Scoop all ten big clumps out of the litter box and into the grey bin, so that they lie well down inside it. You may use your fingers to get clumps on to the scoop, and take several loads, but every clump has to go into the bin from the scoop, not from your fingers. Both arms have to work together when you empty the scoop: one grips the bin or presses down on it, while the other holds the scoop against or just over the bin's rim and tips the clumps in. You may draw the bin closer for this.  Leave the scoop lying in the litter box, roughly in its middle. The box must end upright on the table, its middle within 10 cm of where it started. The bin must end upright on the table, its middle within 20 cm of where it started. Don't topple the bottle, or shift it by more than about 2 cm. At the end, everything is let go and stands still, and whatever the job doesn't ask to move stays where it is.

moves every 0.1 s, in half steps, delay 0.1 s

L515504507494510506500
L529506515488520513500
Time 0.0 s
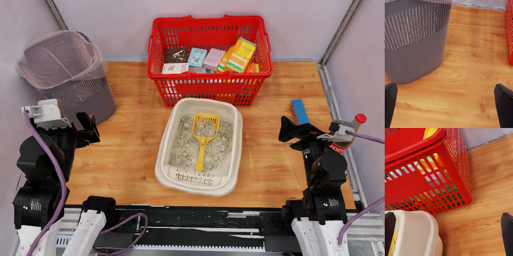C560 R576673358504495600590544499084 L422651350491512599599497510084

L557510531476540523500
L579506544469556532500
L611502556465576540500
L633506559462590543500
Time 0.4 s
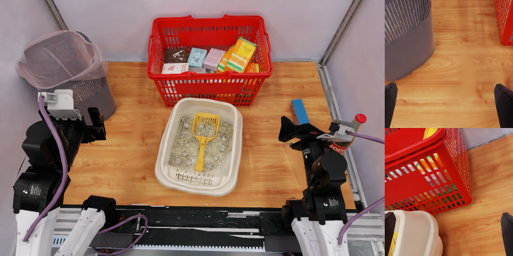C560 R576673358504495600590544499084 L428653354501522598600504498084

L648514554463596540500
L652518546467598537500
L653524531473598531500
L652524521478598527500
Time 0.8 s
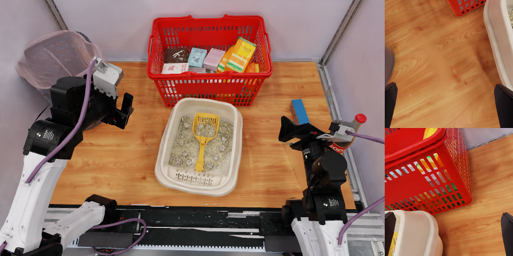C560 R576673358504495600590544499084 L451658367538550578585516449084

L653530507479596520500
L652528499482594515500
L651532489482592510500
L647540484481590507500
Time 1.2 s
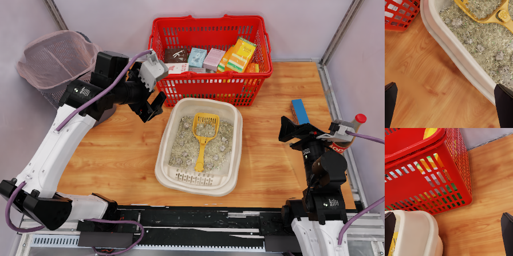C560 R576673358504495600590544499084 L474665373559566547552513416084

L636542475482582502500
L623540469483574500500
L603532466486560496500
L586522467488550496500
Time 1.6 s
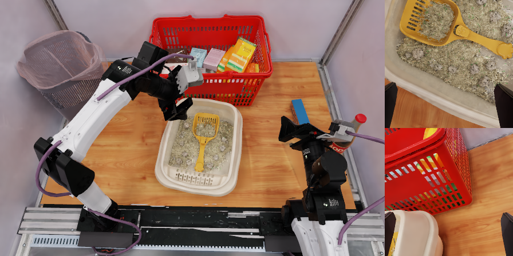C560 R576673358504495600590544499084 L495676373567573515518504402084

L560510472492538494500
L544500480494528494500
L526492482497518492500
L516486484498514494500
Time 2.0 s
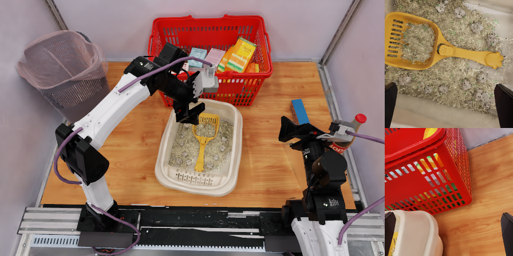C560 R576673358504495600590544499084 L504681371568573502503499400084

L511482483500510494500
L509482484500510494500
L510484486500510494500
L510484486500510494500
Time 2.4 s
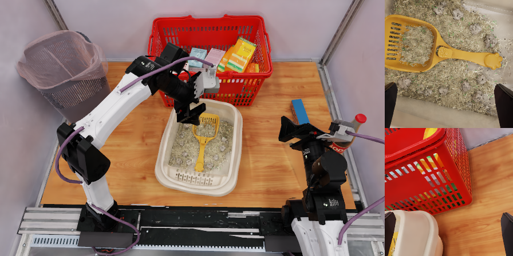C560 R576673358504495600590544499084 L505680371568573500502499400084

L508484487500508494500
L505488490499506496500
L502496493
hold
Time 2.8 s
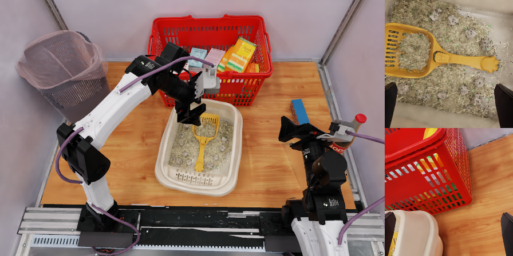C560 R576673358504495600590544499084 L506679369570571498498499400084

hold
hold
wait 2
L490518495501506508495
L481534488502512516495
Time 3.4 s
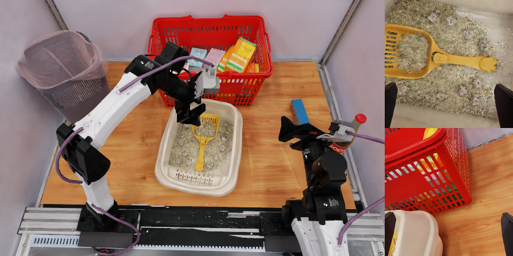C560 R576673358504495600590544499084 L506678369570571497497499400083

L472564476500524530484
L463592468500532542488
L460622463499538551477
L453638464499542558485
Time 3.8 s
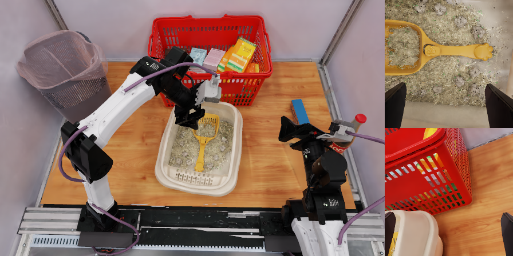C560 R576673358504495600590544499084 L505683366565576491488498401068

L456648465500538553479
L462648471502532548489
L469642477504522535489
L481634490508514523500
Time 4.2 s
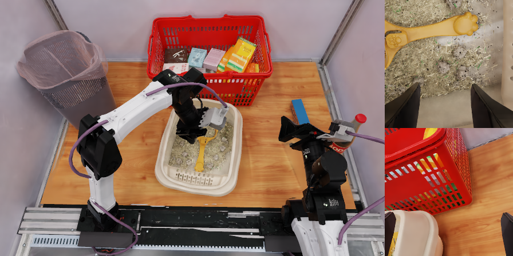C560 R576673358504495600590544499084 L501704358541588476468489406044

L487628498508508512500
L491626503509502507500
L491614503508500506500
L490604501506500506500
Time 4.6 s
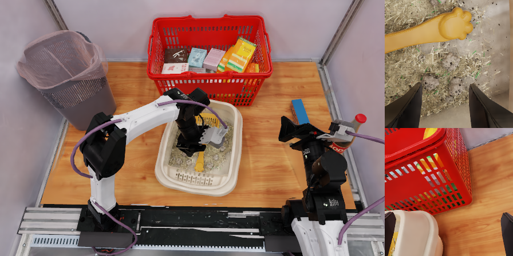C560 R576673358504495600590544499084 L499722354534590473464486408041

L490588501506500504500
L487580500506498504500
L481568494503498508500
L478558491501498510500
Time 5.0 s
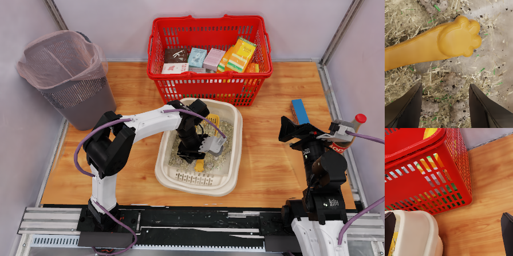C560 R576673358504495600590544499084 L498734353533590473464486408041

L481542494501498510500
L482530496501498510500
L480522498501498510500
L480520497501498510500
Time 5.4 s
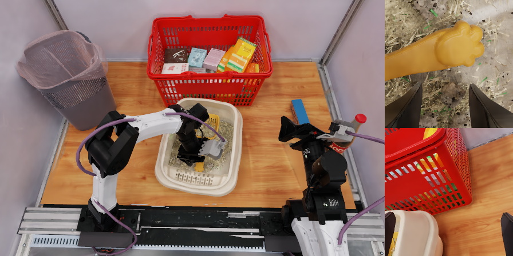C560 R576673358504495600590544499084 L498737353533590473463486408041

L480520497501498510500
L480520497501498510500
L480518497501498508500
L486512496500498506500
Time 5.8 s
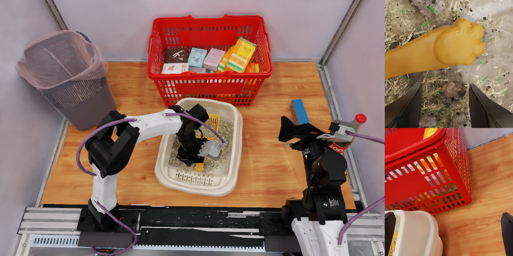C560 R576673358504495600590544499084 L497739353531591474464486408041

L493506498
hold
hold
hold
L497500499499498503468
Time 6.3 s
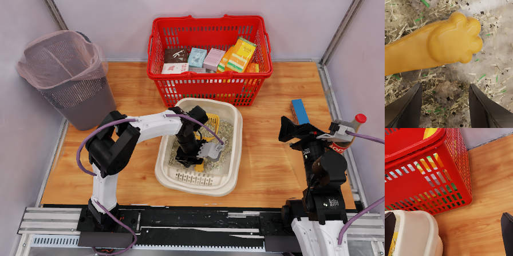C560 R576673358504495600590545499084 L496740352530592474464485408041

L495500498499500503468
L492486494495500504478
L490472491493500505493
L492444494493500505493
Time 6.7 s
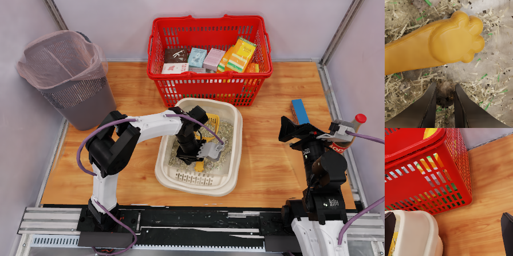C560 R576673358504495600590545499084 L496740353529592474465486408017

L494416500495500504493
L509392520503500497490
L518380534510498492490
L534394571528494482490
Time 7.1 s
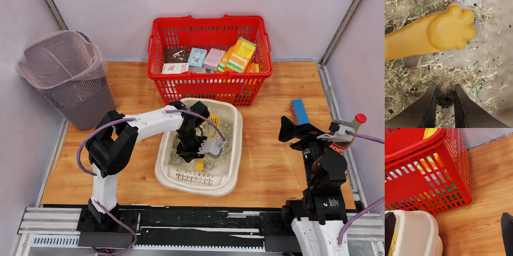C560 R576673358504495600590545499084 L496733353527592473465483408017

L545408605543488472490
L549428627554484468490
L553440645559480464490
L555450644559482462490
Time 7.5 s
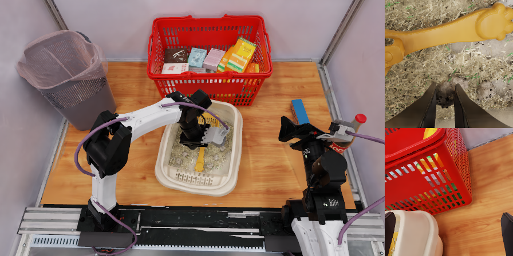C560 R576673358504495600590545499084 L501726364534593487467499405017

L553458638557482463490
L539484605541488471490
L524510574527492480490
L514530552515496488490
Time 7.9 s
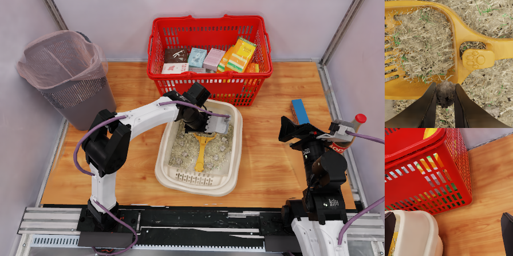C560 R576673358504495600590545499084 L507725379546589509475523406017

L508546540508496493490
L502546531503498497490
L498536524
L502512523505498496490
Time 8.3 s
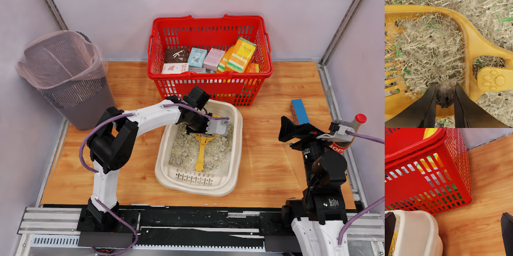C560 R576673358504495600590545499084 L507733382546588511476524406017

L503498520506498494490
L503490520506498494514
L503490520507500495514
L502492516505500496513
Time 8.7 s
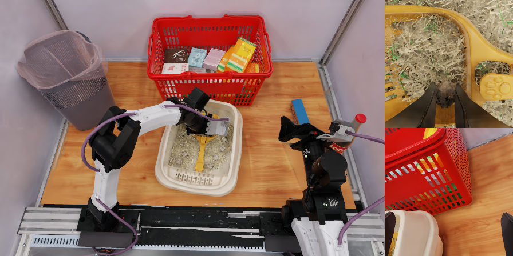C560 R576673358504495600590545499084 L507735383546588511477524406023

L500492517
L501492515
L500492513
L505494507
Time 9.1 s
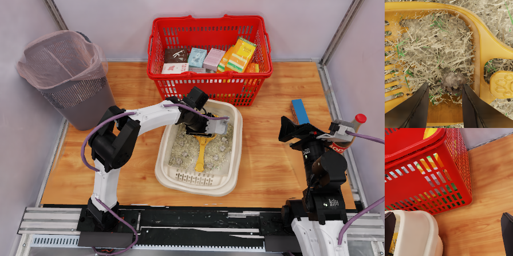C560 R576673358504495600590545499084 L507734384547588512478525406030

L505494502
L505494502
L504494501
L504496501
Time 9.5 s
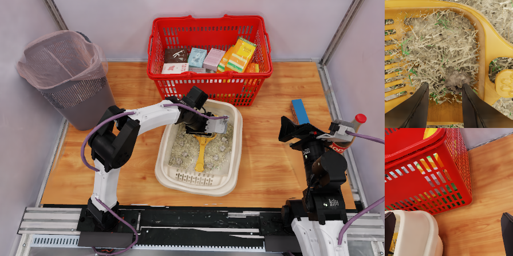C560 R576673358504495600590545499084 L507734385547587513478526406030

L504496501
L504496501
L504496501
L504496501
L504496501
L504496501
L504496499
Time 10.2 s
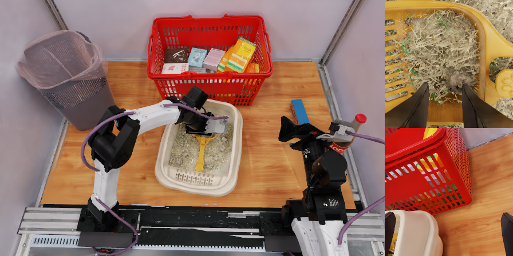C560 R576673358504495600590545499084 L507734385547587513478526406030

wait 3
L496490489496500501500
L491480480495498504500
L483454470492496507500
L474432463490492508500
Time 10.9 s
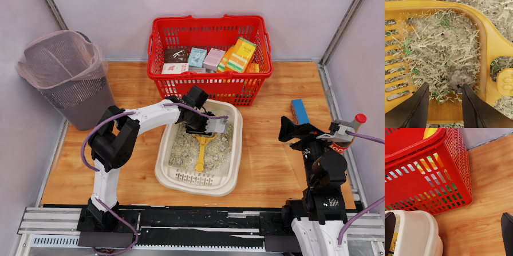C560 R576673358504495600590545499084 L507734384546588512477525406030

L455420444485478518500
L441416423480466526500
L428440404475456537500
L417468391469448545500
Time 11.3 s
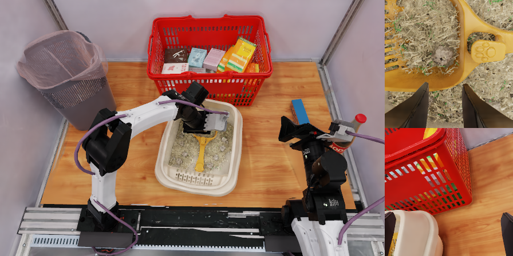C560 R576673358504495600590545499084 L503724378541591510482518403030

L418498400469450545510
L425512414472454542510
L449528446484466527508
L466544470493478517500
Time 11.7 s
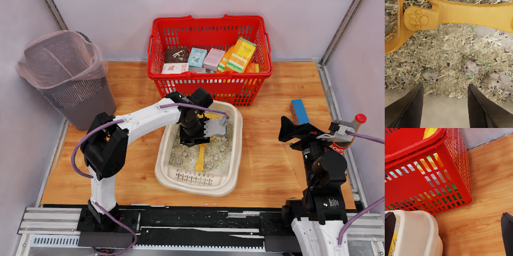C560 R576673358504495600590545499084 L497724366525597502498503400039

L474562481498488511500
L479574488501492508500
L485578493501494508500
L485582493501494508500
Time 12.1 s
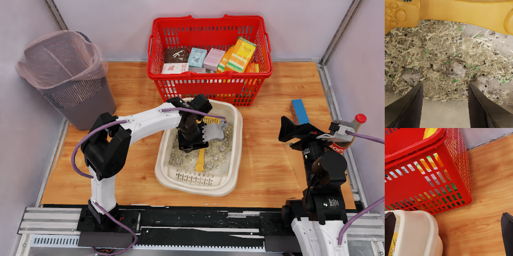C560 R576673358504495600590545499084 L495730364522598501503500400039

L481574490500494511500
L476562485498494511500
L478540486498496511500
L481528490500496511500
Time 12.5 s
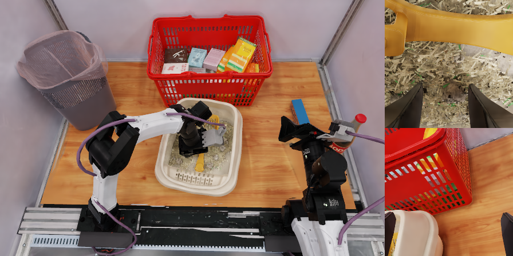C560 R576673358504495600590545499084 L494738363521598500503500400039

L480522490500496511500
L479520488500496511500
L479518488500496511500
L478518486500496511500
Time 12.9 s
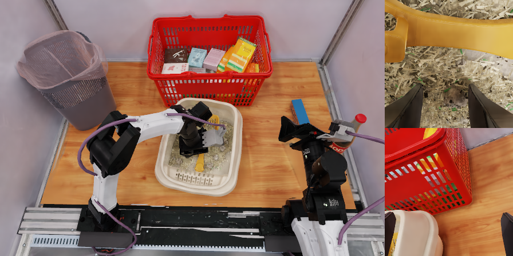C560 R576673358504495600590545499084 L494739363521598501503500400039

L481518488497496510500
L484512491498496507500
L490506497
L493502498
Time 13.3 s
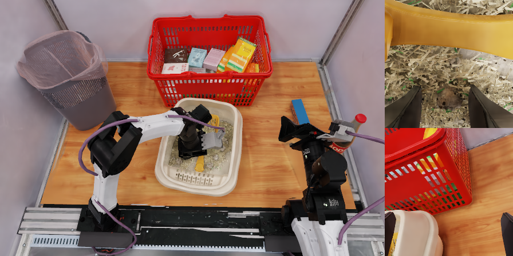C560 R576673358504495600590545499084 L492741362517598501505500400039

L495502498
L495502498
L495502498
L495502498
L492502494499500503469
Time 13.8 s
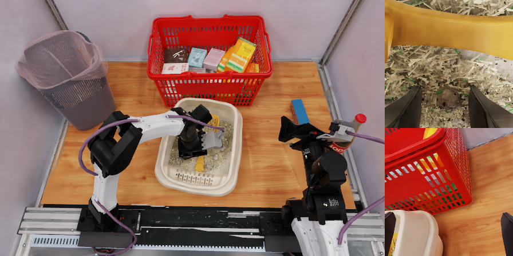C560 R576673358504495600590545499084 L493741362517598501505500400039

L491500493497500503469
L488488485493500505477
L485474482491500505495
L484446480491502505495
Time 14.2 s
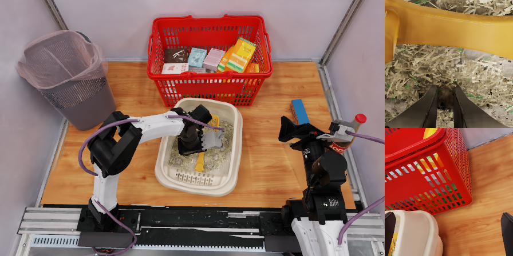C560 R576673358504495600590545499084 L492741363517599502506502400015

L482418479490502508495
L502388495495504498504
L526364514504508486500
L562372544511520466500
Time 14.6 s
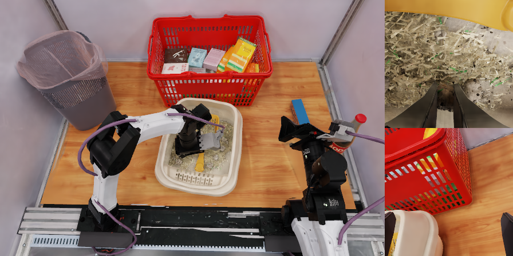C560 R576673358504495600590545499084 L489736360511599497506496400015

L585394561515532452500
L603422576514544444500
L607442587515548442500
L611460599517546441500
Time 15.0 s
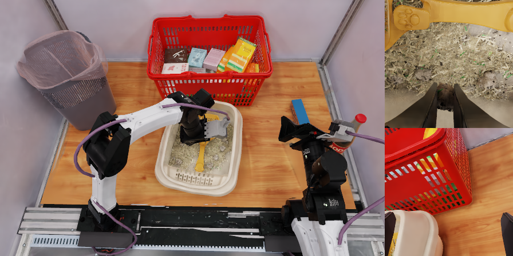C560 R576673358504495600590545499084 L498724367526597500495502400015

L612476600518544443500
L591498583516534454500
L573510570515526463500
L553520547513516472500
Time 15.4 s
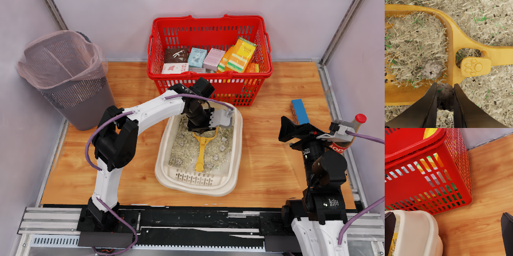C560 R576673358504495600590545499084 L508726379542591499482508402015

L540526537509512478500
L528524524507510483500
L518524515502508489500
L515512512500508489500
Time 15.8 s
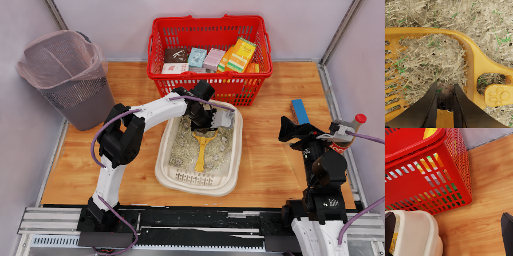C560 R576673358504495600590545499084 L511732382546589500480511403015

L517498511502508489500
L517488513504508486516
L517486513504508486516
L517486511502508489513
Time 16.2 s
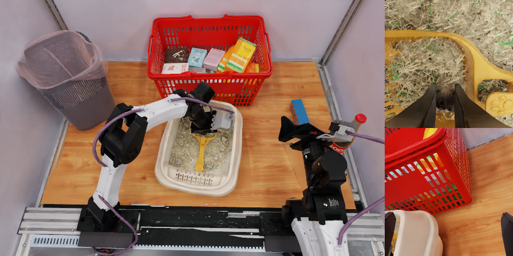C560 R576673358504495600590545499084 L511735382546589500480510403023

L517484511502508489500
L516484509502506489500
L514486510503504490500
L512486509502502493500
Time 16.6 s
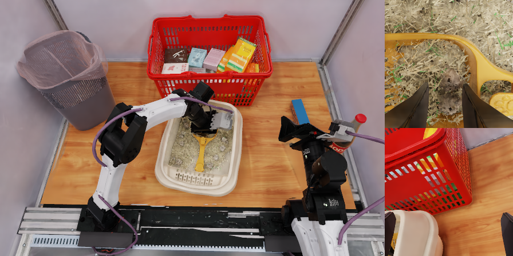C560 R576673358504495600590545499084 L512734382548588499478511403030

L508488506
L506490504
L504492505
L501496502
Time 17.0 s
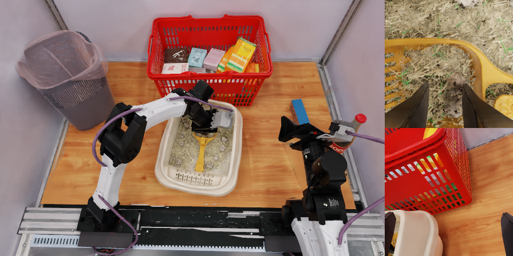C560 R576673358504495600590545499084 L513733383551586499477512403030

hold
hold
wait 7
L493490492498500505500
L486480484496500506500
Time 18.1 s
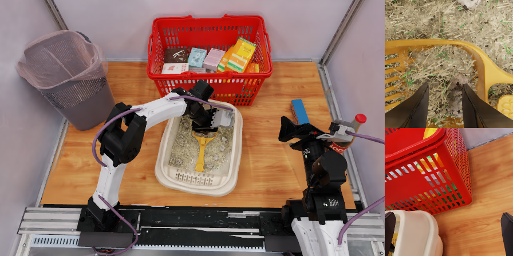C560 R576673358504495600590545499084 L513733383551586499477512403030

L482452479494498508500
L479428476495498510500
L458420458494498519500
L436422440495498527500
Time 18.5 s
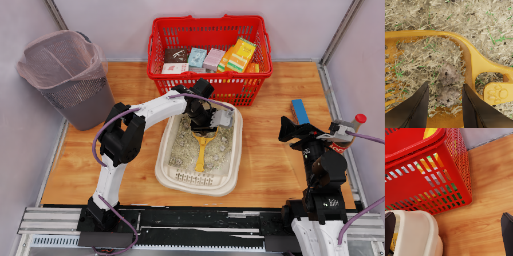C560 R576673358504495600590545499084 L511730381547588495477507403030

L415440415491498535500
L403458405487498541500
L399482396484500544506
L396500391481500549506
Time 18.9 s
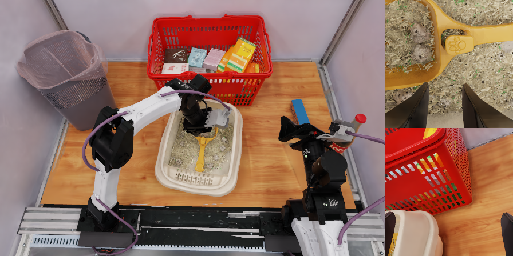C560 R576673358504495600590545499084 L503720373537593492477501403030

L403514400484500544509
L416518411488498538505
L441534436494498525500
L464544460501498515500
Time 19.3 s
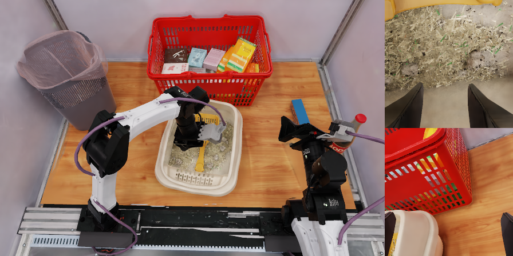C560 R576673358504495600590545499084 L493723362522596485477490403039

L481554477503500508500
L491560486507500502500
L497560491506500500500
L495566487
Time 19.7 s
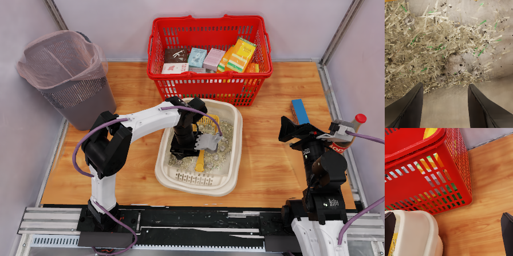C560 R576673358504495600590545499084 L488731356516597482478486404039

L492556484504500505500
L486550479501500508500
L488536483499500509500
L487528488499500509500
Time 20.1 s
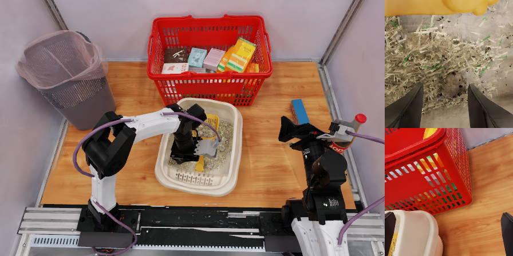C560 R576673358504495600590545499084 L488737355516597483478486403039

L487520488500500506500
L487518488500500506500
L485516486498500507500
L485514488499500509500
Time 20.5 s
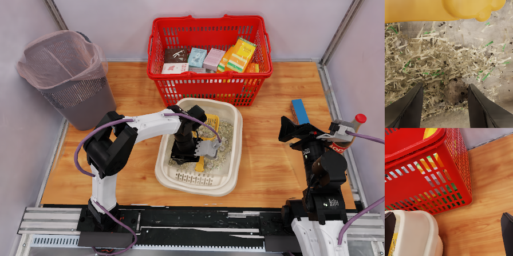C560 R576673358504495600590545499084 L488739355517597483478487403039

L488512489500500506500
L491508493
L494506494
hold
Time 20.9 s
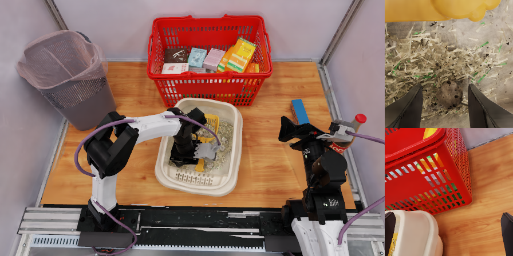C560 R576673358504495600590545499084 L487740354514597483478486403039

hold
hold
L497500499499502503470
L494498496499502503470
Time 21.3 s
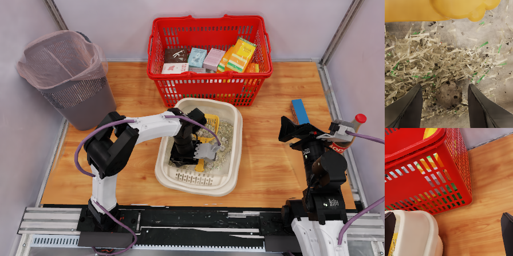C560 R576673358504495600590545499084 L487740354514598483478486403035

L491482493495502504478
L488466489494502506494
L487436494492502507494
L494406502495502504494
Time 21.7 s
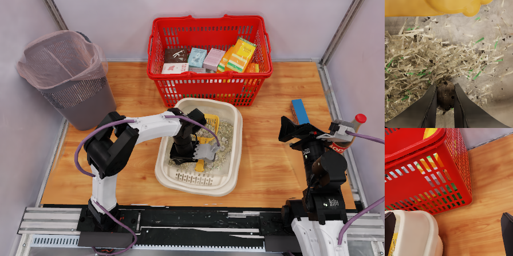C560 R576673358504495600590545499084 L485740353511598481479484404016

L517386530506502494490
L529378545516502486490
L553396583537504472490
L575414616554506460490
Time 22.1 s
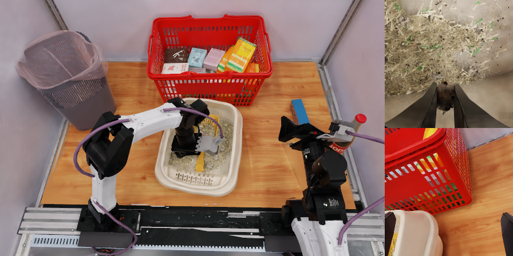C560 R576673358504495600590545499084 L488730355512598482478485404016

L583434634564508454490
L593442650571508448490
L591448650571506448490
L584452642569506450490
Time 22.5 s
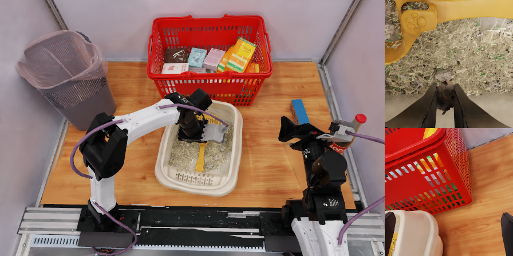C560 R576673358504495600590545499084 L498724370529596505476513404016

L561478614554506462490
L546496594541504473490
L531514576528504482490
L521534565518502490490
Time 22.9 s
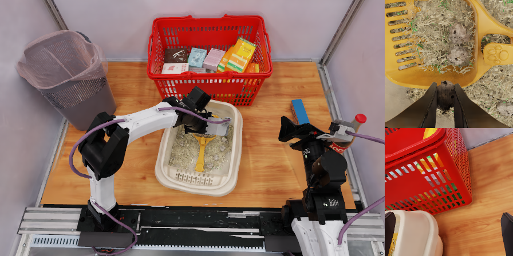C560 R576673358504495600590545499084 L506725382542588523478535409016

L508544548509502495490
L503542537506502498490
L502518529505502496490
L507498527509502495490
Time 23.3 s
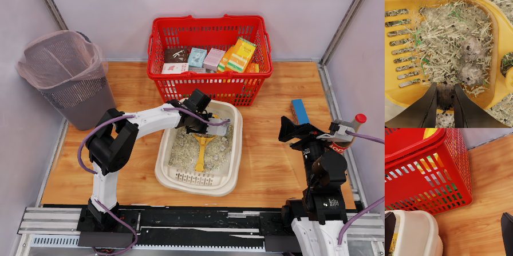C560 R576673358504495600590545499084 L506733386542587525479536409016

L509490525508502493515
L508488523508504493515
L505490521507504495513
L505490521507504495500
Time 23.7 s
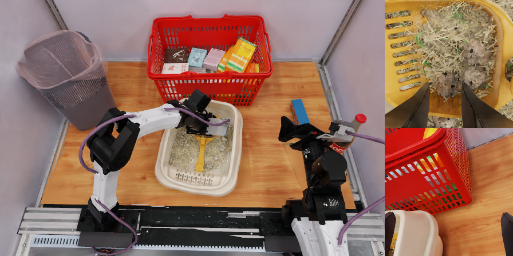C560 R576673358504495600590545499084 L506733387542587525479537409029

L504492518505502496500
L507492513505502496500
L507494508
L508496504
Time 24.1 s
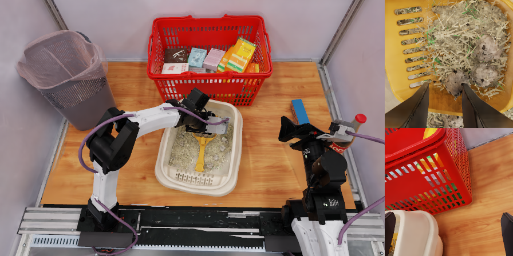C560 R576673358504495600590545499084 L506732389543586527479539410029

L504498501
L504498499
L504498499
L504498499
L504498499
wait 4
L497488491496498501500
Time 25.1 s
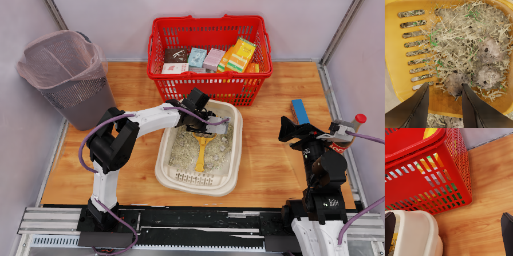C560 R576673358504495600590545499084 L507732389544586527478540411029

L491478480495498504500
L478456463492498507500
L468434446489498510500
L447426434481494524500
L434422428476492534500
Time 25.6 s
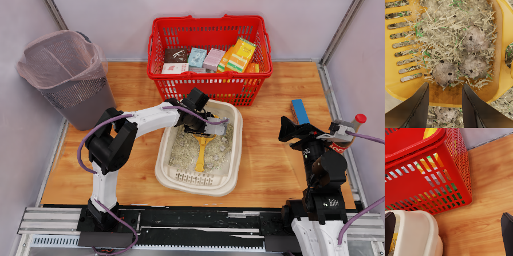C560 R576673358504495600590545499084 L504731386540588523477534409029

L423442425469490545500
L404470419461488558500
L399494423459486563509
L406514431459486563509
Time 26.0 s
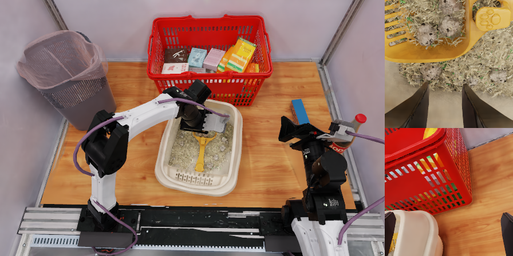C560 R576673358504495600590545499084 L499720380528595514475521406030

L429546449469488551509
L449562463479492537500
L466566476491494522500
L477566483496496514500
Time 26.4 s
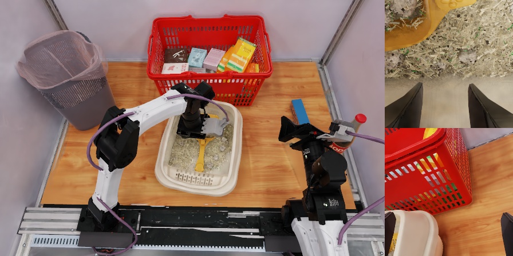C560 R576673358504495600590545499084 L493726376511599502476505403040

L477574483498498513500
L478578485498498511500
L477566483496498514500
L474554480496498514500
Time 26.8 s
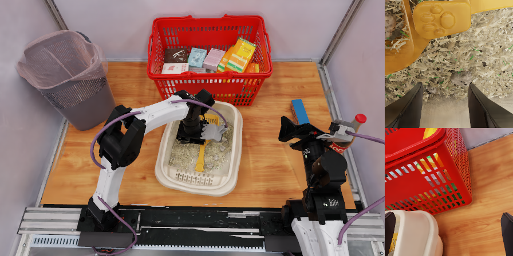C560 R576673358504495600590545499084 L492736375508600500477502403040

L477532483496498514500
L476520481498498511500
L477512483498498511500
L477510483498498511500
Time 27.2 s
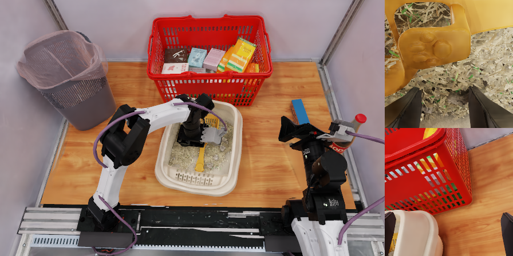C560 R576673358504495600590545499084 L492740375508600500477502403040

L474510481498498511500
L474510481496498512500
L477508483498498511500
L485500488499498509500
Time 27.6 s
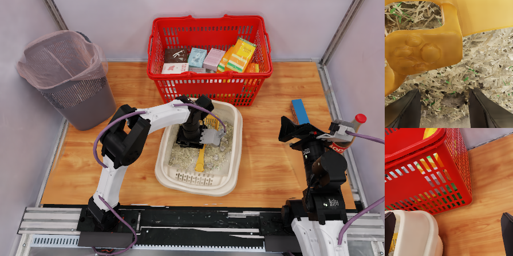C560 R576673358504495600590545499084 L490741374506600499477501403040

L491500493
L491500493
L492500494
L494500494
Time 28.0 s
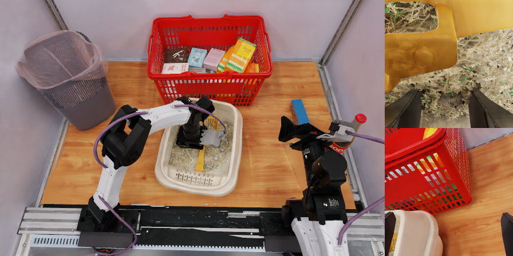C560 R576673358504495600590545499084 L490741374504600500478501403040

L494500494
L494500496
L496500495
L497498497
hold
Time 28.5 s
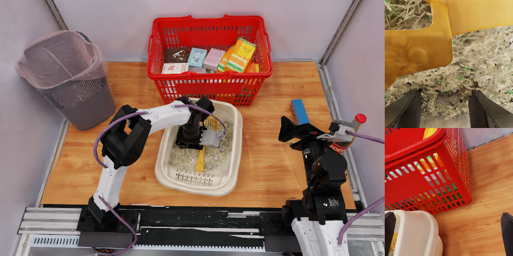C560 R576673358504495600590545499084 L489741373503600500478500402040

hold
hold
L505500502
L505500502
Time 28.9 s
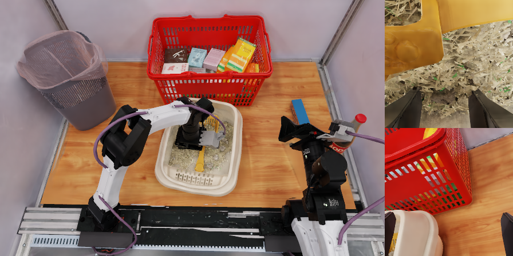C560 R576673358504495600590545499084 L488741372502600499478499402040

L506500504
L506500504
L505500502
L505500502
L506500504501502497469
L506500504501502497469
L505500502501502497477
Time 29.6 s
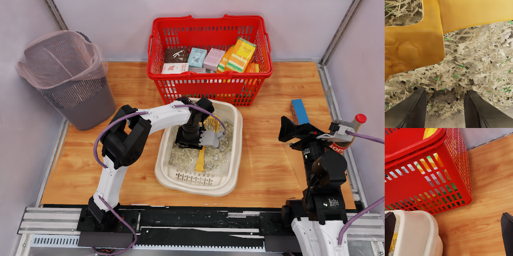C560 R576673358504495600590545499084 L488741373502600499478499402022

L504500501
L504500501
hold
L500498500499500498506
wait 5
L495484493496500501500
L491468486493500505500
L492438488495502504500
L492410490
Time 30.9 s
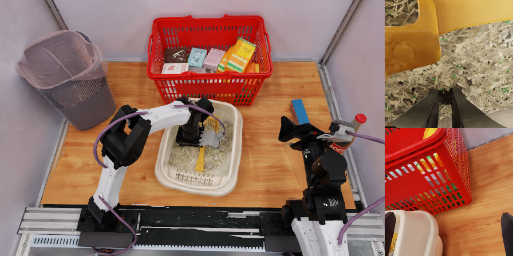C560 R576673358504495600590545499084 L488741372501600497478498403012

L520384514507502489500
L544370533515504478500
L581386554530508453500
L606410566541512435500
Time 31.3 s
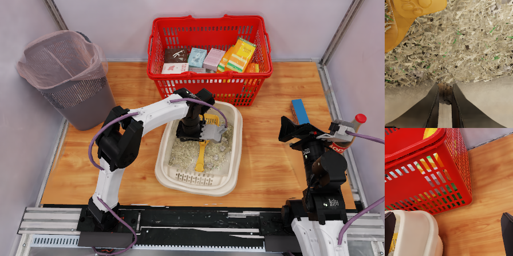C560 R576673358504495600590545499084 L492728373508600499477501403012

L610434565542514428500
L613450566544514425500
L603464563540512433500
L593470560538510440500
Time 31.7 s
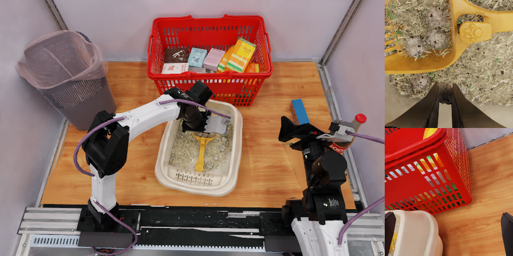C560 R576673358504495600590545499084 L503721378537592512475522406012

L574488561532506453500
L555502561526504465500
L538518559519500476500
L522536556512498487500
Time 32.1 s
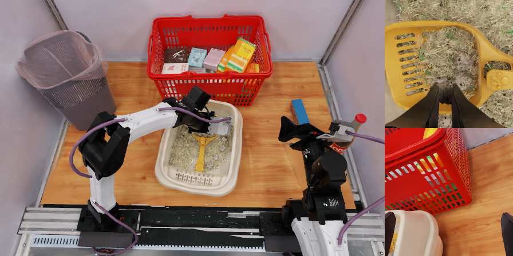C560 R576673358504495600590545499084 L512724382554582518476536410012

L510550547507496495500
L502556535503496501500
L501538527
L502518525
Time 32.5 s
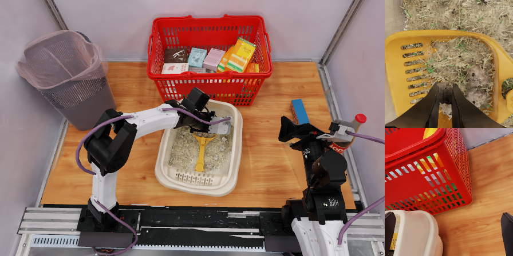C560 R576673358504495600590545499084 L513730385556581520477537410012

L504508524506496498518
L502506525504496499518
L502508523504496499515
L501508521
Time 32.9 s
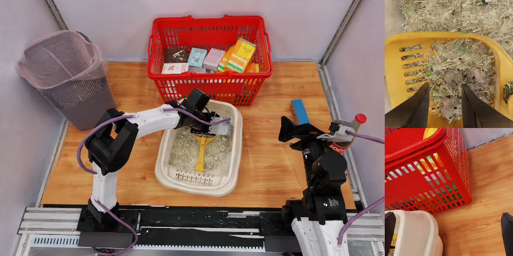C560 R576673358504495600590545499084 L513730386556580520477538410029

L501506521
L502502516
L504496511
L505492509
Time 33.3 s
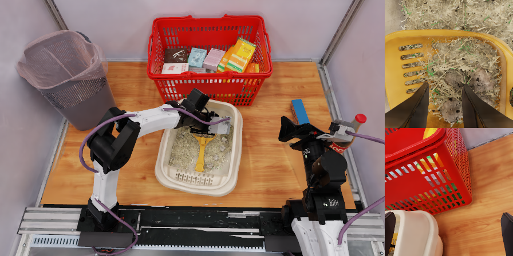C560 R576673358504495600590545499084 L513732387556580521478538410029

L505490507
L502492506
L502492506
L502494506
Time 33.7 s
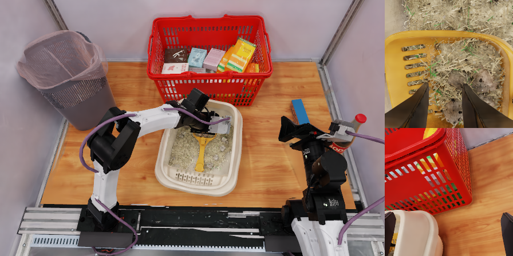C560 R576673358504495600590545499084 L513732387556580521479538410029

L501496504
hold
hold
hold
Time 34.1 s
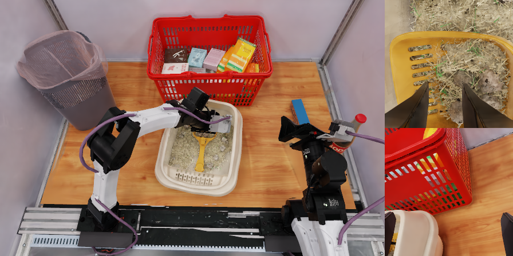C560 R576673358504495600590545499084 L513731388556580522479540411029

hold
L494492489497500503500
L489484481495500504500
L477462470495498510500
L467440461496494514500
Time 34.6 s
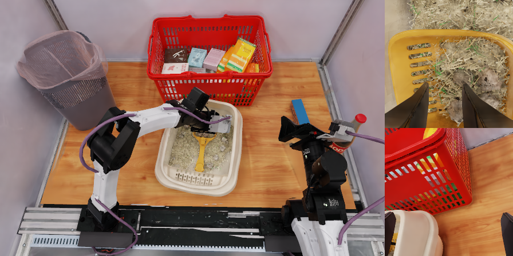C560 R576673358504495600590545499084 L513732388555581522479539410029

L436424468505484532500
L410416481515476550500
L397434492519470561505
L386462496520466569505
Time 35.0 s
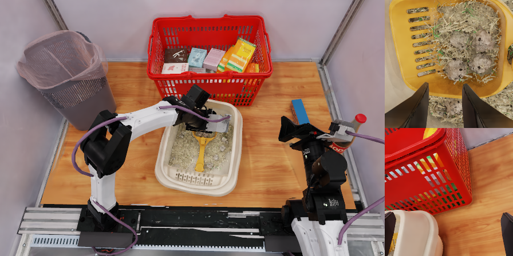C560 R576673358504495600590545499084 L506724387542586528479539411030

L396498499516468564509
L410516504514472557506
L449538512508482535505
L478556516503488520500
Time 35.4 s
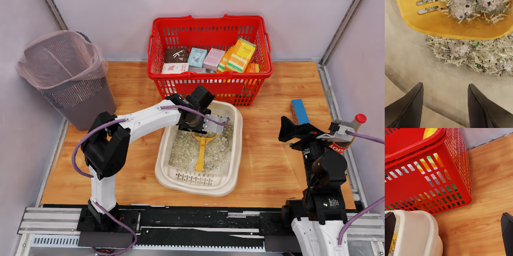C560 R576673358504495600590545499084 L495722388515590540479542412039

L493564515500494511500
L501560521
L503558520
L499558522
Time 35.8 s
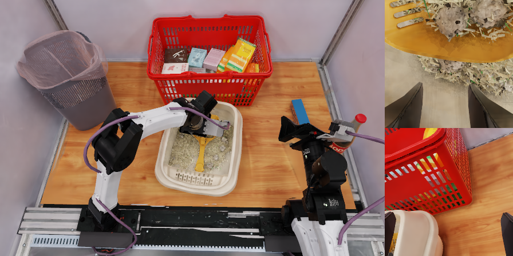C560 R576673358504495600590545499084 L494731390508591540478540411040

L491552518499496503500
L485546512498496505500
L482532502496496506500
L489522498
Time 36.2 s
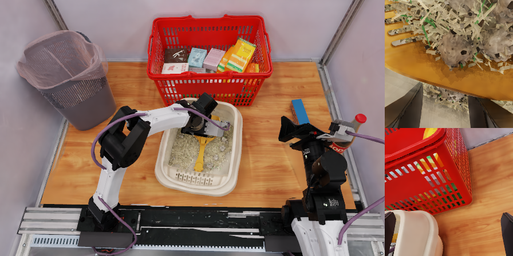C560 R576673358504495600590545499084 L494737394508591541479541411040

L493518492
L493516492
L493516492
L493516492
L493516492
L493514492
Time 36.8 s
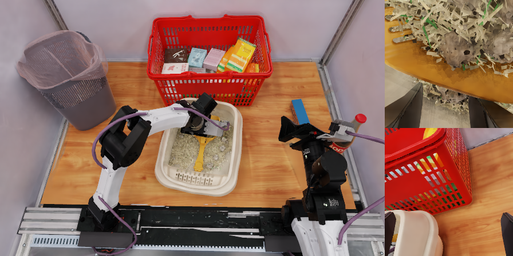C560 R576673358504495600590545499084 L494738394507591541480542411040

L495512491
L495512491
L495512491
L497510491
L497510491
L497510491
L497510491497502503469
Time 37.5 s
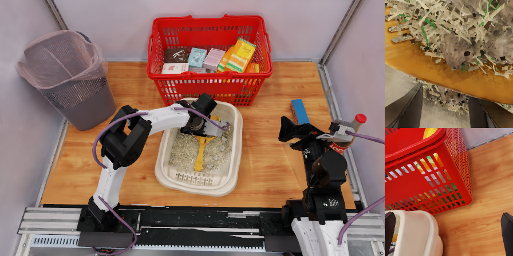C560 R576673358504495600590545499084 L494738394506591541480541411040

L497510491497502503469
L497508491497502503478
L497500492498502501492
L497502492498502501492
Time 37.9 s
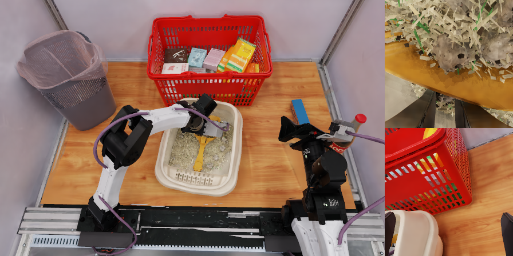C560 R576673358504495600590545499084 L493739394505591540479541411017

L497502492498500501493
L497502492
L498502494
L496502495
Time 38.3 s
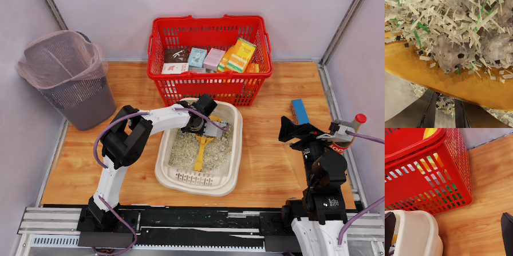C560 R576673358504495600590545499084 L493739394505591540479541411017

L496500495
L496500495
L496500495
L496500495
L496500495
L491490486497500503490
L485478476495500504490
L481452464494500506490
L478428455493498505490
L492402454497498497490
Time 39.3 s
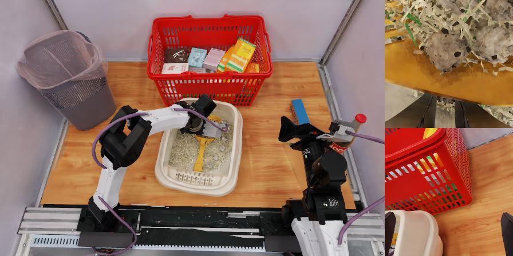C560 R576673358504495600590545499084 L491739392503592538478538410017

L515376463505498483490
L562370491508494451490
L599380510507492423490
L616406527506490409490
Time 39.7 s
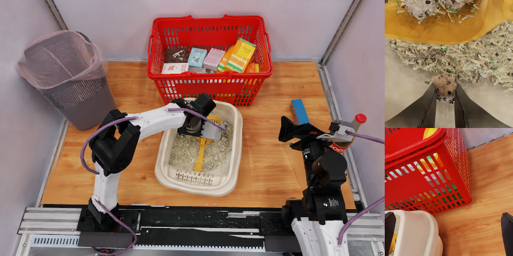C560 R576673358504495600590545499084 L492729385509594534479535409017

L624418539508490402490
L596448551509488418490
L569468558511490435490
L547484560514492455490
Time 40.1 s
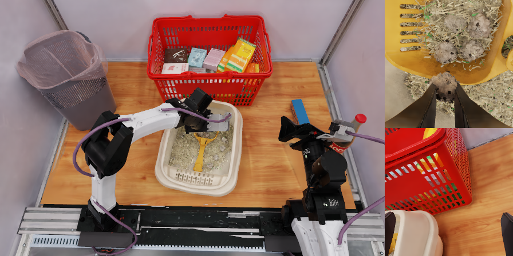C560 R576673358504495600590545499084 L504727385537587531495536407017

L531500559513494472490
L522506550510494481490
L517510543509494488490
L515494535509496488490
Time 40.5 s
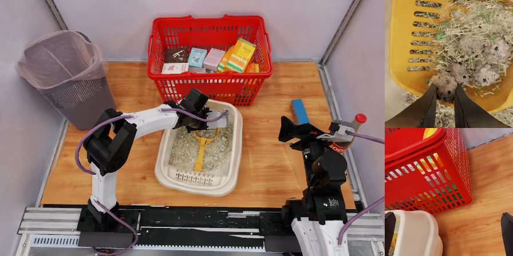C560 R576673358504495600590545499084 L506732389544584533500536407017

L516480533511496488490
L516476528509496488514
L516476528509496488514
L516476526509496488513
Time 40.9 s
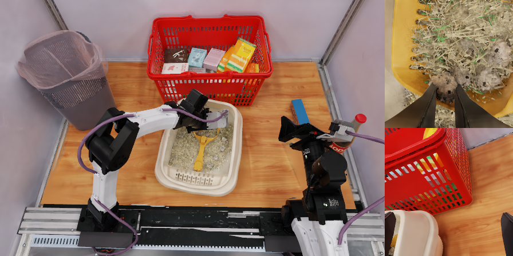C560 R576673358504495600590545499084 L506733390544583533501536407023

L516476526509496488500
L513476525509496488500
L512478521507496491500
L510482516506498494500
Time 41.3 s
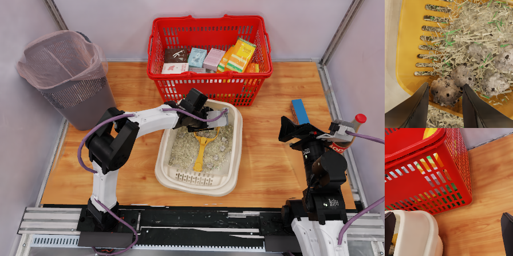C560 R576673358504495600590545499084 L506732392546582535502538408030

L508484510
L506488506
L504488505
L503490503
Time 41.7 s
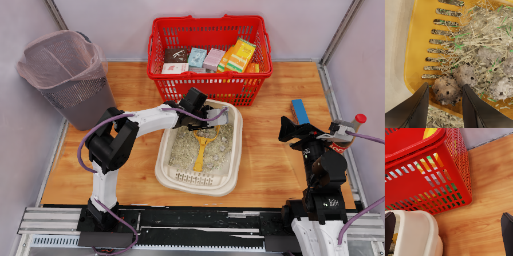C560 R576673358504495600590545499084 L507732393547580536504539408030

L503490503
L503490503
L503492501
L501494502
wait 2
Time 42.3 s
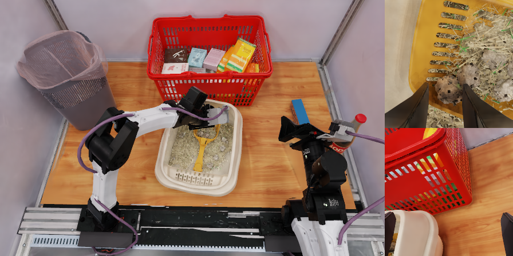C560 R576673358504495600590545499084 L508731393548580537504540408030

L493490487497500503500
L488482477494498506500
L477460459492500513500
L470438445490502519500
L449436440487506534500
L431450437481510549500
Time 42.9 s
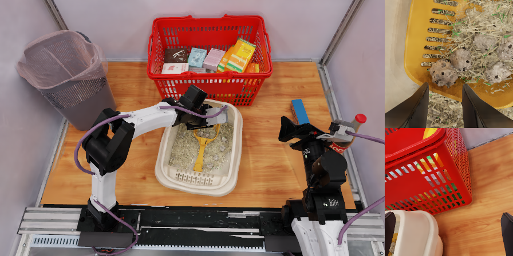C560 R576673358504495600590545499084 L505726390545583534503537407030

L412480436476514566505
L393506432470518578505
L393526436470520583515
L399542442468522583512
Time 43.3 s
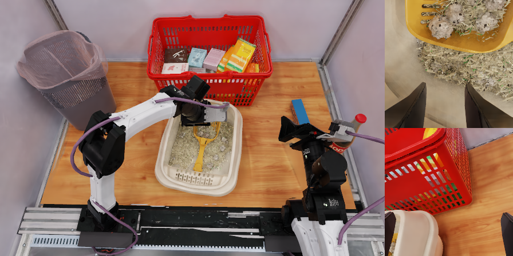C560 R576673358504495600590545499084 L499717386529592528494531405035

L427568460475518566512
L451582475482514546500
L469584485489510529500
L483584493494508519500
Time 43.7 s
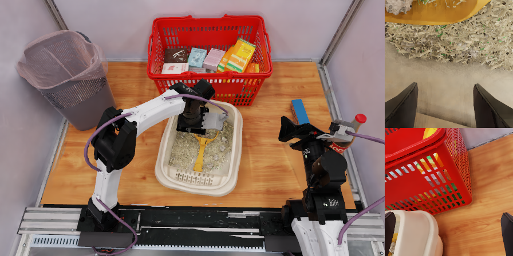C560 R576673358504495600590545499084 L492723383508598518483519403048

L483590493495508517500
L482598491493508517500
L476590485491508518500
L474576481491508518500
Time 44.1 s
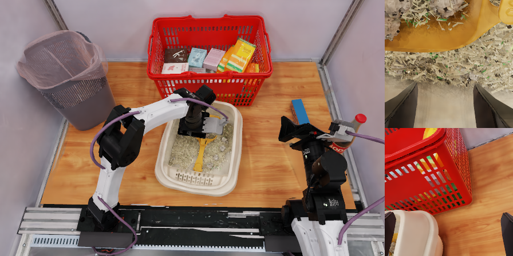C560 R576673358504495600590545499084 L492732384506598517482518403048

L474554480493508517500
L476540481493506515500
L477534483493506515500
L474534481493506515500
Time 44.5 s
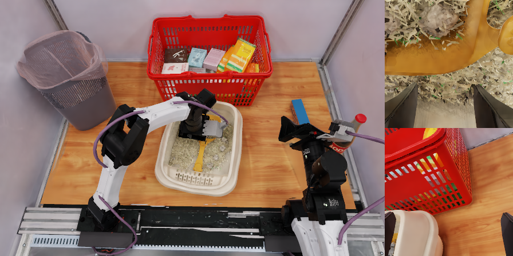C560 R576673358504495600590545499084 L492737384506598517481517403048

L476534479493506515500
L476532479493506515500
L476530481493506515500
L480520486493504511500
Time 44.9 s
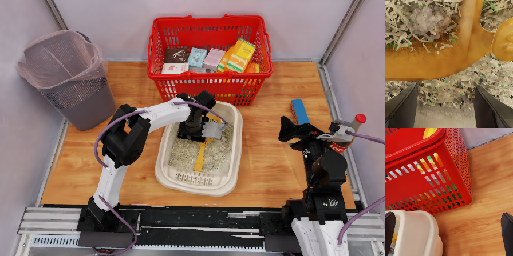C560 R576673358504495600590545499084 L491739383503599515480516403048

L488508489496504508500
L491502493
L494502494
L494502494
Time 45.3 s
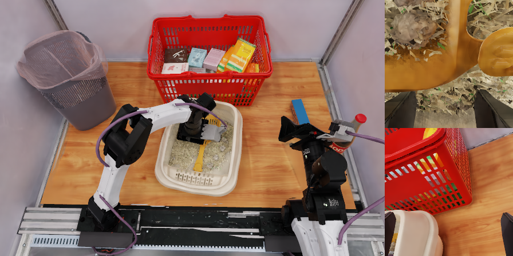C560 R576673358504495600590545499084 L490740383501599515478515404048

L494502494
L494502494
L494502494
L494502496
L496502495
L496502495
L495502493
L496502495
L496502495498498501461
L496502495498498501461
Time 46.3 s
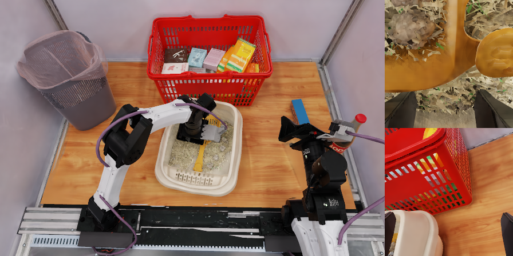C560 R576673358504495600590545499084 L490741383500599514477514404044

L500500500499498498471
L510496511504498494494
L511496513504498494494
L511496513504498494494
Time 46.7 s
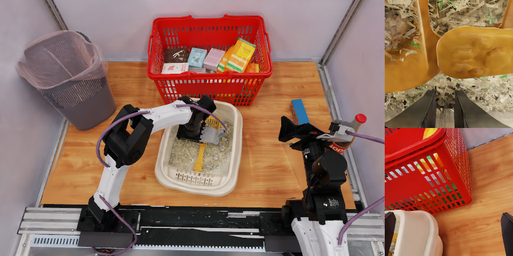C560 R576673358504495600590545499084 L488741380497599512476511404016

L511496513504498494490
L510496511504498494490
L508496510505498496490
L508496510
L508496510
L508496510
L508496510
L508496510
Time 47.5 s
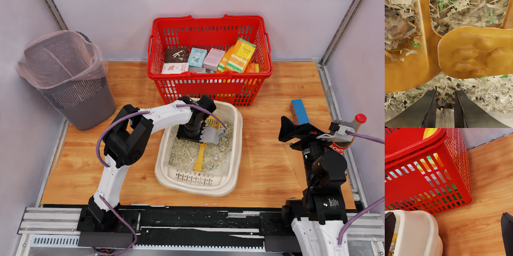C560 R576673358504495600590545499084 L488741380497599512477511403016

L507496508
L507496508
L506496506
L506496506
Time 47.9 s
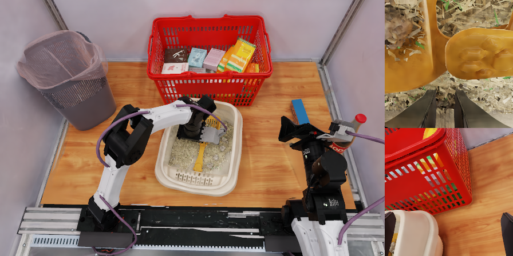C560 R576673358504495600590545499084 L488741381497599513477512403016

L506496504
L505498502
L505498502
L498482494496500501490
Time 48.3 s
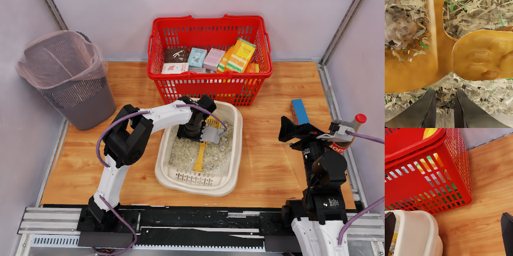C560 R576673358504495600590545499084 L489741381498599514477513404016

L491468486494500502490
L488438479492500503490
L483412470491500505490
L507384476497500491490
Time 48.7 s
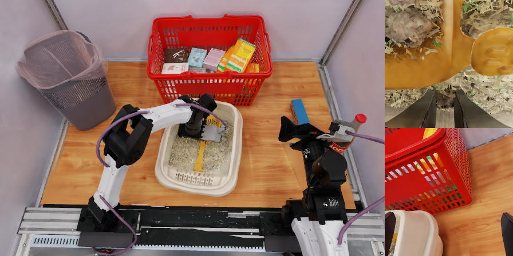C560 R576673358504495600590545499084 L490739383499599515477514404016

L526368484503498478490
L568382501512496449490
L598406512517496428490
L605436514518496419490
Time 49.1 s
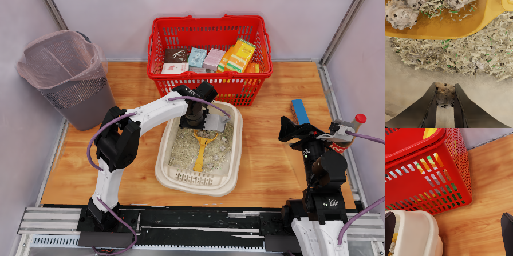C560 R576673358504495600590545499084 L496723385514597522482524405016

L602458513518496419490
L591472510515496427490
L586474514514496431490
L569486516512498443490
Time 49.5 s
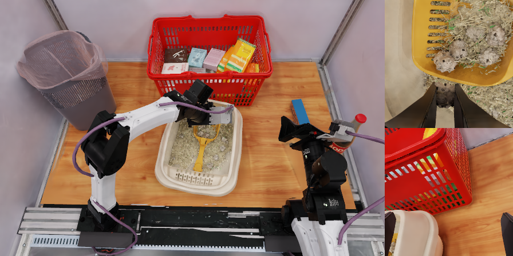C560 R576673358504495600590545499084 L508720388544584531495537407016

L552500516509500454490
L529522515505502473490
L512540515501502485490
L501550508496502495490
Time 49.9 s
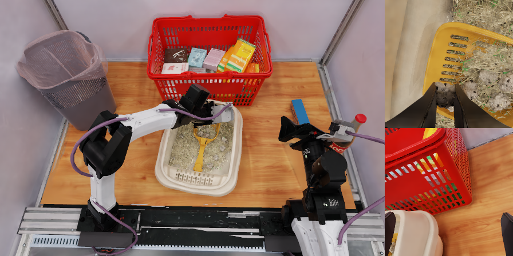C560 R576673358504495600590545499084 L514721391558573536504542409016

L493566498491502503490
L491558486489502506490
L494540483491504503490
L495526480492504503515
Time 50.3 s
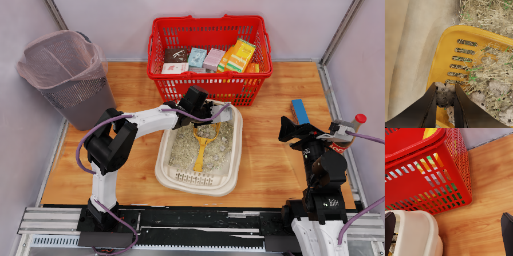C560 R576673358504495600590545499084 L515726394560571538506543410016

L496522482492504503515
L493524481491504503513
L493524481491504503500
L493524481491504505500
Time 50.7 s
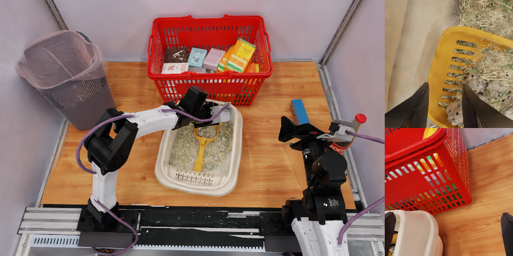C560 R576673358504495600590545499084 L515726394560570537506543410029

L493520486493502505500
L494516489495502504500
L495512491
L495508493
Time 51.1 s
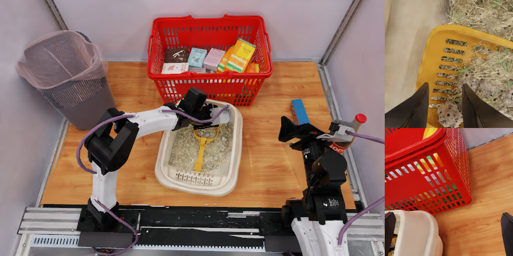C560 R576673358504495600590545499084 L515728393560572535505541409029

L497504497
hold
hold
hold
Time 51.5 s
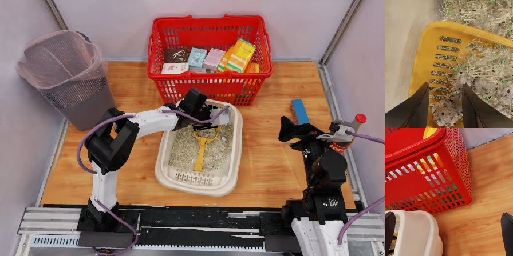C560 R576673358504495600590545499084 L514729392560573534504540408029

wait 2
R500502500 L497490491499498503500
R498504501497500499500 L493480479495498504500
R488506502490492491500 L489452464496496506500
R479508505484486484500 L490420448496496506500
R453506510472470469500 L490376442500492500500
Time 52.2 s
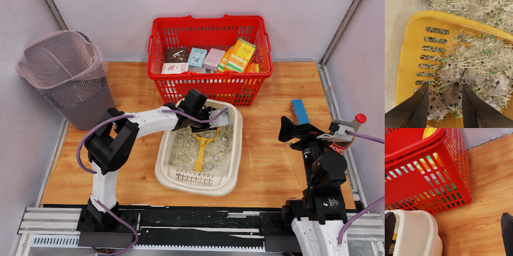C560 R576674358504496600590544499084 L512731389556577531503536407029

R433498513464458460500 L493342437503490497500
R402488518459438449500 L471328447505478490500
R386490519456428441500 L445328458505466483500
R373496519457418437500 L400346476503450478500
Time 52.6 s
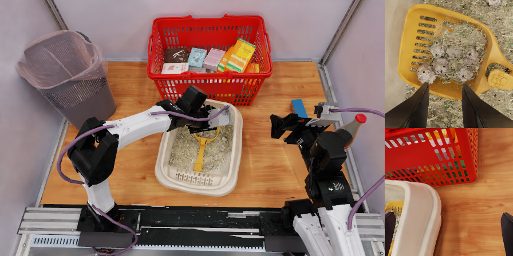C560 R566672362485514598595529510084 L510713380556576531505534406029

R367502515458412436500 L366366486500438477500
R362510506463408439500 L330398494494430477500
R360512501467406444500 L317420499491426480500
R355526492471406449500 L320428496488428479500
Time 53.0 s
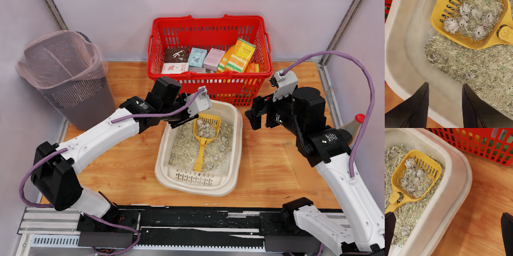C560 R545672369456543579589508545084 L491693377556569546533533412029

R356522483476408456500 L327430491488430479500
R369526478478416463500 L331428490488430477500
R381528474480424469500 L336430486487434475500
R405526470485438476500 L340424486488436472500
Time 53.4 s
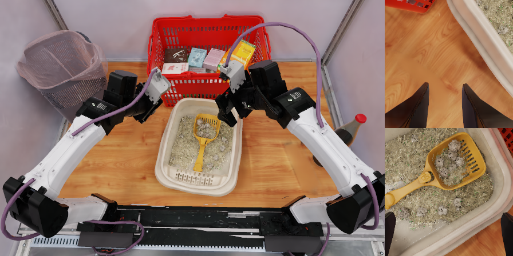C560 R522675371440563549563500578084 L463682378542566562566525429029

R419522469488448483500 L345410489494438470500
R443512471492462490500 L347398494498436469500
R458504477494472494500 L347398494500434470500
R476496481497482497500 L342404503503426471500
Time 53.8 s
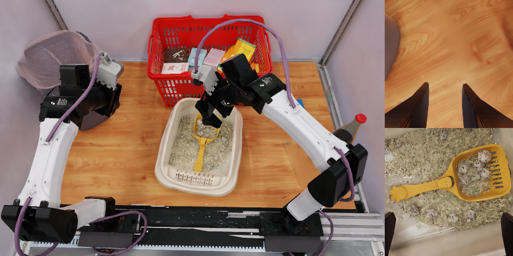C560 R510680370437571531544499590084 L434672379524565572589513457029

R485492482497486499500 L338416510501420472500
R491492482498490501500 L329432520501410474510
R491492482498490501500 L322436525505400477510
R491492482496492501500 L321446534509390482517
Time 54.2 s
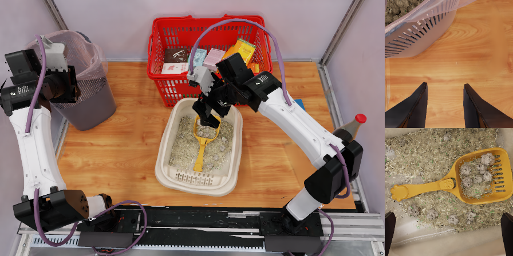C560 R509680370437572529541499591084 L406661382500564577600502499035

R492492484496492501500 L318454537511380488510
R492492484496492501500 L336466539510384492516
R494498489 L350472538509390497510
R498502494 L377474531511408500513
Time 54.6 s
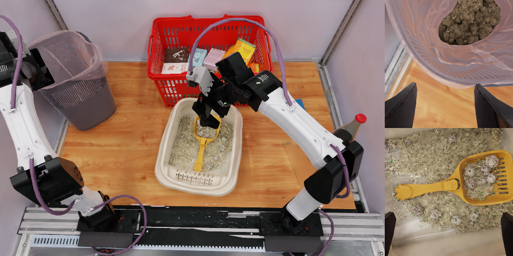C560 R508679368436572527538500592084 L382658389468566568588494547053

R499504498 L398470523510422503507
L426468513510444505507
L445462511511460507500
L466466499509474507500
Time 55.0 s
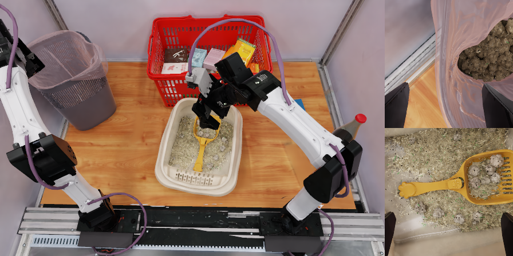C560 R508679367436573525537501593084 L369659396449566556569493572064

L476468493507482508500
L481470490506486506500
L483470489506488506500
L484470491507488508500
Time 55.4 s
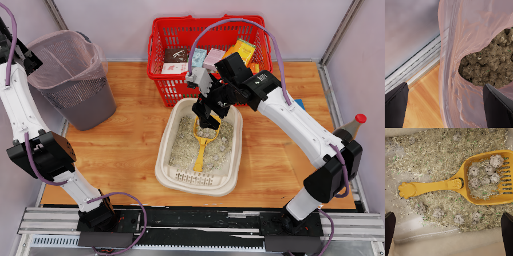C560 R508679368436573525537501593084 L367658396447566553566492575065

L485472493507488508500
L488474496506490506500
L492478496506494506500
L496484499504496505500
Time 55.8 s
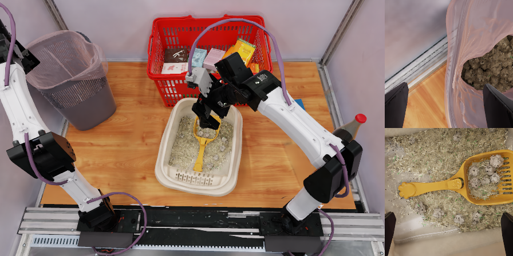C560 R508679368436573525537501593084 L366656396444564553563492577065

hold
hold
hold
L503500503
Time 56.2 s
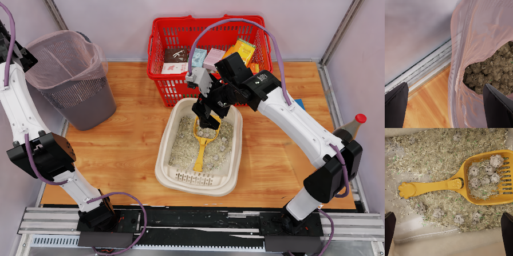C560 R508679368436573525537501593084 L365655395442563552561493579065

L503500503
L503500503
L503500503
hold
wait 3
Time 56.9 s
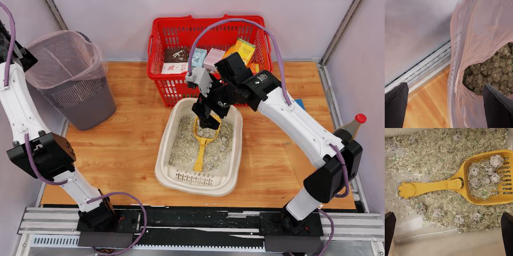C560 R508679368436573525537501593084 L365654395441562552561492578065

hold
hold
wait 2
R503514490500488494495
R507530478498474488495
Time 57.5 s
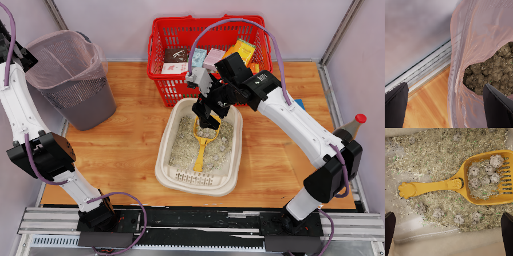C560 R508679368436573525537501593084 L365655395441562552561493579065

R512560462493452479484
R517590445487434469487
R516618437480422461476
R518634430476416457485
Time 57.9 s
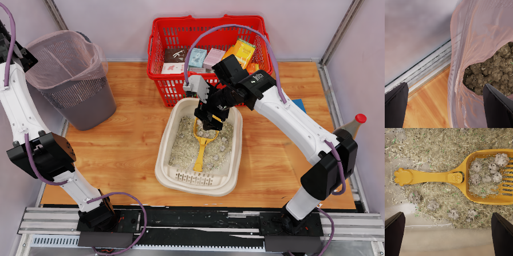C560 R509686365439578514519498598066 L365655395441562552561493579065

R511634435478422463480
R506630439481432471490
R502626446486450479489
R505634449486466484500
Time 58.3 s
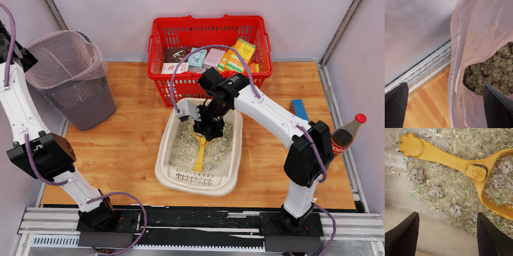C560 R508704361452587491487503599044 L365654395441562552561492578065

R507638455488480489500
R506634464490490495500
R508620468492494496500
R508606469492496496500
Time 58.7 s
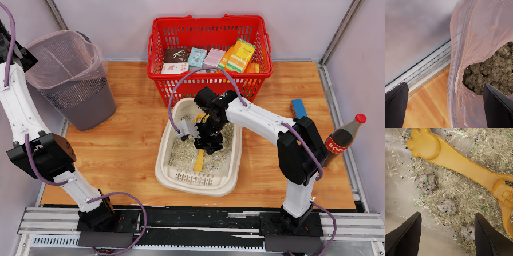C560 R510722356458589483478508597040 L365654395441562552562492578065

R508592469492496496500
R511586466490496495500
R516574462487496494500
R521564459486496490500
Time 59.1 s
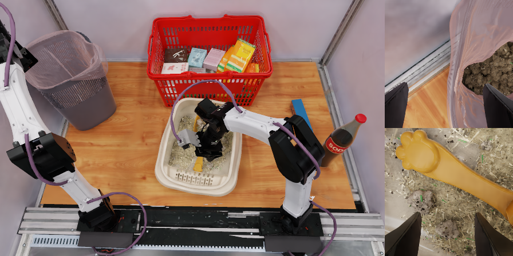C560 R510733355458589483477508597040 L365654395442562552562492578065

R520546459487496492500
R518534462487496492500
R519528464487496492500
R521526463487496492500
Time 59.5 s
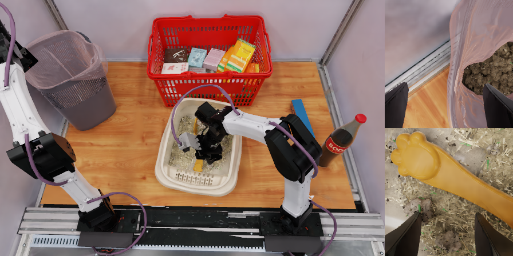C560 R510736354458589483477508597040 L365654395442562552562492578065

R520526461487496492500
R520526461487496492500
R519524464487496492500
R513516472489498493500
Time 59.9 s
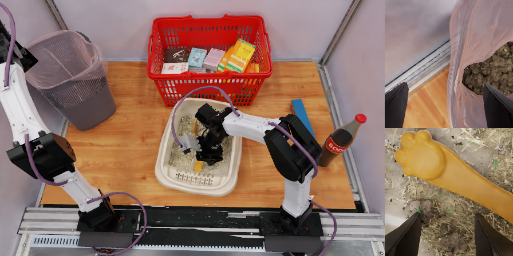C560 R510738353459589481477510597040 L365654395442562552562492578065

R513514476489498493500
R514514478492500494500
R512512481492500494500
R512512481492500494500
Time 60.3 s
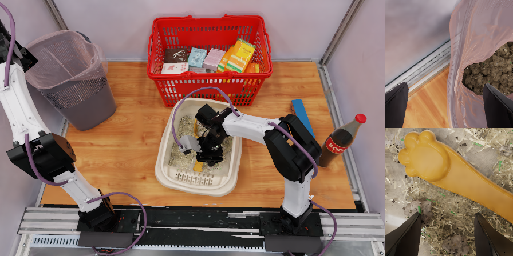C560 R510738352459589481476510597040 L365654395442562552562492578065

R512510481492500494500
R512510481492500494500
R511492488494500496500
R508474493494500496500
R510458486489500493500
R510444480482500491500
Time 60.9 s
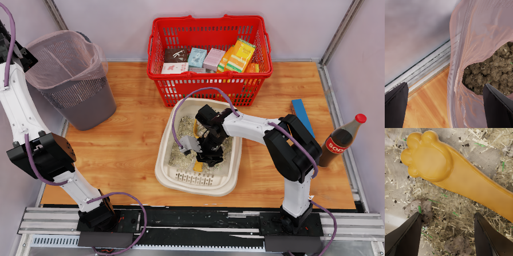C560 R511738351460589479476512596040 L365654395442562552562492578065

R500444483478500493500
R491450486477500495500
R489466493480500498500
R490474497485500499500
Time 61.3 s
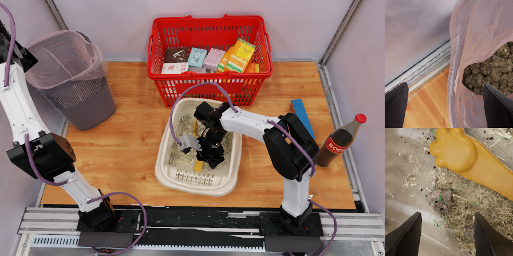C560 R512734348465588469476523594040 L365654395442562552562492578065

R486482507492502503500
R482488515503502508500
R483496517505502509500
R483504517507502508500
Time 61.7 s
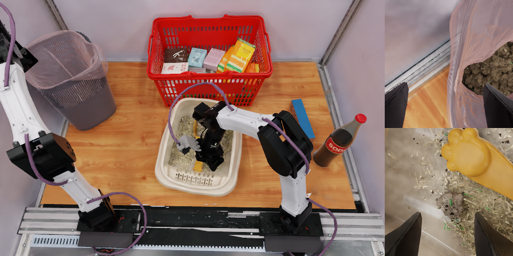C560 R512735346467587463477530592040 L365654395442562552562492578065

R485512512505502509500
R489522506505502507500
R492520503502502506500
R492516503501502504500
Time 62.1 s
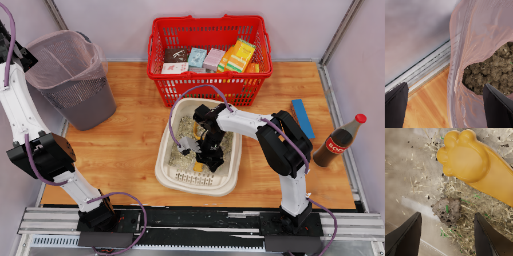C560 R512738346467587464477530593040 L365654395442562552562492578065

R490504508
R491502510504502505500
R491500510504502505500
R491500510504502505500
R490500508
R491500510
R491500510
R491500510
R492500507501502504469
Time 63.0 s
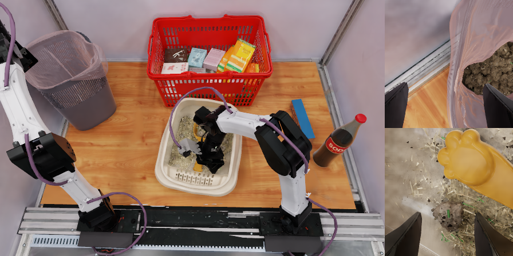C560 R513739345467587463477530592040 L365654395442562552562492578065

R493500505501502504469
R499486503498502501478
R503470501497502499493
R503442508497502497493
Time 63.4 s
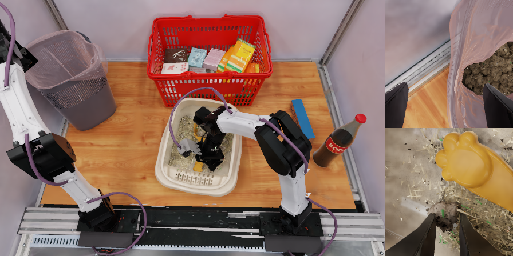C560 R512740345466587463476530593016 L365654395442562552562492578065

R501414515495500498494
R491392535502502499490
R488386549507504502490
R494406580523520500490
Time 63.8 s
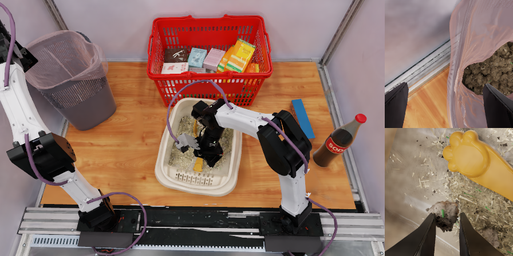C560 R511731347467587463476531592016 L365654395442562552562492578065

R502426608537534497490
R513448638551550495490
R516454664566560494490
R513456674571562498490
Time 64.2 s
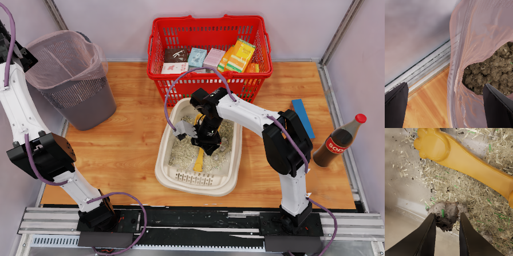C560 R510725357466591475486521597016 L365654395442562552562492578065

R511452674575562501490
R509468645563550505490
R511486615551538505490
R513504578534526505490
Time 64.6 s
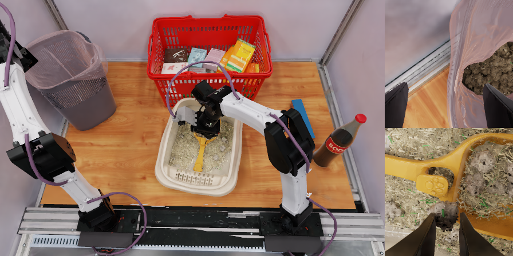C560 R511727374466594505507498600016 L365654395442562552562492578065

R511512560525518506490
R510510547518514504490
R514510540513514502490
R511498538513514502490
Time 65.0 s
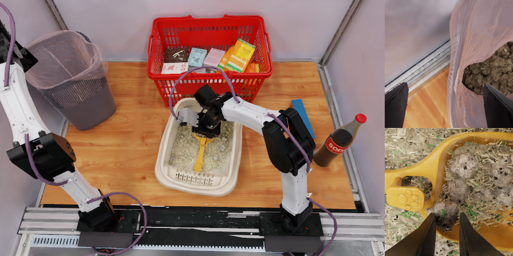C560 R512733377466593511510492599016 L365654395442562552562492578065

R511494536511512500490
R511492536511512500515
R511492536511512500515
R512492534511512500513
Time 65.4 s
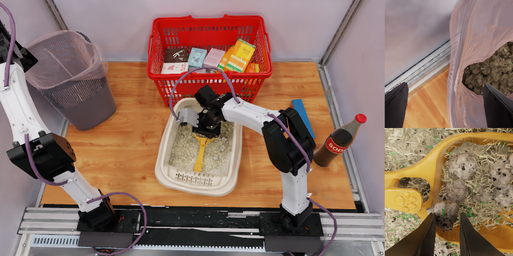C560 R512733378466593512511491599022 L365654395442562552562492578065

R512494528508512499500
R511494526508510499500
R509494525508508499500
R507494521508506499500
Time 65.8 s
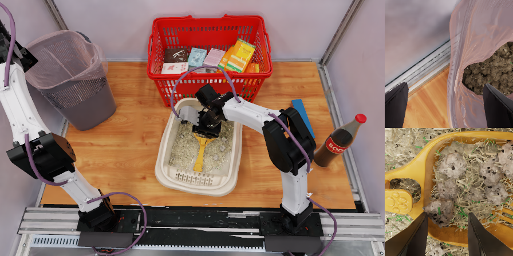C560 R512733380466593515514490598029 L365654395442562552562492578065

R504494511
R496494501
R494496494
R495496493
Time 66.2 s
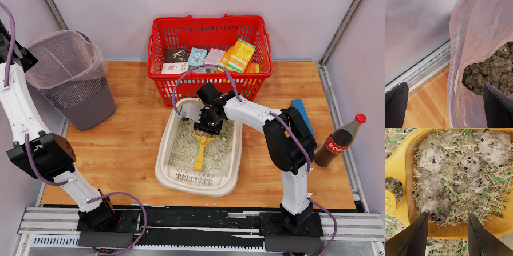C560 R514733383467593519517486598029 L365654395442562552562492578065

R495496493
R498496494
R499496496
R497494497
R497494497
R497494497
R497494499
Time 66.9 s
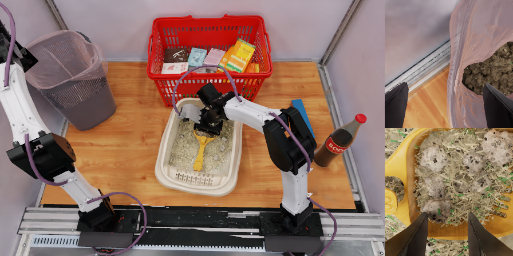C560 R514733382468593519517486598029 L365654395442562552562492578065

R497494499
R497494499
R497494499
R497494499
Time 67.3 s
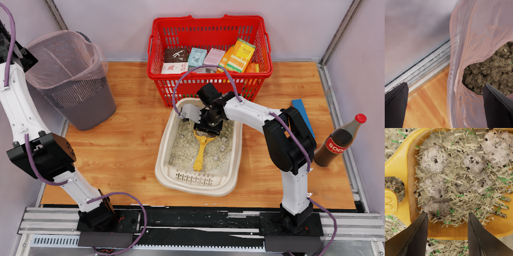C560 R514733382467593518517487598029 L365654395442562552562492578065

R497494499
R500494500
R500494500
R500494500
R500494500
R500496500
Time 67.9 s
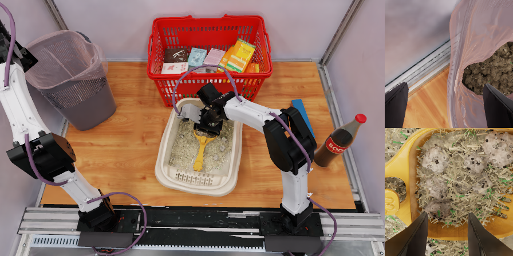C560 R514733382467593518517487598029 L365654395442562552562492578065

hold
hold
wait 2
R505488490495500498500
R510474481492500494500
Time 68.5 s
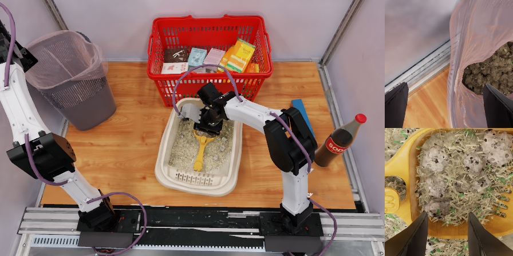C560 R514732382466592519517486598029 L365654395442562552562492578065

R510444473492502494500
R501414472495502498500
R498416446494504500500
R498436416489504500500
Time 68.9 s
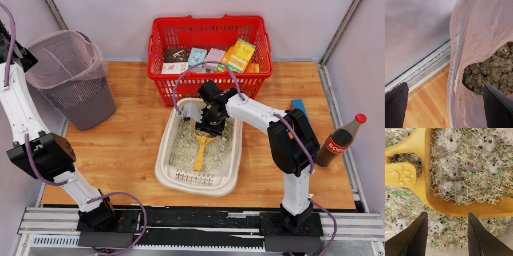C560 R516726378469594515517490598029 L365654395442562552562492578065

R504472391482502498508
R511506380477502495508
R511546405481500494509
R505566437486500496500
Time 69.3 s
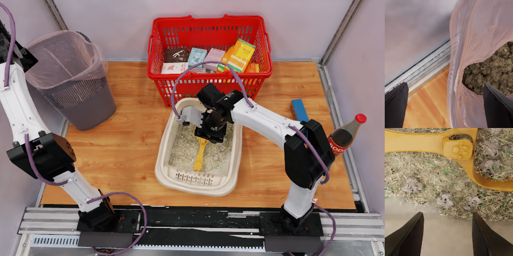C560 R516719365468594511517495598037 L365654395442562552562492578065

R496576472493500498500
R488578496
R483578506
R485586505
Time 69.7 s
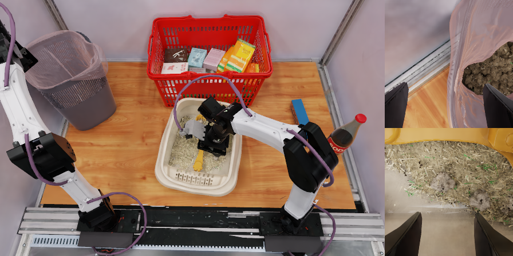C560 R518727358470595506517499599040 L365654395442562552562492578065

R491584499497500499500
R495576493494500496500
R494554496494500496500
R495540498
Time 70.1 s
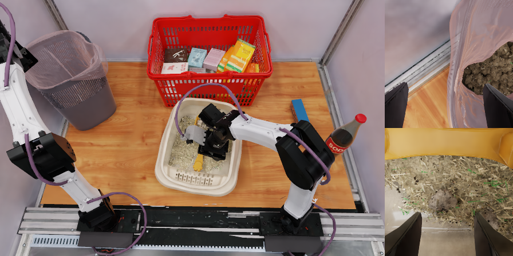C560 R518735357470595506517499599040 L365654395442562552562492578065

R495532498
R496532495
R496532495
R498532494
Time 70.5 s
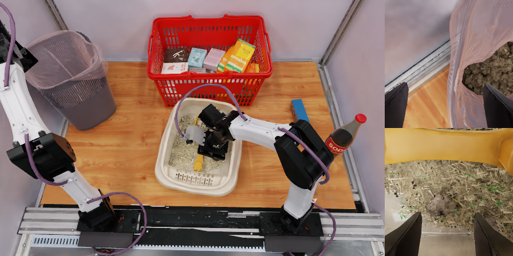C560 R518736358470595506517499598040 L365654395442562552562492578065

R497528492
R500518494
R497504497
hold
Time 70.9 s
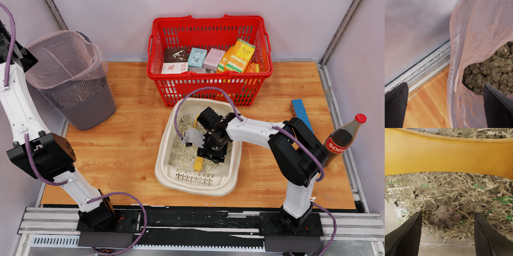C560 R518740357472596504517501599040 L365654395442562552562492578065

hold
hold
hold
R502498499500500500469
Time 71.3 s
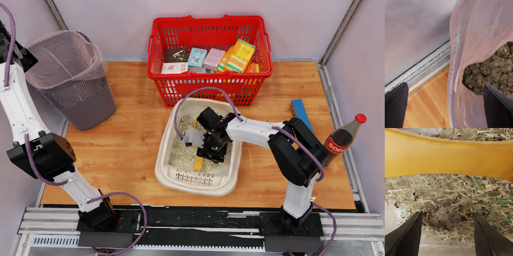C560 R517740357471596504517501599040 L365654395442562552562492578065

R503498497499500498469
R508486493497500497478
R512474487496500495492
R514446486494500494492
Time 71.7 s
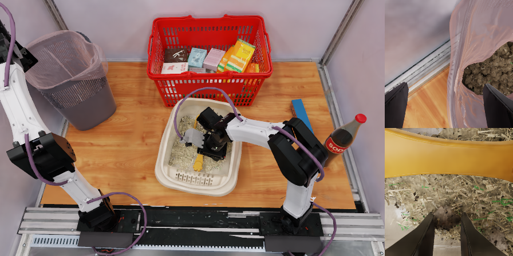C560 R518740357472596504517501599018 L365654395442562552562492578065

R513418489496500495492
R503388508504502499490
R490370527515504505490
R481382572536512511490
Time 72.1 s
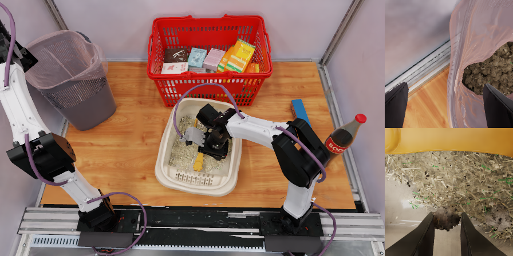C560 R518733356474597501517503598018 L365654395442562552562492578065

R481402609553522513490
R486430634563528512490
R485438656572534513490
R484446660573534515490
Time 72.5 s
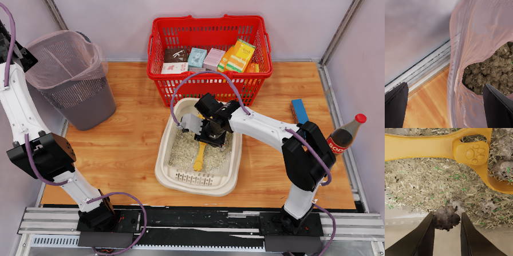C560 R515724366470593519523488597018 L365654395442562552562492578065

R488456657571534515490
R501488629553528511490
R513522602536520504490
R523548572519514500490
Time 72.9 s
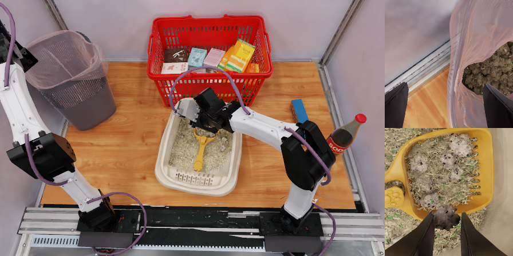C560 R511720383466582546534465587018 L365654395442562552562492578065

R526554556512510498490
R528542543509508497490
R526530537509506495490
R520512531509504497490
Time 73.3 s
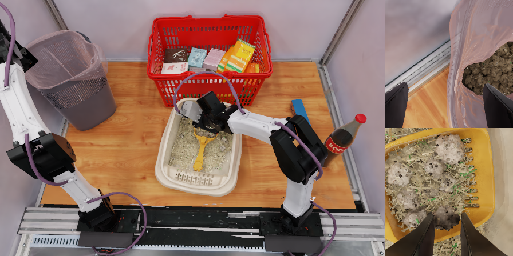C560 R513730387469582548538464585018 L365654395442562552562492578065

R516502528509504497490
R516496526509504497514
R515496524509504497513
R515496524509504497511
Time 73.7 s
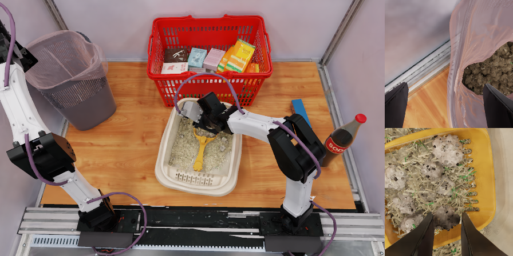C560 R513731388469582549538464585024 L365654395442562552562492578065

R517496524509504495500
R516498520507504495500
R514500514505502496500
R507500508
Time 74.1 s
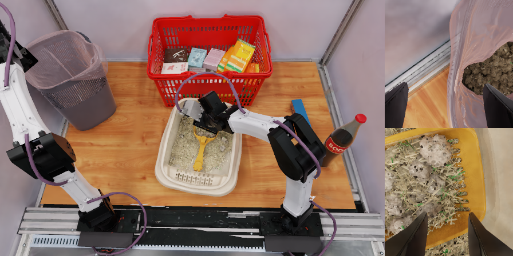C560 R515731390470581551539462584030 L365654395442562552562492578065

hold
hold
hold
hold
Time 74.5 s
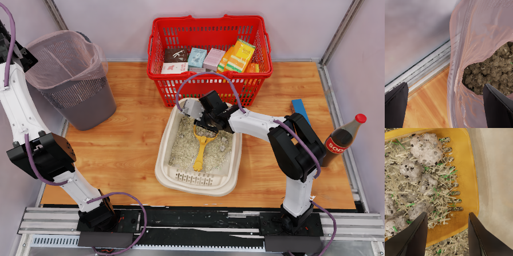C560 R515731391471580552539460583030 L365654395442562552562492578065

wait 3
R502490487497502497500
R506482475494502494500
R505460454488500491500
R504436439484498491500
R506426421472490487500
R511418416461486486500
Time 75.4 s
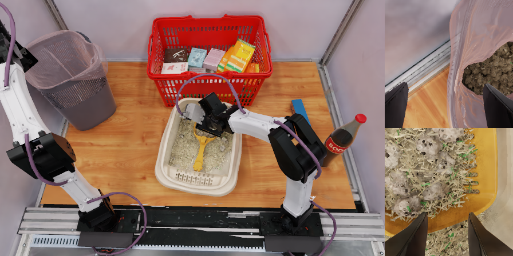C560 R518731386476586546535464586030 L365654395442562552562492578065

R523432409451482481500
R537454396438478475500
R539476393435476472508
R537492400433476473508
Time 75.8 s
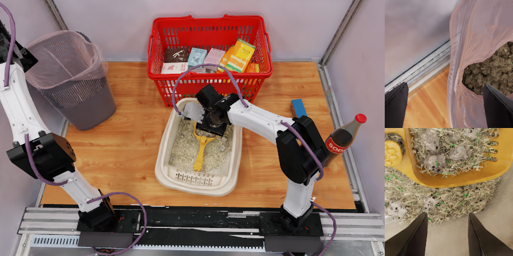C560 R520722377482594529527477593031 L365654395442562552562492578065

R523526428448482480508
R512546451464486487500
R502554470480492497500
R496556482488494502500
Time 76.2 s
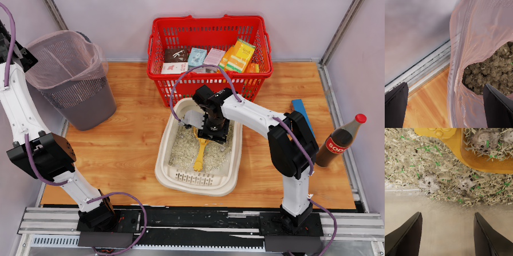C560 R523726370490599508518494598039 L365654395442562552562492578065

R498564484490496501500
R495568487492498503500
R499558485492498501500
R502546480489498500500
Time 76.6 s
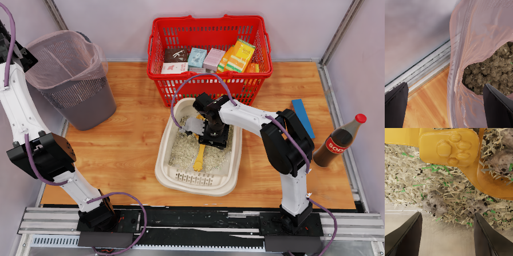C560 R524736368492600505517497598039 L365654395442562552562492578065

R499524485492498501500
R497510486492498503500
R497504486492498503500
R497502486492498503500
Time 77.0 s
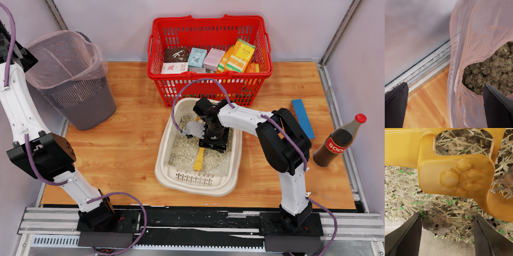C560 R524740368492600504517497598039 L365654395442562552562492578065

R499500485492498501500
R500500483492498501500
R501500485492498501500
R502500487494500500500
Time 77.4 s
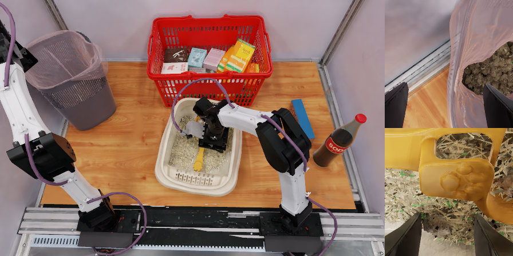C560 R523740368491600504517498599039 L365654395442562552562492578065

R504500488493500498500
R506500492
R504500494
hold
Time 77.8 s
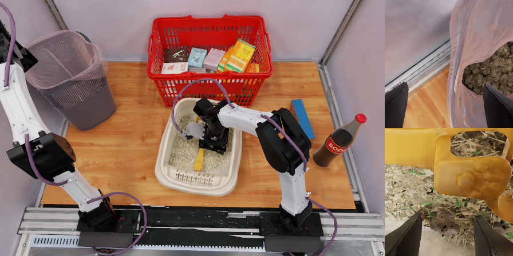C560 R524740366491600501516501599039 L365654395442562552562492578065

hold
R498498505
R498498505
R498498505
R498496505
R498496505
R498496505
R498496505
R498496505
R498496505
R498496505
R498496505
R499498503
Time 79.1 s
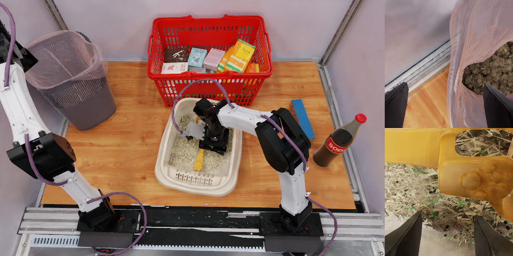C560 R524741366492600500516501599039 L365654395442562552562492578065

hold
hold
hold
R502500499500500500470
R505500496499500498470
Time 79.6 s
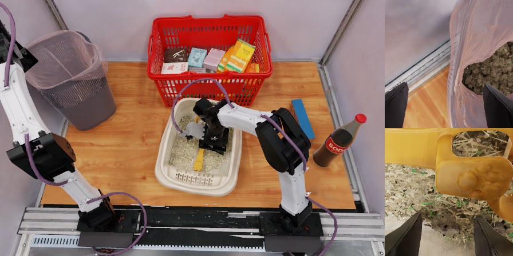C560 R524740366491600500516501599035 L365654395442562552562492578065

R507488491497500497478
R511474488496500495494
R512446487494500496494
R511422488497500497494
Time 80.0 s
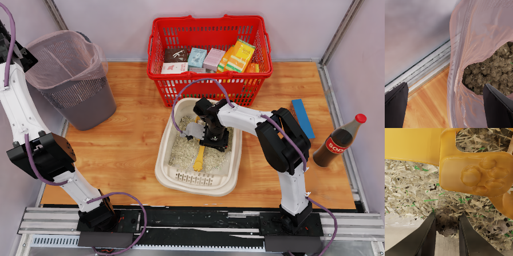C560 R524740365492600499516502599016 L365654395442562552562492578065

R498402505505500502490
R489390517512498509490
R462394556534496524490
R442406588553494536490
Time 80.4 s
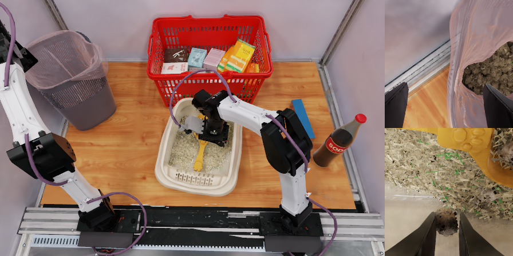C560 R523731366492600499516502599016 L365654395442562552562492578065

R437432599560492543490
R435452606564492543490
R456488586550494533490
R474518564536496523490
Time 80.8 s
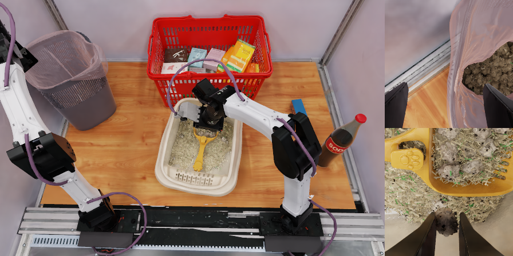C560 R515721378474594522516482597015 L365654395442562552562492578065

R487534547524496513490
R493544534515498507490
R497544522508498504490
R500548513
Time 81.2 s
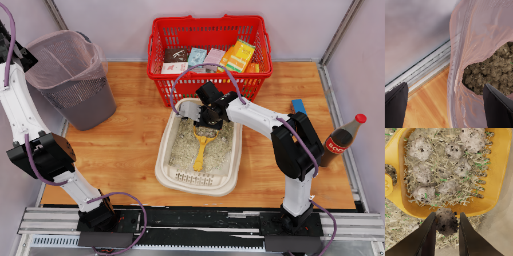C560 R514726384469590530516474595015 L365654395442562552562492578065

R503540508
R501526504
R498514505503498501515
R497512503503498501515
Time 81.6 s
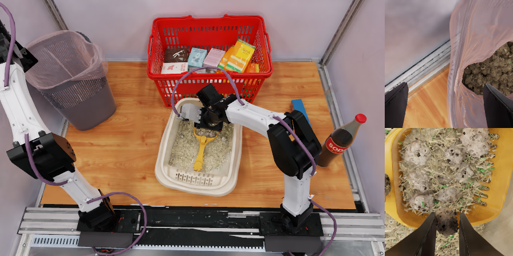C560 R515729385470590530517474595016 L365654395442562552562492578065

R497512503503498501514
R497512503
R498514501
R500512500
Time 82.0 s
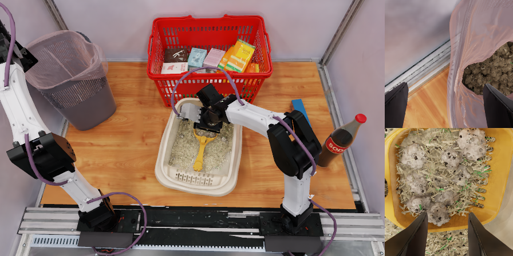C560 R514730385469590531516473595030 L365654395442562552562492578065

R500508500
hold
hold
hold
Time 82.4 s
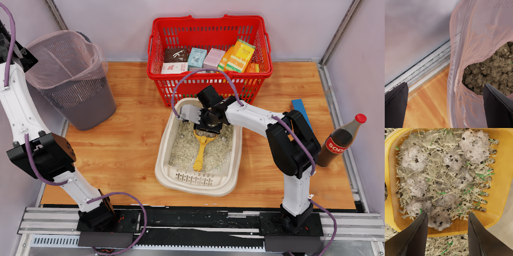C560 R514731385469590531516473595030 L365654395442562552562492578065

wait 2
R506490487497500497500
R513478476494502494500
R522454460489502487500
R531430449487504481500
R548418445484510467500
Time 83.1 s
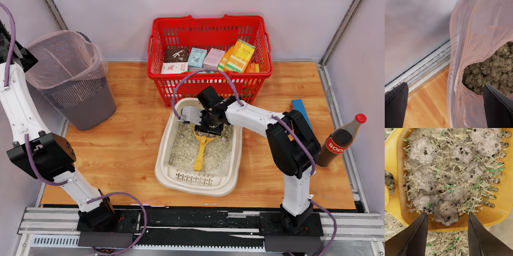C560 R516732383472592526515477596030 L365654395442562552562492578065

R559412445482514455500
R562434446481516447508
R565464445477516442508
R548512462481512454508
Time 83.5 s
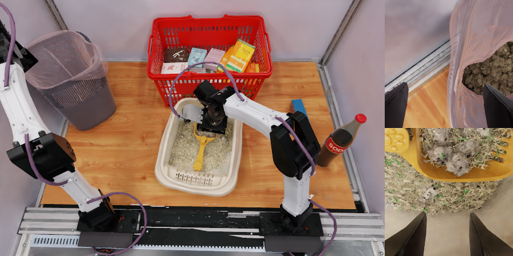C560 R522723378488597520515481597034 L365654395442562552562492578065

R529546479486510467500
R514554493495506480500
R503552503501504491500
R503554503504504494500
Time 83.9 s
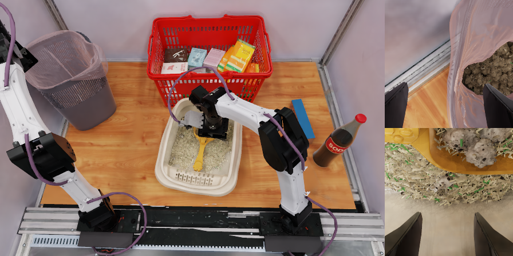C560 R526730375503599512515487598039 L365654395442562552562492578065

R503560503502504495500
R508552499500504494500
R510540499499504492500
R510520499500504494500
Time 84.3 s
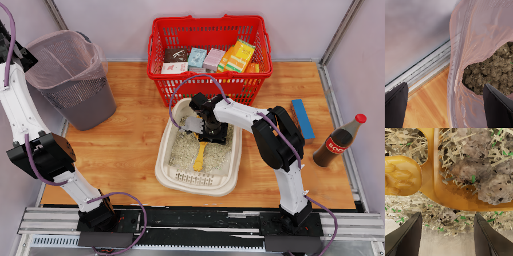C560 R526739375504599512515488598039 L365654395442562552562492578065

R508506499502504493500
R508500499502502493500
R509498497502502493500
R509498497500504494500
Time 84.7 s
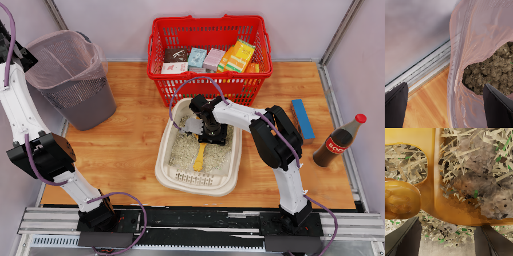C560 R526740375504599512515488598039 L365654395442562552562492578065

R511500496500504494500
R509500497500504494500
R509500495500502494500
R507500495
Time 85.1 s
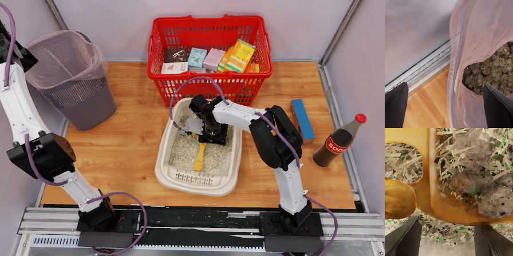C560 R527740376505599513516487598039 L365654395442562552562492578065

R506498494
R504498494
R501498496
hold
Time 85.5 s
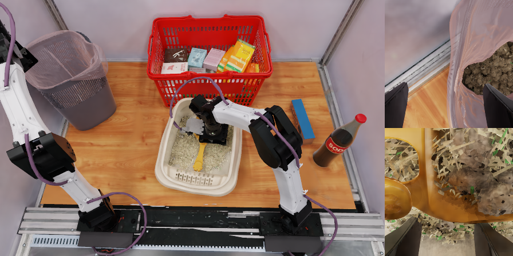C560 R527740376507599513516486598039 L365654395442562552562492578065

hold
hold
R496500499
R496500501
R496500501
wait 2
R497500499501500502470
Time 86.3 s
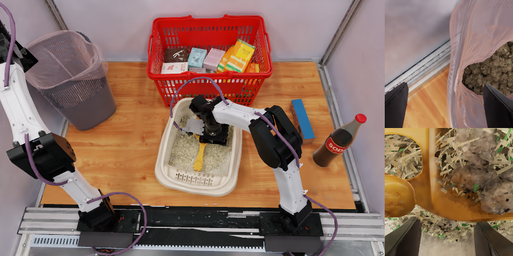C560 R528740375508599512516487598039 L365654395442562552562492578065

R497500499501500502470
R497500499501500502478
R497500499501500502493
R497500499501500502493
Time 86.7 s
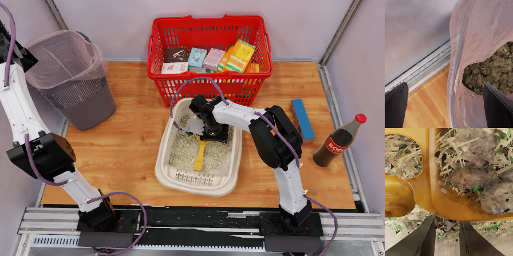C560 R528740375508599512516487598016 L365654395442562552562492578065

R497500499501500502493
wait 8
R498496501
R499496503
R499496503
R498496501
R499496503
hold
hold
hold
hold
hold
hold
R506482492497500497490
R509466484494500496490
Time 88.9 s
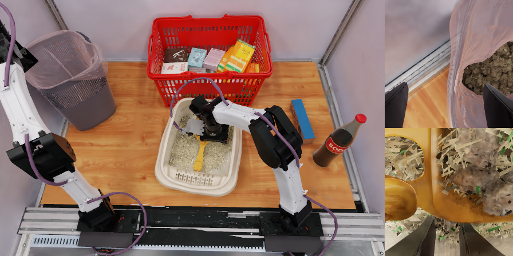C560 R528741375507599512517487598016 L365654395442562552562492578065

R508434480494500496490
R503406480495498498490
R473388501505492513490
R447382519513486530490
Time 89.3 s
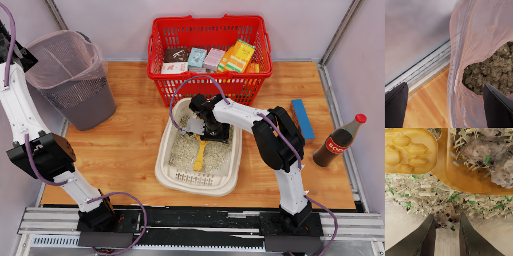C560 R528736373509599510516489598016 L365654395442562552562492578065

R413406543524472551490
R388428561532460567490
R393466563534458566490
R407498560531462559490
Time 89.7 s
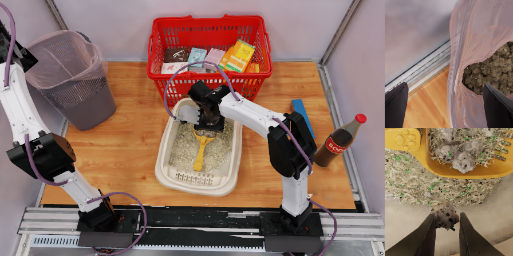C560 R517720378484596522510479597016 L365654395442562552562492578065

R447536548519474536490
R473556543509484520490
R494554536505492509490
R504558528499496503490
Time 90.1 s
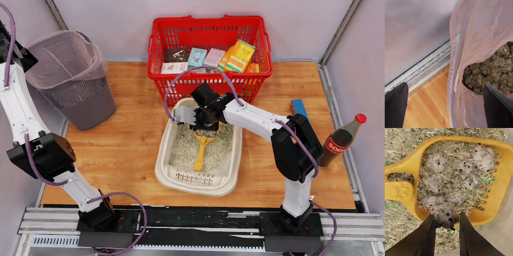C560 R510723381465590527504472596016 L365654395442562552562492578065

R504552518
R503544514
R502534512497496499515
R504530511497498499515
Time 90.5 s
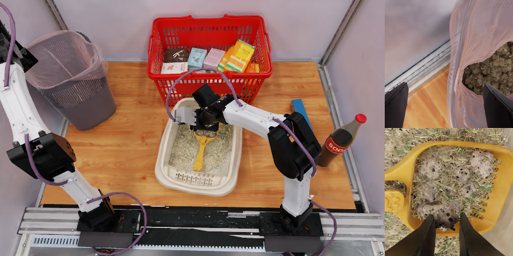C560 R510726383465590527504472596016 L365654395442562552562492578065

R504530511497498499513
R505530509
R505528509
R506520504
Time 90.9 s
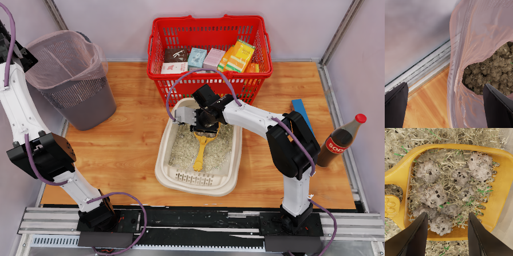C560 R510728384465590527503473596030 L365654395442562552562492578065

R501506502
hold
R497496499
R497496499
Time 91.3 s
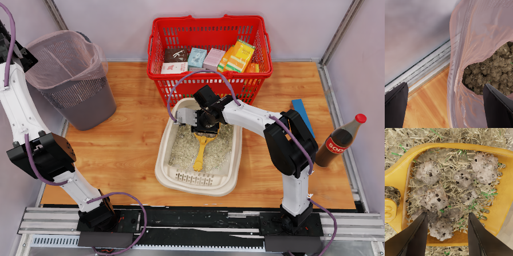C560 R510731384465590526502473596030 L365654395442562552562492578065

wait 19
R506486492497500499500 L499508509504502501500
R511476483494502496500 L496516518508504504500
R507444483498512501500 L497534522508506504500
R498408488505520507500 L500536523510506505500
R485392501519552523500 L504534522513508506500
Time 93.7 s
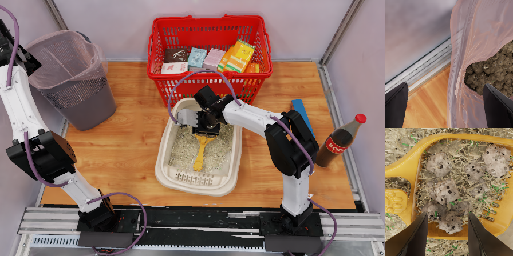C560 R512730382467592523504477597030 L364662396443564551562493578065

R475390507530580538500 L505534521515508505500
R478418497532598544500 L508530516510510505500
R485452488529606547500 L510528511508508504500
R494476489527610546500 L508508510508508504500
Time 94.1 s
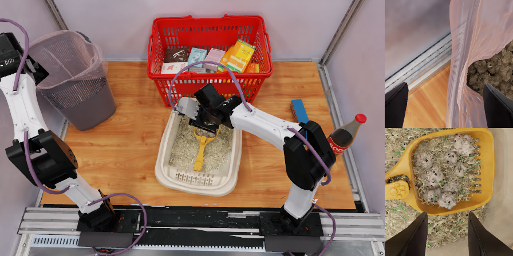C560 R510715380465583543536469588030 L365672397444565551563493578065

R497482492527612548500 L507492508508506504500
R498480494532612548500 L505478509508506506460
R498478494534612549500 L505476507508506506460
R500482494534608547508 L504478505508506506460
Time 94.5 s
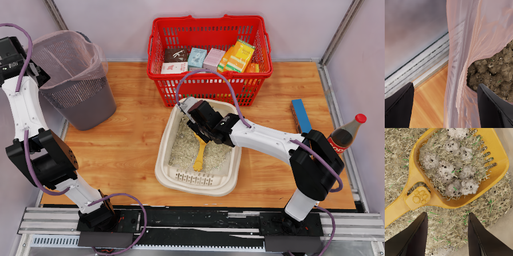C560 R509715374478574564576472559030 L365675398444565551563493577041

R505490490532604544508 L506478504508506504473
R509498490531596540509 L505482502506504504477
R512512487528590532500 L501490497501502502491
R514522486523580524506 L502492499
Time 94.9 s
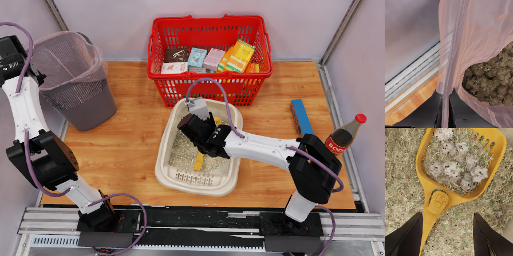C560 R507713371494562578597486518039 L366673398444563554565493575005

R511522488519570517500 L502492499
R504506494520556514500 L502494499
R500494500519546512500 L502494499
R501492504517532505500 L499494498
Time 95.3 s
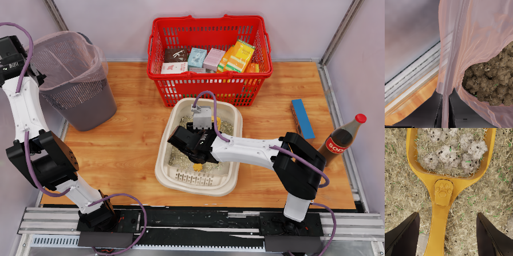C560 R507718368510560579599495491043 L366673398444563554565493575005

R498494505515522499500 L499494498
R500496506511514496500 L502494499
R502496506511510494500 L502494499
R502494506510506492500 L502494499
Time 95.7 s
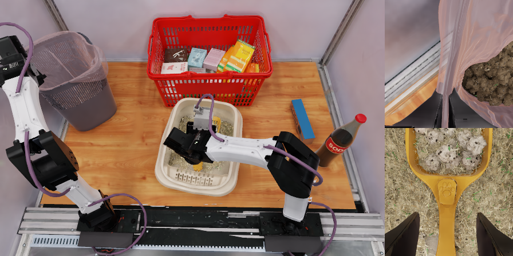C560 R506717368516559579598501479043 L366673398444563554565493575005

R503494508512506492500 L500494500
R501492508511504490500 L500494500
R501492508511504490500 L501494502
R500494506509502490500 L501494502
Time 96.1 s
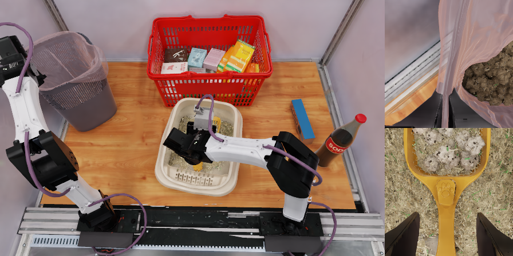C560 R506717368517558579597501478043 L366673398444563554565493575005

R504496505506502494500 L501494502
R506496504505502496500 L501494502
R503496503 L498494501
L499494503
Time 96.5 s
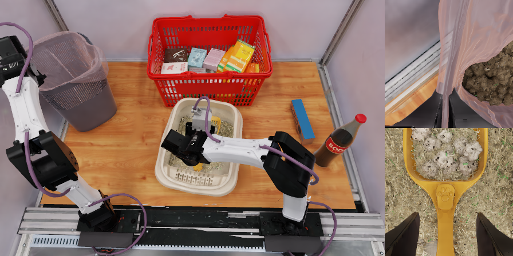C560 R506717368520554581597498477043 L366673398445564554565493575005

L499494503
L499494503
L499494503
L499494503
L499494504
L501494502
L499494503
L499494503
L499494503
L501494502
L499494503
L499494503
R494518502499500504500 L507496495503498501496
R487532505503500508500 L513496489
R486556503503500508500 L530498470
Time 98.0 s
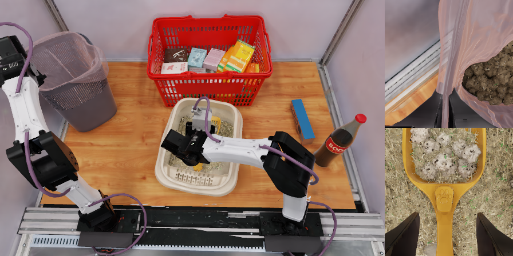C560 R507717369521554582597498476043 L366673398445564553565493575005

R492578501503500508500 L543502453
R502592495499500503500 L559506439504496501496
R506596492 L568508436
R507580491498498501500 L570512435504496501496
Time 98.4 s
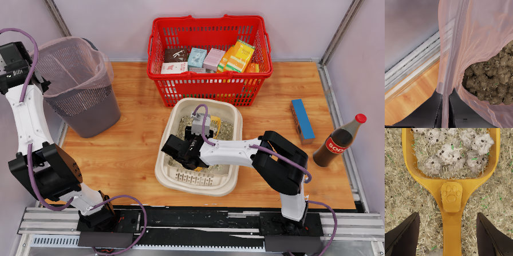C560 R505726369520553582597500476043 L373673389444564553566495575005

R513570489497498499500 L569514437504494499496
R511546490 L565514437504492499496
R506530492 L563516438504490499496
R506518494 L558516437504488499496
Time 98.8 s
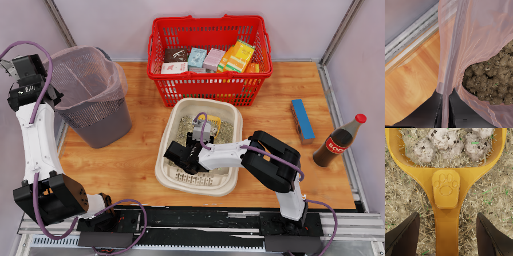C560 R506735369521554582597499476043 L386672378446564554568495574005

R507516491 L558518435502486499496
R509518490 L556518436503486501496
R511518490 L554518436503484501496
R509516490 L549518440503484501496
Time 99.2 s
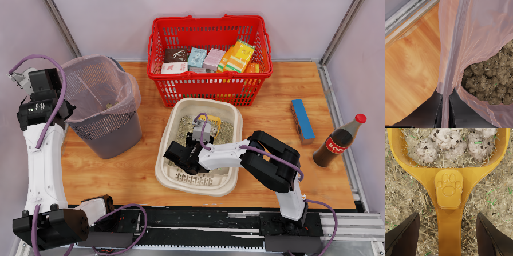C560 R506735369520553582597500476043 L398672366446564555568494573005

R504510494 L545516446503484501495
R499504496 L535516460503484501495
L528516471505484502495
L518514490505486502495
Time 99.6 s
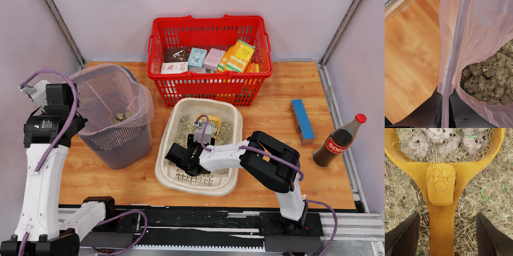C560 R507737368520554582597499476043 L408672356449564557570493571006

L511512502506488504495
L498512513506486504495
L491510518506486504495
L486510522504484505495
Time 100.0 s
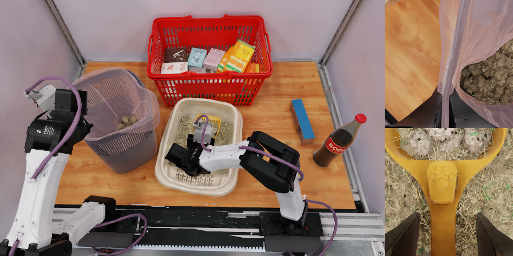C560 R507737368520554582597499477043 L412672353450565558571493570006

L486510522504486505495
L486510522504486505495
L486508522505486507495
L486508522505486507495
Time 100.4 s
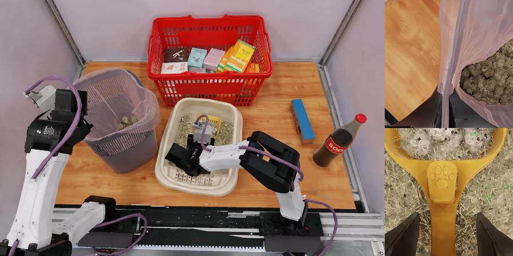C560 R507737368520554582597499477043 L412672353450565557571492570006

L486506522505488507495
L487504517503492508495
L488502508502494506495
L492502501
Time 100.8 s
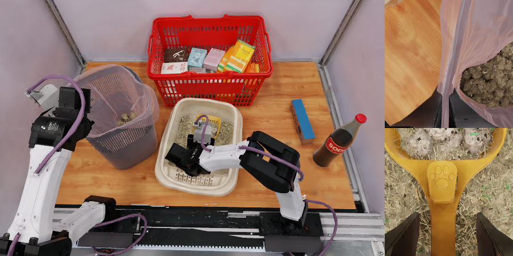C560 R507737368520554582597499477043 L411673356447563557567491573006

L495502498
L497502497
L496502495
L496502495
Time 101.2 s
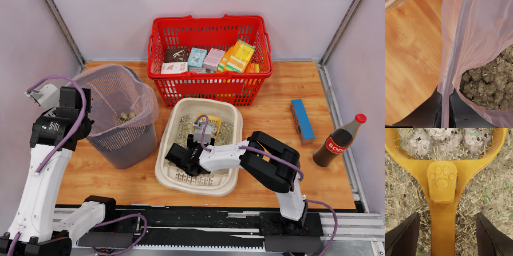C560 R507737368520554582597499477043 L411673356446562557567491574006

L498502494
R504502499499500496460 L498502494
R505504496497500497460 L498502494
R506494494490498495469 L498502494
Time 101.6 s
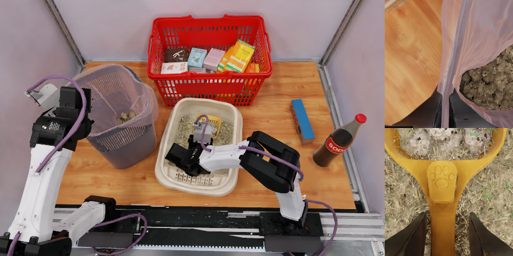C560 R507737368520554582597499477025 L411673356446562557567491574006

R507486491482494496482 L498502494
R509468490475494496482 L498502494
R509452490470494498482 L498502494
R506434492469494502490 L499502496
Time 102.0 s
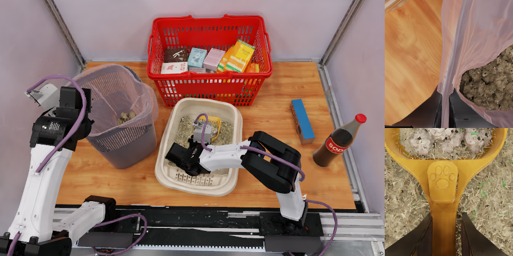C560 R507736367520556581598497478019 L411673356446562557567491574006

R505424496472498506490 L499502496
R503414501479500507490 L498502494
R499404509484502508490 L499502496
R495396510491504510490 L499502496
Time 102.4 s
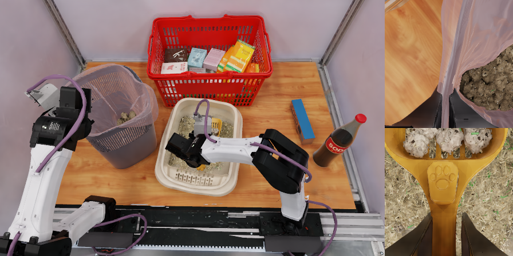C560 R508730364519568570598491482019 L411673356446562557567491574006

R497390510493504511490 L499502496
R496390495503502509490 L499502496
R495390480510500509490 L499502496
R489390470516494509490 L499502496
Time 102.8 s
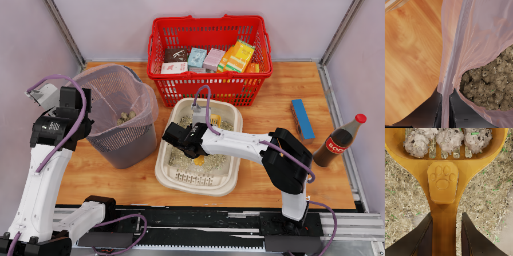C560 R507720364519572567598491482019 L411673356445562557567491574006

R480388461520488510490 L499502496
R469370466527474512490
R469354477534464511490
R472340493536452513490
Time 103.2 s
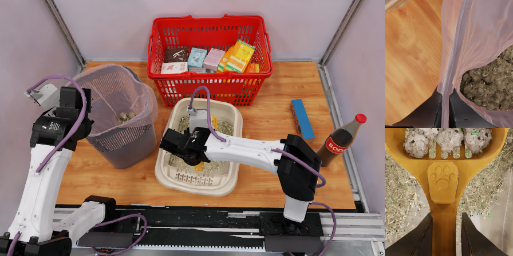C560 R504711355510571569599492494019 L411673356445562556566491574006

R475334502538442512490
R478336504536432513490
R478346497531422508490
R468346488523414511490
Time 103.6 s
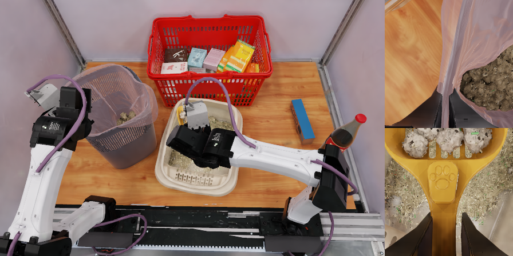C560 R503691353486562577598495521019 L411673356445562556566491574006

R458340483517406513490
R442332491515408518490
R425314503514410527490
R402326518515420531490
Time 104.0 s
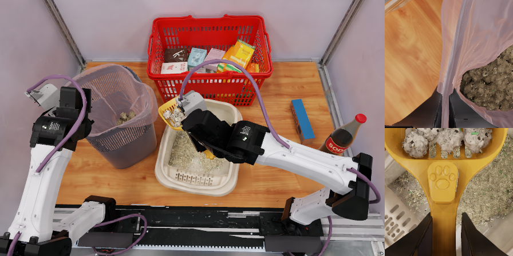C560 R499674350455559567581494559019 L411673356445562556566491574006

R382358527514428527490
R355410534510440522490 L504500501
R351444540506450517490 L504500501
R359458539505460515490 L504500501
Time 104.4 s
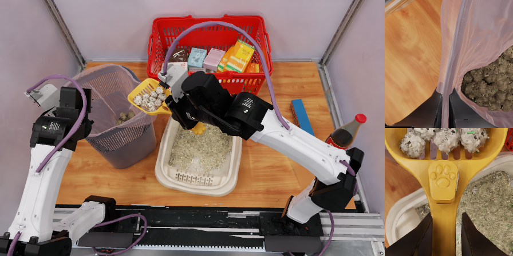C560 R483658356434554552561498580019 L410673356444561556566492575006

R368452540507466519490 L504500501
R388450542508472523490 L504500501
R400454542511478524490 L504500501
R435464532511486524490 L504500501
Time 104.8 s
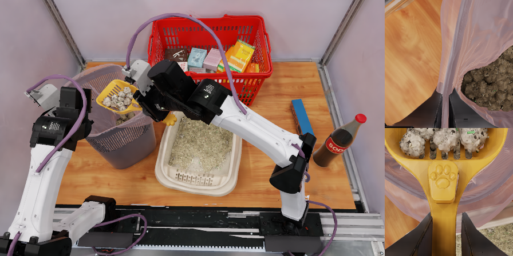C560 R463660361426554540547499588019 L410673356444561556566492575006

R462466524511492524490 L504502501
R484470514509496520490
R493476511506496517490
R503470503505496513490
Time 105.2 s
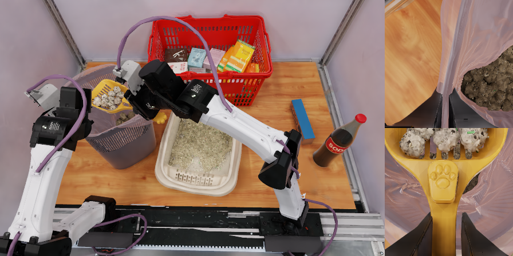C560 R457663364423551539545499589019 L410673356444561556566492574006

R508466499502496512490
R508466499501496510490
R508468499501496510490
R509466501501498510490
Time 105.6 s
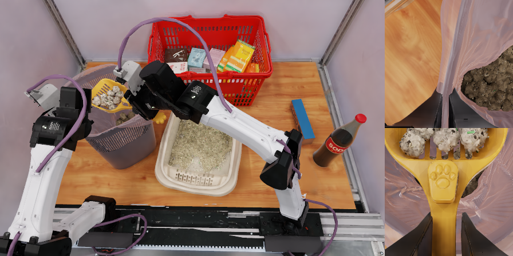C560 R456663365422549539544499590019 L410673356444561556566492574006

R508468499501498510490
R508468499503498508490
R506468500503498508490
R503470501503500508490
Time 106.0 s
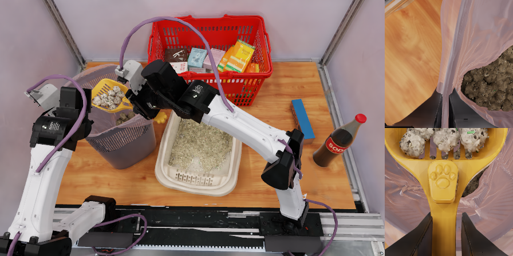C560 R457663365422549538544500590019 L410673356444561556566492574006

R501472502505500507490
R498472501505500507490
R498474501505500507490
R497476503505500507490
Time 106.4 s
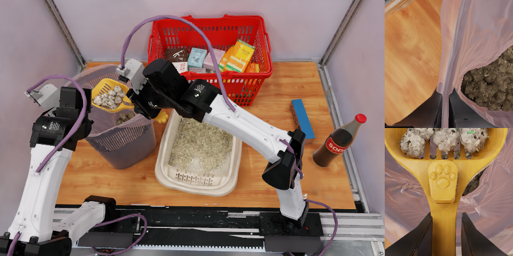C560 R458662364421549537543501590019 L410673356444561556566492574006

R497480503504500505490
R495482504504500505490
R495484504504500505490
R495490504
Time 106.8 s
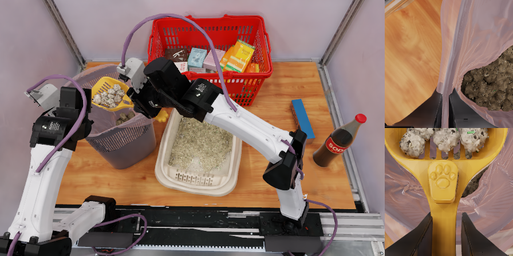C560 R458660364421548538543500590019 L410673356444561556566492574006

R495496504
R497498503
R496498501
R496498501
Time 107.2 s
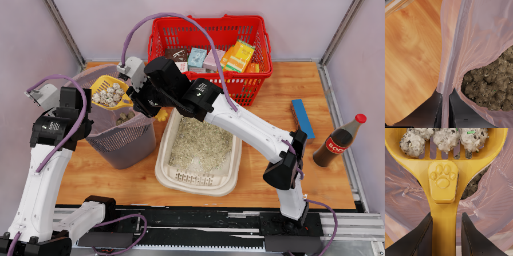C560 R458660364420547538543500590019 L410673356444561556566492574006

hold
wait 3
R500506494486506503490
R499508490475512507490
R497510480456522513490
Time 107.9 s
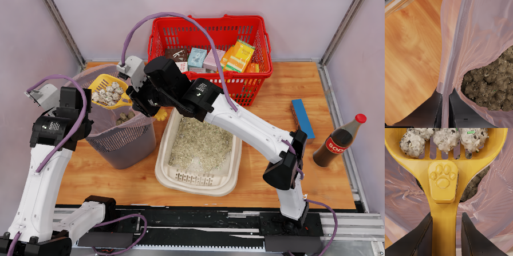C560 R457659365420546538544501590019 L410673356444561556566492574006

R494514472438530518490
R490516465421538524490
R489518464409544526490
R483524464403546526490
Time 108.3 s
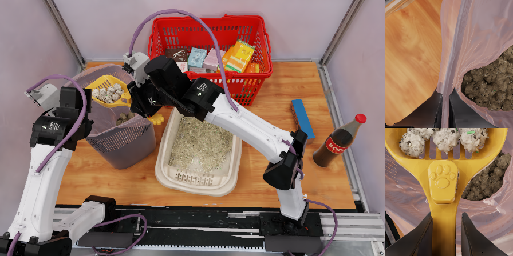C560 R456658362420546538553526581019 L410673356444561556566492574006

R481528464400548525490
R477532470400548523490
R474538473397550521490
R470546476396550518490
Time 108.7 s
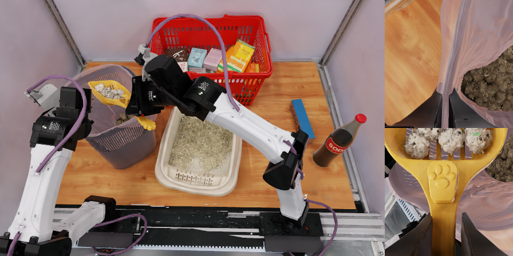C560 R455656358420547536560562551019 L410673356444561556566492574006

R466552482395550516490
R466558487396552513490
R469560490396552511490
R473558495398554511490
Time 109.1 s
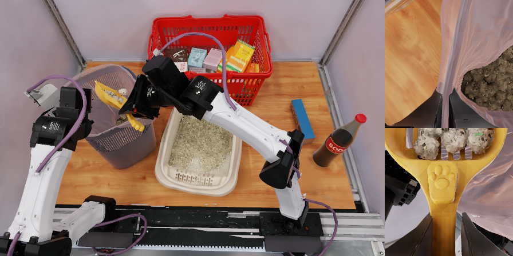C560 R451655357421551534556583507019 L410673356444561556566492574006

R474554499400554510490
R478552504407550507490
R479552507415546505490
R484554508428540500490
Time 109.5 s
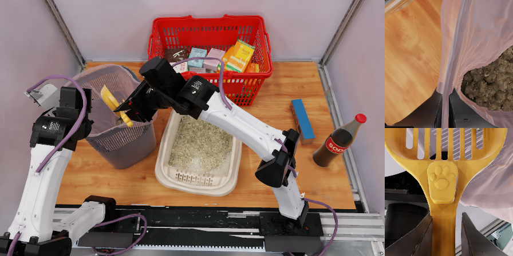C560 R449655357422554530543582463019 L410673356444561556566492574006

R487556511437534497490
R490560508451524492490
R490564508462516488490
R492568503471510485490
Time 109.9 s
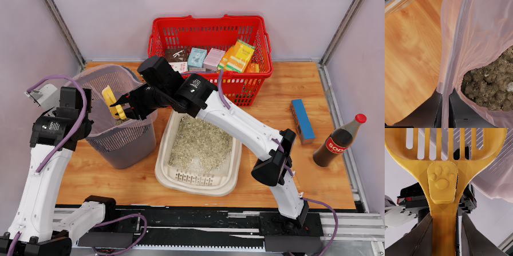C560 R447652358422555529530575441019 L410673356444561556566492574006

R492572503477506483490
R496574499481504481490
R496572501481502483490
R494572502483502483490
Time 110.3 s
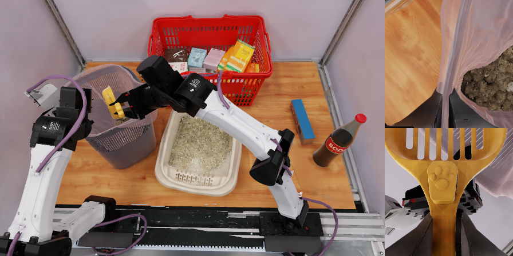C560 R447652358422555529528573437019 L410673356444561556566492574006

R494572502483502483490
R496570499485502482490
R497556499488502485490
R502530499493500492490
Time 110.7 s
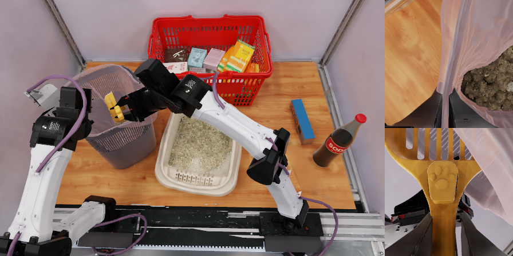C560 R446659359425561526531568434019 L410673356444561556566492574006

R504506499
R504496499
R501496497
R501496497
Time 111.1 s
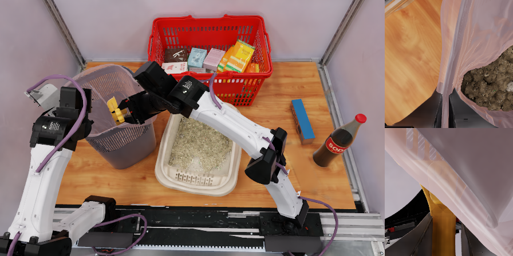C560 R446662358427563525533565432019 L410673356444561556566492574006

R502496499
R502496499
R502494499
R502492499
R502488499
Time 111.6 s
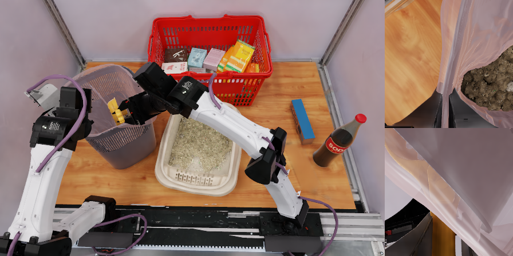C560 R446663358427564524534564431019 L410673356444561556566492574006

R502484499
R500482500
R500484500
R500484500
R500484500
R502484499
R502486499
R502486499
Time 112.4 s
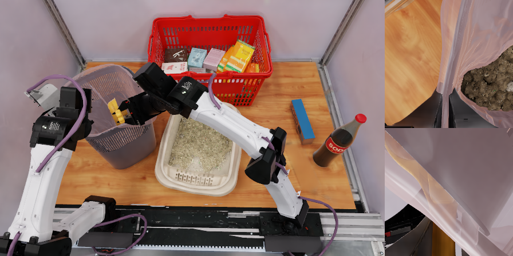C560 R446663358427564524534564431019 L410673356444561556566492574006

R502488499
R500494500
hold
hold
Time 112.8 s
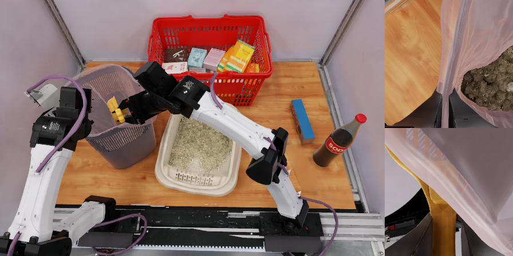C560 R446661358426563525533565432019 L410673356444561556566492574006

hold
R502498499513492495490
R503496497525484493490
R507490495547470490490
R513494493564460484490
R521484493586448478490
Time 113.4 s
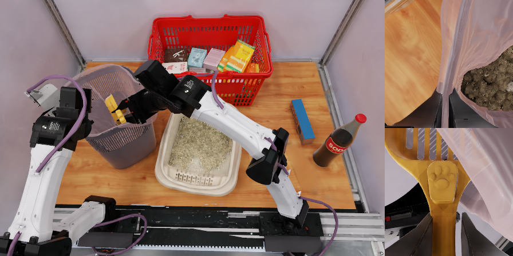C560 R446660357425561526539572442019 L410673356444561556566492574006

R526470491602438477490
R538462495613434473490
R546458499618430469490
R555460506621432466490
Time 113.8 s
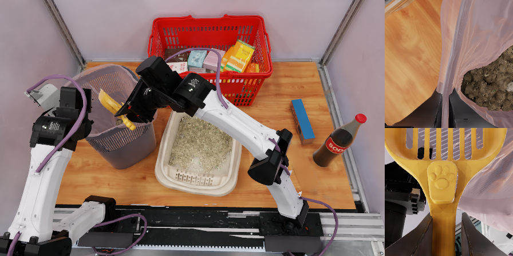C560 R450657356423557528556582489019 L410673356444561556566492574006

R562466512622434461490
R576478518622444455490
R586480523623450452490
R619488519615466449490
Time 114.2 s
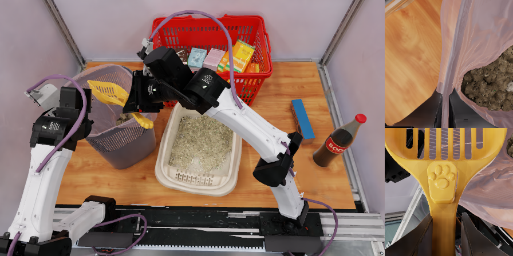C560 R457649355420550533559563549019 L410673356444561556566492574006

R643494520609480449490
R663514517585510453490
R670524519566532464490
R650566523543562472490 L494496513500506500495
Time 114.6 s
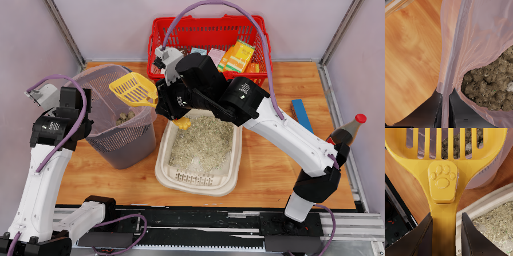C560 R481647353426548547562521575019 L410673356444561556566492574006

R625606524524580477490 L490494527502510499495
R576652524506590481490 L475494545503512501495
R547684526493598486490 L463494558503510503495
R528694526485598486490 L450490569508506504495
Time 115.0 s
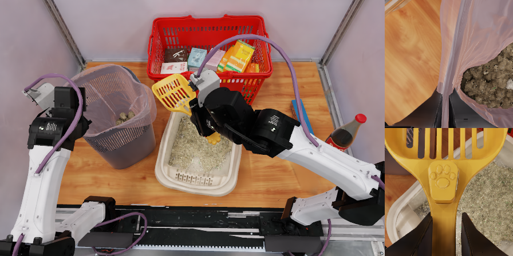C560 R501659352449547572583506555019 L409673357447563557569492572006

R524690521483596487490 L442490576508502506495
R520672521479588488490 L438492577508500506495
R528668513478580485490 L436492576506500506495
R528654513475570483490 L437492569506500506495
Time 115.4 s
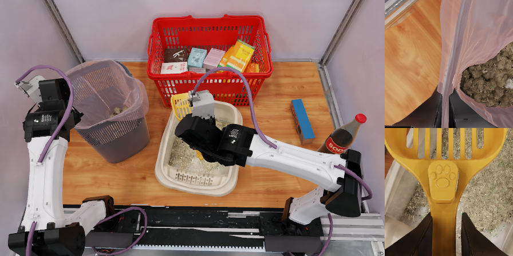C560 R500683354480557579598509519019 L402673364448563557569491572006

R526640519477562483490 L437492562504498505495
R522618533482548485490 L447494548504496505495
R520600546489538487490 L456496537502496506495
R528590554492526488490 L468496524502496506495
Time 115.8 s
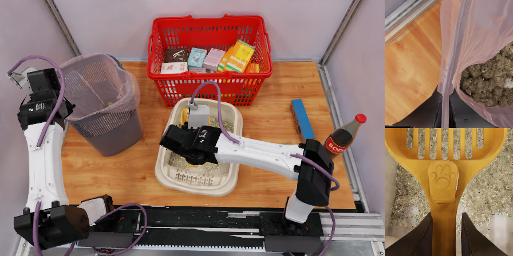C560 R500702356501568574600506493019 L395673371448563557568491573006

R522586556492518490490 L476500515500496506495
R517590549495514491490 L479500512500496506535
R521600541498512488490 L479500514500496506535
R523610524502508482490 L481494507496496506530
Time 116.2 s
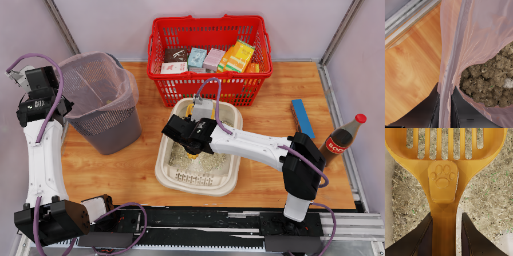C560 R501708366506569572598510482019 L394674372448564557568491573023

R523612511505506479490 L484480497495496504500
R523608505509504478490 L487446494496500506500
R525600506514506478490 L492418490494506506500
R531594504519506476490 L501396478498522511500
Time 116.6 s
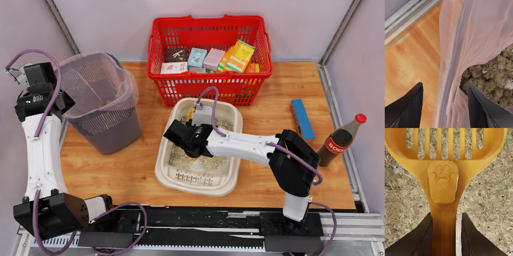C560 R501719368507568573598511481019 L393671374448565556567491573039

R534588499523506475490 L509394461497540516500
R535582492525506474490 L512418432499552522500
R536576487524506472490 L516434412501560527500
R541570483520504472490 L514452412503552527500
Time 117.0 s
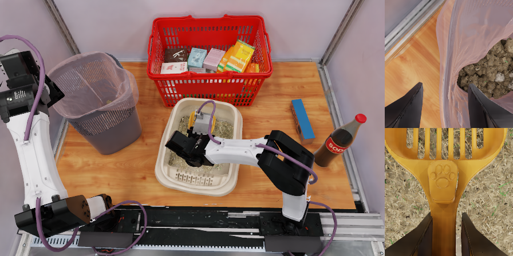C560 R502727368509563577598510480019 L393658372453562563575490565039

R545566482515504471490 L514470425502542525500
R545554484512504473490 L507496453495530517500
R543544489508504474490 L496510472491518512500
R540538492506506475537 L495512487490512508500
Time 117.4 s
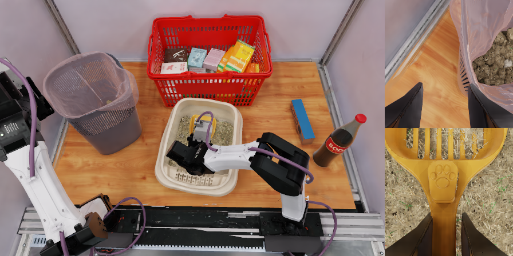C560 R503733366510558581598508482019 L394648357458551575586495551039

R540536492506506475537 L497512492492508507500
R542536492506504475534 L499512496492508507500
R541538490504504475500 L497512497492506507500
R538534489503504478500 L495512498492504507500
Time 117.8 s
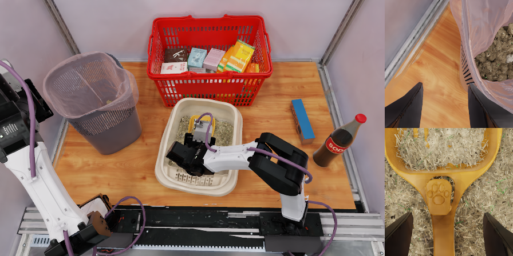C560 R504734366512556582598507481055 L394649357460552575587496549039

R529522492502502482500 L493512498491504505500
R518508496502502489500 L495508498493502505500
R512500498500502494500 L495506498
R508498499 L497502497
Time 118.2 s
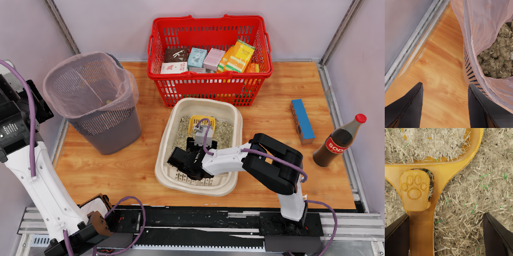C560 R507737365517554582598500480055 L394650356460553575588498547039

R504500499
hold
hold
R496498501
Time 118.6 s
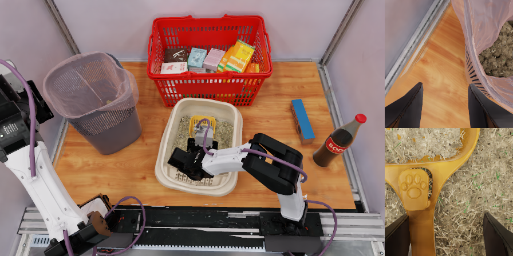C560 R508738365519554582598497480055 L394650356461553575588499547039

R494498502
R494498502
R494498502
R494498502
R494498502
R494498502
R494498502
R494498502
R494498502
R494498502
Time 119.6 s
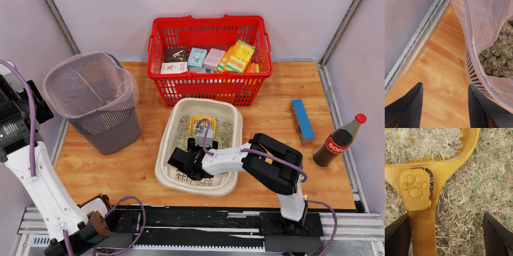C560 R508738365519554582598497480055 L394650356461553575588499547039

hold
hold
hold
hold
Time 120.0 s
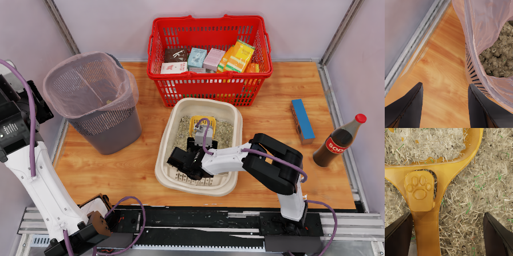C560 R508737365518554582598498480055 L394650356460553575588500547039

R509490497497500497500
R518476491495500493500
R526440489495498491500
R530406487495498491500
R526366489498496494500
R522346490499494496500
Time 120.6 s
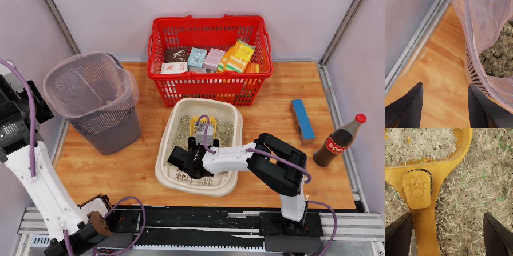C560 R510732364520555581598493480055 L394650356460553575588500547039

R517342483498484494509
R519346474494478489509
R511352464494468489517
R501352460497462491511
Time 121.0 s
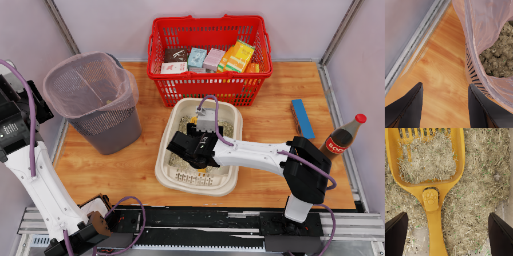C560 R510708364515555582599498484065 L394650356460553575588499547039

R495372457497462492515
R492388458498464494508
R494418470499474496508
R496442476499480498500
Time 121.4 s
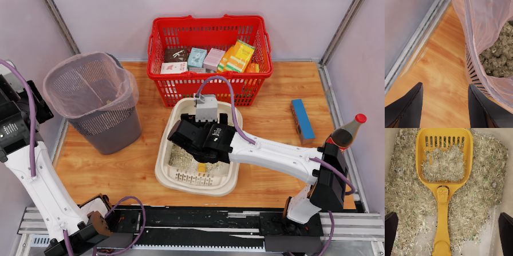C560 R507688360502554584600500498081 L394650356460553575588499547039

R500466481499486498500
R503478484499490498500
R502480487502492499500
R502480487502492499500
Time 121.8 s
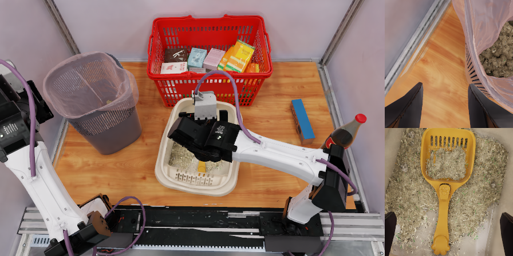C560 R507685359500555583600498502083 L394650356460553575588499547039

R500478489503492501500
R500478489503492501500
R501480491503494501500
R500486494
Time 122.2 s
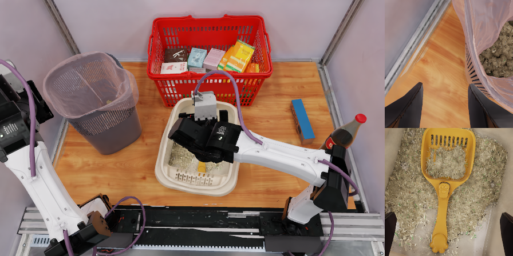C560 R507683358498555584600498504083 L394650356460553575588499547039

R499496498
hold
R500504500
R498504501
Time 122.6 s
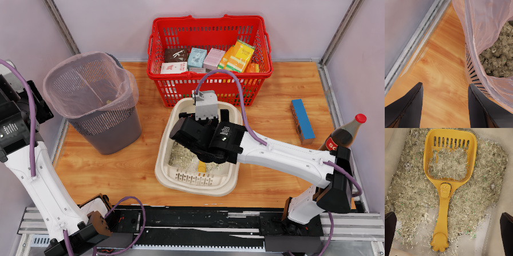C560 R507681357496554584600498505083 L394650356460553575588499547039

R498504501
R498504501
R498504501
R498504501
R498504501
R498504501
R498504501
R498504501
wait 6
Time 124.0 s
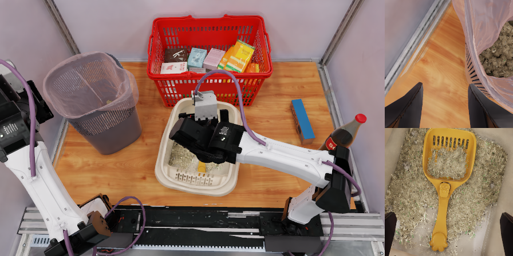C560 R507682357497554584600498505083 L394650356460553575588499547039

hold
hold
hold
hold
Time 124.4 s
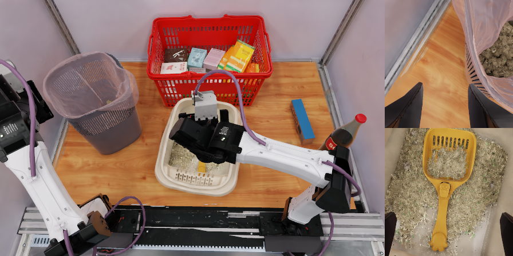C560 R507682357497554584600498505083 L394650356460553575588499547039

hold
hold
hold
hold
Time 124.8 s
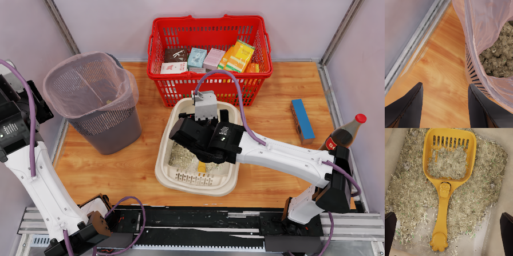C560 R507682357497554584600498505083 L394650356460553575588499547039

hold
hold
hold
hold
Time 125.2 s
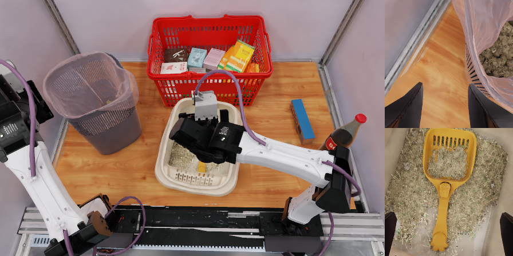C560 R507682357497554584600498505083 L394650356460553575588499547039

done
